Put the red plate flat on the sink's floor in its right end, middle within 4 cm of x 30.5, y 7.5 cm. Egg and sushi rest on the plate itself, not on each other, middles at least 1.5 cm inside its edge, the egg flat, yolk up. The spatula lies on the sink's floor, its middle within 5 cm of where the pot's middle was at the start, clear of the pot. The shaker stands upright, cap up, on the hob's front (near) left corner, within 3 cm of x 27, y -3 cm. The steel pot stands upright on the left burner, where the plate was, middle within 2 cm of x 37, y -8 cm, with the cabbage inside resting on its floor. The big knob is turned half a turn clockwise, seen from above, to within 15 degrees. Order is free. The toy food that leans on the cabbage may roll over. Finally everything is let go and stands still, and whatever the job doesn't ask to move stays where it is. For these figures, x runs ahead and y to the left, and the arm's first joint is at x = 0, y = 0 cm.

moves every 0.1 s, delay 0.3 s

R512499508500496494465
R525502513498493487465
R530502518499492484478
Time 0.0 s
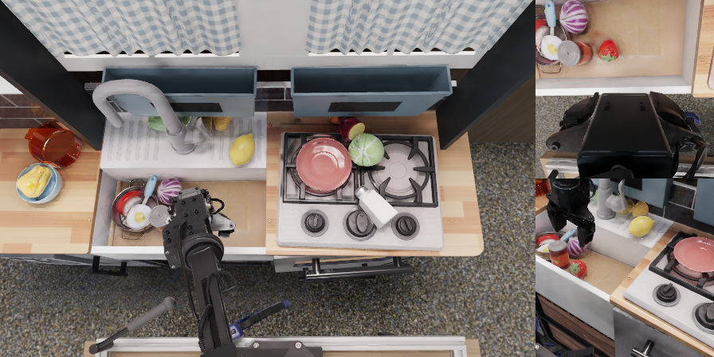C575 R470658273491600503401491508053

R533503519498493483500
R532505517497493483500
R530505517498493483500
R530506516498493484500
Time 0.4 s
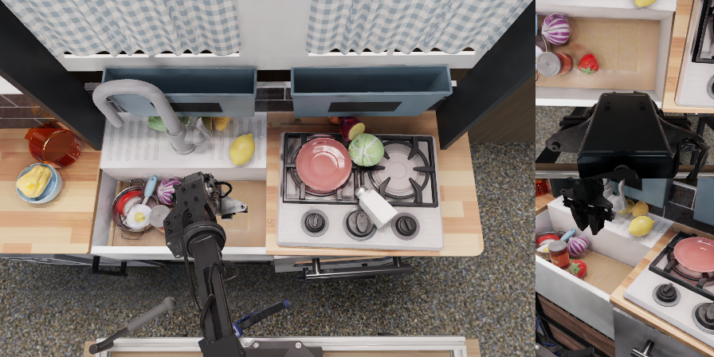C575 R480655281510599509401510494019

R532506518497493484500
R522507510496497490500
R521508510497496490500
R524507514499493486500
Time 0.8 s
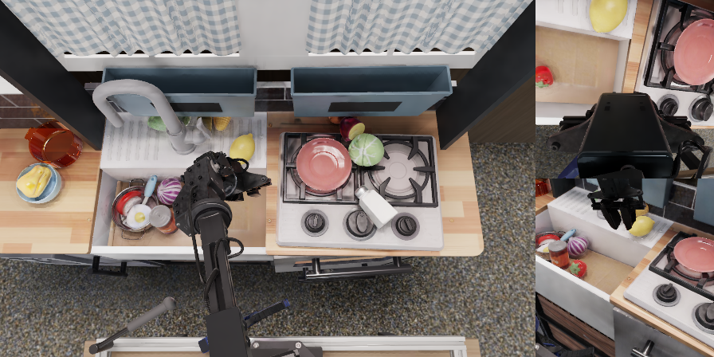C575 R491654289531594514407533483019

R518508510498496490500
R516511507497498492500
R517511508498497490500
R518513507498497491500
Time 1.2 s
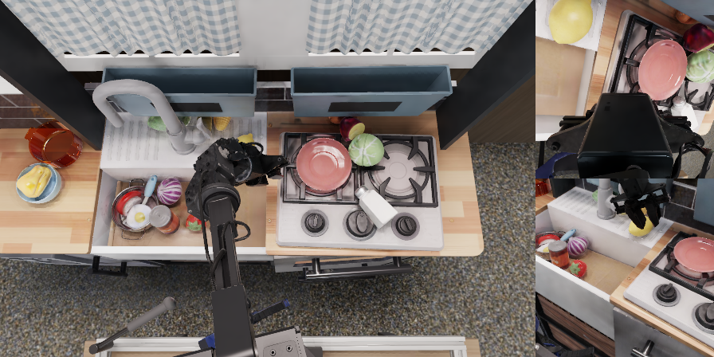C575 R498653294542589517414545478019

R510512503498499495500
R506514499498501498500
R505516498
R505517497497502500500
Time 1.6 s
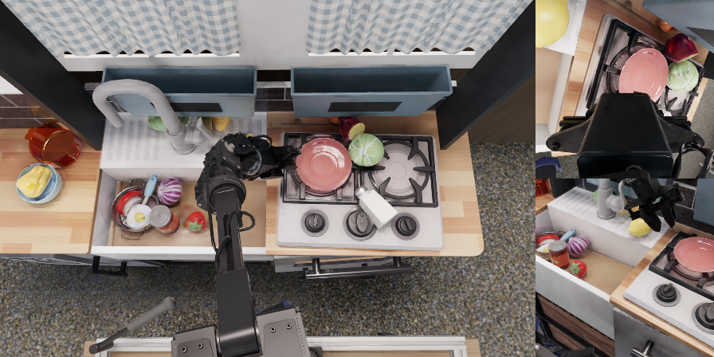C575 R504655298552583520421555473019

R505516496497502500500
R505516496497502499500
R505516496497502499500
R505516495497502500500
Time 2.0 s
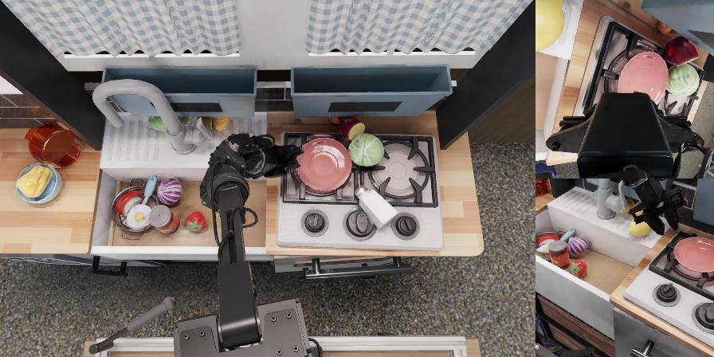C575 R505657299551583521421555473019

R504515495497502500500
R504511495497502499500
R503509495497502499500
R502509495497502500500
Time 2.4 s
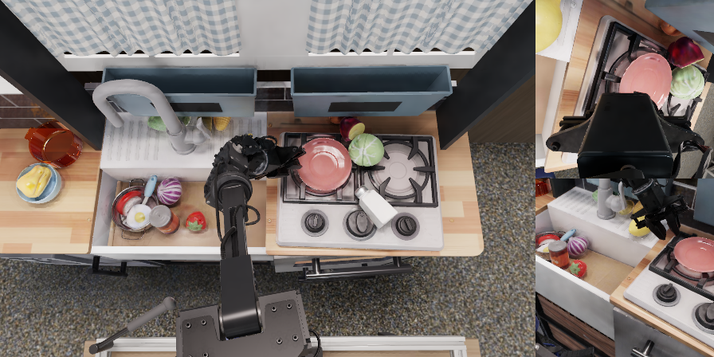C575 R506660300551583521421555474019

R502508495497501499500
R502509495497501499500
R501506496
R501503498
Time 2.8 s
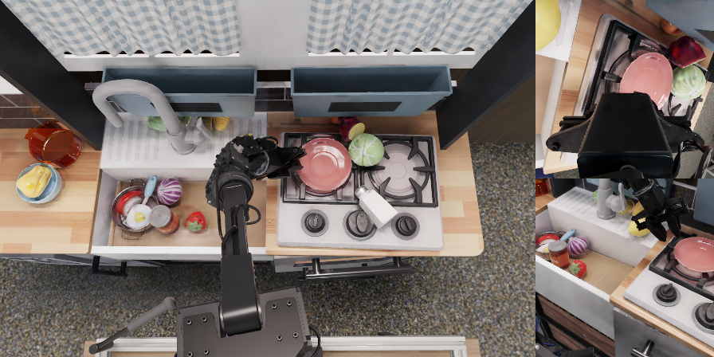C575 R506660300552583520421556473019

R501502499
hold
hold
hold
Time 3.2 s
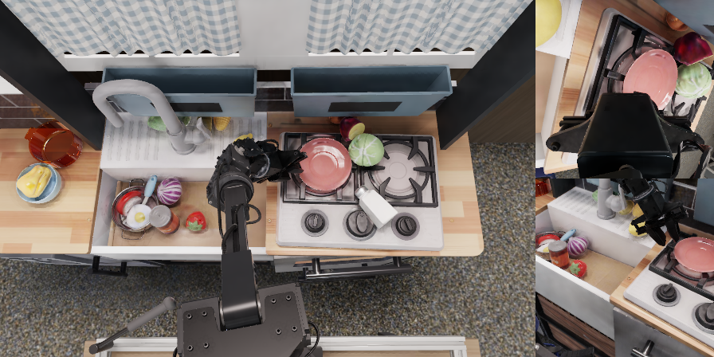C575 R506662299552583519421555473019

hold
R502505501
R505509502
R507511502
R507511502
R507510503
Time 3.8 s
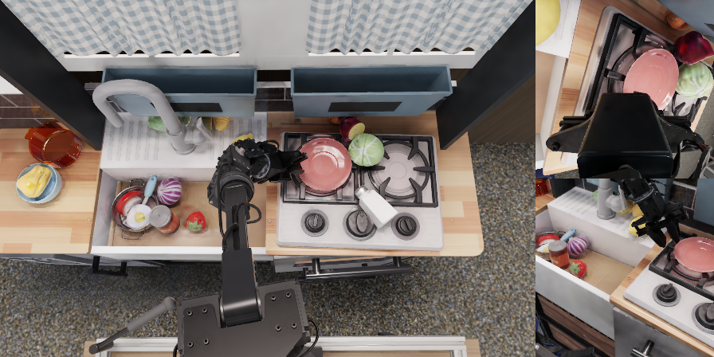C575 R507664299553583518422556473019

R506510505501500501500
R504506504501501501481
R501502502501500500481
R500499502501500500493
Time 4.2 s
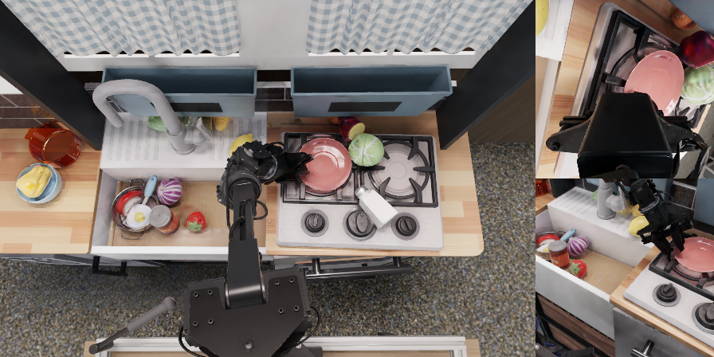C575 R510668300552583518421555472019

R499499502501500501494
R499499502501500501494
R499500501500500501494
R495489501
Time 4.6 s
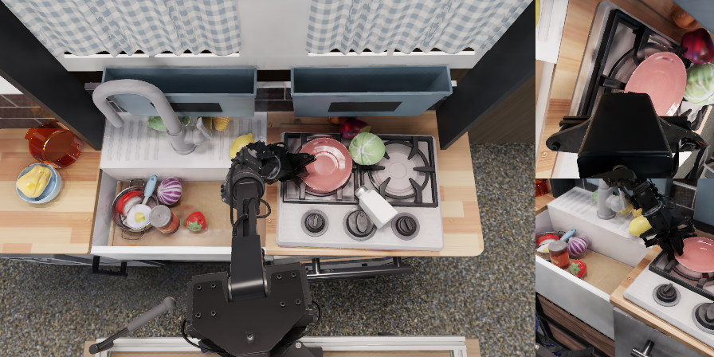C575 R510669300553583518421556473006

R490477500
R489474501
R491473503
R493482503
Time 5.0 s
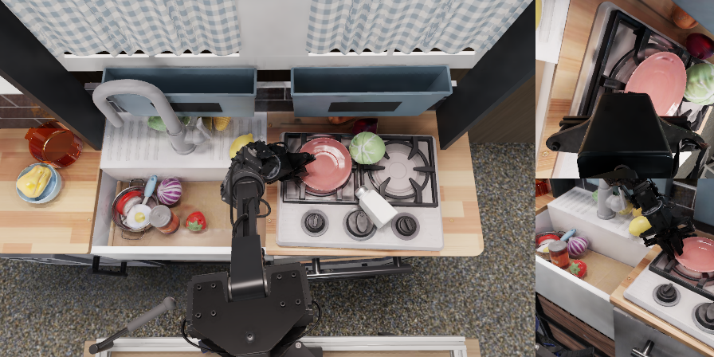C575 R510668299552584515420554473006

R494491502
R495495501
R496495500
R496495501
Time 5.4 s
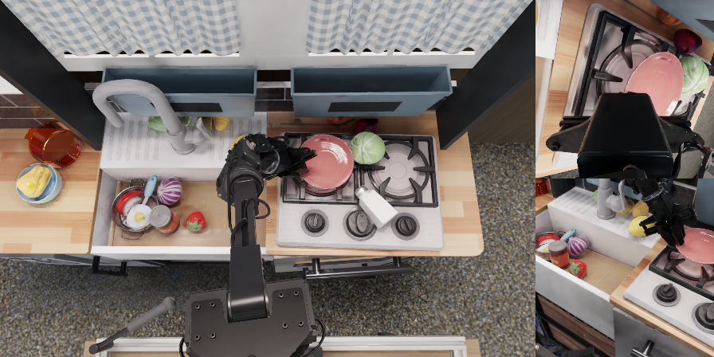C575 R510662300553584516420555475006

R496495500
R497497500
R498498501
hold
hold
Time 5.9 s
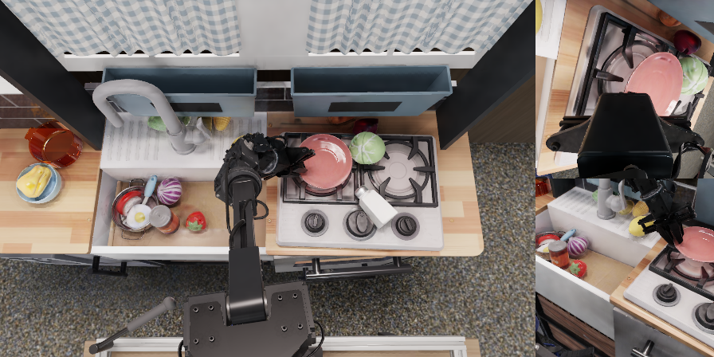C575 R509661300552584517420555475006

R485502496499505503495
R471505492499511506495
R476504495500507504495
R475503495500507503495
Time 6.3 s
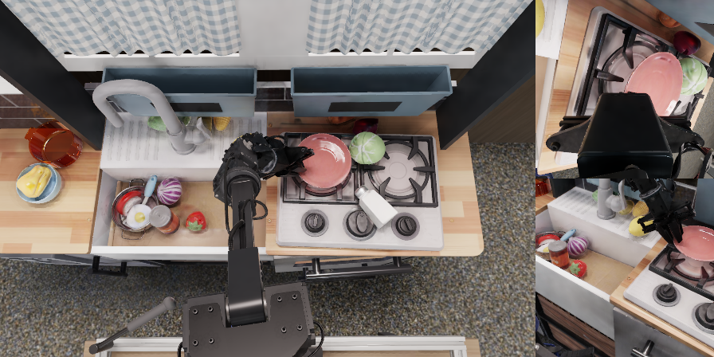C575 R507661299551585514419553476006

R470502492499512505495
R467502493499510505495
R466503493500509505495
R465504491499512505495
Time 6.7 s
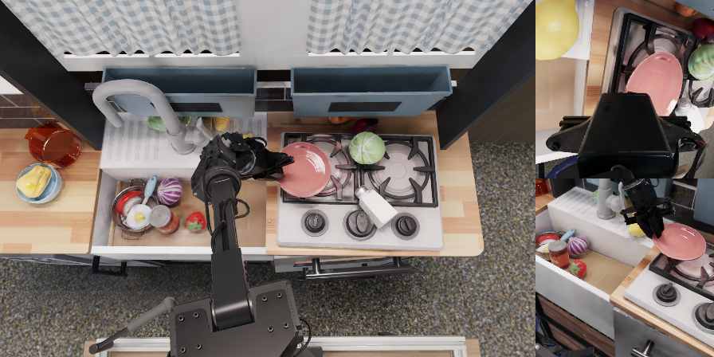C575 R496660296546589508412547489006

R467505491498511505495
R467509492499511505495
R466513491499514506495
R476512493498510504495
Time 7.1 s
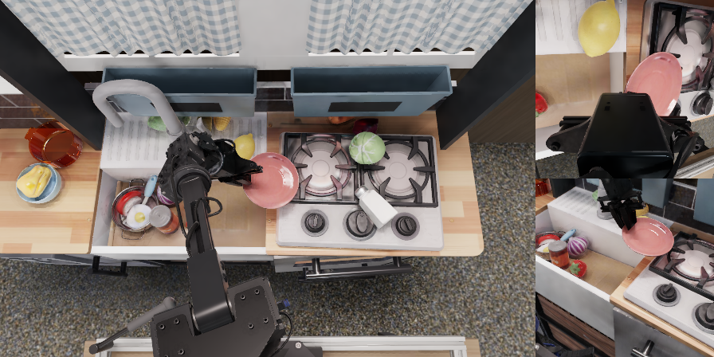C575 R483660294538592502408538503006

R483521495499504502495
R485531496500504501495
R487532495499503501495
R494534495498501499495
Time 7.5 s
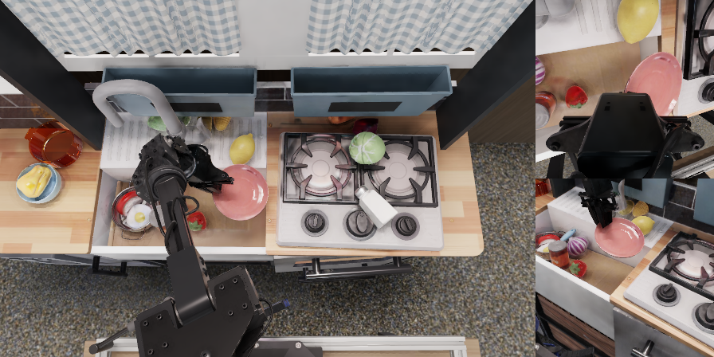C575 R473663291532595496407532516006

R500536496
R503537496
R504531496498500498495
R504520497
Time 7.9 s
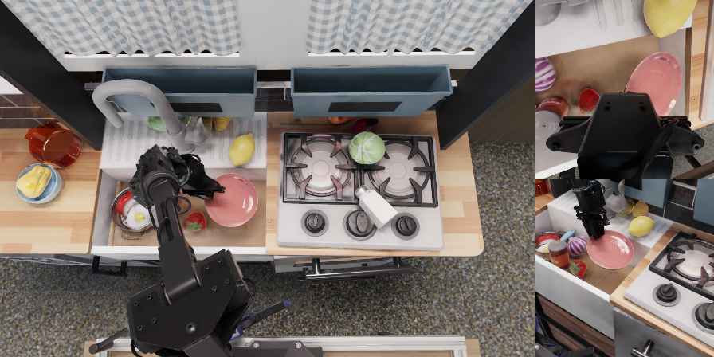C575 R468675291529595496406530518006

R503517499
R502517500
R502518500501500499495
R502515500
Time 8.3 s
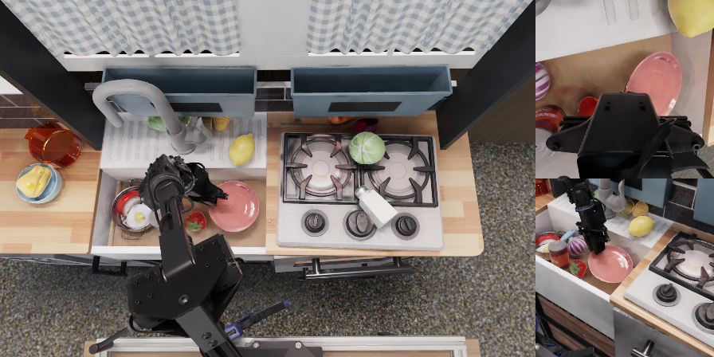C575 R469682290530595494406531517006

R501511500
R502511500
R502512500
R502513499
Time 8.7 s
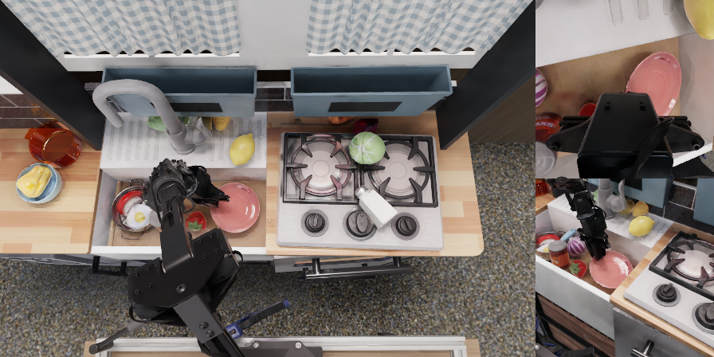C575 R469687290530595495406531517006

R502512499
R501509500
R502506500
R501504500
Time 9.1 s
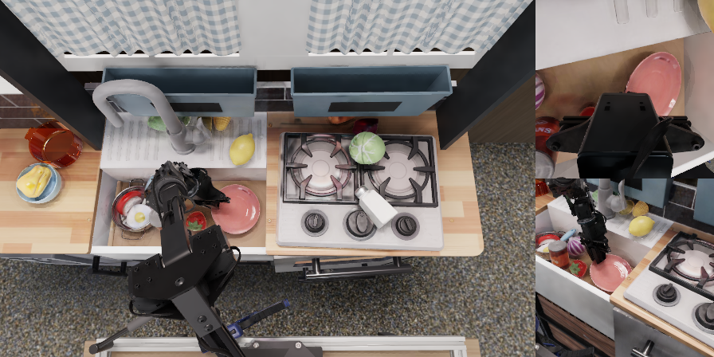C575 R469689290530595495406531517006

R502504500
R502504500
R501504500
R501503500500500499514
R501502500500500500512
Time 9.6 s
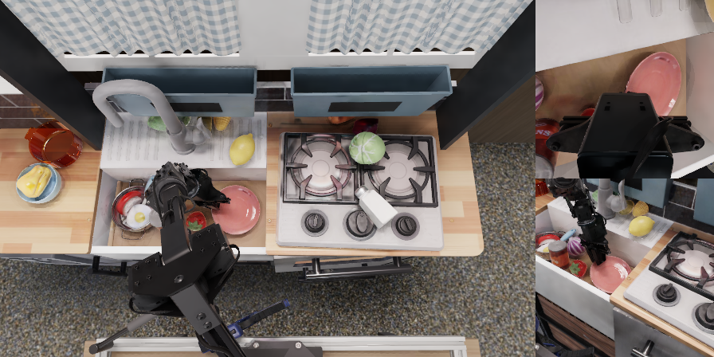C575 R469690290531595495407531517005

R500502500500500500509
hold
hold
hold
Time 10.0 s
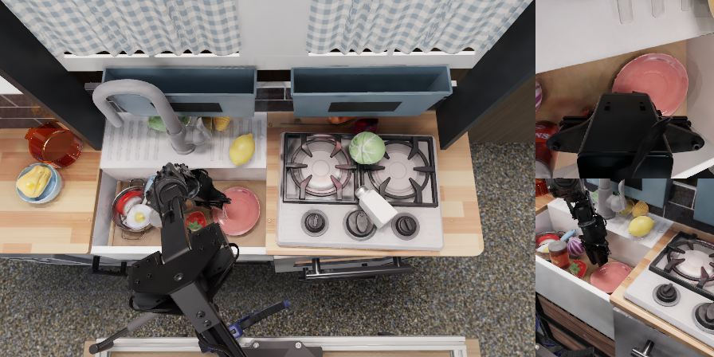C575 R469691290531595495407531517016

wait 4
R497484500500504501500
R494469501501509502500
R495463501501515502500
R497459504503519503500
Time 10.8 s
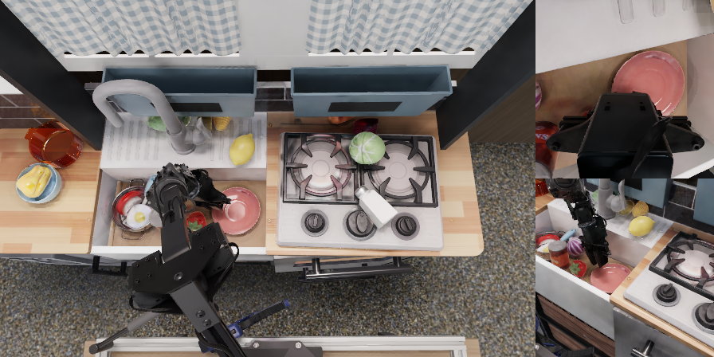C575 R469691290531595494407532518016

R488468500503519503500
R479475495503519503500
R470487490501518503500
R464495487500517502500
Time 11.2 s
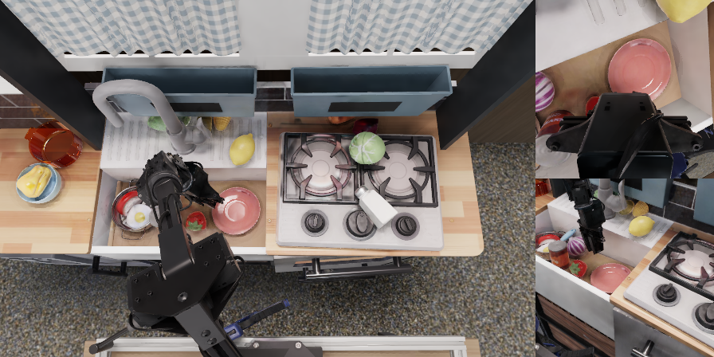C575 R466678290528595489413530540016

R461498487500516502500
R462499487500516502500
R475501489500510501500
R475501489500509501500
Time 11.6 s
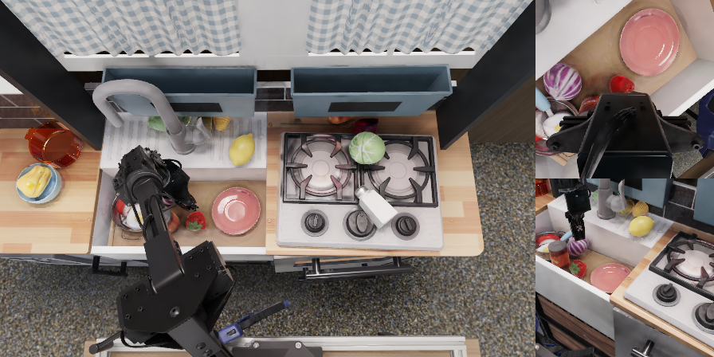C575 R456674287521597486425525561016

R470500489500514502500
R475501490499510501500
R479505490499509501500
R480508493500510502500
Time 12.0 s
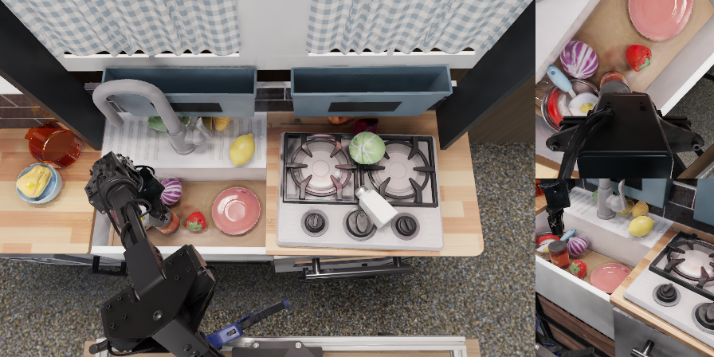C575 R442674284515598484440521577016

R481508493500509502500
R488505495500505501500
R494507497
R496509498
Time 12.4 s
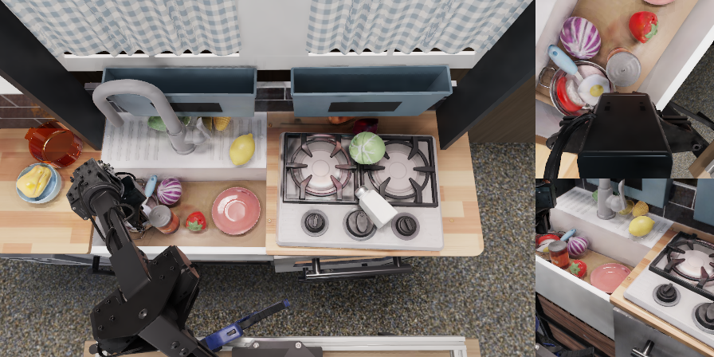C575 R435676281512598482451522584016

R497510498
R497509498
R497508498
R498508498
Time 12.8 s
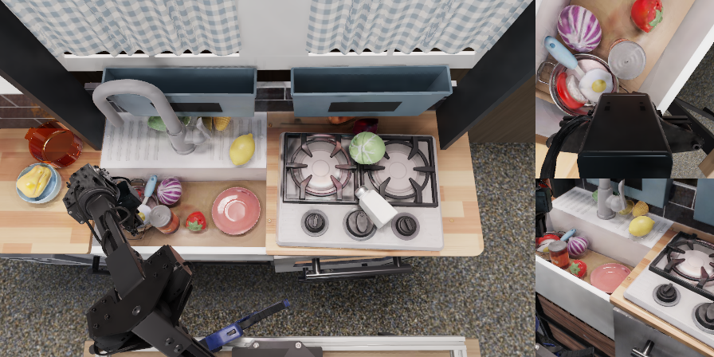C575 R434679280511598482452521585016

R497507498
R497505498
R498503498
R499501498
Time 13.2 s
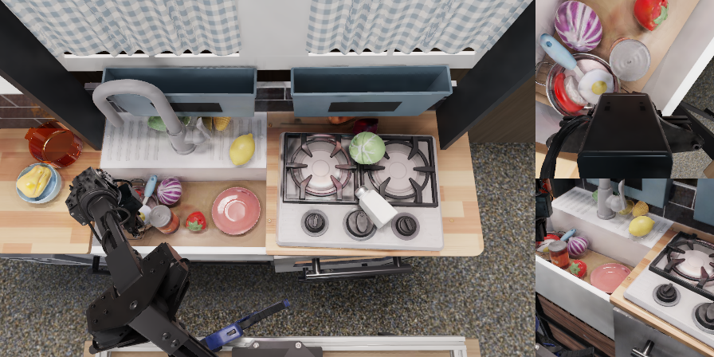C575 R433682280512598482451521585016

hold
hold
R498500499
hold
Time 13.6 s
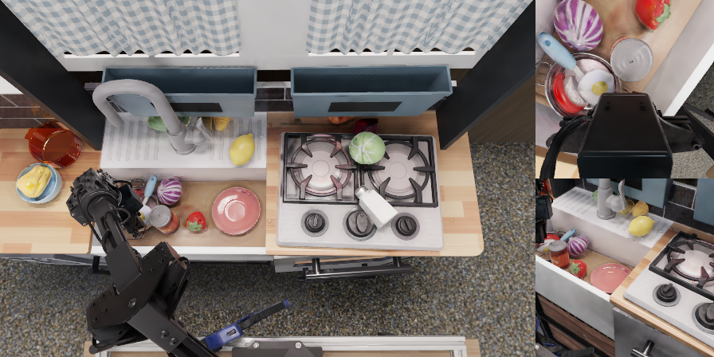C575 R433682280512598482451521585016

hold
R501510500
R504522502
R504525500
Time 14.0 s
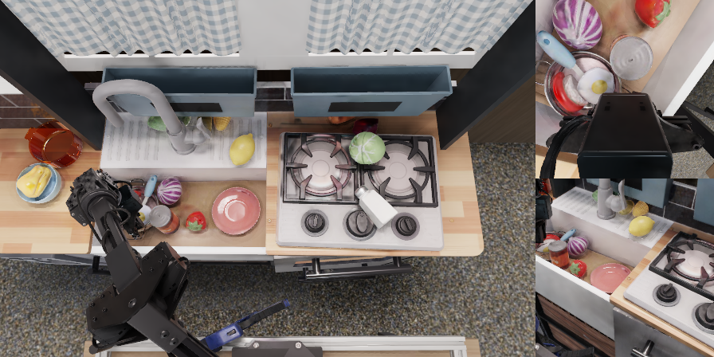C575 R433682280511598482452521585016

R504523499
R503518501
R502515501
R502508501499501500483
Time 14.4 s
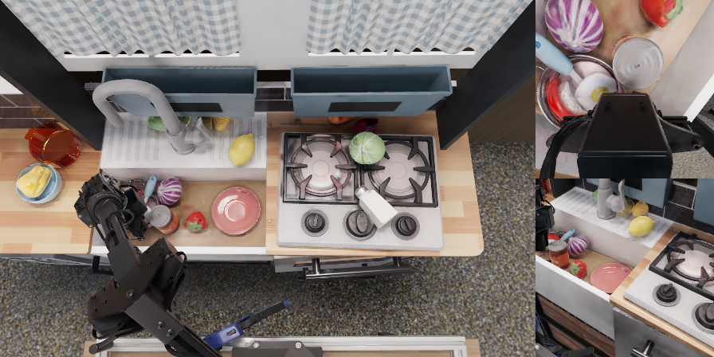C575 R433690280511598482452521585016

R501503502499500500483
R502502501499500500493
R502502501500500500493
R502502501500500500493
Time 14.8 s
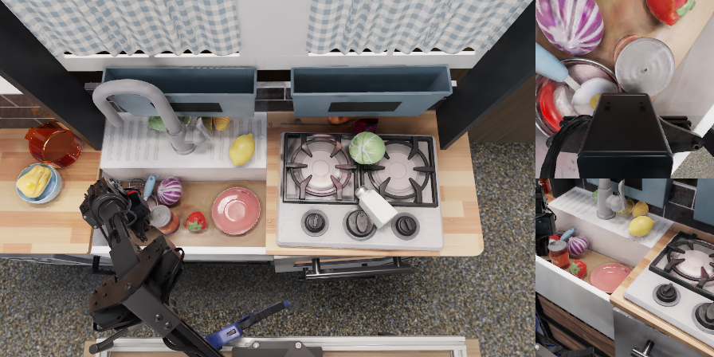C575 R432693279510598482452521585007

R501491500502499500493
R499480498504499501493
R498474499504499502493
R499471500504500502493
R499461501504500501493
R500454498
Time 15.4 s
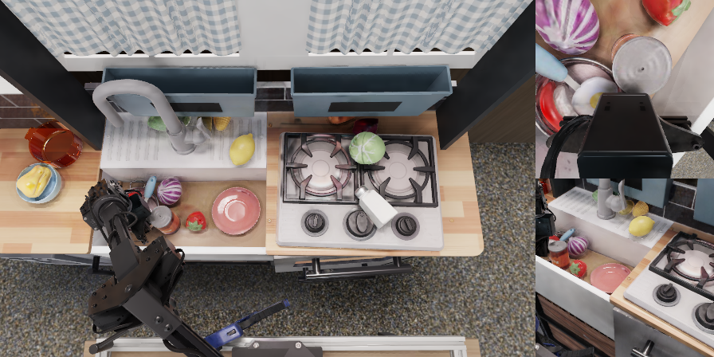C575 R433692278510598482452521585007

R506456501505499503493
R512461505509499506493
R510475505507499504493
R504486505504499502493
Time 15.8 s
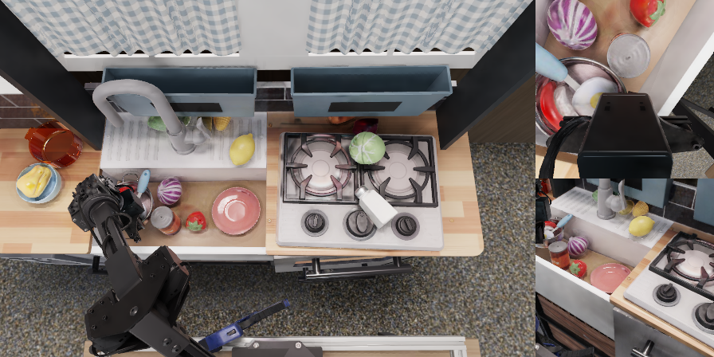C575 R434680278509598485452518586007

R502493503
R502494502
R502494502
R501495502
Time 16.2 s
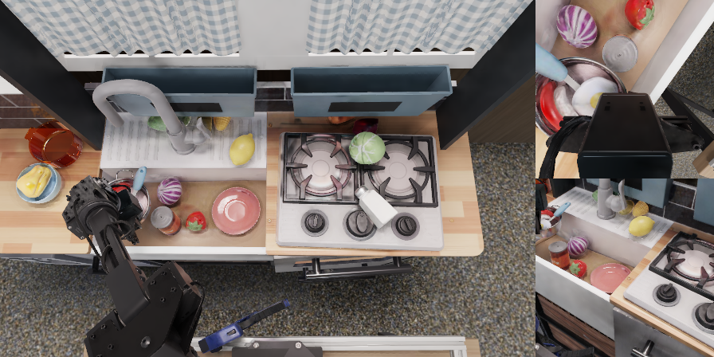C575 R435674277506599490451512586007

R501495502
R501497501
R500498502
hold
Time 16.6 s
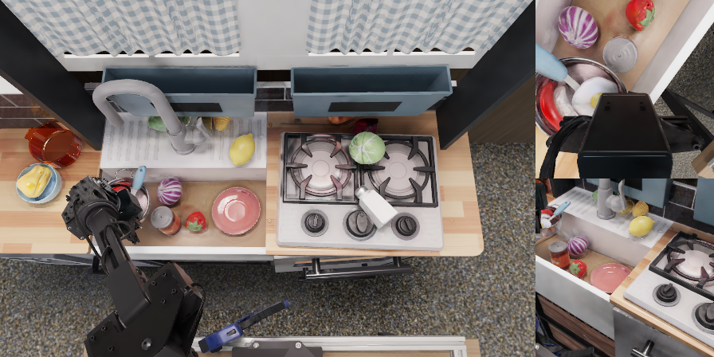C575 R435673277506599491450511586007

hold
R514495499500498500493
R528489499500497500493
R536486501500498501493
R536485503501498501493
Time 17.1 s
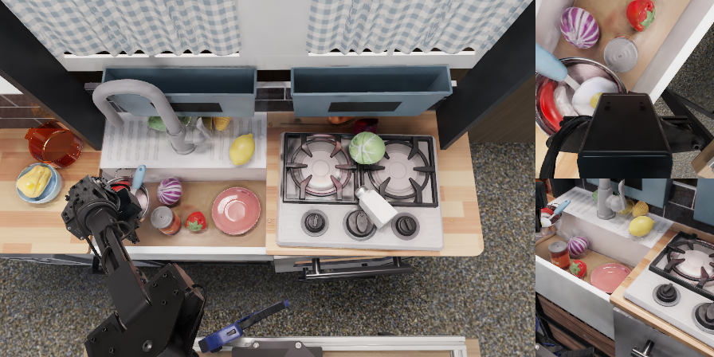C575 R437672277506599491448511584007

R536486502501498501493
R522491502
R523491502501500500493
R530491501501497500493
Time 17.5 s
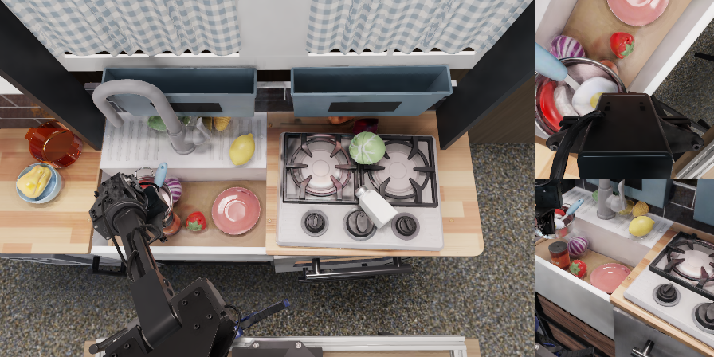C575 R451667277506599491443511581007

R536489502501497500493
R524492503
R524493502500499501493
R530492501499495500493
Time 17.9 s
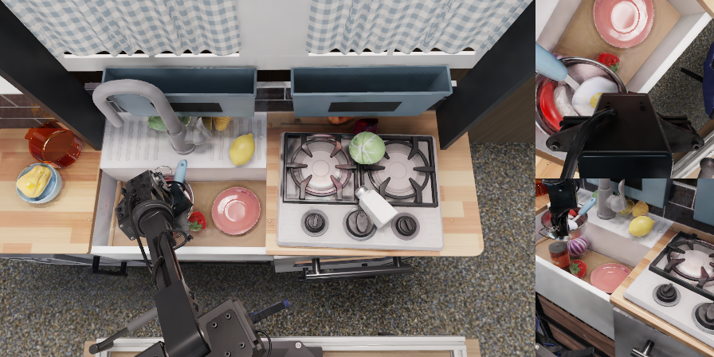C575 R462663277507599492439511579007

R538491501499496500493
R526494502
R526494502500499500493
R531493502499495500493
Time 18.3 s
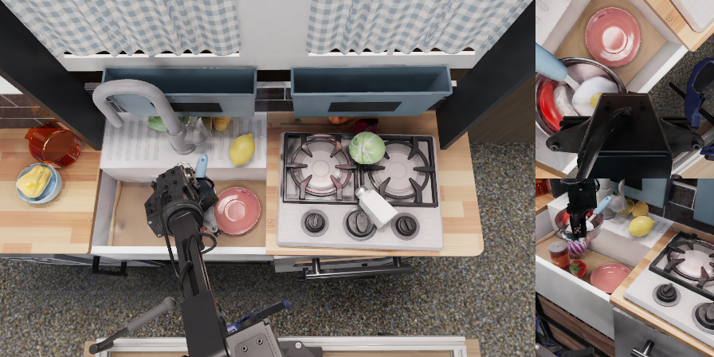C575 R473660278507600493433510574007

R538492502499496500493
R526495502
R526495504500499500493
R530495506500495500493
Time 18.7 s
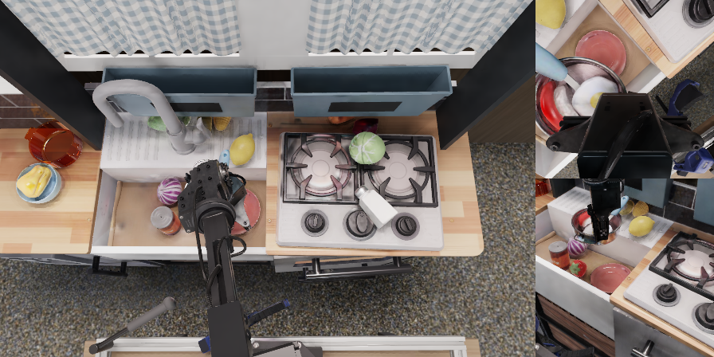C575 R484658279507600493428510569007

R537494508501496500493
R526495506
R526498508
R530500510498500501493
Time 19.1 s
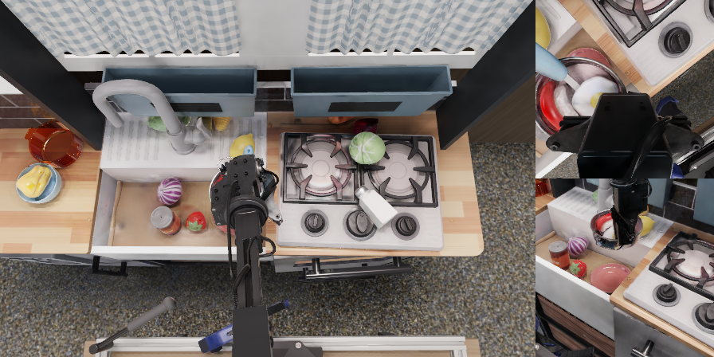C575 R496656280508599493424510564007

R537502512497502501493
R526503507498503500493
R525506507498502500493
R528504513
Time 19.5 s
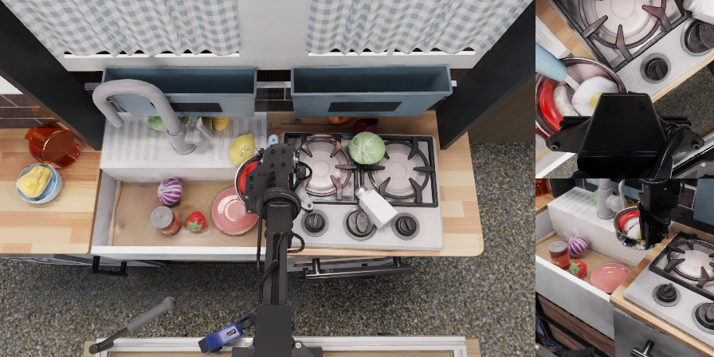C575 R507653285508600496423509563007

R534503516
R524504509498503501493
R521508508498502501493
R522511510
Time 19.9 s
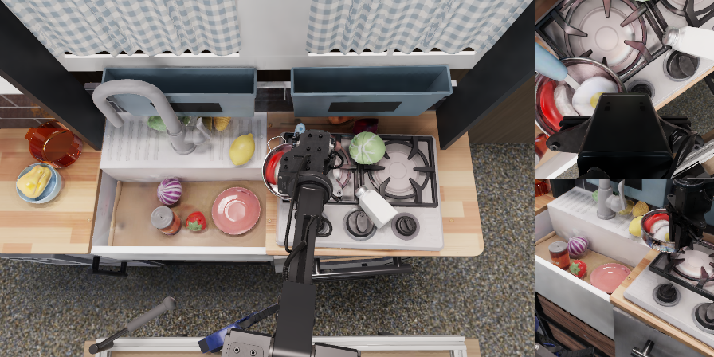C575 R517654290508600496423509563007

R522513510
R517511506
R509513502
R504515501
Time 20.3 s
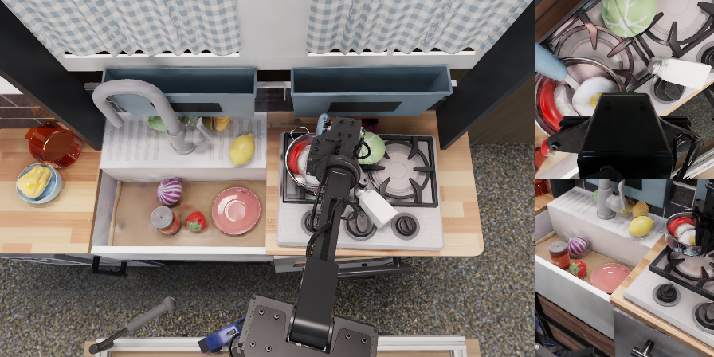C575 R526656294508600495424509564007

R501516500
R501514500
R501512500
R501510499
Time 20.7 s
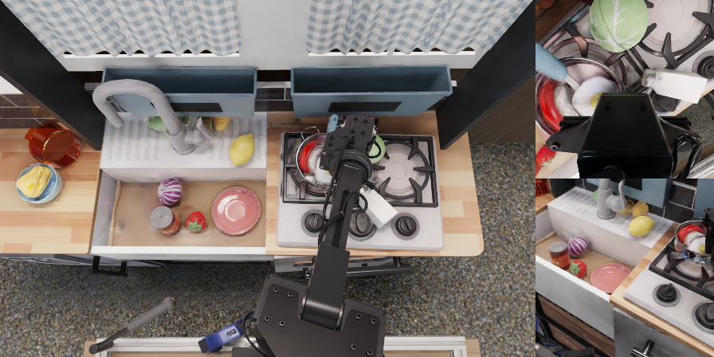C575 R528659294508600494424510565007

R501510499
R500511499499501500493
R500512499499502500493
R500510498
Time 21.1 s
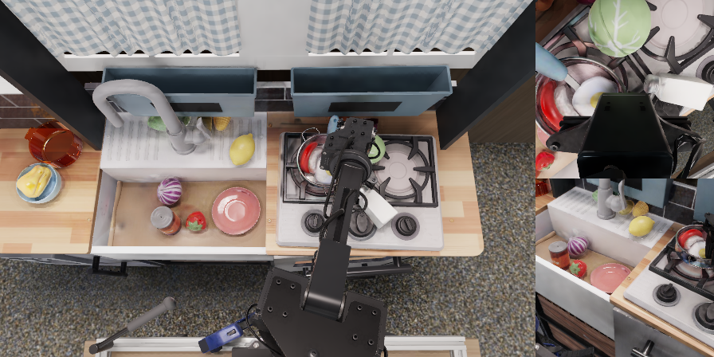C575 R528661295508600494424510565007

R499506499
R499505500
R500505499
R500505499
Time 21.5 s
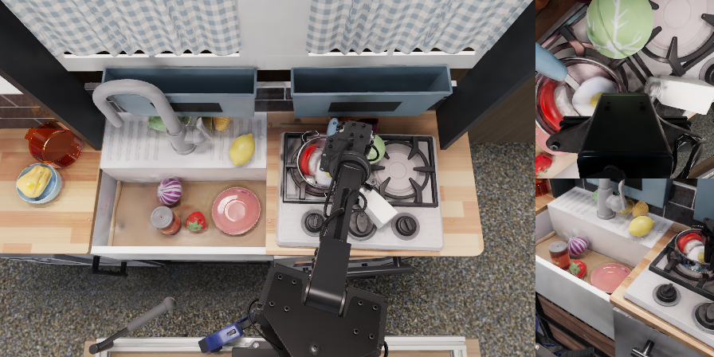C575 R528663295508600494424510564007

R499504500
R500503500500501500514
R500503499500501500509
R500502500500500500506
hold
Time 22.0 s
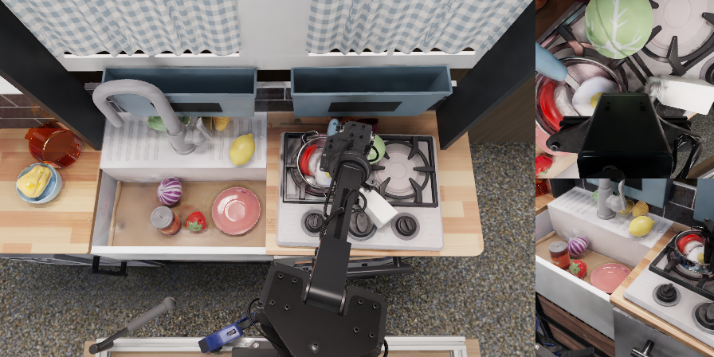C575 R528664295508600494425510565009

hold
hold
hold
hold
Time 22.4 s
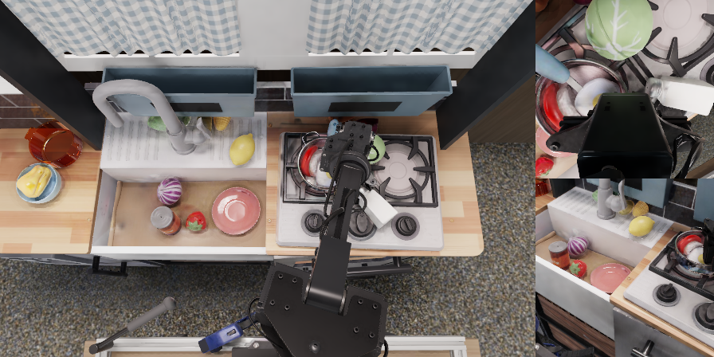C575 R528664295508600495425510565016

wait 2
R499485499502497500500
R499470499504494500500
R493471504508490499500
R488475509512487498500
R486484507512486498517
R488489506513486498517
R487491506512486499510
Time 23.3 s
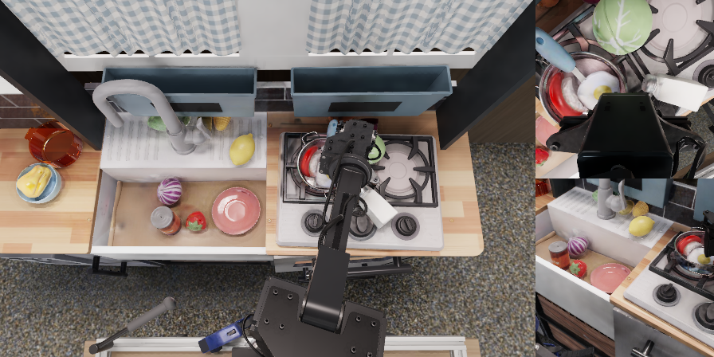C575 R528658294510599501418508557016

R486491506512486499500
R489492504508491499500
R490491504508492499500
R490492505510490499500
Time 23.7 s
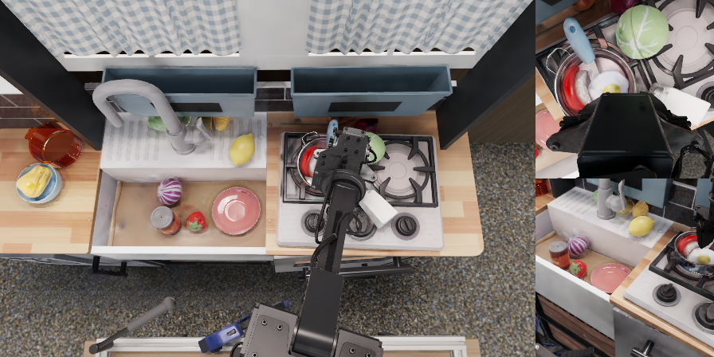C575 R526657296511598515410503544032

R489492504509491499500
R489492504508490499500
R488492505509489499500
R490492505508492499500
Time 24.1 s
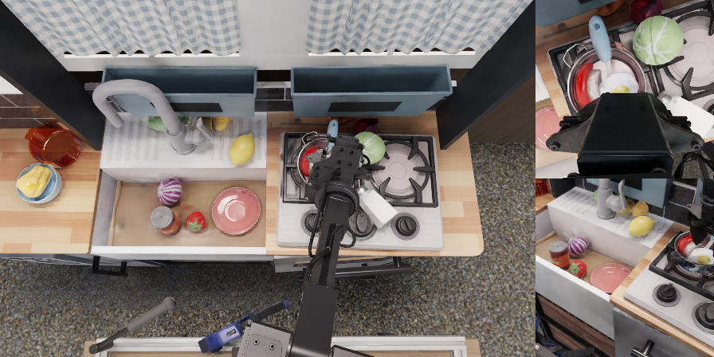C575 R524657296511596526406502533032

R493492503505496500500
R495493503503498500500
R496493503
R496493502
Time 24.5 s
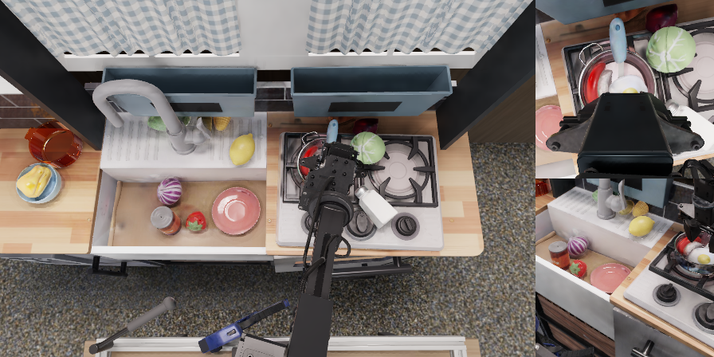C575 R522656297509594534403501523032

R496493502
R497495502
R498498501
hold
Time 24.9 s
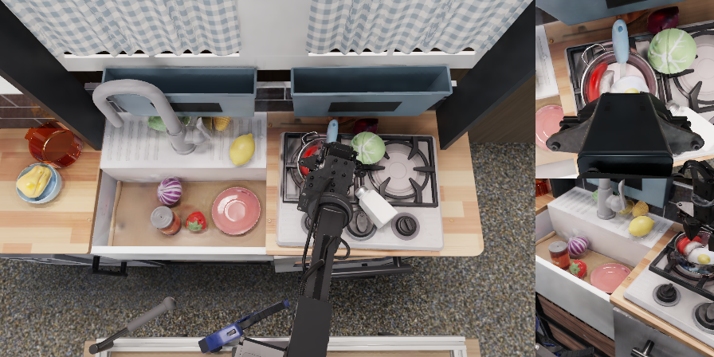C575 R521655298509593536402501522032

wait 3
R504503513
R507507526498501499500
R508507533499501499500
R506513533
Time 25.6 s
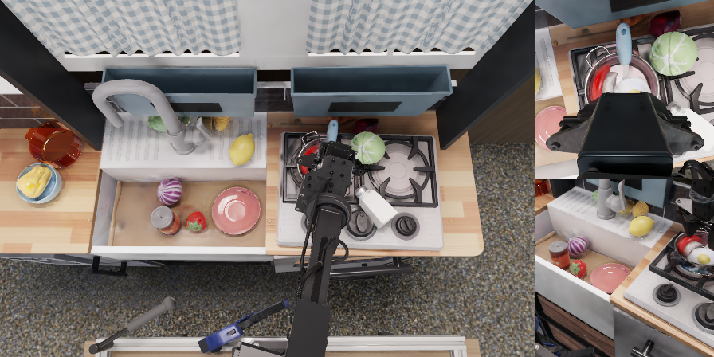C575 R521654298509592537402501522032

R505514524499500500500
R504515516500500500500
R503517509
R503518506
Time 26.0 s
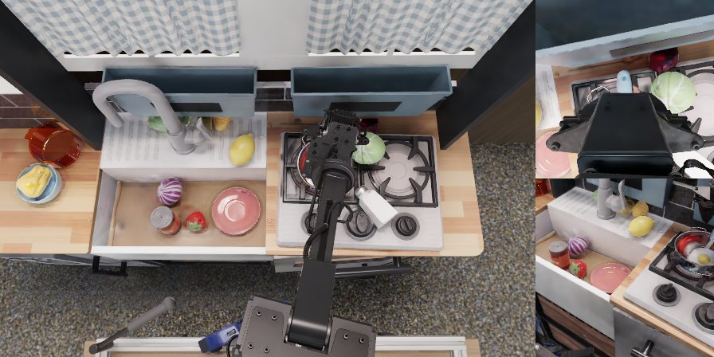C575 R523654312510591540402501522032

R502512503499501500468
R501507501499501500468
R501504501499500500481
R501504501499500500484
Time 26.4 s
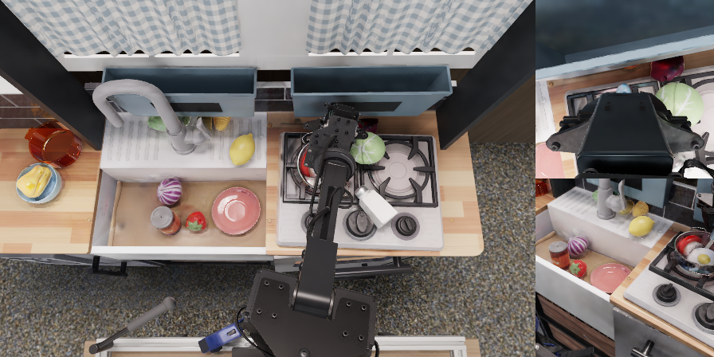C575 R524659314510591539402501522026

R501503500499500500484
R501503500499500500484
R501498500496501501490
R500492499492501501490
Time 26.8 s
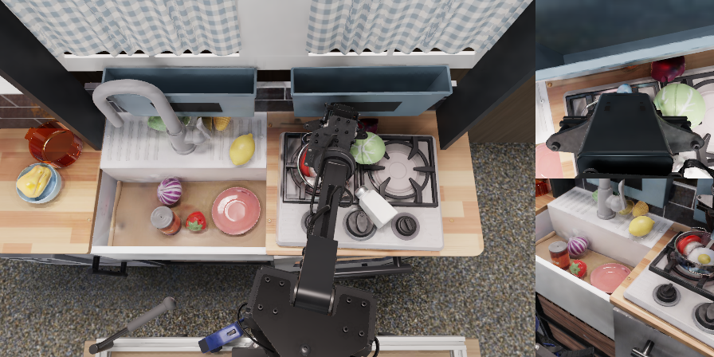C575 R524659315510591539402501522017

R500483500496500500490
R501477502
R497480496499500500490
R495481491498500500490
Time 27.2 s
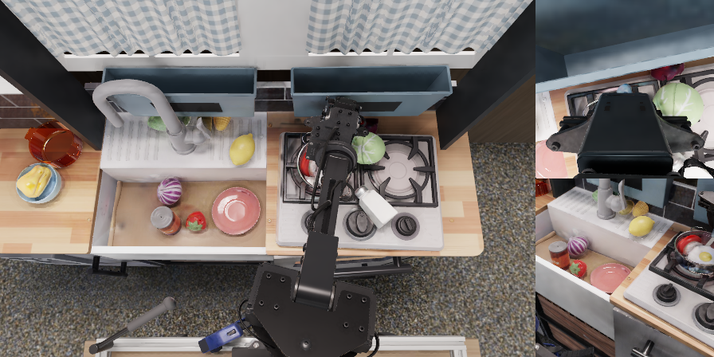C575 R524657315509594534402501522017

R493481488498500500490
R491481488497500500490
R494488492
R498493497
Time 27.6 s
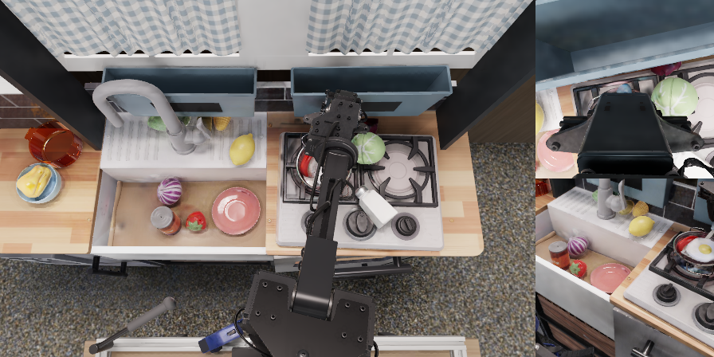C575 R522652313508595531402501522017

R500496498
R501497498
R501496499
R501496499
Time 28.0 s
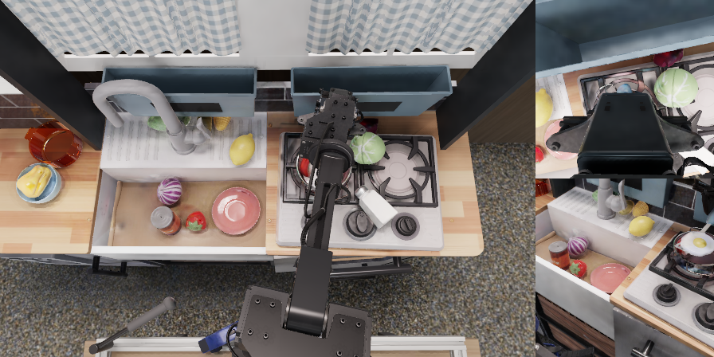C575 R521650311507596528402501522017

R500497499
R500498499
hold
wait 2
R489500498501492500490
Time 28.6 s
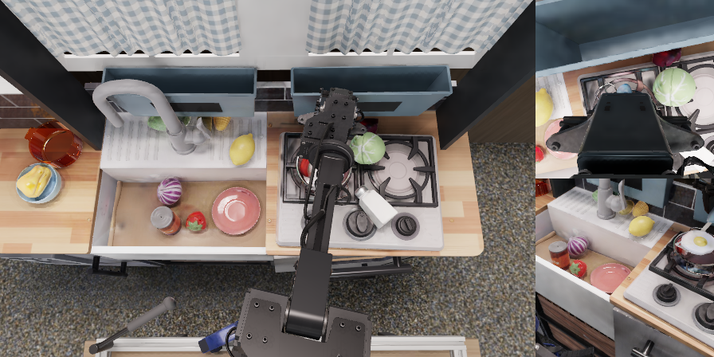C575 R521649311508596528402501522017

R478500495501483500490
R470500492501479500490
R468499492501480500490
R468500491501480500490
R469499491501480500490
R469500491500480500490
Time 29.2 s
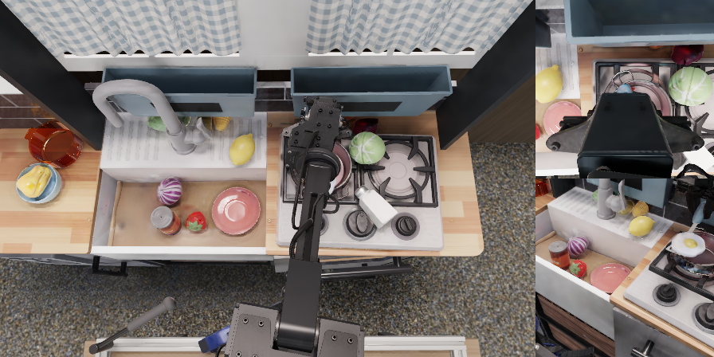C575 R512650307502596527400503498017

R468500491500480500490
R468501490499479500490
R467501488499479501490
R468500489499480501490
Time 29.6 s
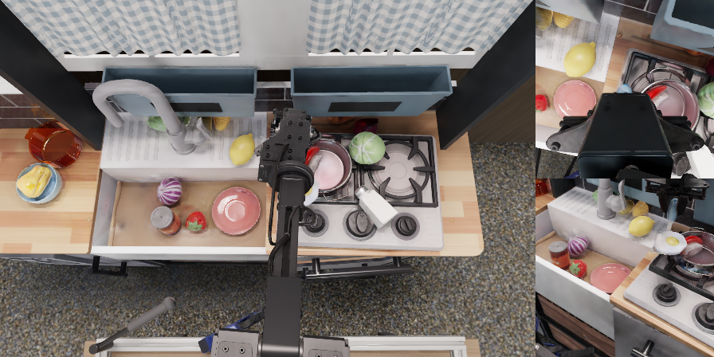C575 R501650303496597526405504470017

R468500489499480500490
R468501489499479500490
R467502488499479501490
R469507489498479501490
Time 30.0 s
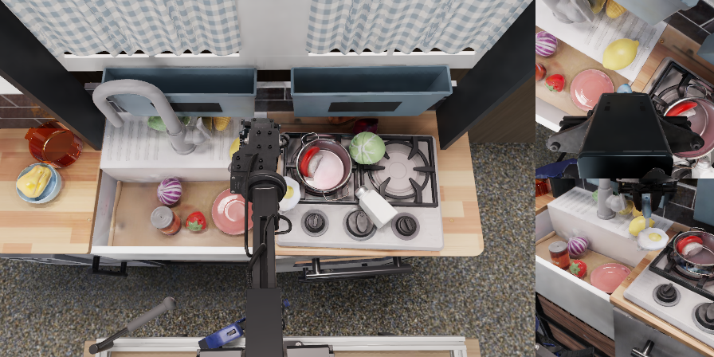C575 R489650300490597523416505445017

R470512489497480500490
R471512492498480500490
R472511494499479500490
R474514496499480500490
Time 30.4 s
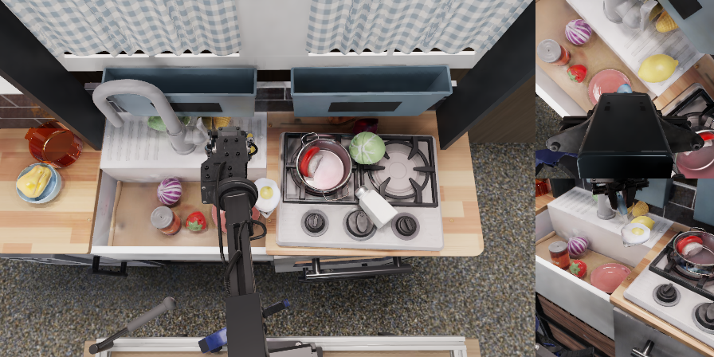C575 R478651296485597519435505424017

R475517496499480500490
R476518497499480501490
R477519497498480501490
R479521498498480500490
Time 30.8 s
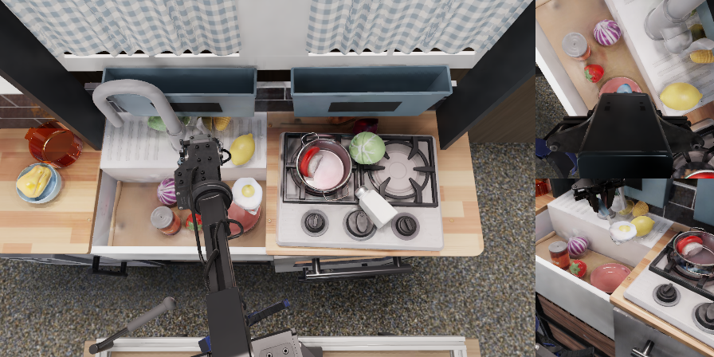C575 R468655293483598512460504409017

R480522498498480500490
R483525497498483500490
R485527498499487501490
R489534497499493503490
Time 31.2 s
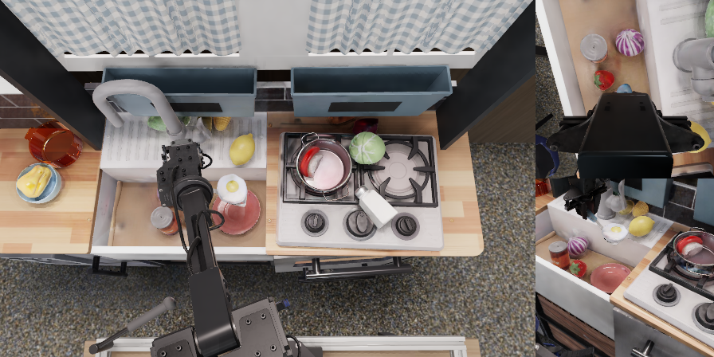C575 R461662293481598505487502401017

R493539496498498503490
R497528496
R503528498498501502490
R506533503500502504490
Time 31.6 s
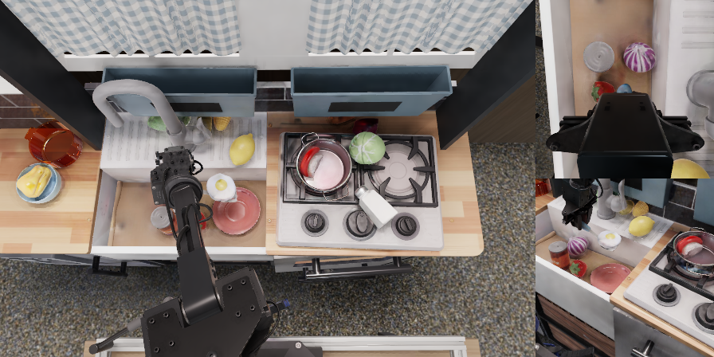C575 R456672293477597503499503400017

R507527501499502502490
R507517499498502506490
R507510501499502513490
R511503503500503517490
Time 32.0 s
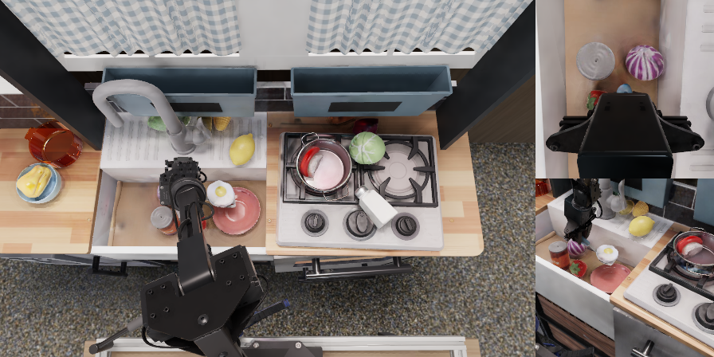C575 R455682291475597501500501400017

R514496504500503518490
R514497502499503519490
R514500500498504519490
R515499501498504517490
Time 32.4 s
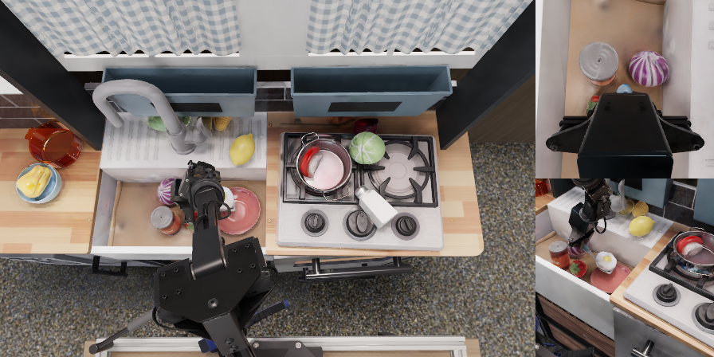C575 R457683292454589502502503400017

R516499501498503516490
R511498503499503513490
R507499503499504510490
R496501502500502506490
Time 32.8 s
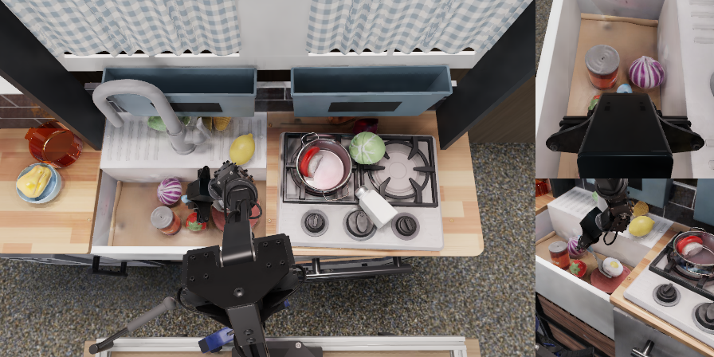C575 R460680291433574500502502400017

R488502502
R485498502
R486494503502501501490
R484492503
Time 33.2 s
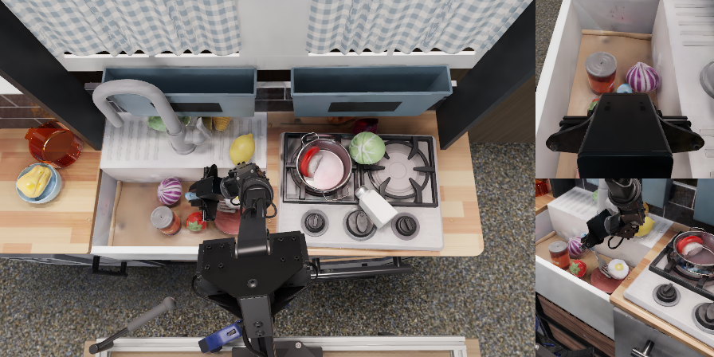C575 R461679292426568502498501400017

R486494502
R490495502
R489491502501500499490
R487486503
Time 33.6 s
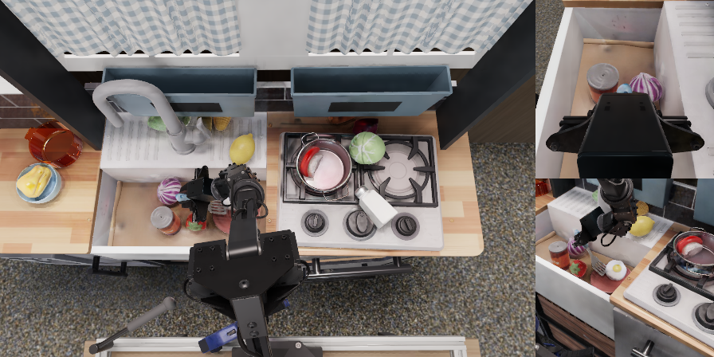C575 R456678291426567501499500400016

R490489503
R495496502
R500500502
R501500503
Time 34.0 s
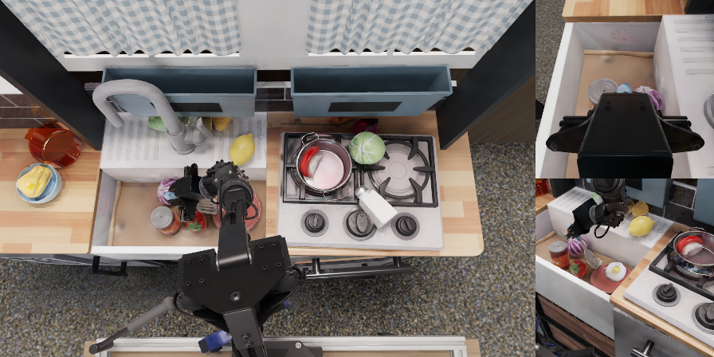C575 R451674291426567501498500400016

R500501502
R500500503
R500500502
hold
hold
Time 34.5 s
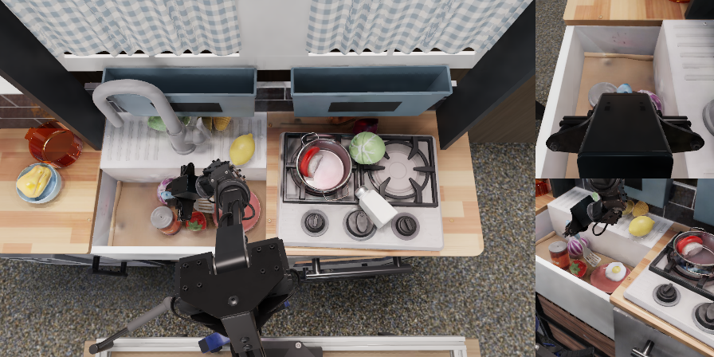C575 R451674292426567501498500400016

hold
R496498501497507498490
R492497501494515495490
R489495498493516494490
R488495497493516493490
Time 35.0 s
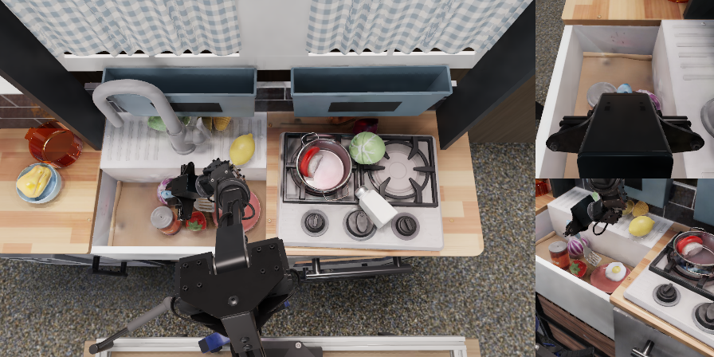C575 R452674293427569504494499400016

R487493500495516493490
R487492501495515494490
R487494500495515494490
R488495500495515494490
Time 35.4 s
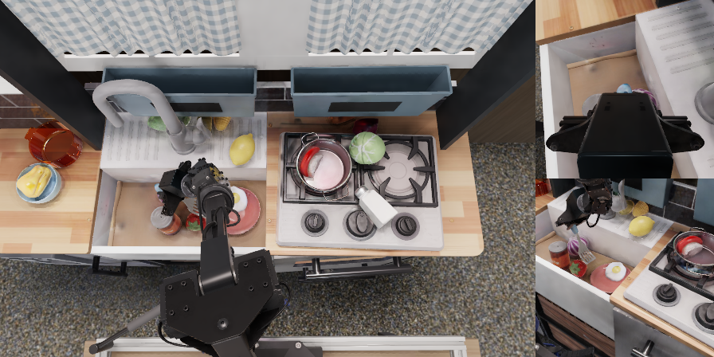C575 R448672294435575514470492405016

R488495500494515494490
R488495500495515494490
R488499500495515494490
R489504498493514493490
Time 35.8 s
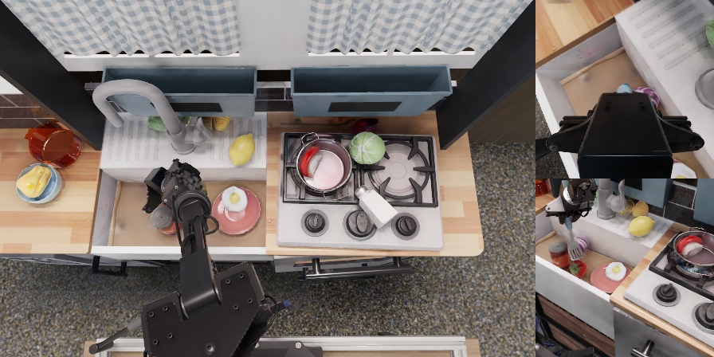C575 R445671294449583522443486419016

R488504498492514493490
R487504497492515492490
R486504498493515492490
R487507497492514492490
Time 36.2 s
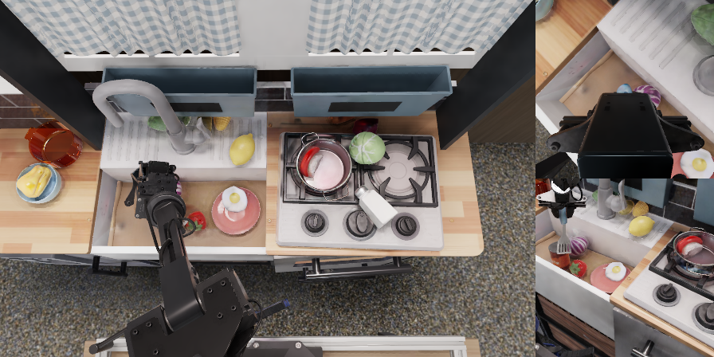C575 R441668296462589527423487437016

R489508498492514492490
R490510498492515492490
R491510498493516492490
R491511498493516492490
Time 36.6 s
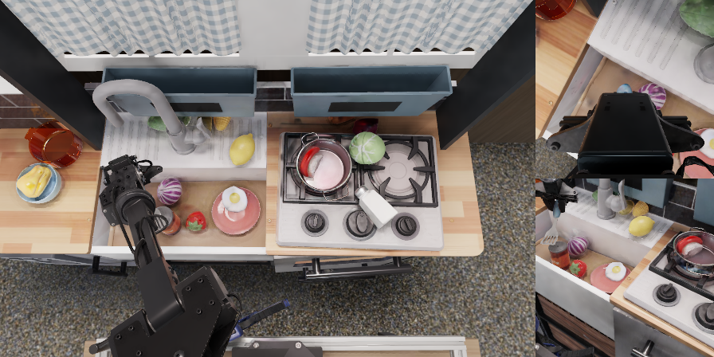C575 R436668296476594526410489459016

R492512498492515492490
R493513497492516492490
R494516498493514492490
R493519498494511493490
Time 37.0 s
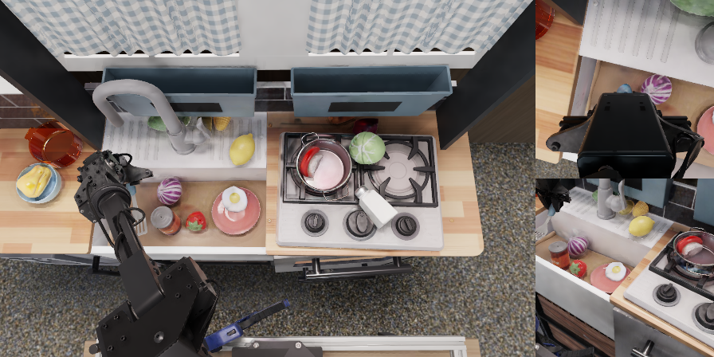C575 R432670297490597521402493484016

R495531498496506496490
R498539498
R501540497
R501530497
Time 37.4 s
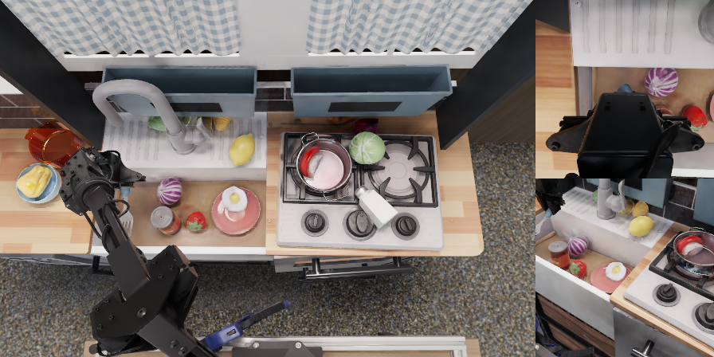C575 R429675297499599514400499501016

R501525497
R501521498
R502521497
R502519497
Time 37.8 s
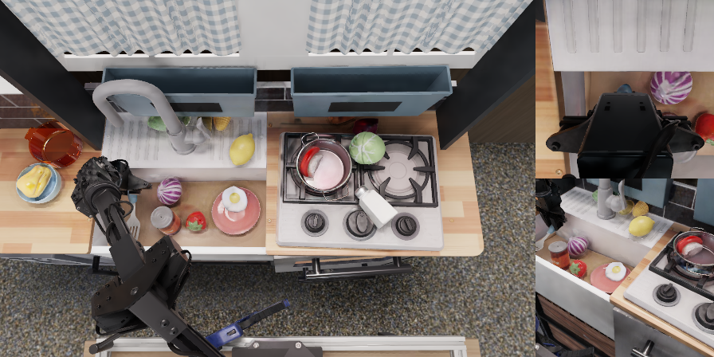C575 R429686297500599513400500501016

R501515497
R501512498
R501511498
R501512497
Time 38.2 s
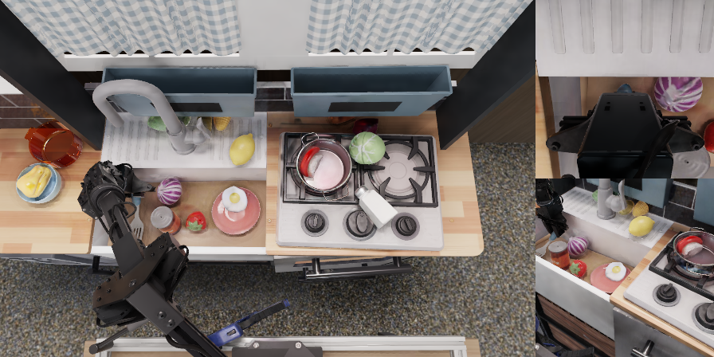C575 R429691297500599513400500501016

R502513497
R502512497
R502509498
R502506498
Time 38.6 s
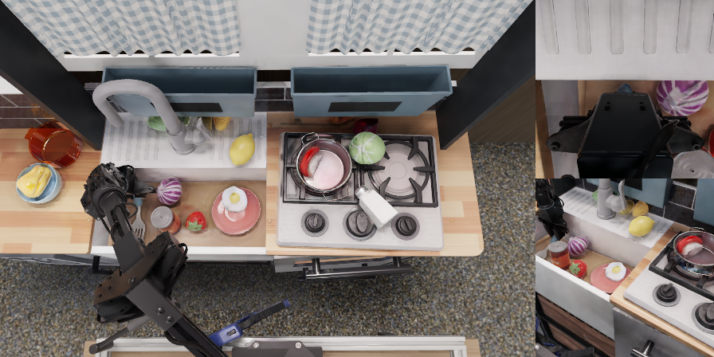C575 R429694297500599513400500501016

R501505498
R501505498
R501505498
R502505498
R501504498500500500514
R501504498500500500512
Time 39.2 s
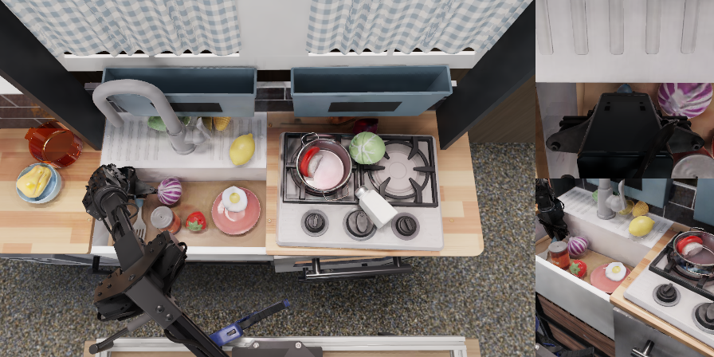C575 R429695297500599513400500501016

R500502499500500500510
hold
R500498500
hold
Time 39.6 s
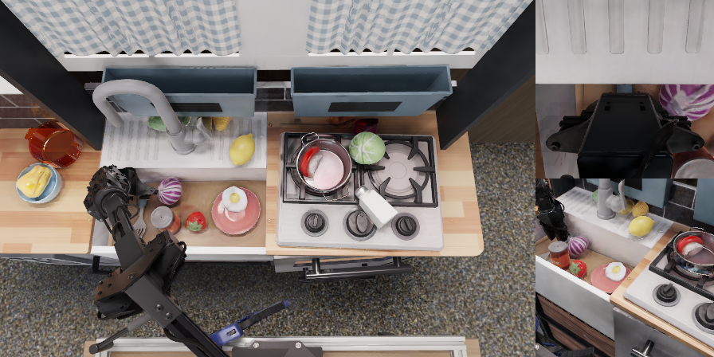C575 R429696297500599513400500501027

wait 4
R500481498
R499462496499499500500
R499445498
R497434500
R514439504502504501491
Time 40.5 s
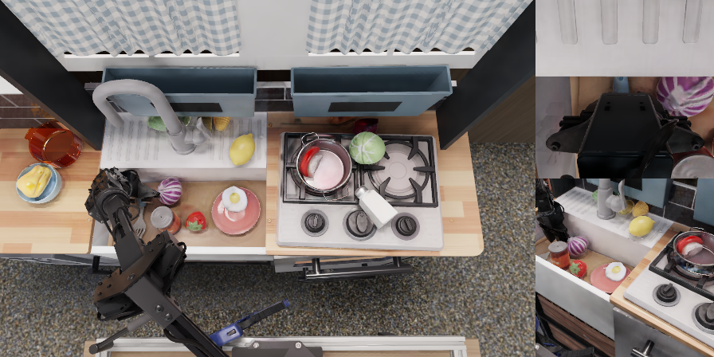C575 R430693295502599511400502501027

R531447509503509500491
R540464510503510499495
R542476512504510500500
R543484512503511500500
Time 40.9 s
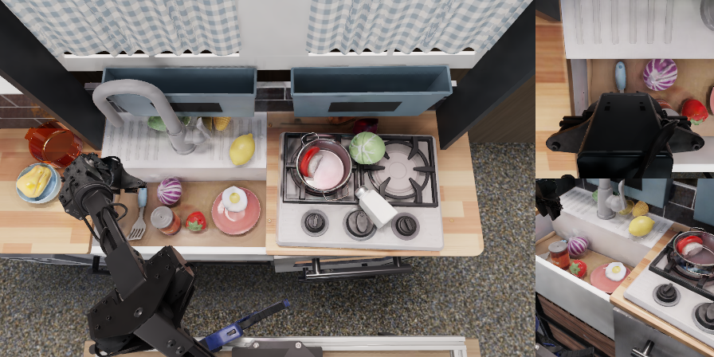C575 R432670293502599513400502502020

R531487510502509500500
R531488509502508500500
R536489507502508499500
R542488509503510499500
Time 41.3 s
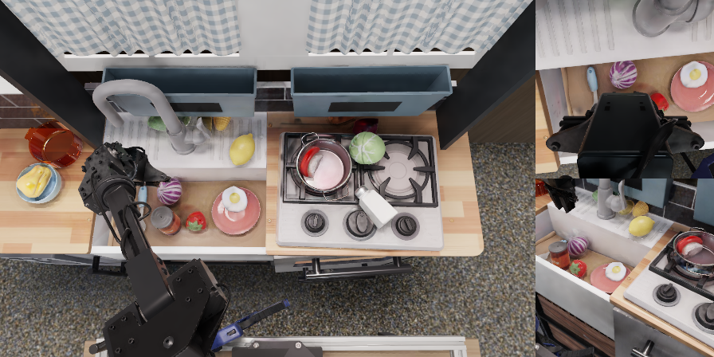C575 R446664296506599515401504514019

R532490508503508499500
R531490508503508499500
R535490507502508499500
R541488508502509499500
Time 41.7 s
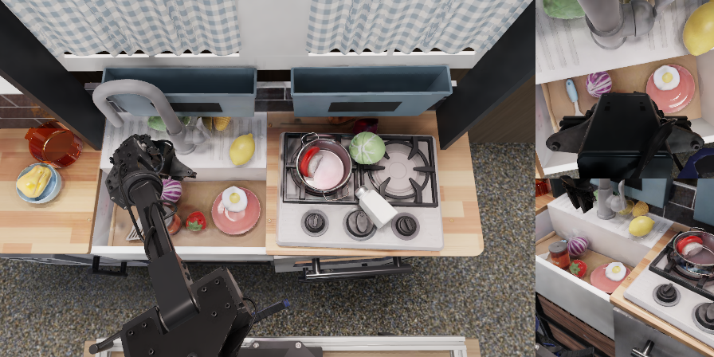C575 R458661298509598516403505523019

R533490507502507499500
R533490506503507499500
R536489506503507499500
R542488507503509498500
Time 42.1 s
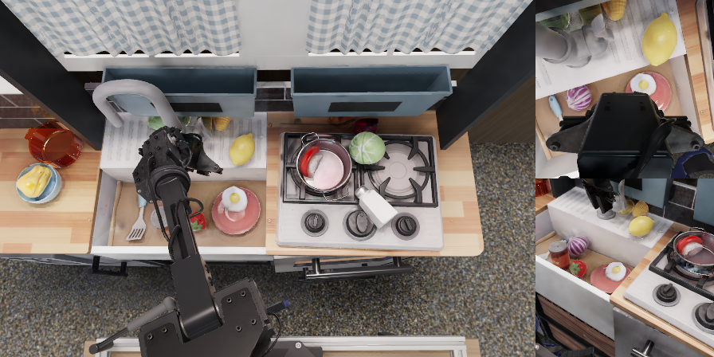C575 R468659299512598517405506531019

R533490507502507499500
R531491507502507499500
R536491507502507499500
R542490508503508499500
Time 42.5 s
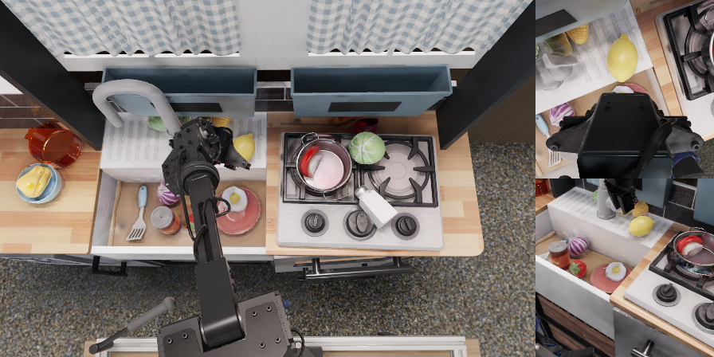C575 R482656302516597519409507541019

R534491507503507499500
R533497507501504500500
R533502507
R534503507500503501500
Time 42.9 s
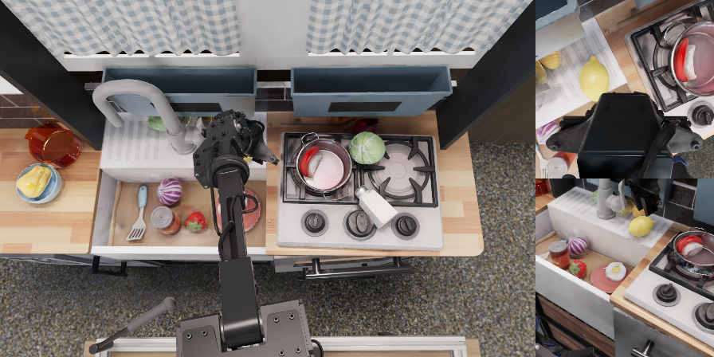C575 R494654303519596519413508549019

R530504506499504501500
R520504504
R514509501
R509511501
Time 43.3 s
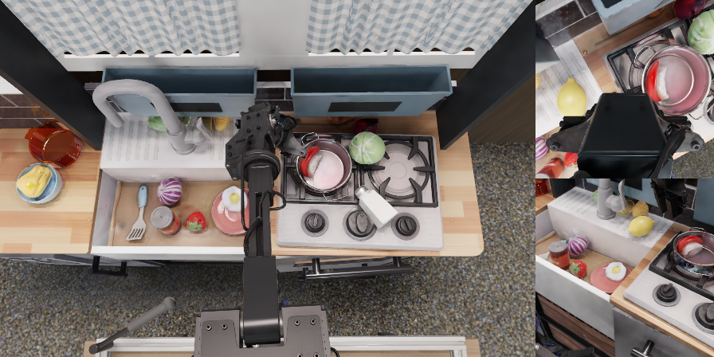C575 R504653306520596520413508549019

R508511500
R508510499
R508509498498500500500
R507510498
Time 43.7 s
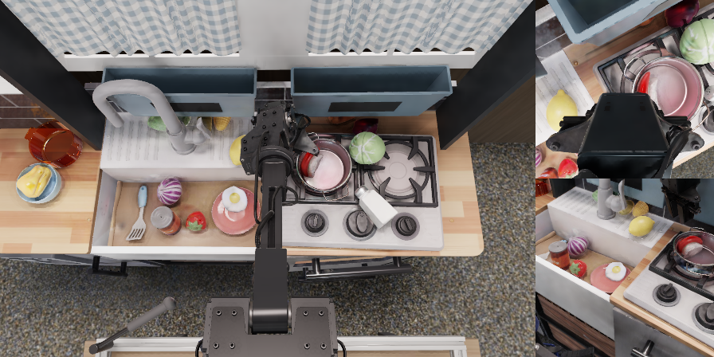C575 R507655307520596521413507550019

R507510499
R507509499
R507506498
R505504498
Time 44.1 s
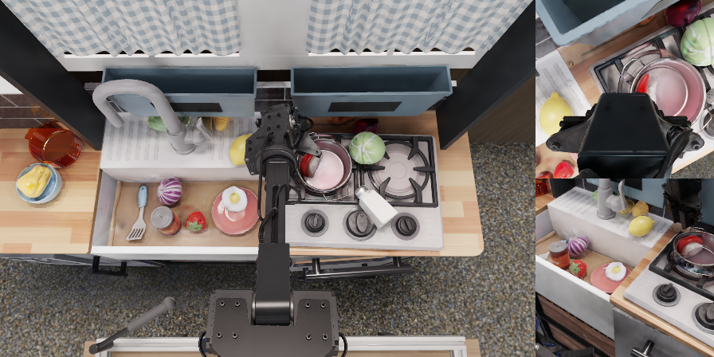C575 R508658307520596520413508549019

R504502499
R504502499
R504502499
R504503499
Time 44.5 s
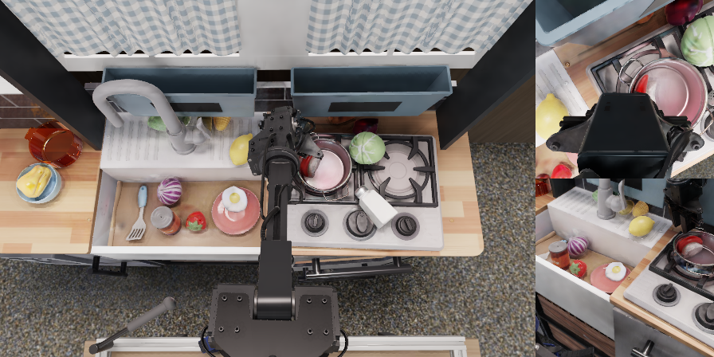C575 R509659307520596520413508549019

R503501499
R502501500
hold
hold
hold
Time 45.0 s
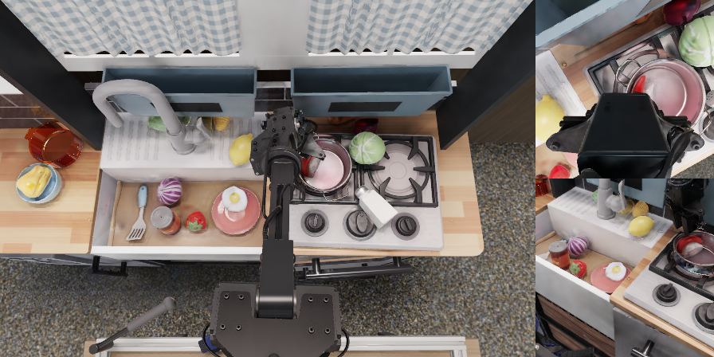C575 R509660307520596519414508550019

hold
R497502500
R495504500
R494505501
R492505501
R492504502501500501500
R493503504
R494501504
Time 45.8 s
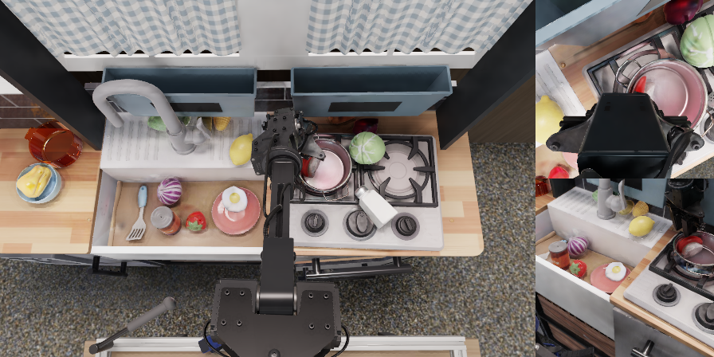C575 R510661307520596519414508550019

R495500502
R495500501
R496499501
R496499501
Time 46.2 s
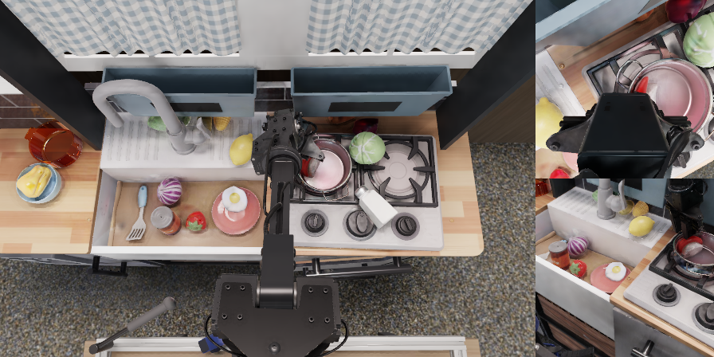C575 R509663307520596519414508550019

R496499501
R496500501
R498500501
hold
hold
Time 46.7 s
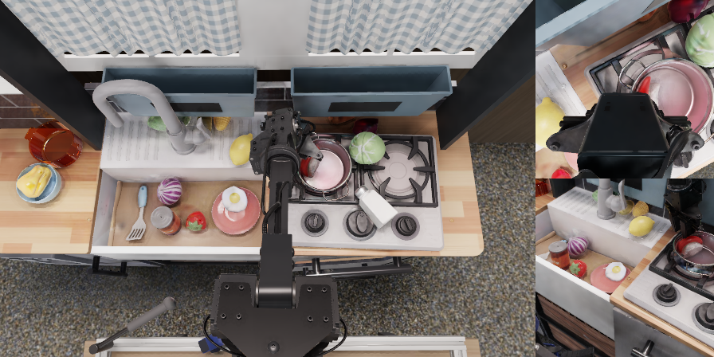C575 R509662308520596519414508550019

hold
R500506499
R500511498
R504513497499501500500
R509512496
R513507493
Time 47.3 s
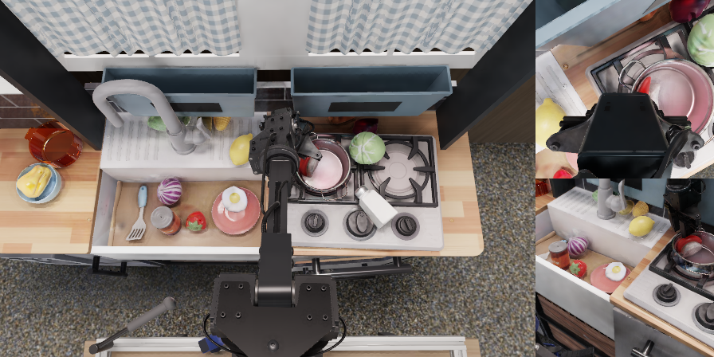C575 R508663308519596520414507551019

R517503489499501500500
R515496488
R515490487497501500500
R513478493497501501500
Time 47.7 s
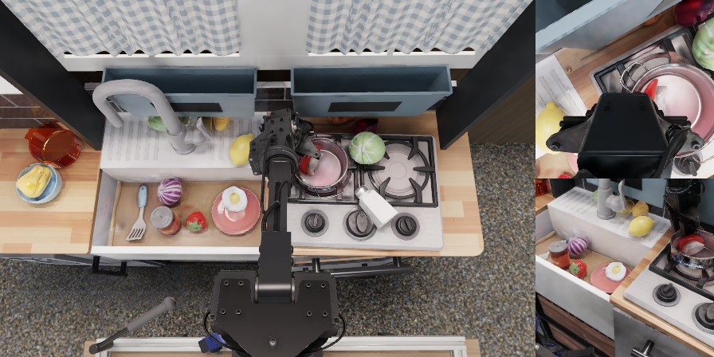C575 R508664309519595524413505549019

R508468499499500503500
R511475499497497508523
R516486496493495513523
R521491493491496515513
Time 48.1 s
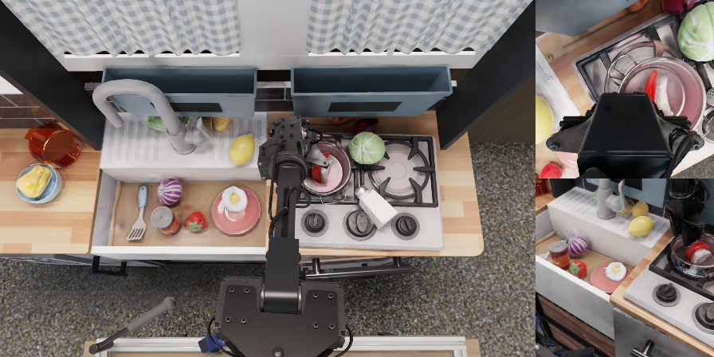C575 R511661305517597516413508548019

R522492494493497514500
R517495495495499509500
R512503496497501504500
R508507498
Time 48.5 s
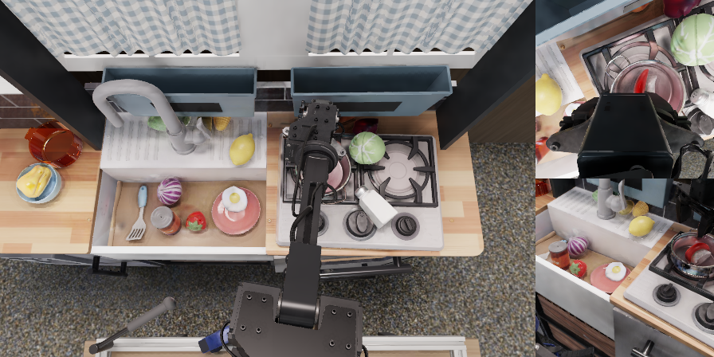C575 R516654303498600508408495539041

R506508498
R506508497500500502500
R506508498
R506508498
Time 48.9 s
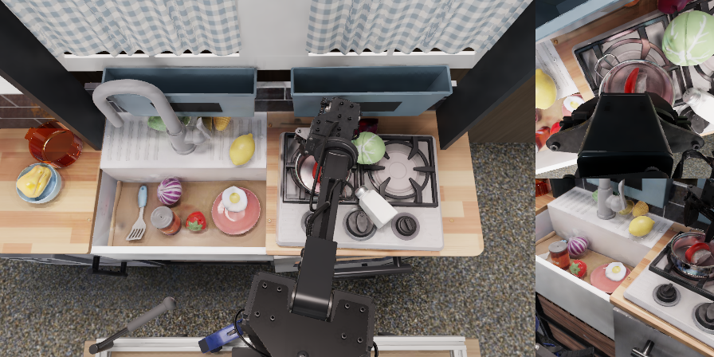C575 R518656302495600504408493540041

R505507498
R505504498
R504502498
R504501498
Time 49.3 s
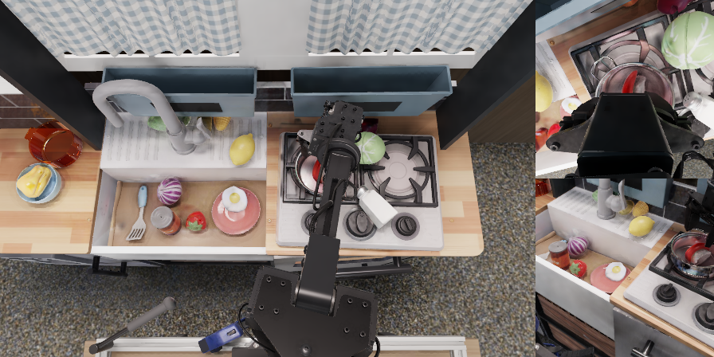C575 R518658303493600504408492539041

R504501498
R504500498
R503500498
hold
hold
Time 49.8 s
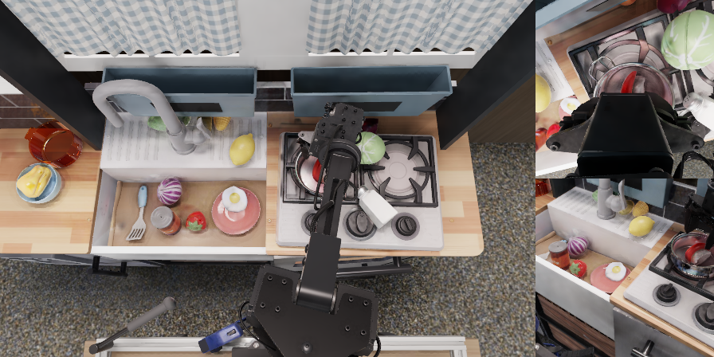C575 R519659302493600504408492539041

hold
R501508496500495500500
R502515492500491500500
R501518494499495500500
R501520497
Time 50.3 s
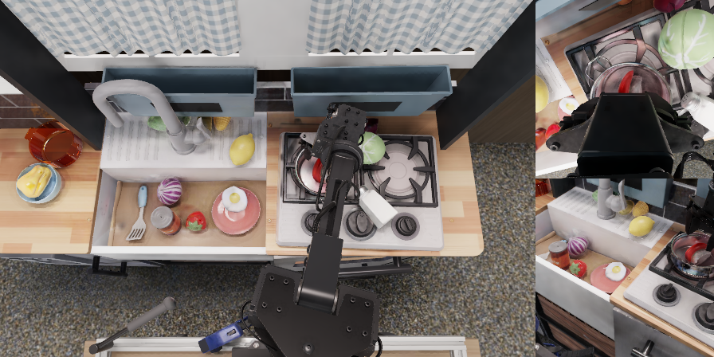C575 R519659302493600504408492538041

R496518500499499500500
R491515500499497500500
R492508500499498500472
R495503500499499501472
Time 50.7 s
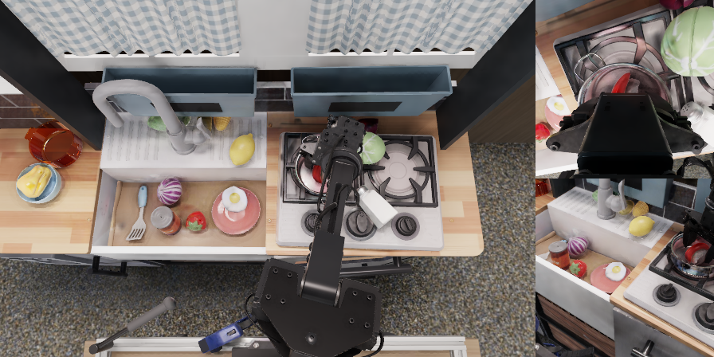C575 R520666301493600504406492532041

R497501500500499501484
R497501500500499500485
R497501500499499500485
R498501500
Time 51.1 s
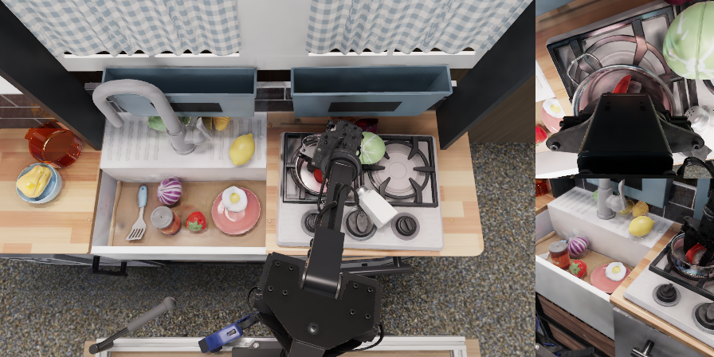C575 R520668300493600504406492532030

R504484500500502499490
R508467500500503499490
R498464501501501499490
R487465506503499498490
R489479504502498498490
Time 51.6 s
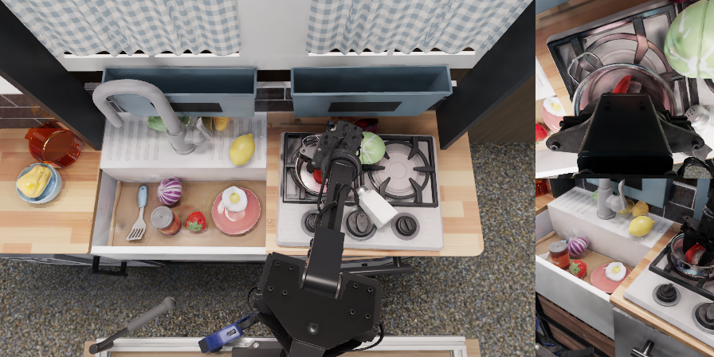C575 R519667300492600502406492532030

R494489503502498498490
R498494502
R500495501
R500494501
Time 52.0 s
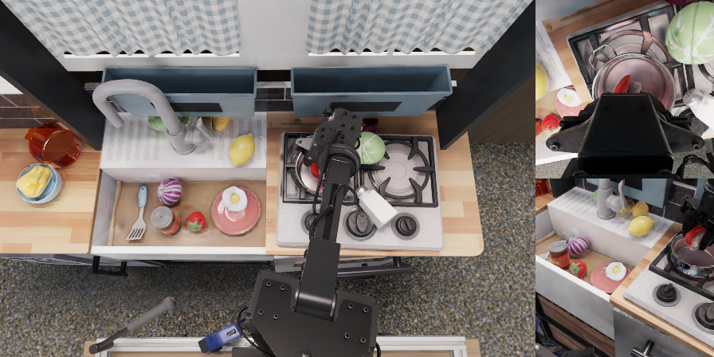C575 R517659300492600503406492533030

R500495501
R499496501
R499498501
hold
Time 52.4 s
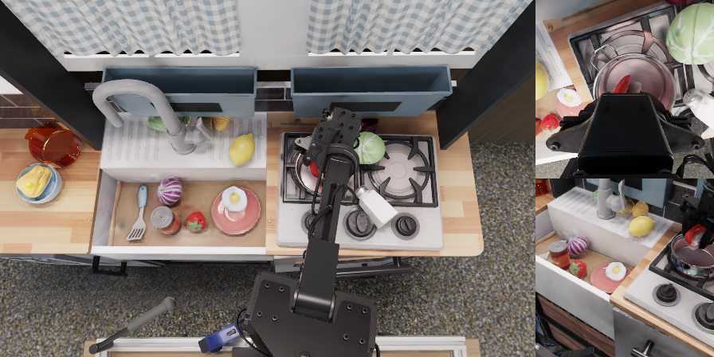C575 R518658300493600503406492533030

hold
hold
hold
R489501494500492502490
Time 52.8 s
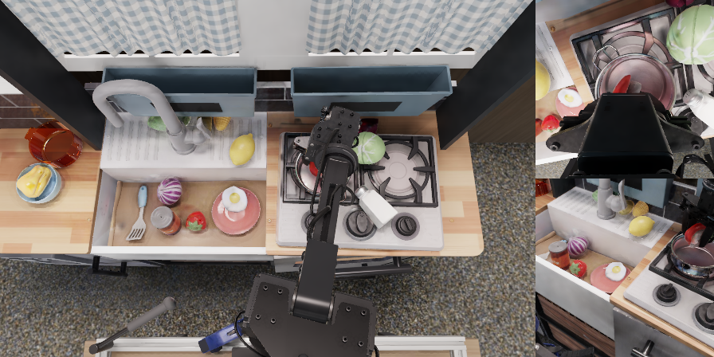C575 R517658300493600503406493532030

R477503488500484503490
R469503484498480504490
R466502483497480505490
R466500484498480505490
R466500485499480504490
R466500485499480504490
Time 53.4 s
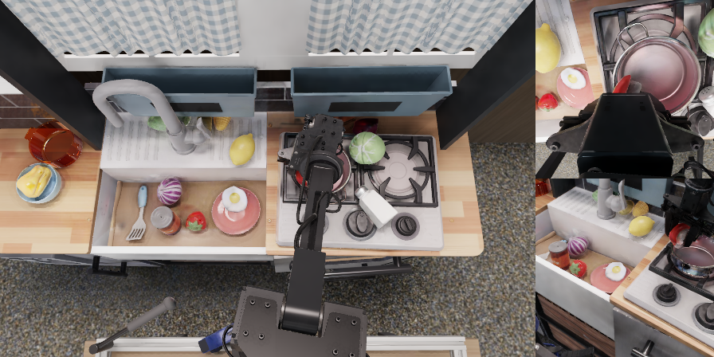C575 R508658296490599499401490509030

R466500484498480505490
R467501485498480505490
R468503485498480504490
R470508486498480504490
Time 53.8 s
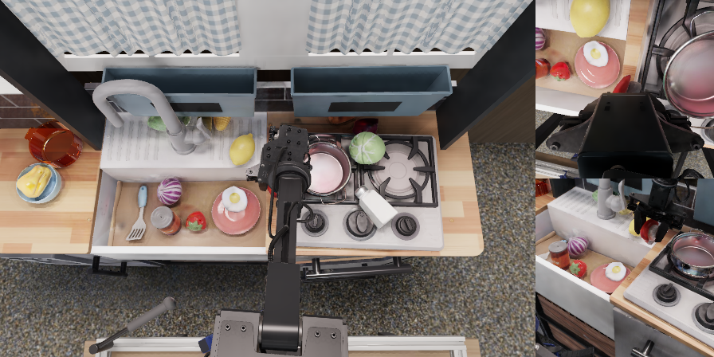C575 R497658291487599495402486486030

R473513486497480504490
R478517488497480504490
R480519489497480504490
R484523490497481504490
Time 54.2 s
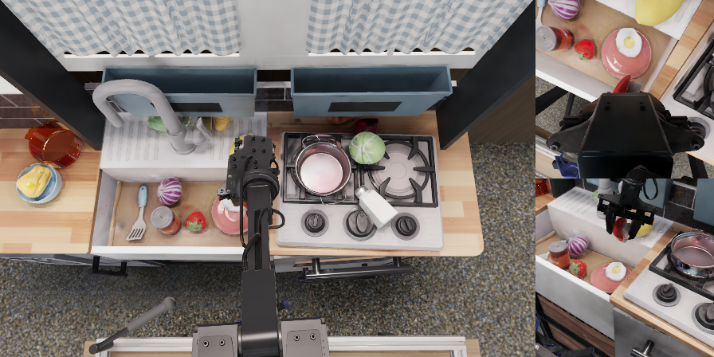C575 R485659286485598488412481456030

R486527491497481504490
R489530494497481504490
R492532496497481504490
R497535498497481504490
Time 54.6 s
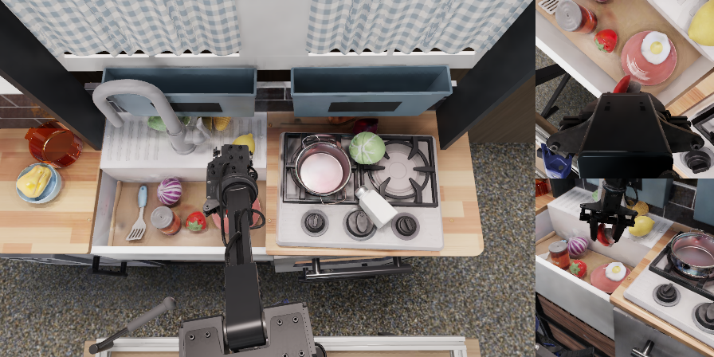C575 R478665284484597483429477434030

R500538497497481503490
R500538497497484502490
R499534496497487502490
R499528497498490502490
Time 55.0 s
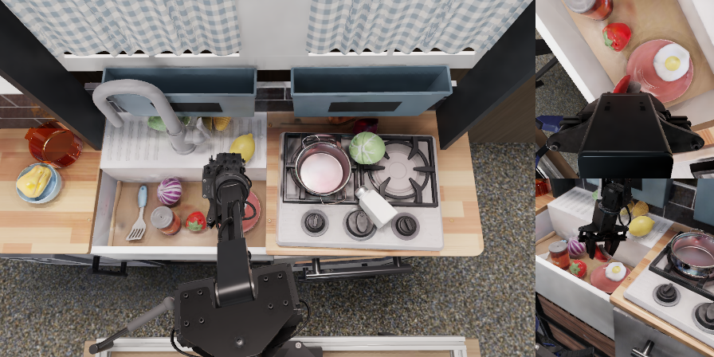C575 R477676283486596477449473419030

R500522498498496501490
R499519498
R499517498
R499514498
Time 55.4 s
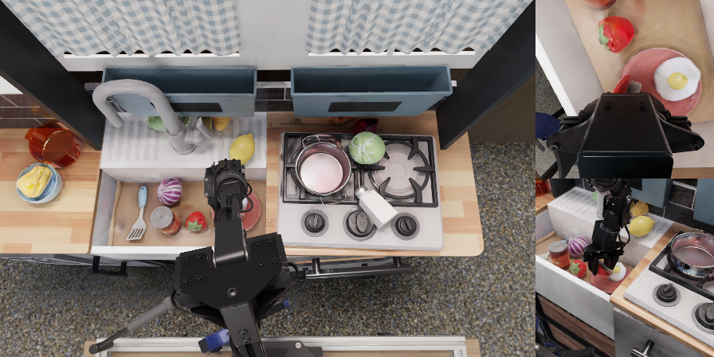C575 R477686283488595473463470412030

R499512498
R499512499
R499512498
R499512498
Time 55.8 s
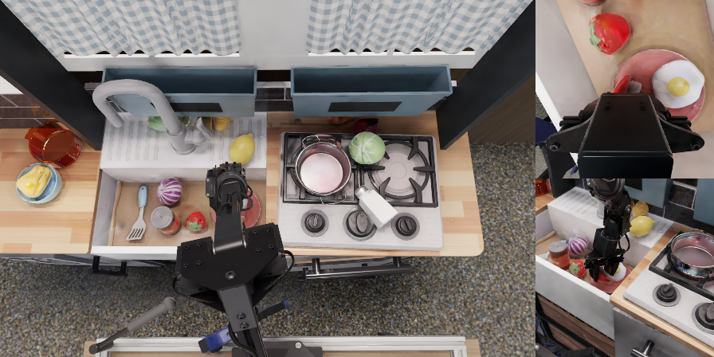C575 R477691283489595472463470412030

R499510498
R499507498
R499504499
R499504499
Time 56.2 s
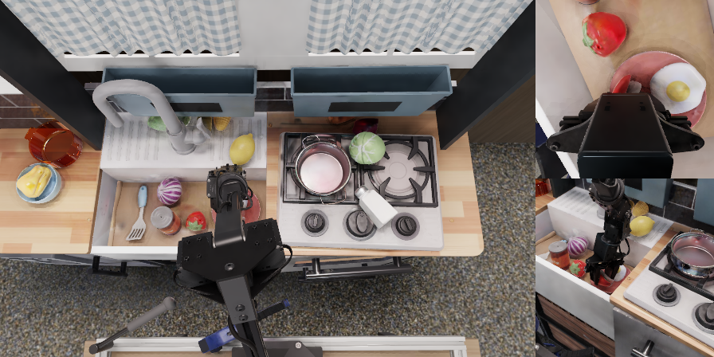C575 R477694283489595472463470412030

R499504498
R500503499
hold
R500501499500501500514
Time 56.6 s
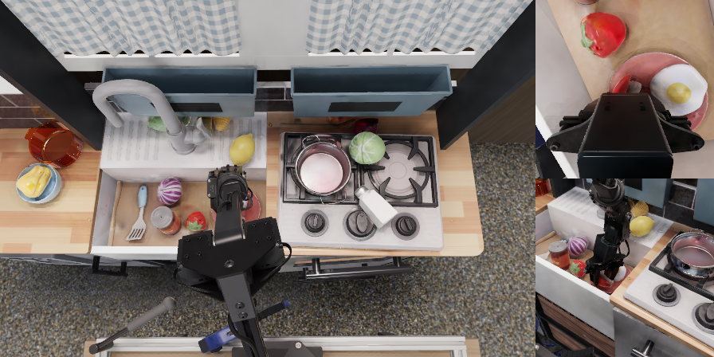C575 R476694283488595472464469412030

R499501500500501501513
R500501500500500500510
hold
hold
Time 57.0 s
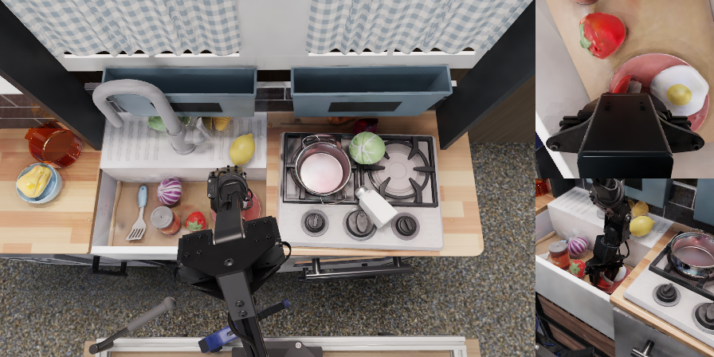C575 R476695283488595472463469412036

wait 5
R505482505501502500500
R510465511501503499500
R505451506503501498500
R497441501507499499500
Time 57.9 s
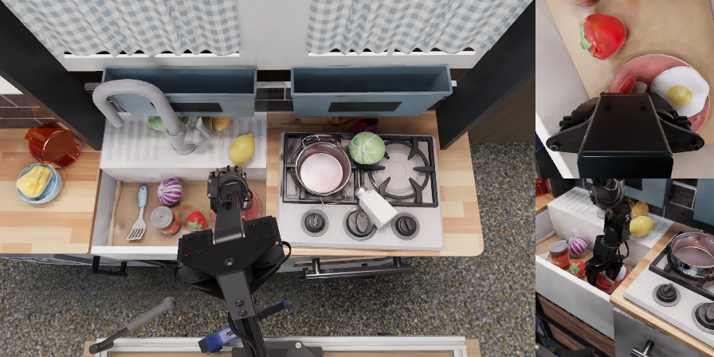C575 R476695282487595472464469412042

R497438499508498499500
R502438499508500499500
R517443508511500499511
R532447514513500498511
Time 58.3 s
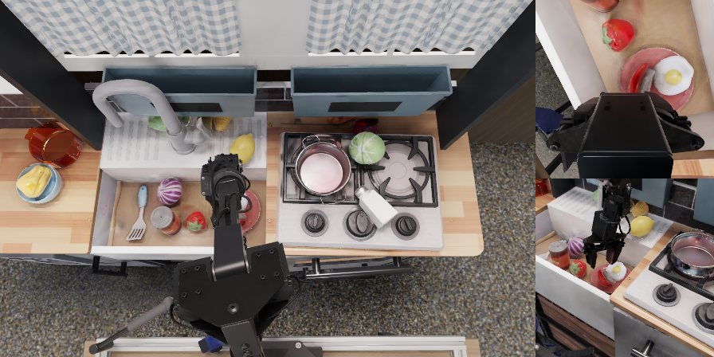C575 R477675283490597476463474411042

R540465516511502498507
R542481517510503499500
R541489516509502499500
R528492510506502499500
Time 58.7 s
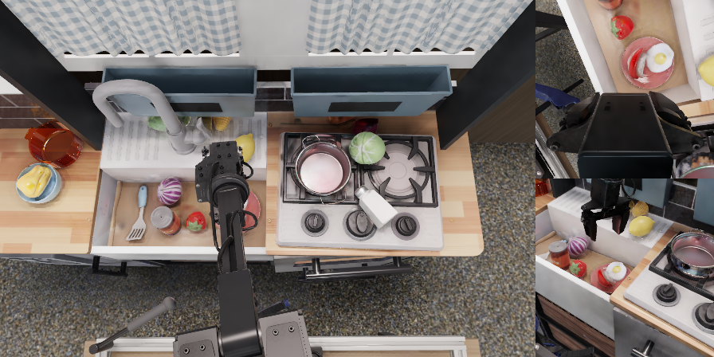C575 R484657286493599489465487407052

R528495510505502498500
R534497512505501498500
R541499514506502498500
R529500508504503499500
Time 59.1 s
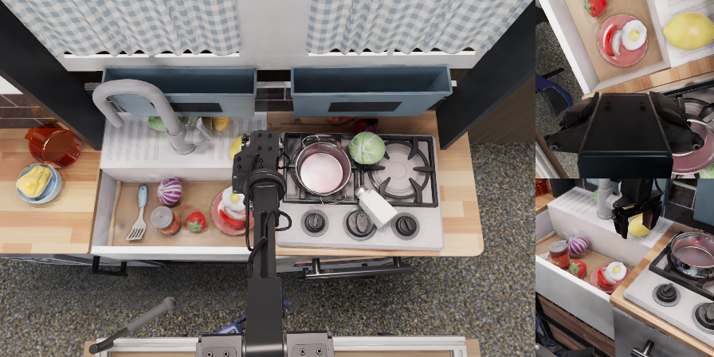C575 R494655290494600494465492407053

R529499508504502499500
R534498511505500499500
R541498513506502498500
R530499507503503499500
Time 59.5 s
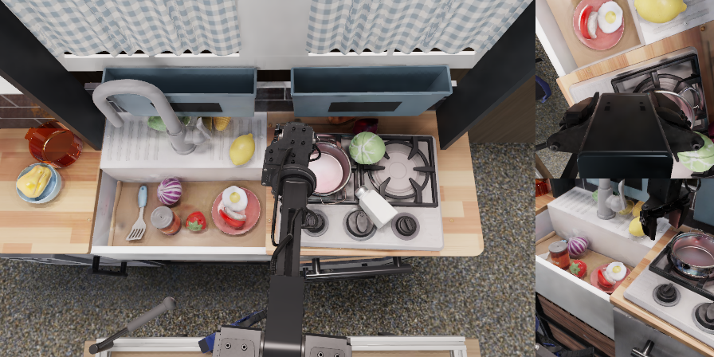C575 R505654295496600503466501406053

R529499507504502499500
R534499511506501499500
R540499513506503500500
R540499511506503500500
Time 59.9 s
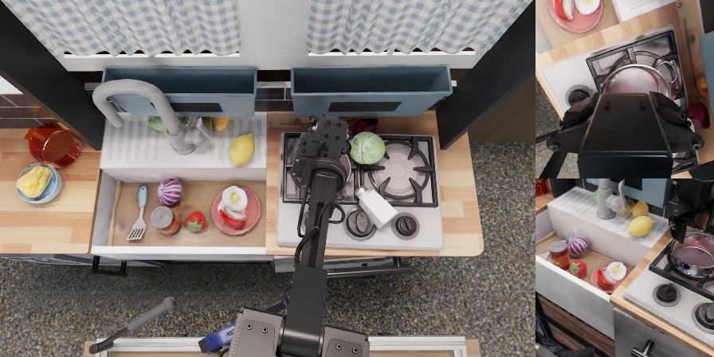C575 R516653299498600509467508406053

R537500510505503499500
R531500508505503499500
R526500507504502500500
R520500504503501500500
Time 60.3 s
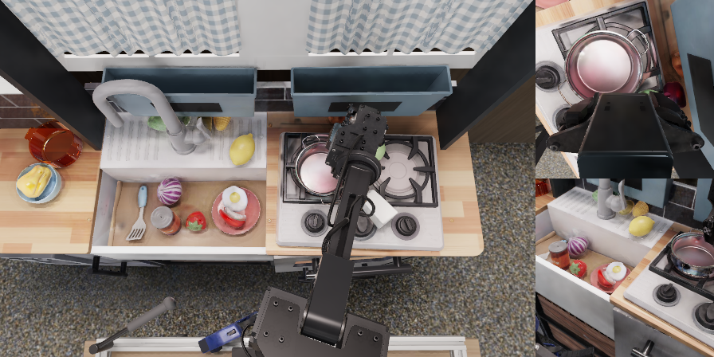C575 R528652304499599516467515407053

R514503503
R510506503
R508507504
R507507503
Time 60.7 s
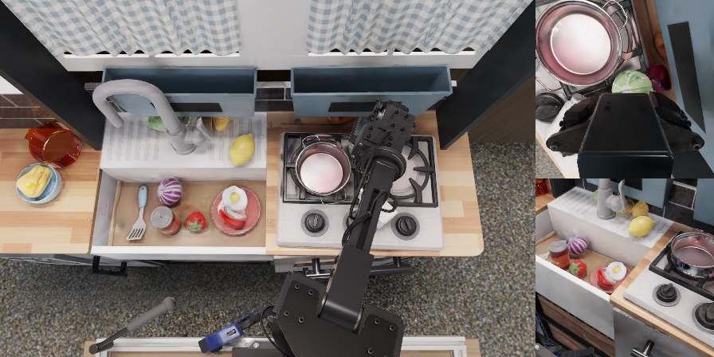C575 R537653306501598521467520408053

R507505502502502501500
R507505502
R508505502
R507504502
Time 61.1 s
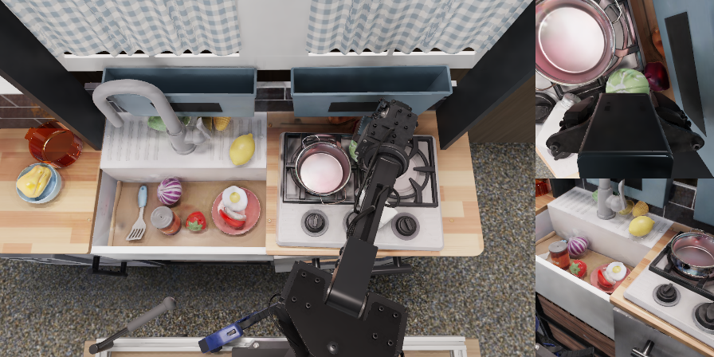C575 R538655308501598522466521408053

R505502500
R504499499
R504498500
R504499499
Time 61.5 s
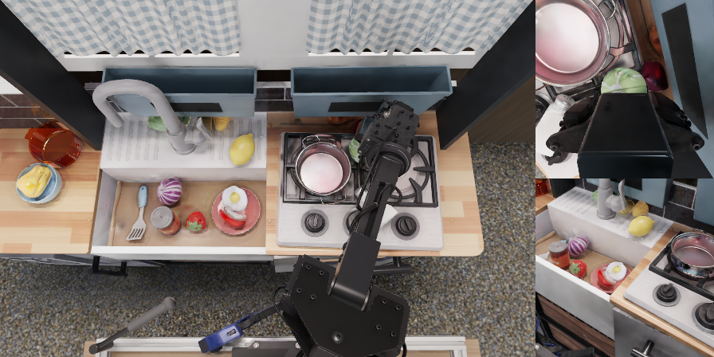C575 R539657309501598522466521408053

R504499499
R503499499
R502499500
hold
hold
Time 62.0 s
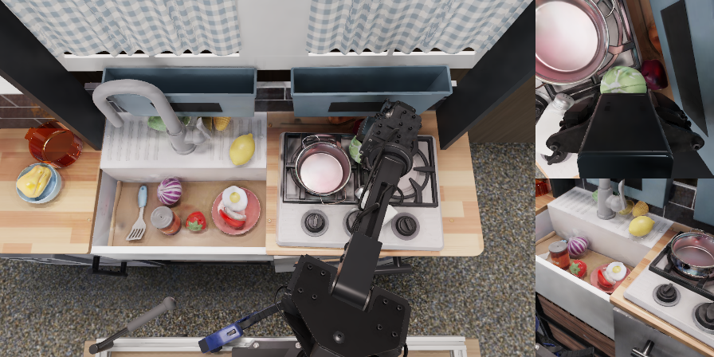C575 R540657309500598522465521409053

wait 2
R497506501500499500500
R494511502
R493512502499498500500
R492511501
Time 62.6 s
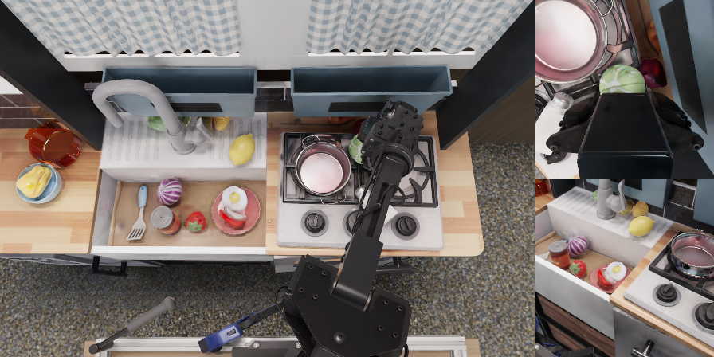C575 R540657309501597523465522409053

R493509500
R495508501
R496508502
R496507501
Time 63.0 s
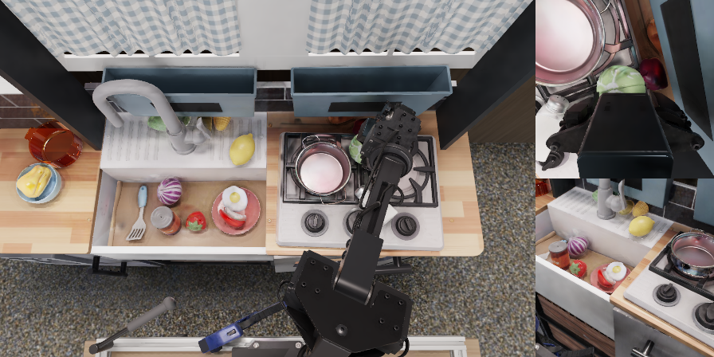C575 R540660310501597523465522409053

R496507501
R496508502
R496507501
R496504500
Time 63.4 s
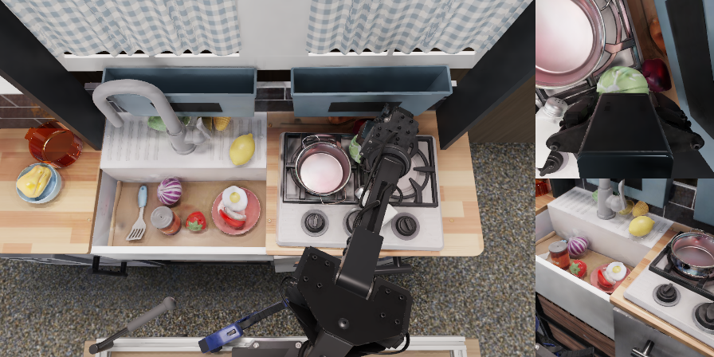C575 R541662310501597523465522409053

R495502500
R495502500
R496502500
R497501501
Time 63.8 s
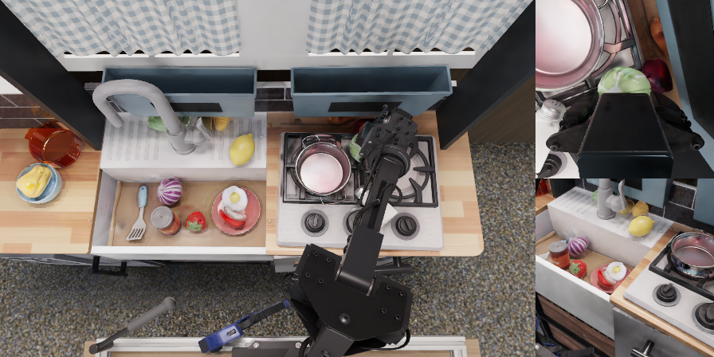C575 R541663310501597523465522409053

R497501501
R497501500
R499501500
hold
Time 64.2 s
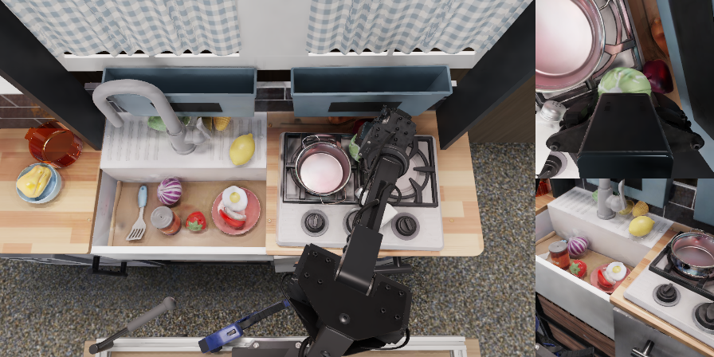C575 R540664310501597523465522409053

hold
hold
R500502501500502500500
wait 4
R500501500500500500483
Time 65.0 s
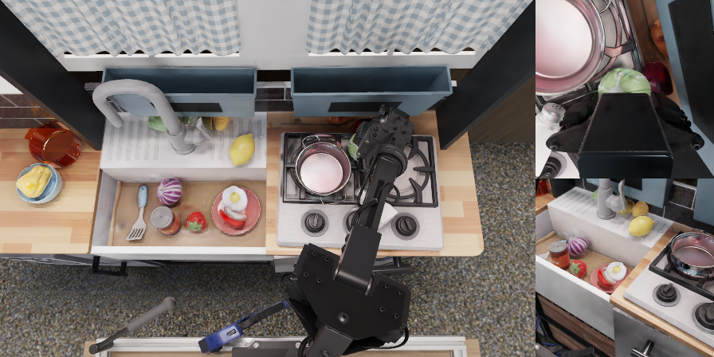C575 R540664310501597523465522409053

R500501500500500500483
R501500500500500500484
R500500500500500500485
R500500500500500500485
R506480497501501499490
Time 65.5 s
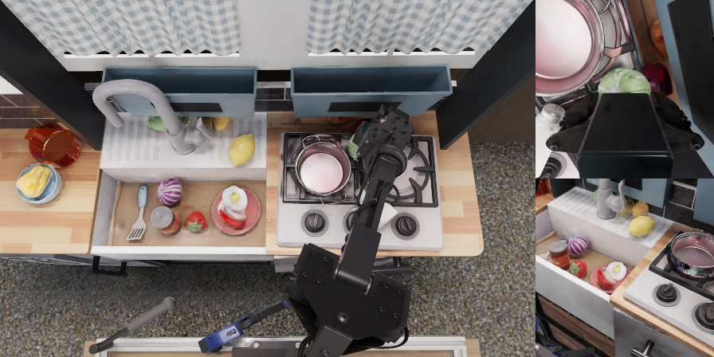C575 R540664311501597523465522409052

R510459495
R500454495
R489456497502499498490
R491471498501498498490
R497485500
R500492500
R501493499
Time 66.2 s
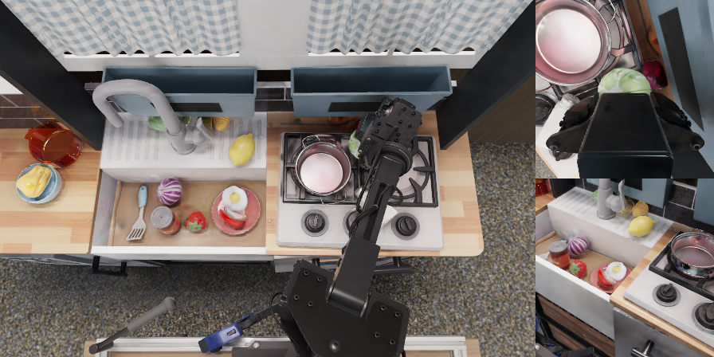C575 R537652308500598521464520409052

R502492500
R502492500
R501494500
R501496500
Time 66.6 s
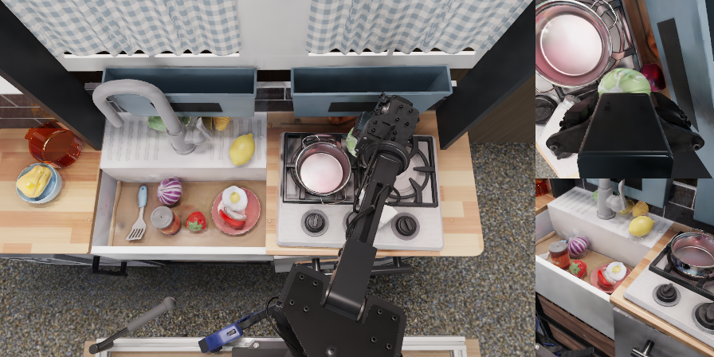C575 R537652308500598521465520409052

R501497500
hold
hold
hold
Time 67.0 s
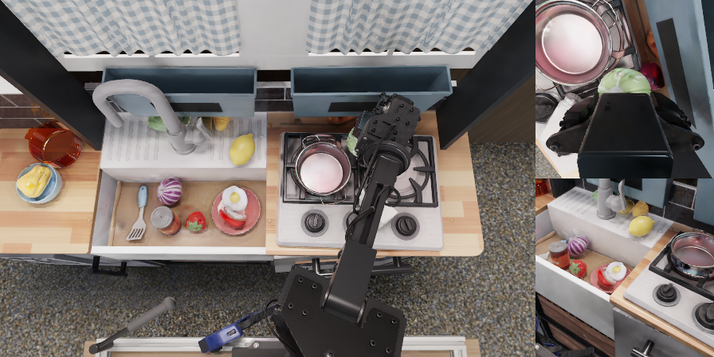C575 R537651308501598522465520409052

hold
R490501495497507501490
R480501490494513501490
R471499488494514501490
R467500487494513502490
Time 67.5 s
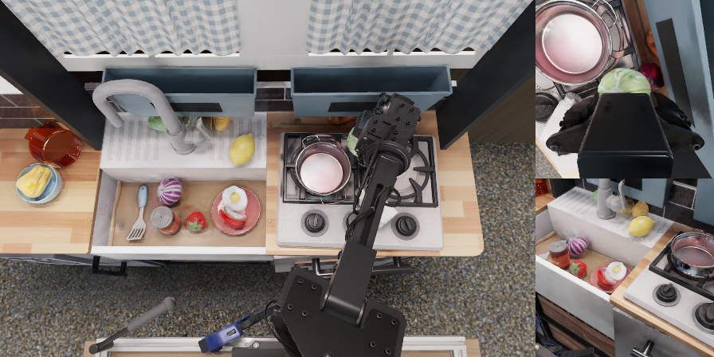C575 R537650308502598521460520411052

R468499488494513502490
R470500488493514501490
R479510492494513501490
R487518496495510501490
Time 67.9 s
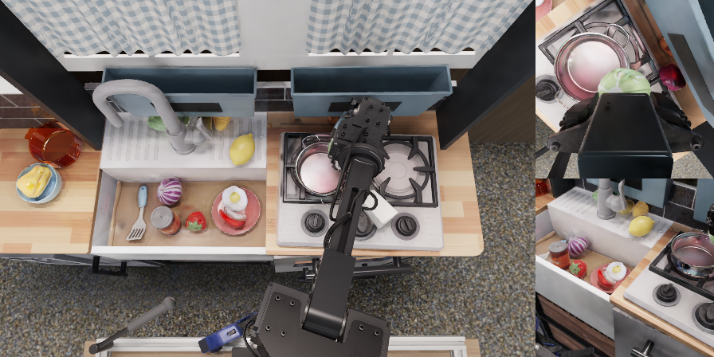C575 R526650303502599512439511421052

R493520498495509501490
R496514498496505501490
R497515498497503501490
R498515498497504501490
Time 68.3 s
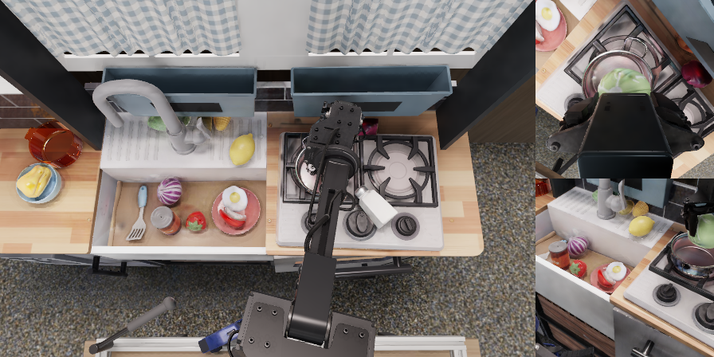C575 R521652301503600507426506433052

R499516498497504501490
R499515499497503501490
R498513499498502501490
R498513499
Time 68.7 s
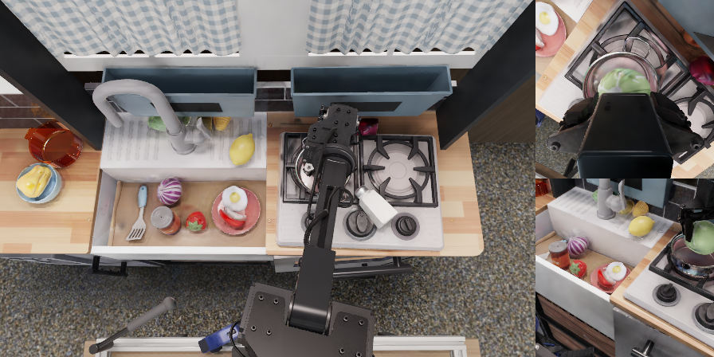C575 R520656301502600503423504437052

R498512499
R497513499499501502490
R497510499
R497508498
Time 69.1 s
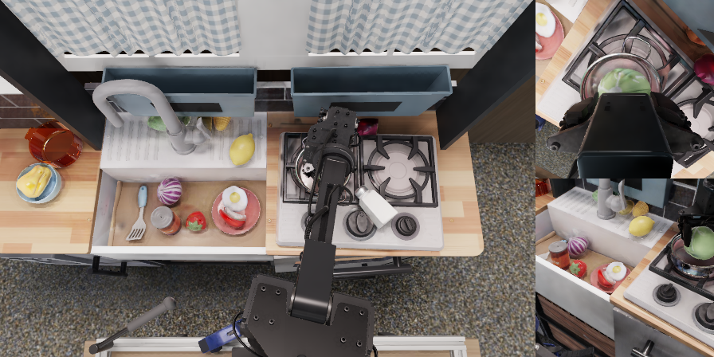C575 R520658301502600503421503438052

R497506499
R498506499
R497506499
R497506499
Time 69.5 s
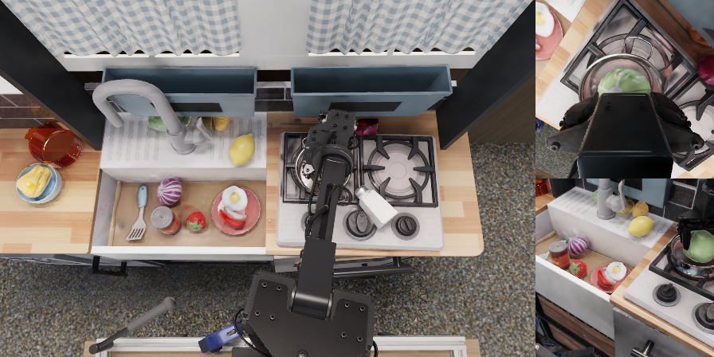C575 R520659301502600502421503438052

R499505499499500501514
R499502500
hold
hold
hold
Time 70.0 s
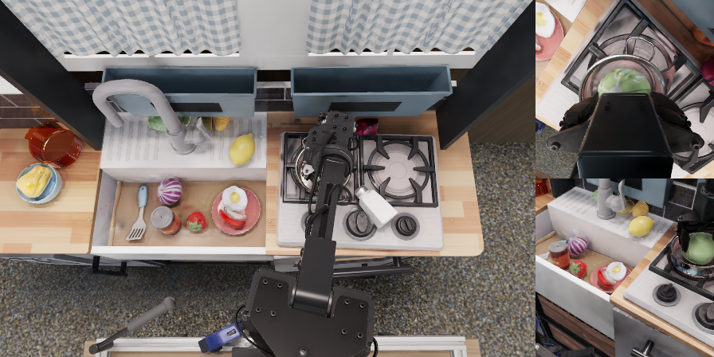C575 R520661300501600502421501439053

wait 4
R502483500500500499500
R504466501500500498500
R514463497498501495500
R523468492497502493500
R530485485492501491500
R533498481488500490500
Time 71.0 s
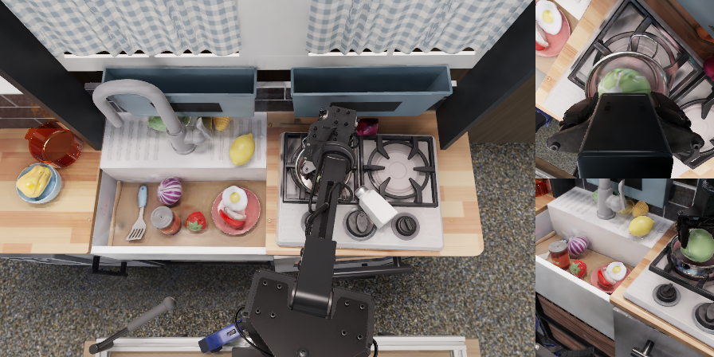C575 R521655300501600497421499438053

R527501485492501493500
R524505488495502494500
R522512487493501494500
R522513487493501494500
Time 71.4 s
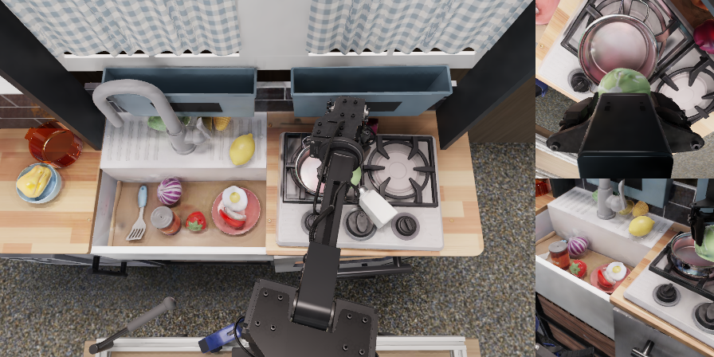C575 R528651295512598487422501437053

R520511487494502495500
R515507491496501496500
R513506492497501497500
R512506493498501497500
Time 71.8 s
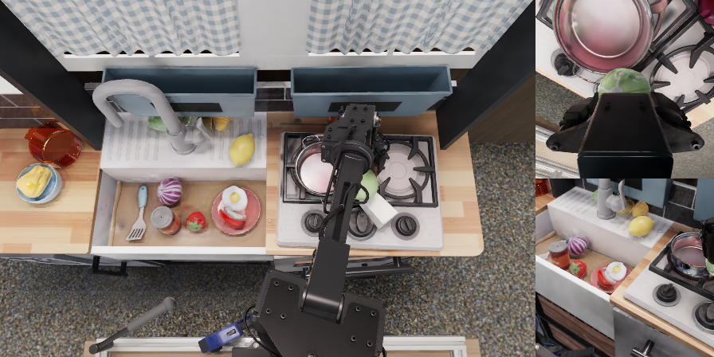C575 R534655291519596478422501437053

R511506493498502497500
R510505494498502497500
R511505494498501497500
R512506493497501497500
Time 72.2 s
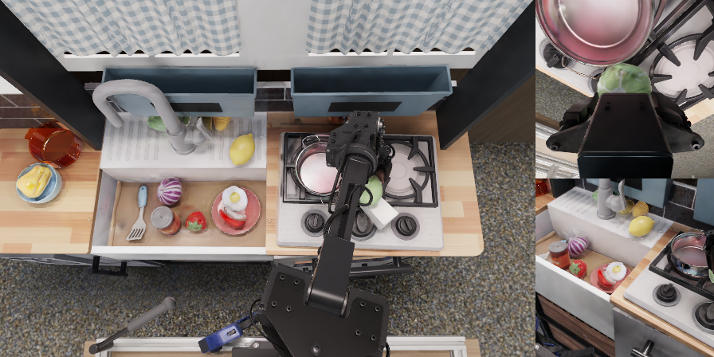C575 R537657289521595476422501437053

R511507492497502498500
R510506493498502499500
R510505494498502499500
R509505494
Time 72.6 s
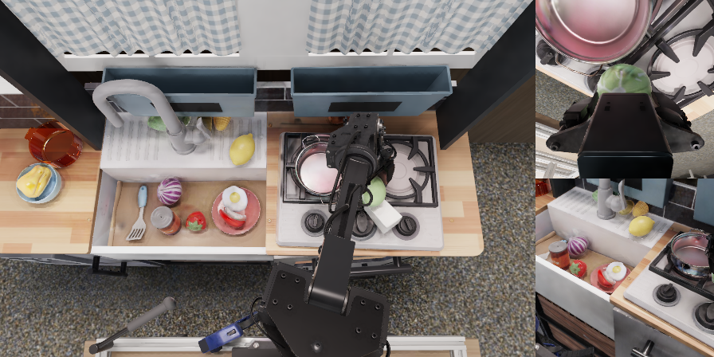C575 R538657289524594475423502436053

R509505494
R509505494
R509505494
R508504495
R506504496
R506504496
R504484499504501503483
R502465503509501506483
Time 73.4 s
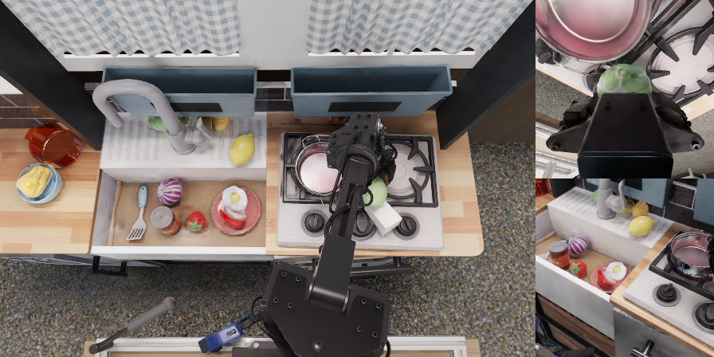C575 R538658289524594474423503436054

R490469510511502507484
R475477519512500506484
R466484524512498506484
R471487519509497504490
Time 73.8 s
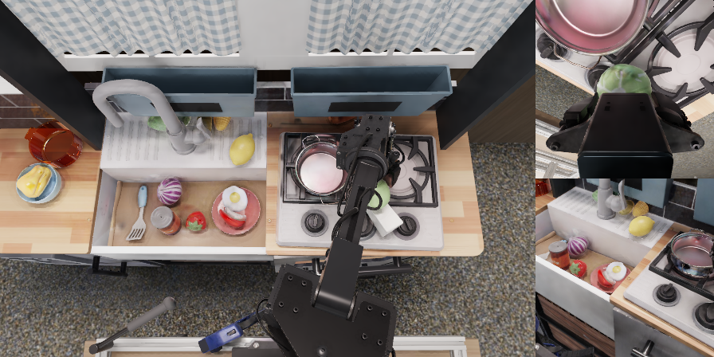C575 R539656288518595476421500438053

R469489519510497504490
R465490523512498506490
R463490522511498506490
R473490516508498504490
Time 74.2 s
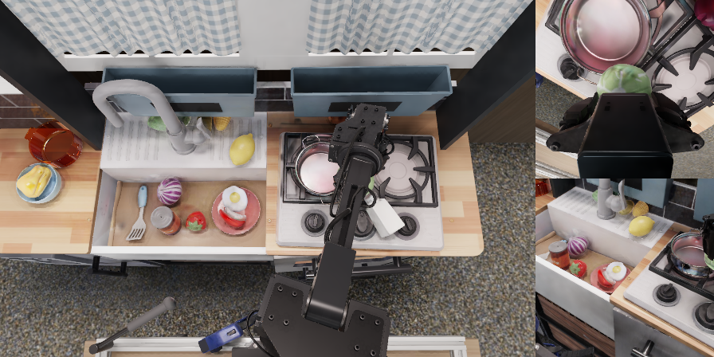C575 R531653294509599487420499440053

R483500509506497502490
R489507506505497502490
R491508503503498503490
R490507502502498502490
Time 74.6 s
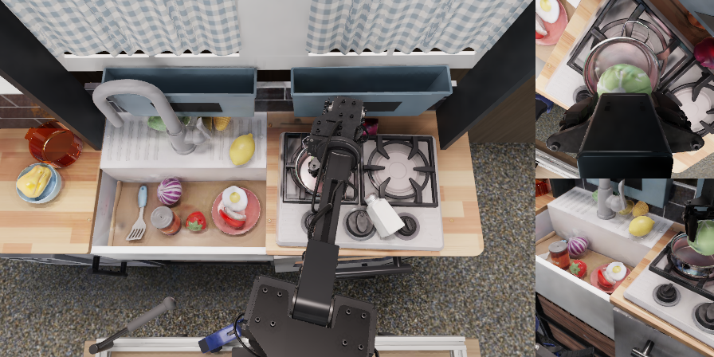C575 R523653299504600495421500439053

R491505502502497502490
R492505502501497502490
R492502503
R493501503
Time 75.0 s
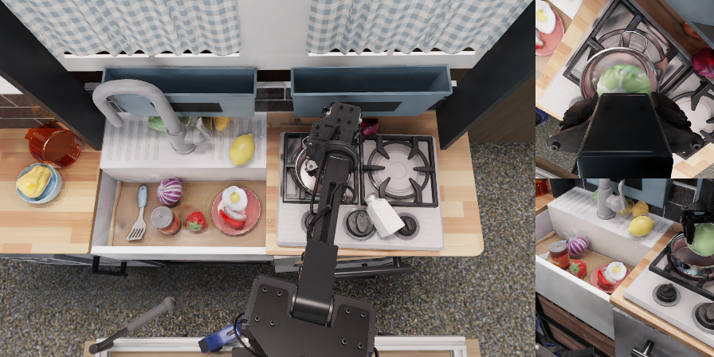C575 R521657300502600500421501439053

R493502502
R493503502502498501490
R493502503
R493499503
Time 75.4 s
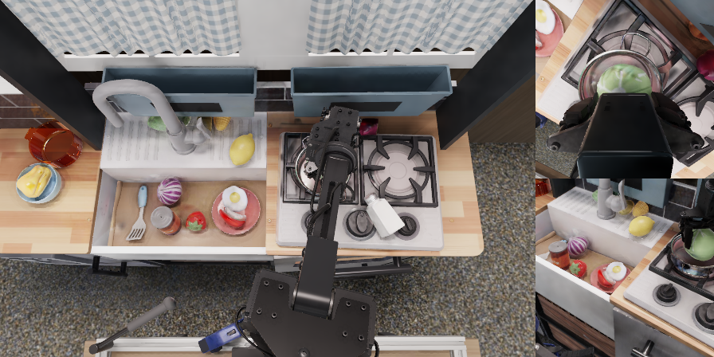C575 R521659300501600500421501439053

R493497503
R494496502
R494495503502498500490
R494495503
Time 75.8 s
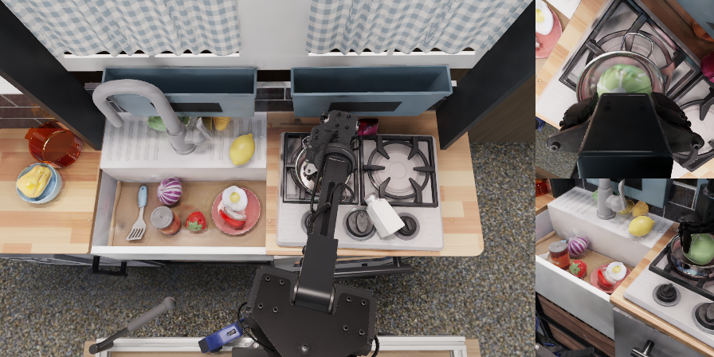C575 R521661300501600500421501439053

R494496503
R496497502
R499498501
hold
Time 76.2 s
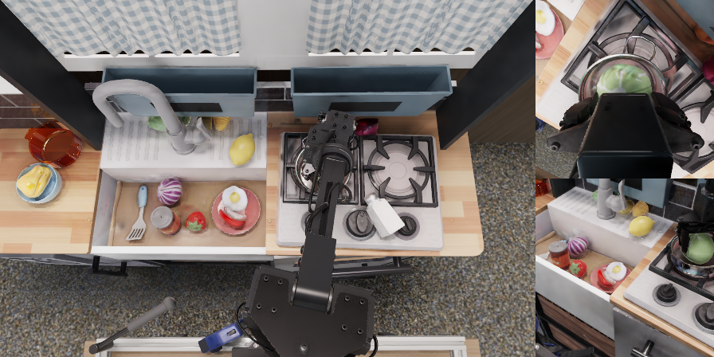C575 R520661300501600500422501438053

hold
R504482501500508502490
R508466501500516505490
R515469502500520506490
R520479502500520506490
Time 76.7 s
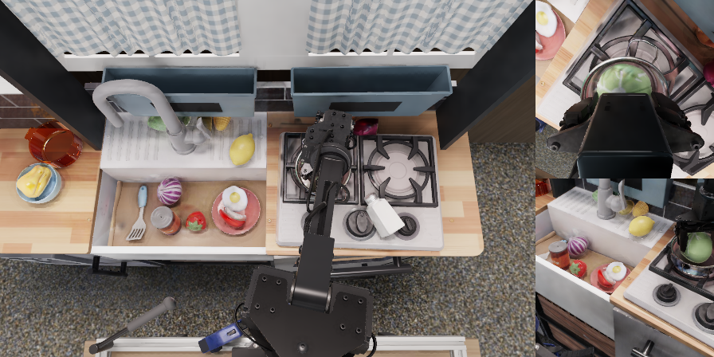C575 R519661300499600499421499439053

R529492500499522506490
R534499500499521506490
R536502499499521506490
R537505498498521507490
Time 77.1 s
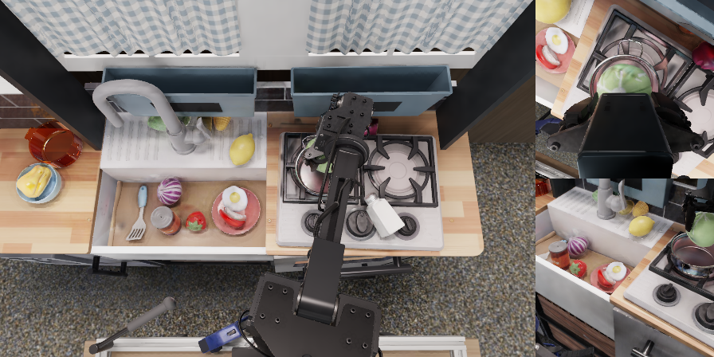C575 R523650302491600502409492460053

R537504499498521507490
R537504499498521507490
R535505498498521507490
R536505498497521507490
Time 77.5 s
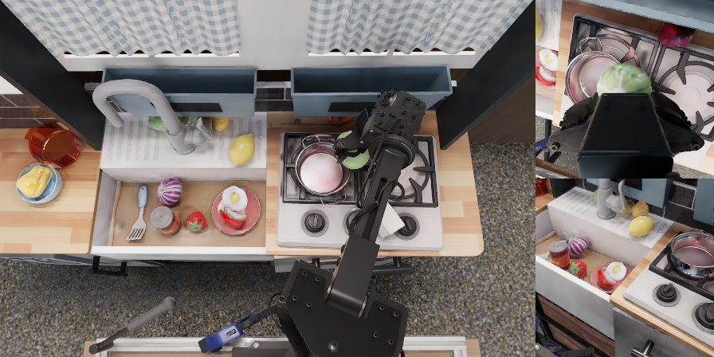C575 R535651302482598505403483485053

R534507498498521507490
R531510497498520507490
R526516496498520507490
R522520497499518506490
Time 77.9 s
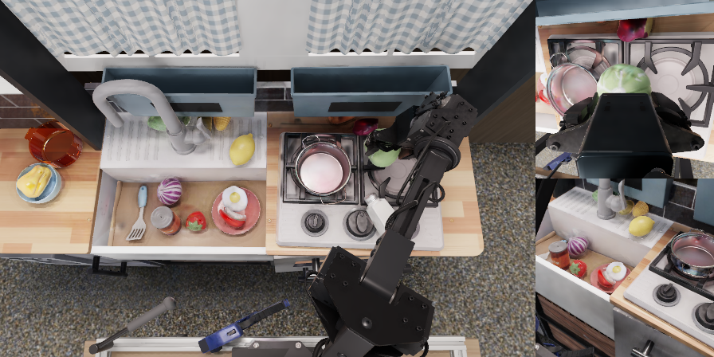C575 R546652303475596510404474511053

R516517497499513504490
R510515497499510503490
R507513497499508503490
R505513496499507502490
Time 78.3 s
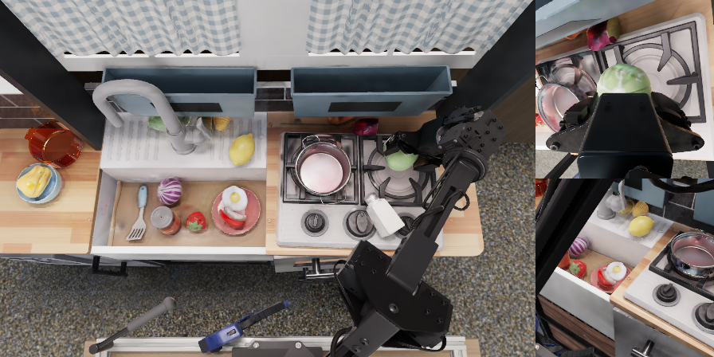C575 R553658302469594514411466531053

R504512496498506502490
R504510496498505502490
R505509496499503502490
R505509496
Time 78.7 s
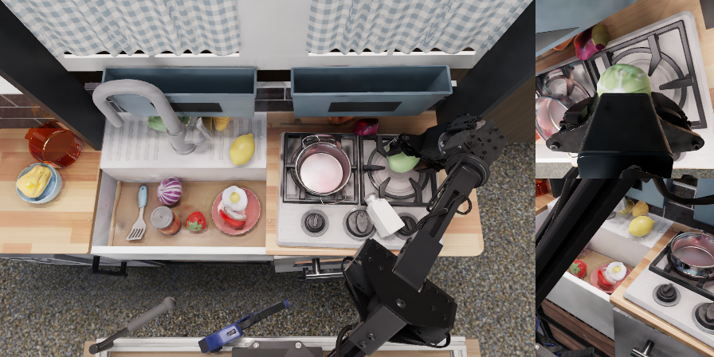C575 R554661302468593516414464537053

R505510496500501500490
R504508497
R504505497
R505505496
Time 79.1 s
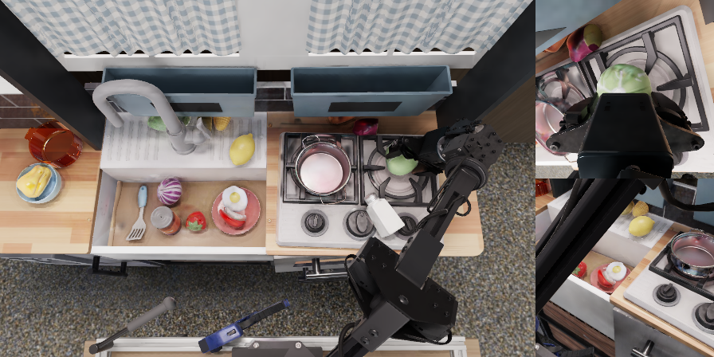C575 R554664302467593517415463539053

R504505497
R504505496
R504504497
R504504497
R503503498500501500514
R503503498
R502503498
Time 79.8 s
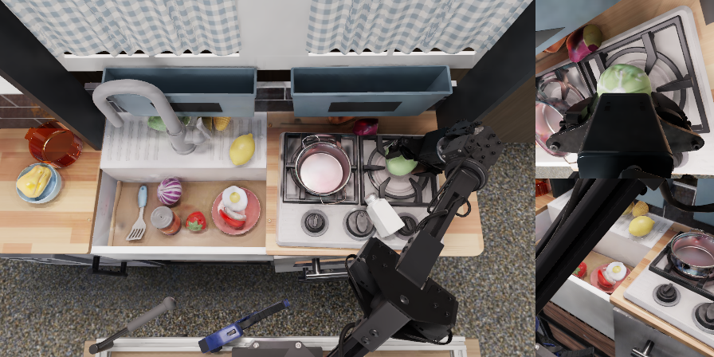C575 R554664302467593517415463538053

R502502498
R502502498
R502503498
R502502498
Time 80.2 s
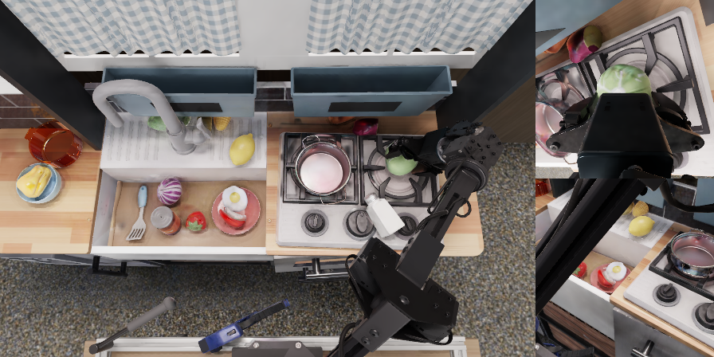C575 R554664303467593518415462538054

R502502498
R502503498
R502502498
R502502498
R502502498
R502502498
R500500496499499499500
R497498495499498498500
R504501491499499499500
R512503487497500501500
R512498489497501501500
R513491492499502499500
R513489494
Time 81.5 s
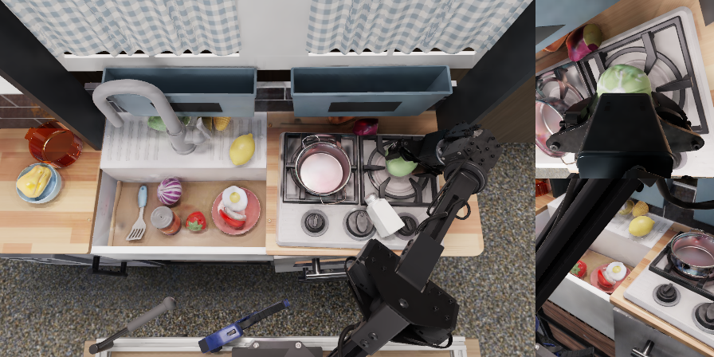C575 R554664301467593518414463536054

R512488494
R511483494
R509480495499503499500
R504479498499498497500
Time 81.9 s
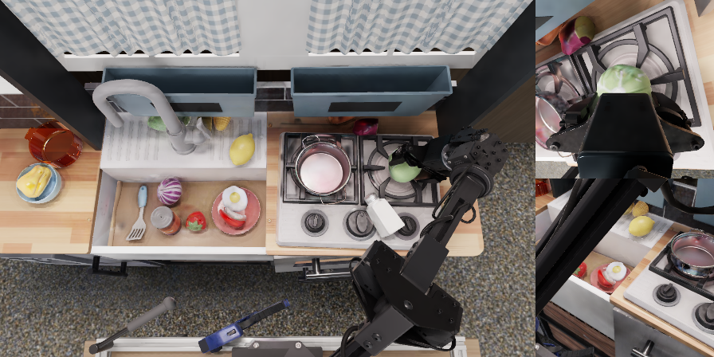C575 R556664299466593516415463537054

R497480503499493495500
R495482506499489491500
R493482509499485487500
R493483508499484487500
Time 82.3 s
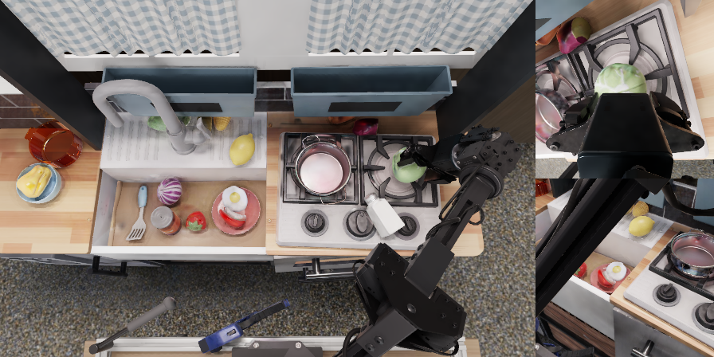C575 R559661298469594514414466538054

R486485510498483488500
R486487510498483488500
R487487511499484487500
R488490509500487490500
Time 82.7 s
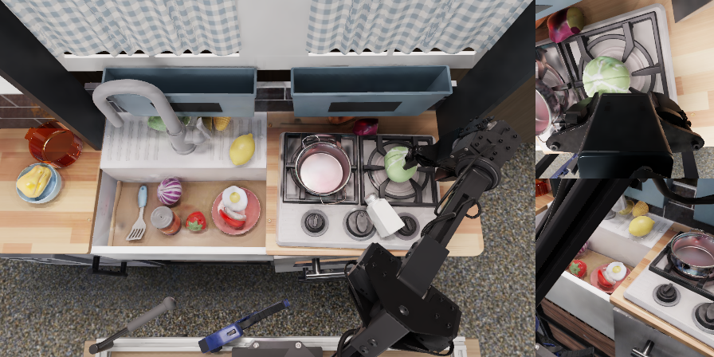C575 R560658298481598506406480526054

R488495507500491494500
R490497506499493495500
R491498505499493495500
R490498506500492495500
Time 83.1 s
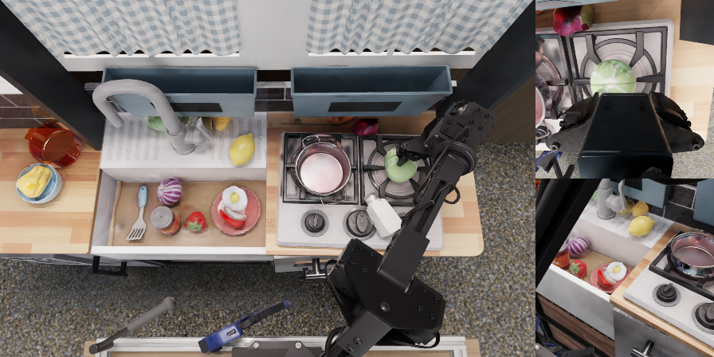C575 R558657300495600502401495509054

R490496505500494497500
R492493505501496498500
R494491504
R495491503
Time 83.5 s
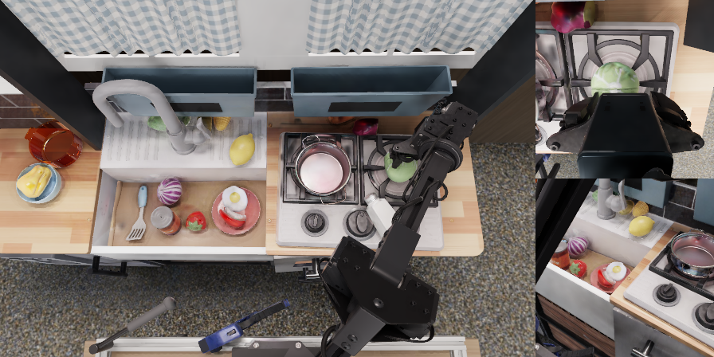C575 R556660301500600500400500502054

R495491503
R495491504
R495493503
R497496502
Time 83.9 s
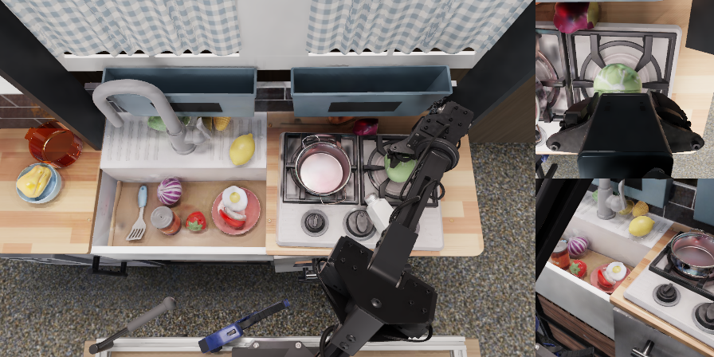C575 R556659301501600501400501501054

R499498501
hold
hold
R504501497500509501493
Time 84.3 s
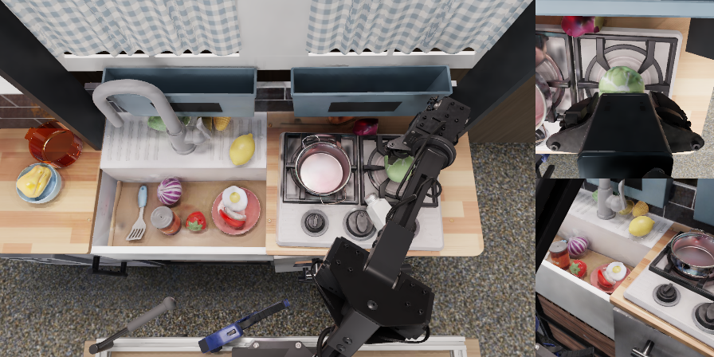C575 R555658302502600502400502500054

R508503494501517503493
R506504494502522504504
R503504495501523504505
R502508495500522505500
R502512497500522505500
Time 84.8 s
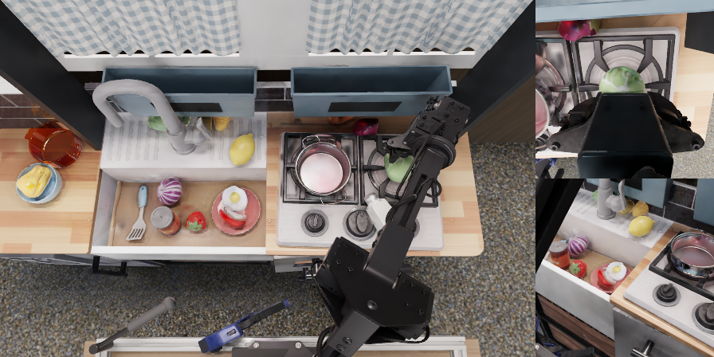C575 R555658302501600502401501511048

R503512497500522504500
R502510498500520504500
R502508498500515503500
R502510498500510503500
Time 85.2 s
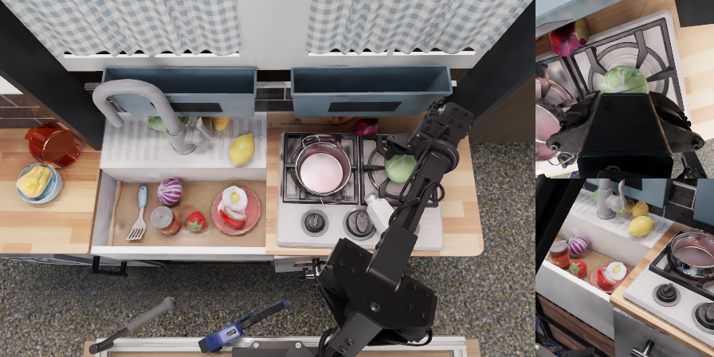C575 R554659302497600504408496539052

R499511499500506503500
R497511500499503502500
R496511501
R495511501499501502500
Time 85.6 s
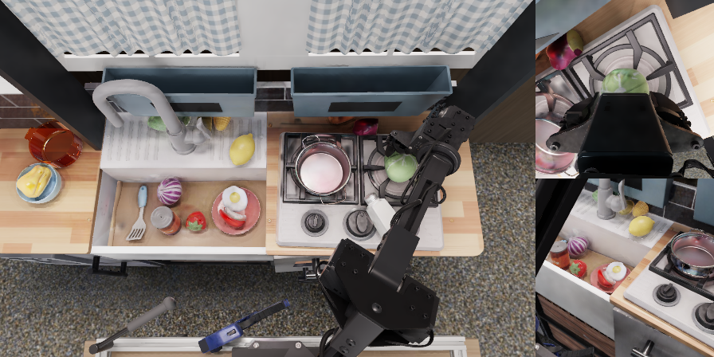C575 R554660302495600506415493553052

R497509500
R499507500
R500505499
R500506499
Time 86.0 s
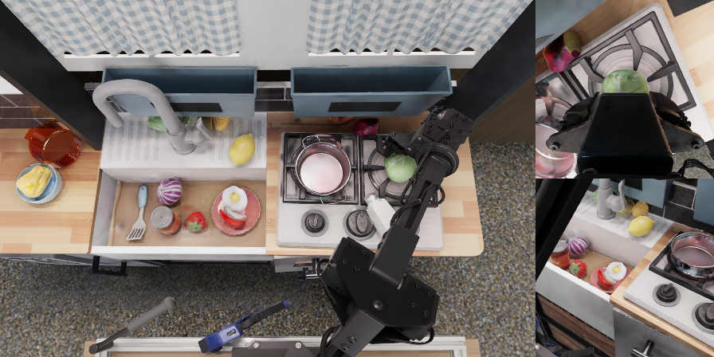C575 R554662302495600505416493553052

R500505499
R500505499
R500504499
R500502500
R499502499
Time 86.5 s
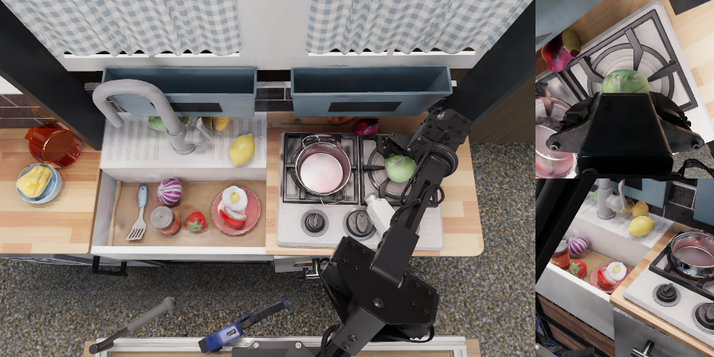C575 R554663302494600505416492554052

R499503499
hold
hold
hold
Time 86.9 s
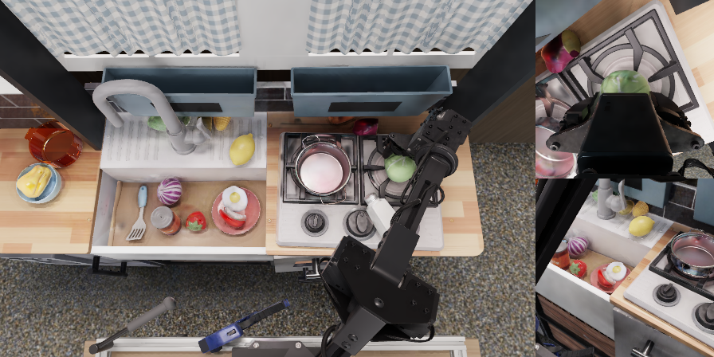C575 R554663302494600505416492554052

hold
hold
R500500500500500500484
R500499500500500499484
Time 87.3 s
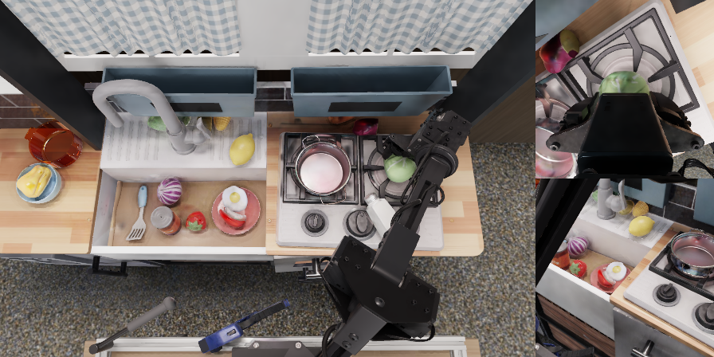C575 R554664302494600505416492554052

R500499501501500499486
R501500500500500500486
R501499500500500500486
R505484498500502500490
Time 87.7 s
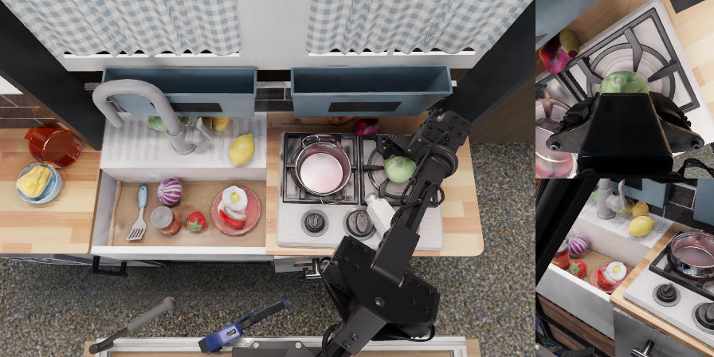C575 R554664302494600505417492555051

R510470495499503500490
R501466499500497499490
R492468505502490498490
R488472503502484498490
R489477501501482497490
R493484501500489498490
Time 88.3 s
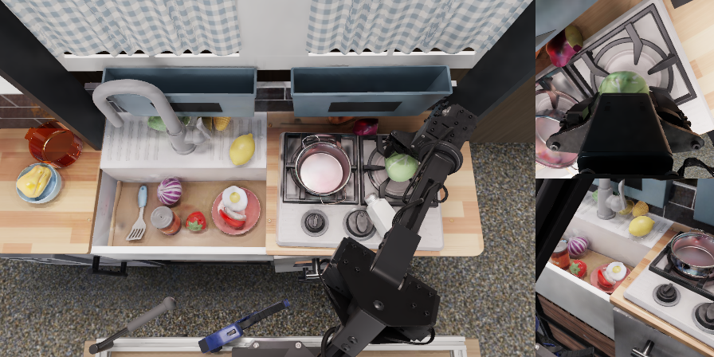C575 R553657301491600503416491553051

R495490501500495499490
R498494501
R500494500
R500493501
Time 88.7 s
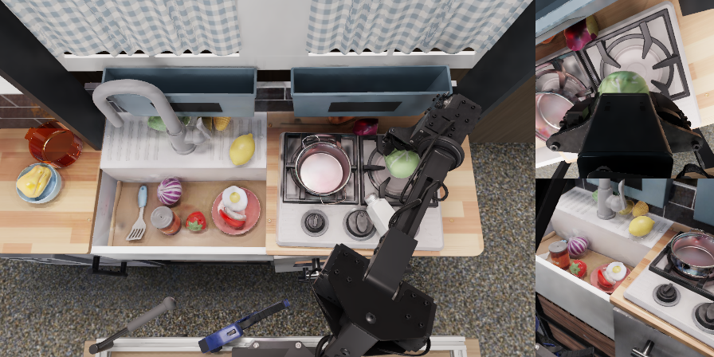C575 R551653301492600502409492542051

R499494501
R500495501
R500496500
R500497500
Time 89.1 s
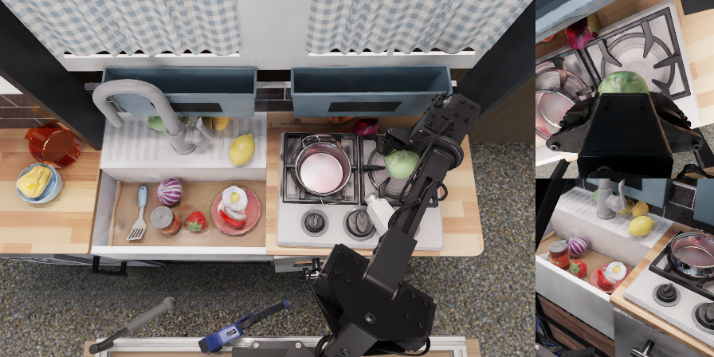C575 R551652301492600502409492541051

hold
hold
hold
R486501500501495499490
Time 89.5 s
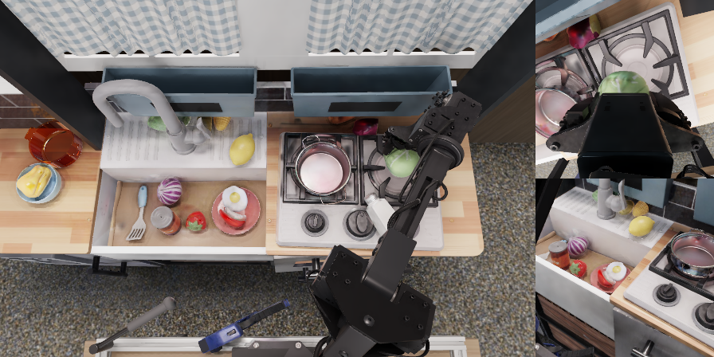C575 R551651301493600502409493540051

R473501500501489498490
R463499500501487498490
R459498500501486498490
R462498499500487498490
R462498499501487498490
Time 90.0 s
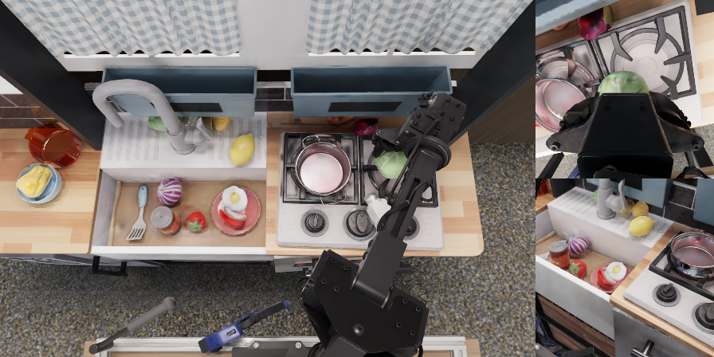C575 R543651300494600501405494530051

R461499499501487498490
R464498499500488498490
R473506500500487498490
R482515499500487498490
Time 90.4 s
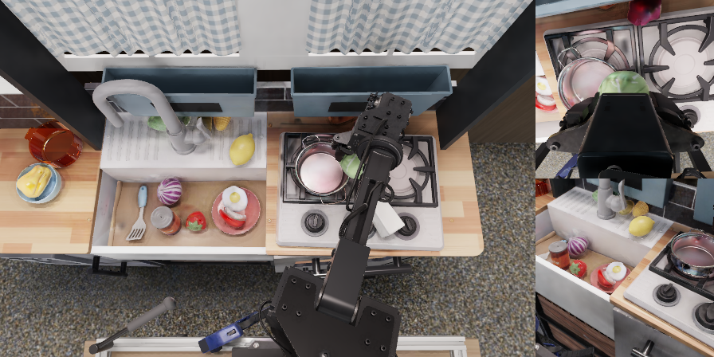C575 R529650300497600501401497512051

R488517498499489499490
R494515499499492499490
R497514499499493499490
R499514499499494499490
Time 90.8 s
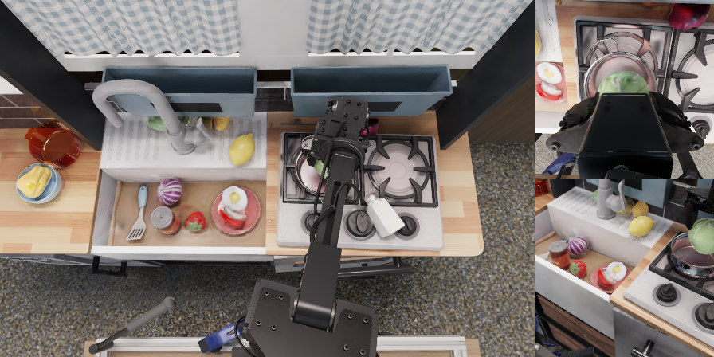C575 R520653300499600501400500495051

R499513499499496500490
R500512498499497500490
R499513498
R500512499
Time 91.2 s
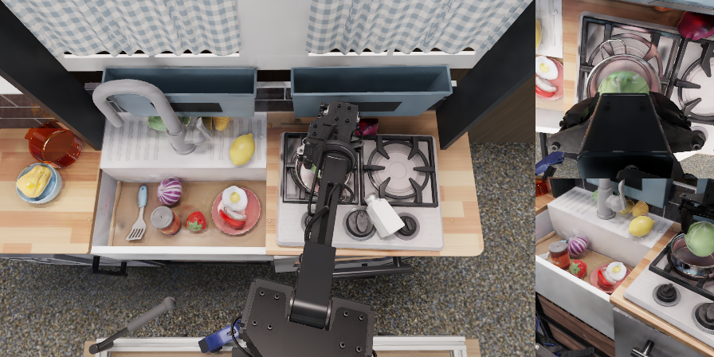C575 R520655301501600502401502486051

R500513498
R499510498
R500507498
R500505499
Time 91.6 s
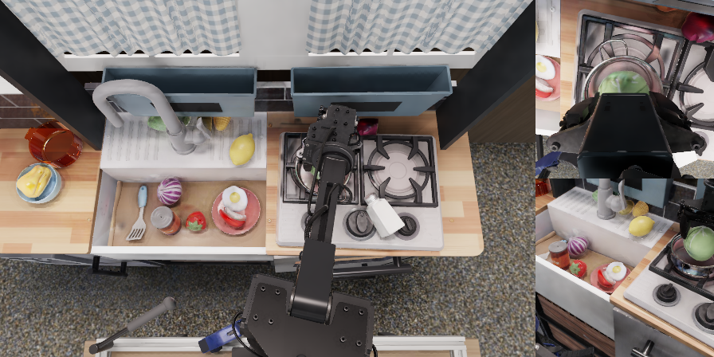C575 R520658301501600503401502485051

R500506499
R500506499
R500506499
R500504499499500500514
R500502499
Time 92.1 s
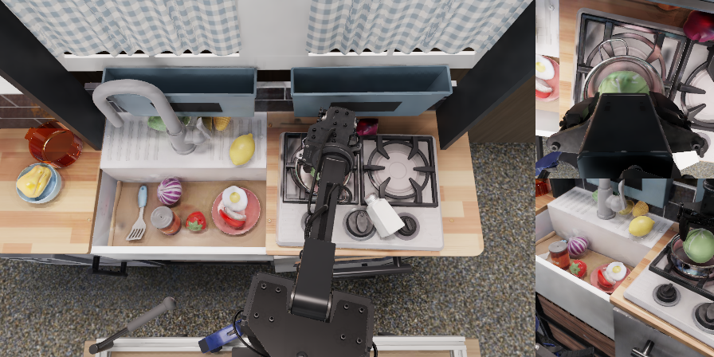C575 R520659300501600502401502485051

hold
hold
hold
hold
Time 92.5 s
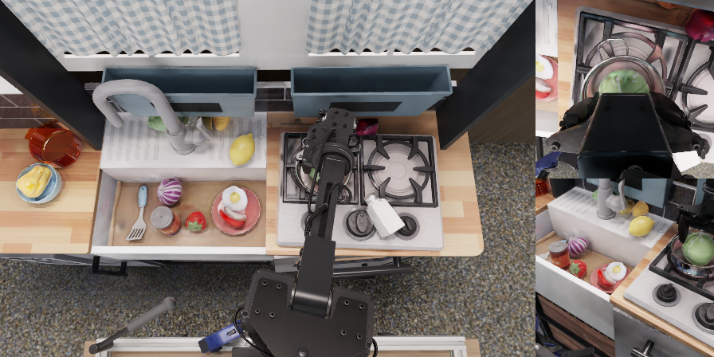C575 R520659300501600501401501485052

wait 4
R500484501
R501468502500499500500
R512467496498496499500
R523472490496494499500
R530485483493493500500
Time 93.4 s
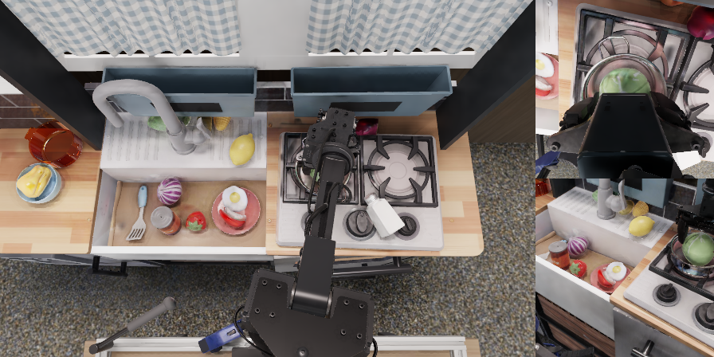C575 R520657300500600498401500484053

R534495479490492500500
R535499476489492500488
R532502476489491500488
R523501484493496500493
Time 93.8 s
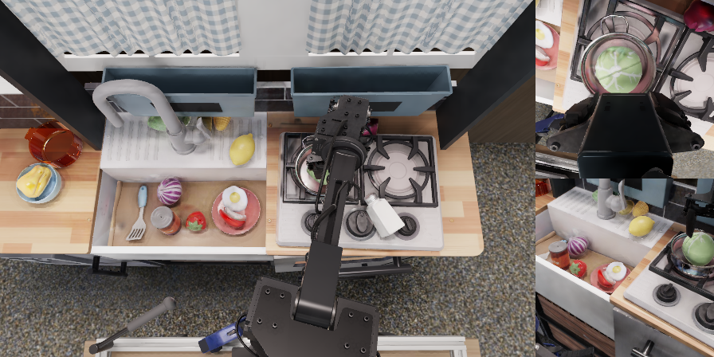C575 R527651294503599487405498468053

R519504486495497500500
R520505485494495500500
R519505486494496500500
R517506487495498501500
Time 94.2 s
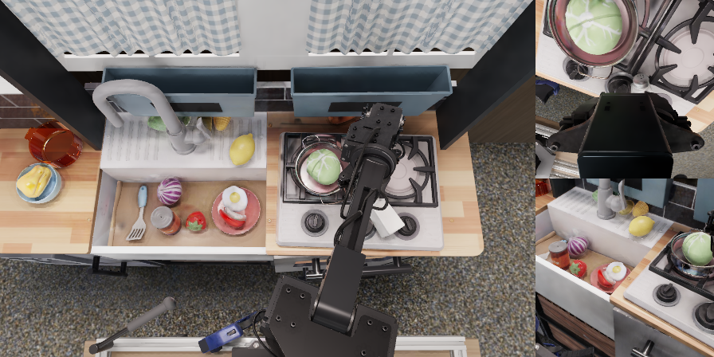C575 R535651289506597478410496457041

R511504491497499501500
R510503492497500500500
R509502493497499500500
R510503493498499500500
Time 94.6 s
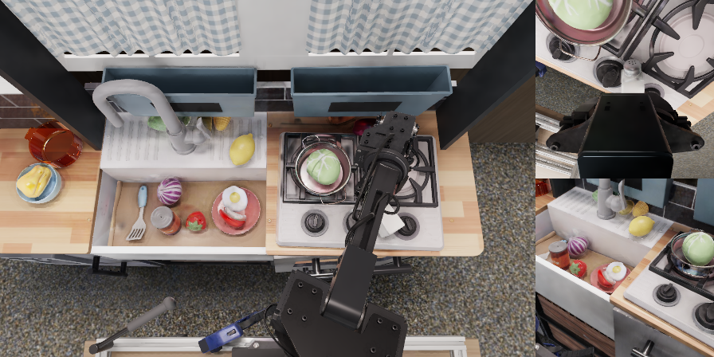C575 R541653285508596473413494452041

R510503493498499500500
R509503493
R509502493498500500500
R508502494
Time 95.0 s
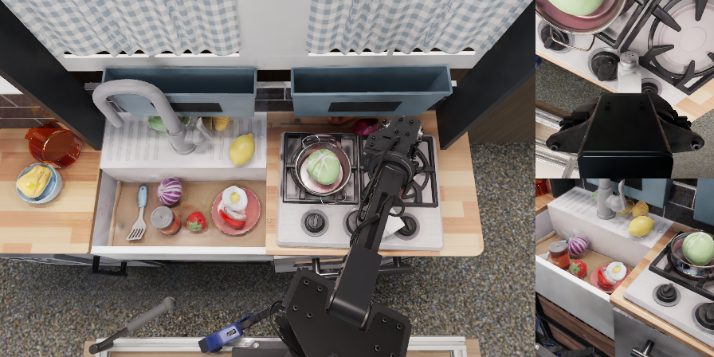C575 R543654283510595470415493449041

R505501496
R504500497
R503500498
R503500498
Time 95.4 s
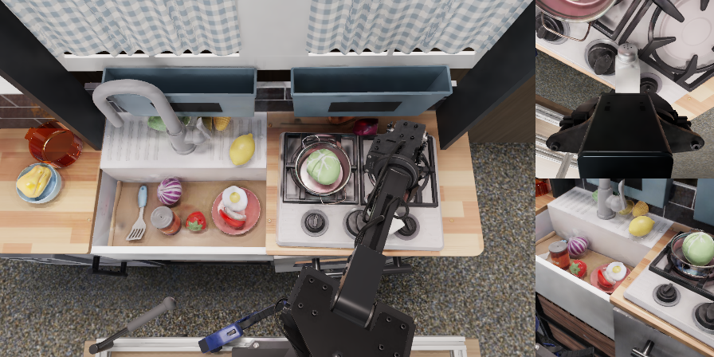C575 R545655282510594468415492448041

R503499498
R503499498
R503499498
R502499499
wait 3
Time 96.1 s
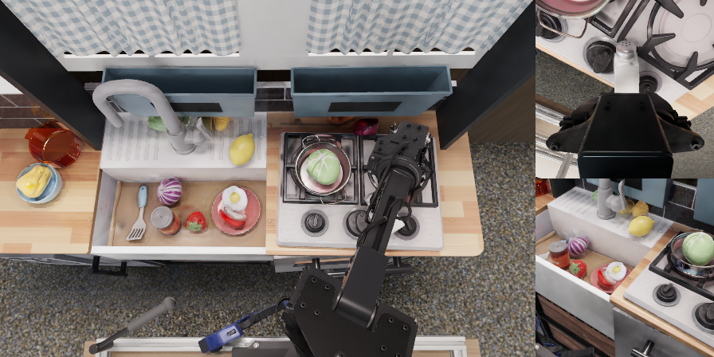C575 R546655281510594468414491449041

R497512502501499500500
R493526505501499501500
R492530503
R493529500500500502500
R500522496500502500500
R505517492500503500500
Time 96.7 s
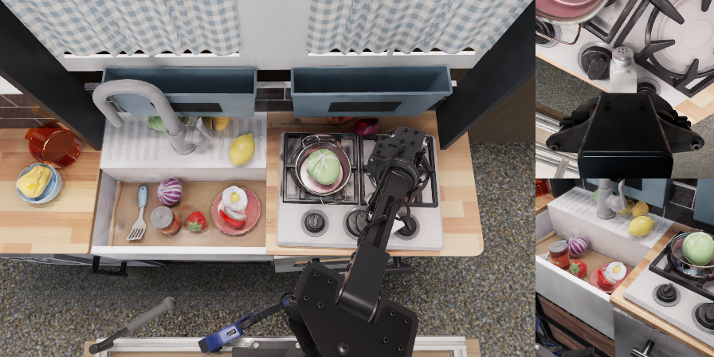C575 R546662282510595469415491448041

R503510494500502500475
R501503498500502500475
R501501500500501499484
R501501500500501499485
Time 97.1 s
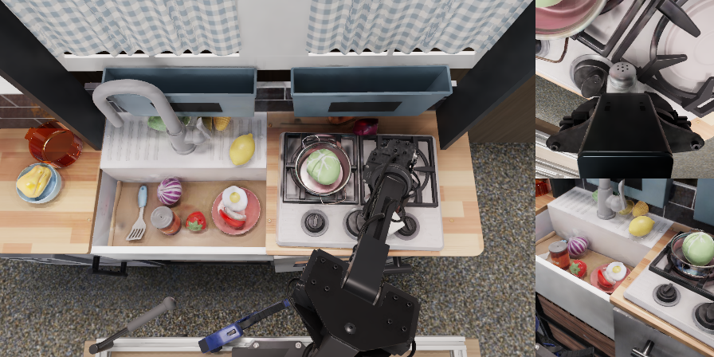C575 R546669280509595469415491448032

R501501500500501500486
R501501500500501499486
R495488502501499500490
R490476503501497501490
R487474501501498501490
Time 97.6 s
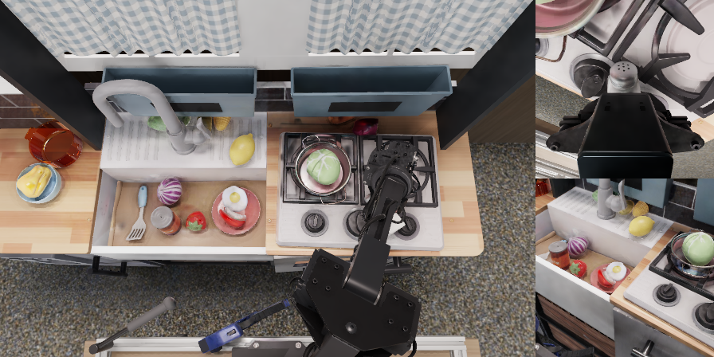C575 R546669280509595469415491448031

R485477499502500500490
R489485499
R493492501
R494495502
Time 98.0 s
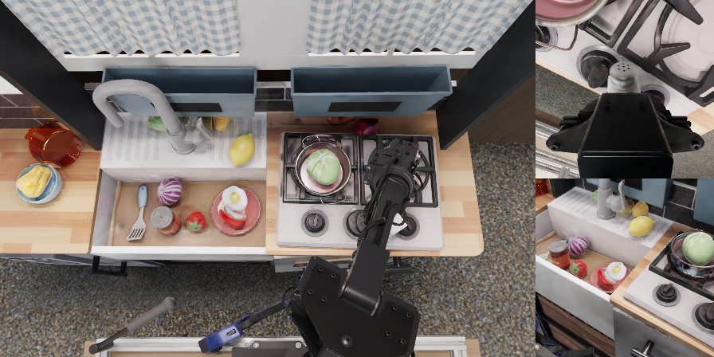C575 R545663279509594468414491449031

R493496502
R494496502
R494496502
R496497503
R497499501
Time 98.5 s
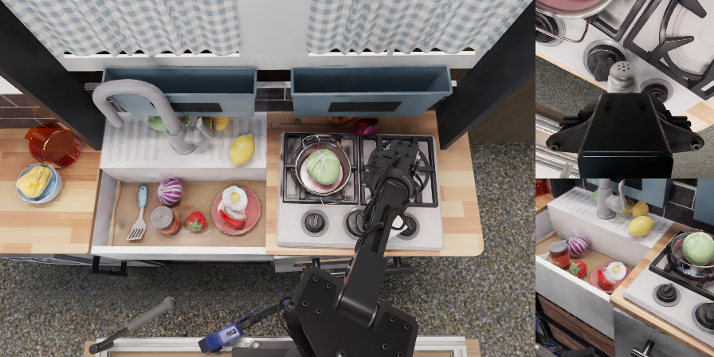C575 R544662278509595469415491449031

hold
hold
hold
hold
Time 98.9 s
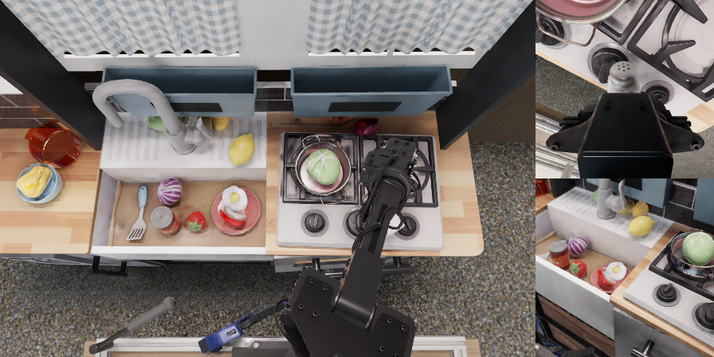C575 R543661279509595469415491448031

R498499499507500504490
R495498497514500508490
R493496496517499509490
R491494497517499509490
R491494496517501509490
R491495496516501509490
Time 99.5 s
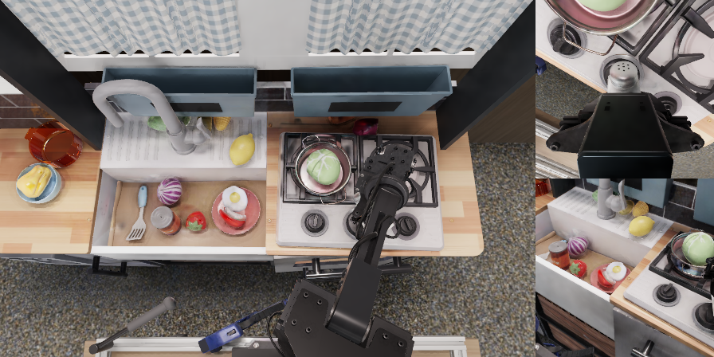C575 R538661279501598480417490446031

R492495496516500509490
R492496496516500509490
R492496497516501508490
R492496496516501508490
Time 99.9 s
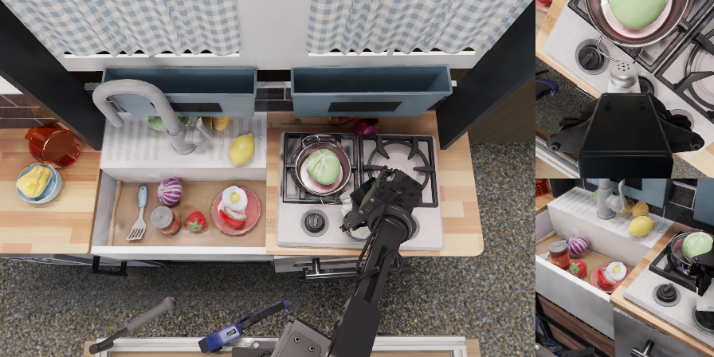C575 R531660278484599505419490442031

R492497497516501508490
R493497497516501508490
R490499496516501509490
R487500496515501509490
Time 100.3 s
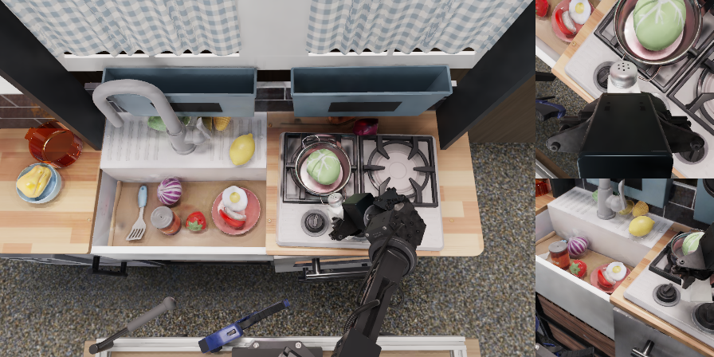C575 R526658278471593524421491439031

R485502496514501509490
R483504496514501511490
R484505496514501511490
R485505496514501510490
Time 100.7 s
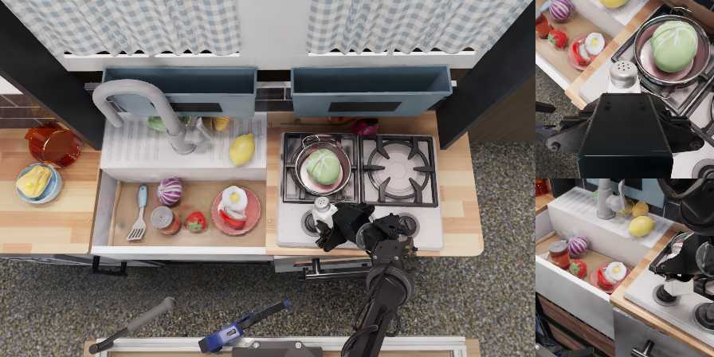C575 R519658277457578545423494436031

R485505497514500510490
R485507497514500511490
R487511497512501510490
R489513497511501509490
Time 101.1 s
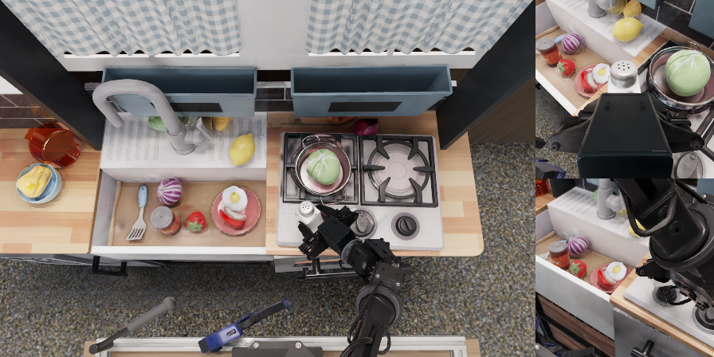C575 R511658277447559561425501434031

R493516498505500506490
R497517498
R499513499499500500490
R499511500
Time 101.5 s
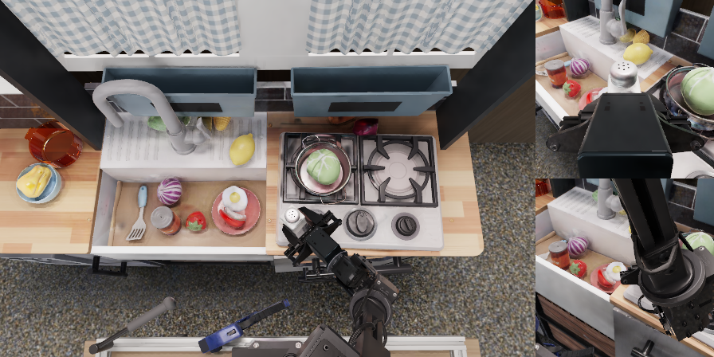C575 R506662276440542569425502434031

R499511500499499499490
R500511500
R502511499
R501510499
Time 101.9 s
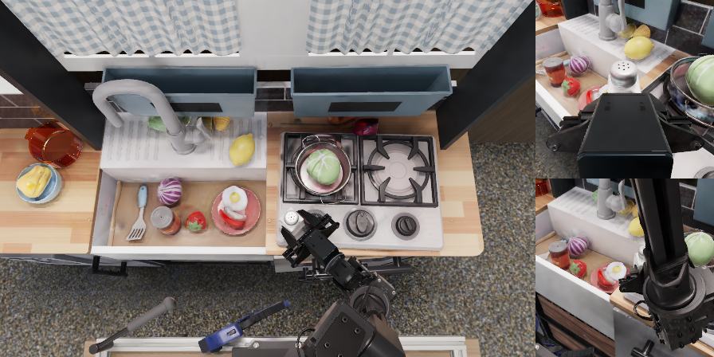C575 R506665276441542569425502434031

R501507500
R502504500
R502503500
R501503500
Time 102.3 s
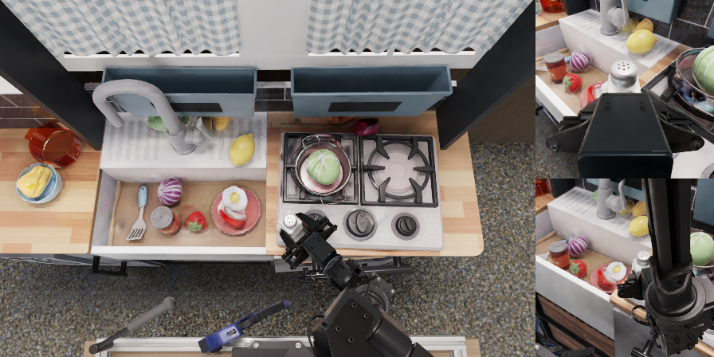C575 R506667276440542569425501434031

R501503500
R501502500
hold
hold
R501501500500500500521
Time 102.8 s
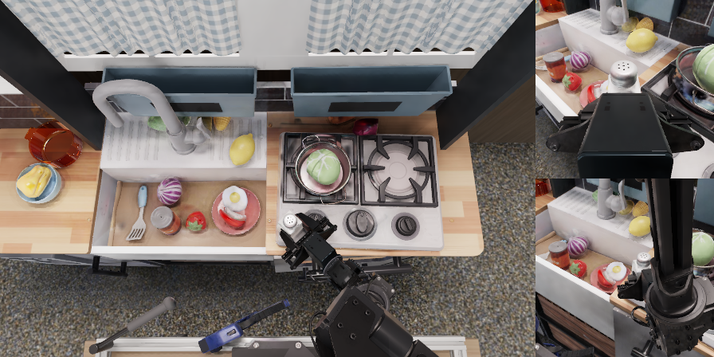C575 R506668276440542568425501434031

R501500500500500499521
R500500500500500500515
hold
hold
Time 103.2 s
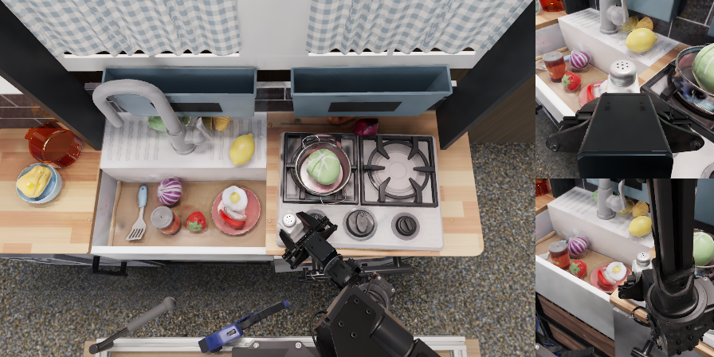C575 R506668276440542568425501434042

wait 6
R505484496495504498500
R510468492490508496500
R511466495491507493500
R510472501491506492500
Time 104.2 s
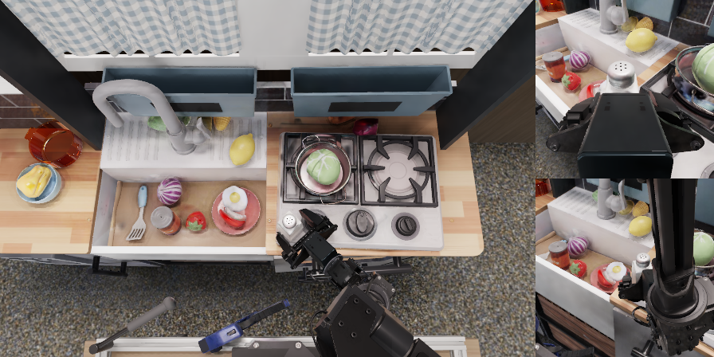C575 R506668276441543568424499435050

R513485503488507492500
R515491505487508491500
R515495504486509492488
R514495505486509492488
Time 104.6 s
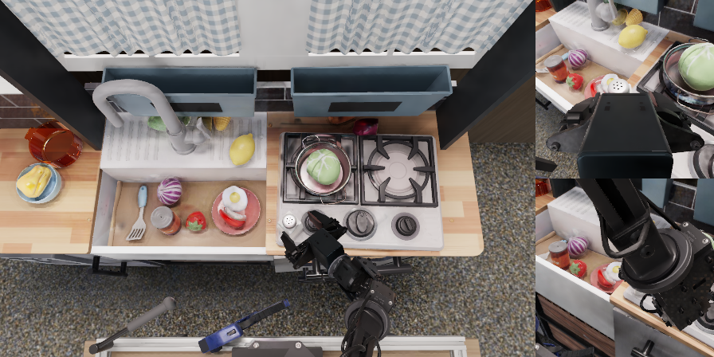C575 R511658274453561564416491446050

R514495505486508492492
R513495505487507492500
R513499504486508493500
R512501504485508494500
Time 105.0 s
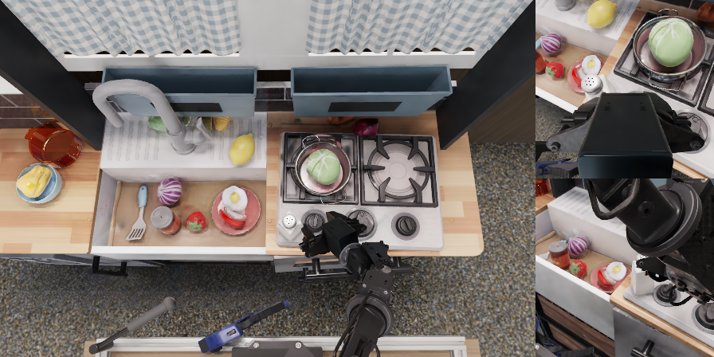C575 R518657275468578554408488462039

R513501504484508494500
R513500504484508494500
R514503504483508494500
R514505503483508494500
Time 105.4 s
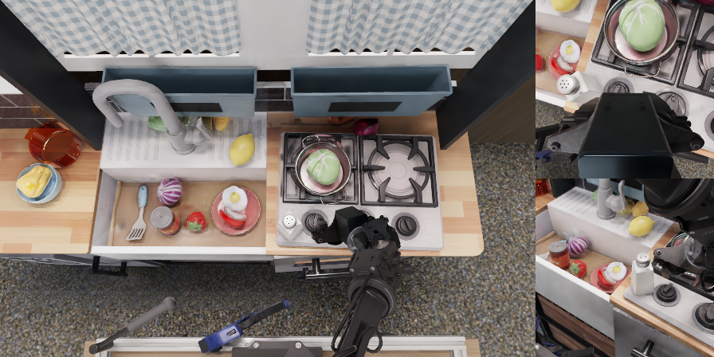C575 R523656276480589541403490476038

R514506503483508494500
R515506503483508494500
R513510503485507495500
R511512502486507495500
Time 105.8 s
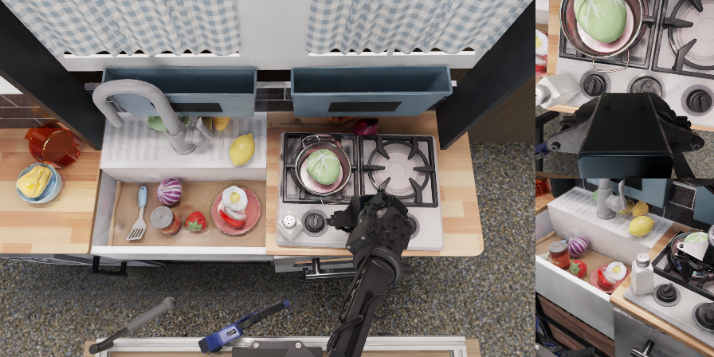C575 R531657277495598519400496494038

R507514500491504497500
R502514499496501499500
R502512499
R502510499
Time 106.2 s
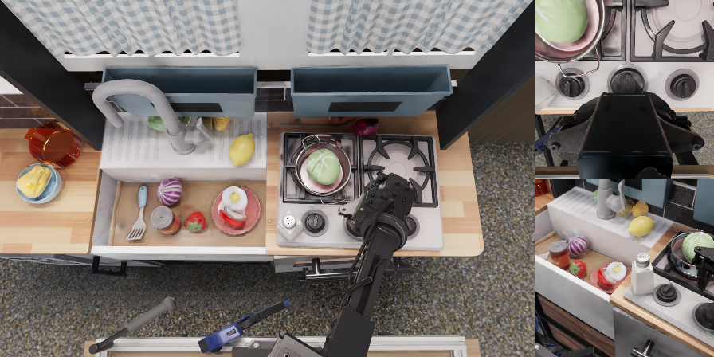C575 R536661278501600502400501504038

R502508499500501500500
R503508498
R503509497
R502508497
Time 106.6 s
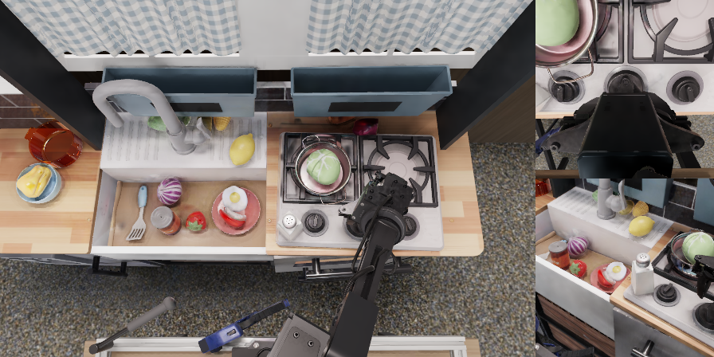C575 R536664278501600501400501504038

R501506498
R500503499
hold
hold
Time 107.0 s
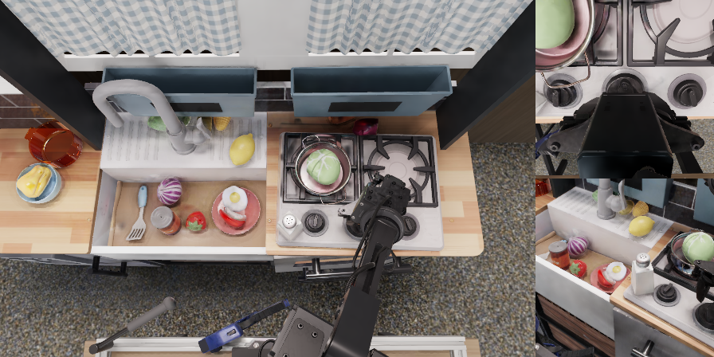C575 R536666278501600501400501505038

hold
R501505499501500501500
R501507500502500502500
R501508499502501503500
R502508498502502503500
R502508498502502502500
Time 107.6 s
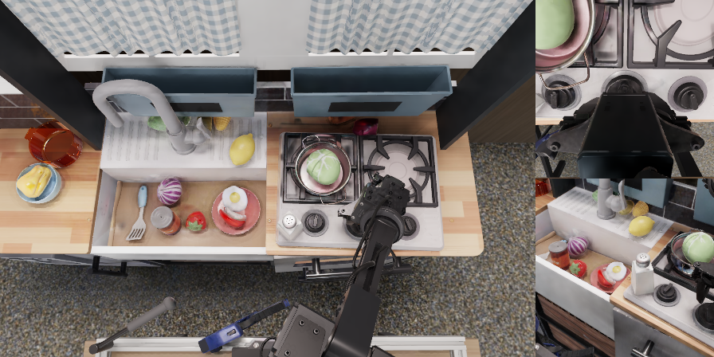C575 R536667278501600502400501503038

R501509497502501502500
R501505498
R501502497
R501500498500501501469
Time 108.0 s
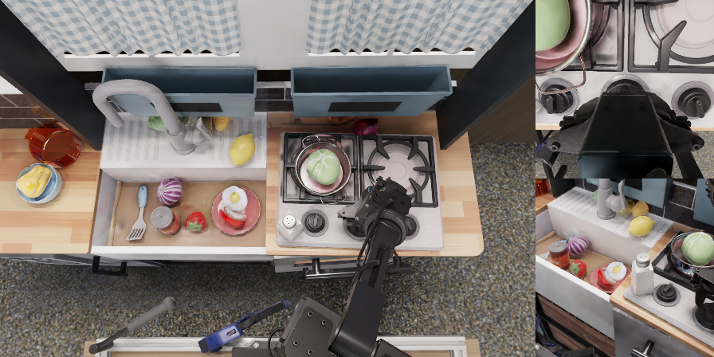C575 R536671279497600506400497503038

R501501499500501501469
R501501499500501500482
R501500499500501500489
R501500499500501500488
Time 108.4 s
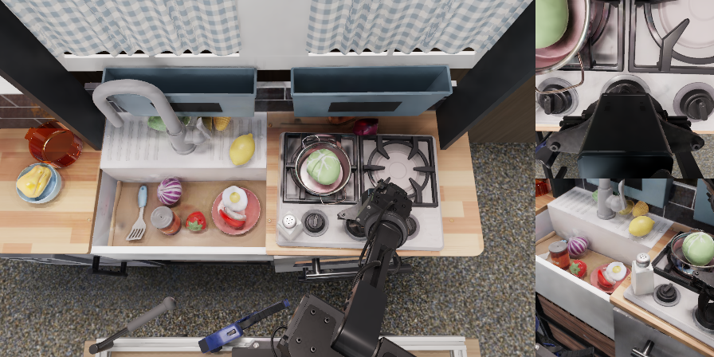C575 R537671278497600506400497502019

R501500499500501500488
R501501499498524501490
R500500499497546502490
R501500499497552503490
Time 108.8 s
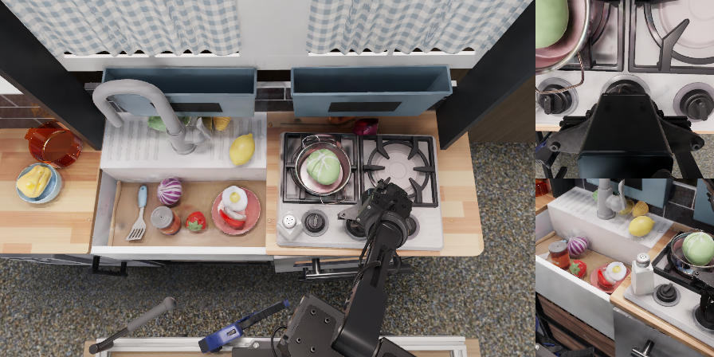C575 R536671278497600506400497502019

R500500499497552503490
R500500500497553503490
R499500500496552503490
R499500500496552503490
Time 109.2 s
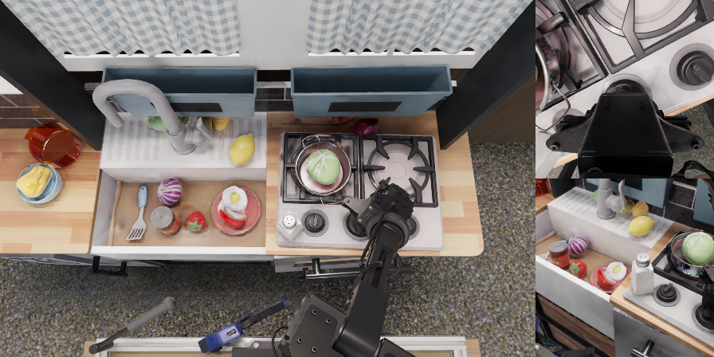C575 R537671278497600506427494568019

R499501500497552502490
R498501501497552502490
R498500501497551502490
R499500501497550502490
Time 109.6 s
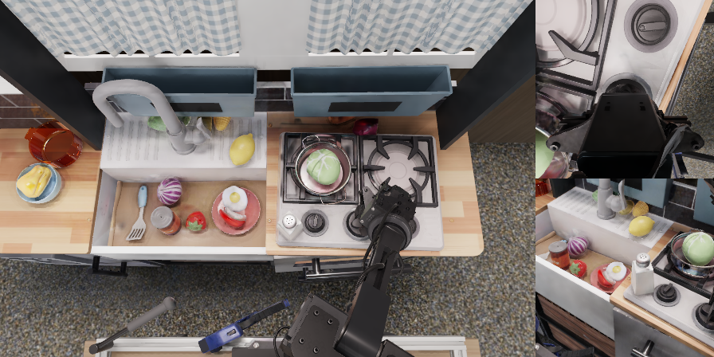C575 R536671277496600505498495600019

R499500502497551502490
R499500502497552502490
R499500502498551502490
R499500502497551502490
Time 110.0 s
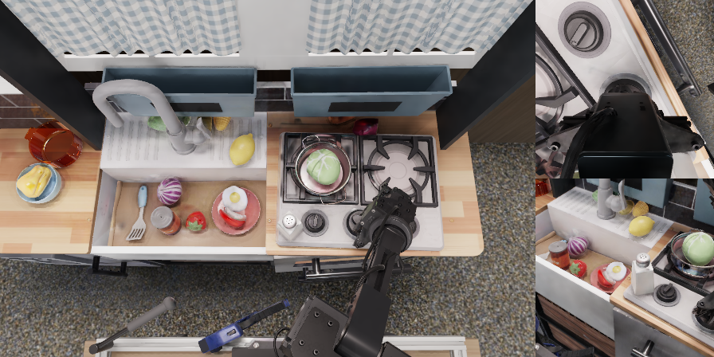C575 R536671277495600504569500573019

R499500503497552502490
R499501502499529501490
R500501502500507500490
R500500503
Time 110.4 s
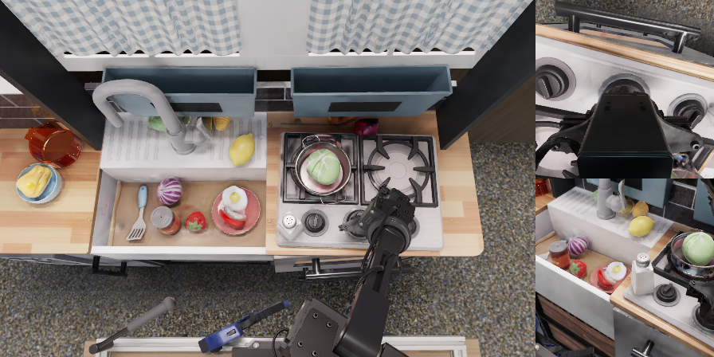C575 R535671277494600504600506503019

R500501503
R500500502
R500500502
R500501503
R499501502
R500500502501500499517
R500500502501501499517
R499500502501501500514
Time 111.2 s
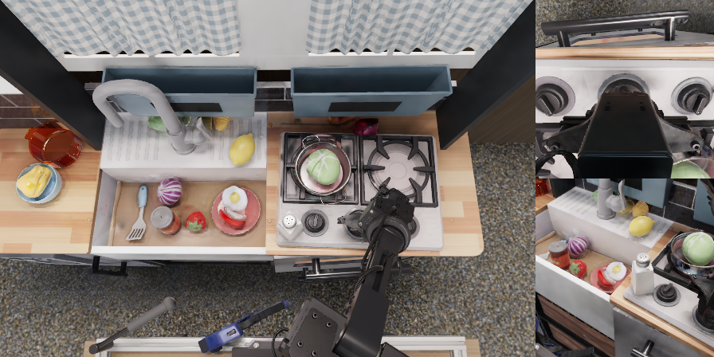C575 R535671277494600504600506498019

hold
hold
hold
hold
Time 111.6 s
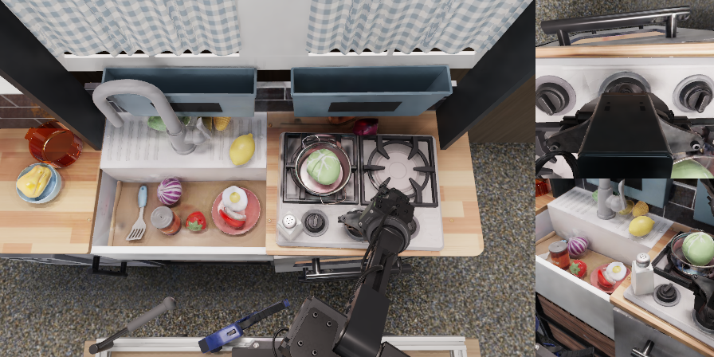C575 R535671278494600506600506496036

R504482498500498499500
R508464495500496499500
R519458484500497499500
R533457474502500497500
R533466472501502498500
R528473476501502498500
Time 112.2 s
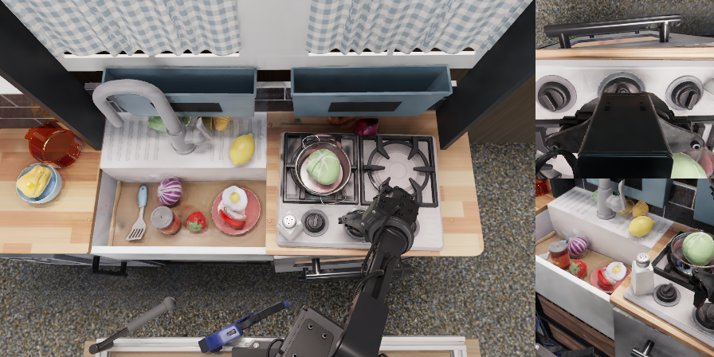C575 R535666276492600503600508499036

R516484486
R507492494
R503496497
R502496498
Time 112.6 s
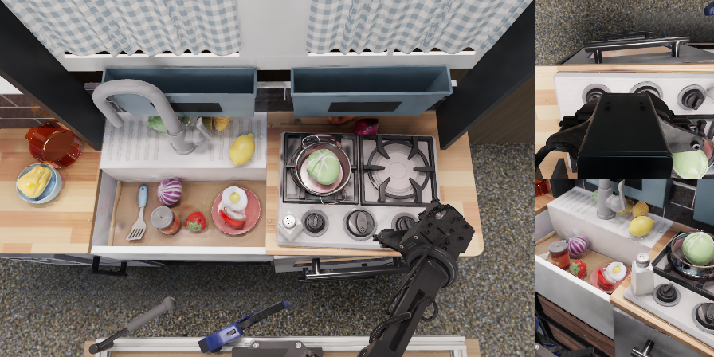C575 R545655268493600504600507498036

R502496498
R502496498
R501498499
R501498499
hold
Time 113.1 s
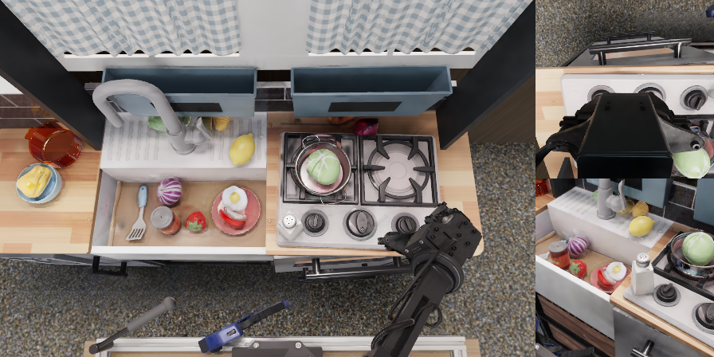C575 R546653267494600504600506498036

hold
hold
hold
hold
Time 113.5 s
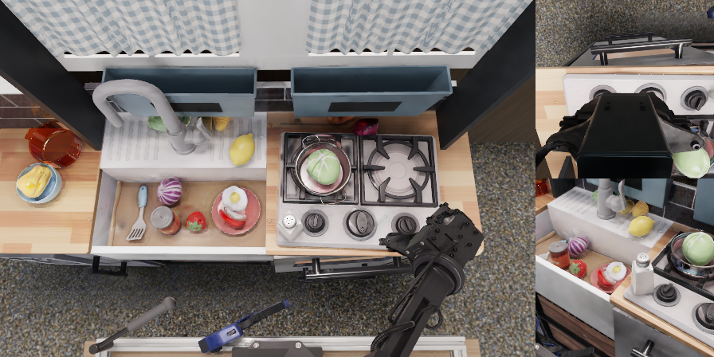C575 R547653266495600504600505498036

hold
hold
hold
hold
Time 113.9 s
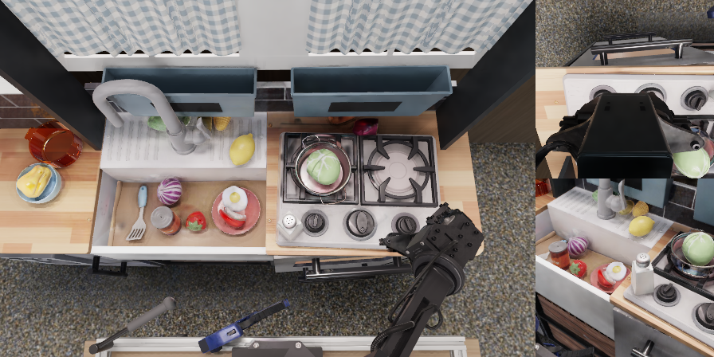C575 R547653266495600504600505498036

hold
hold
hold
hold
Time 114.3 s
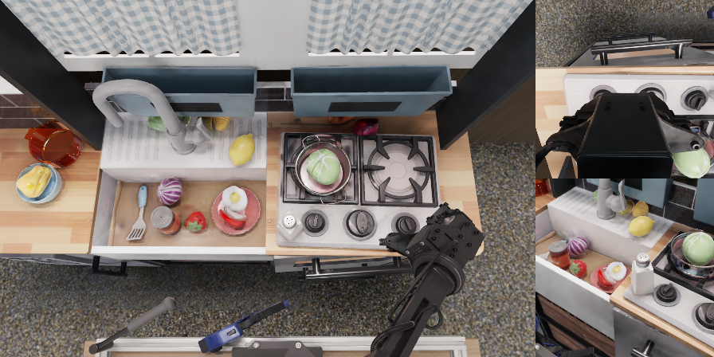C575 R547653266495600504600505498036

hold
hold
hold
hold
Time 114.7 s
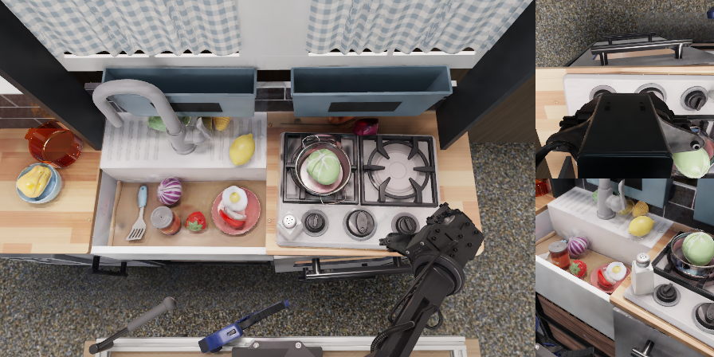C575 R547653266495600504600505498036

done
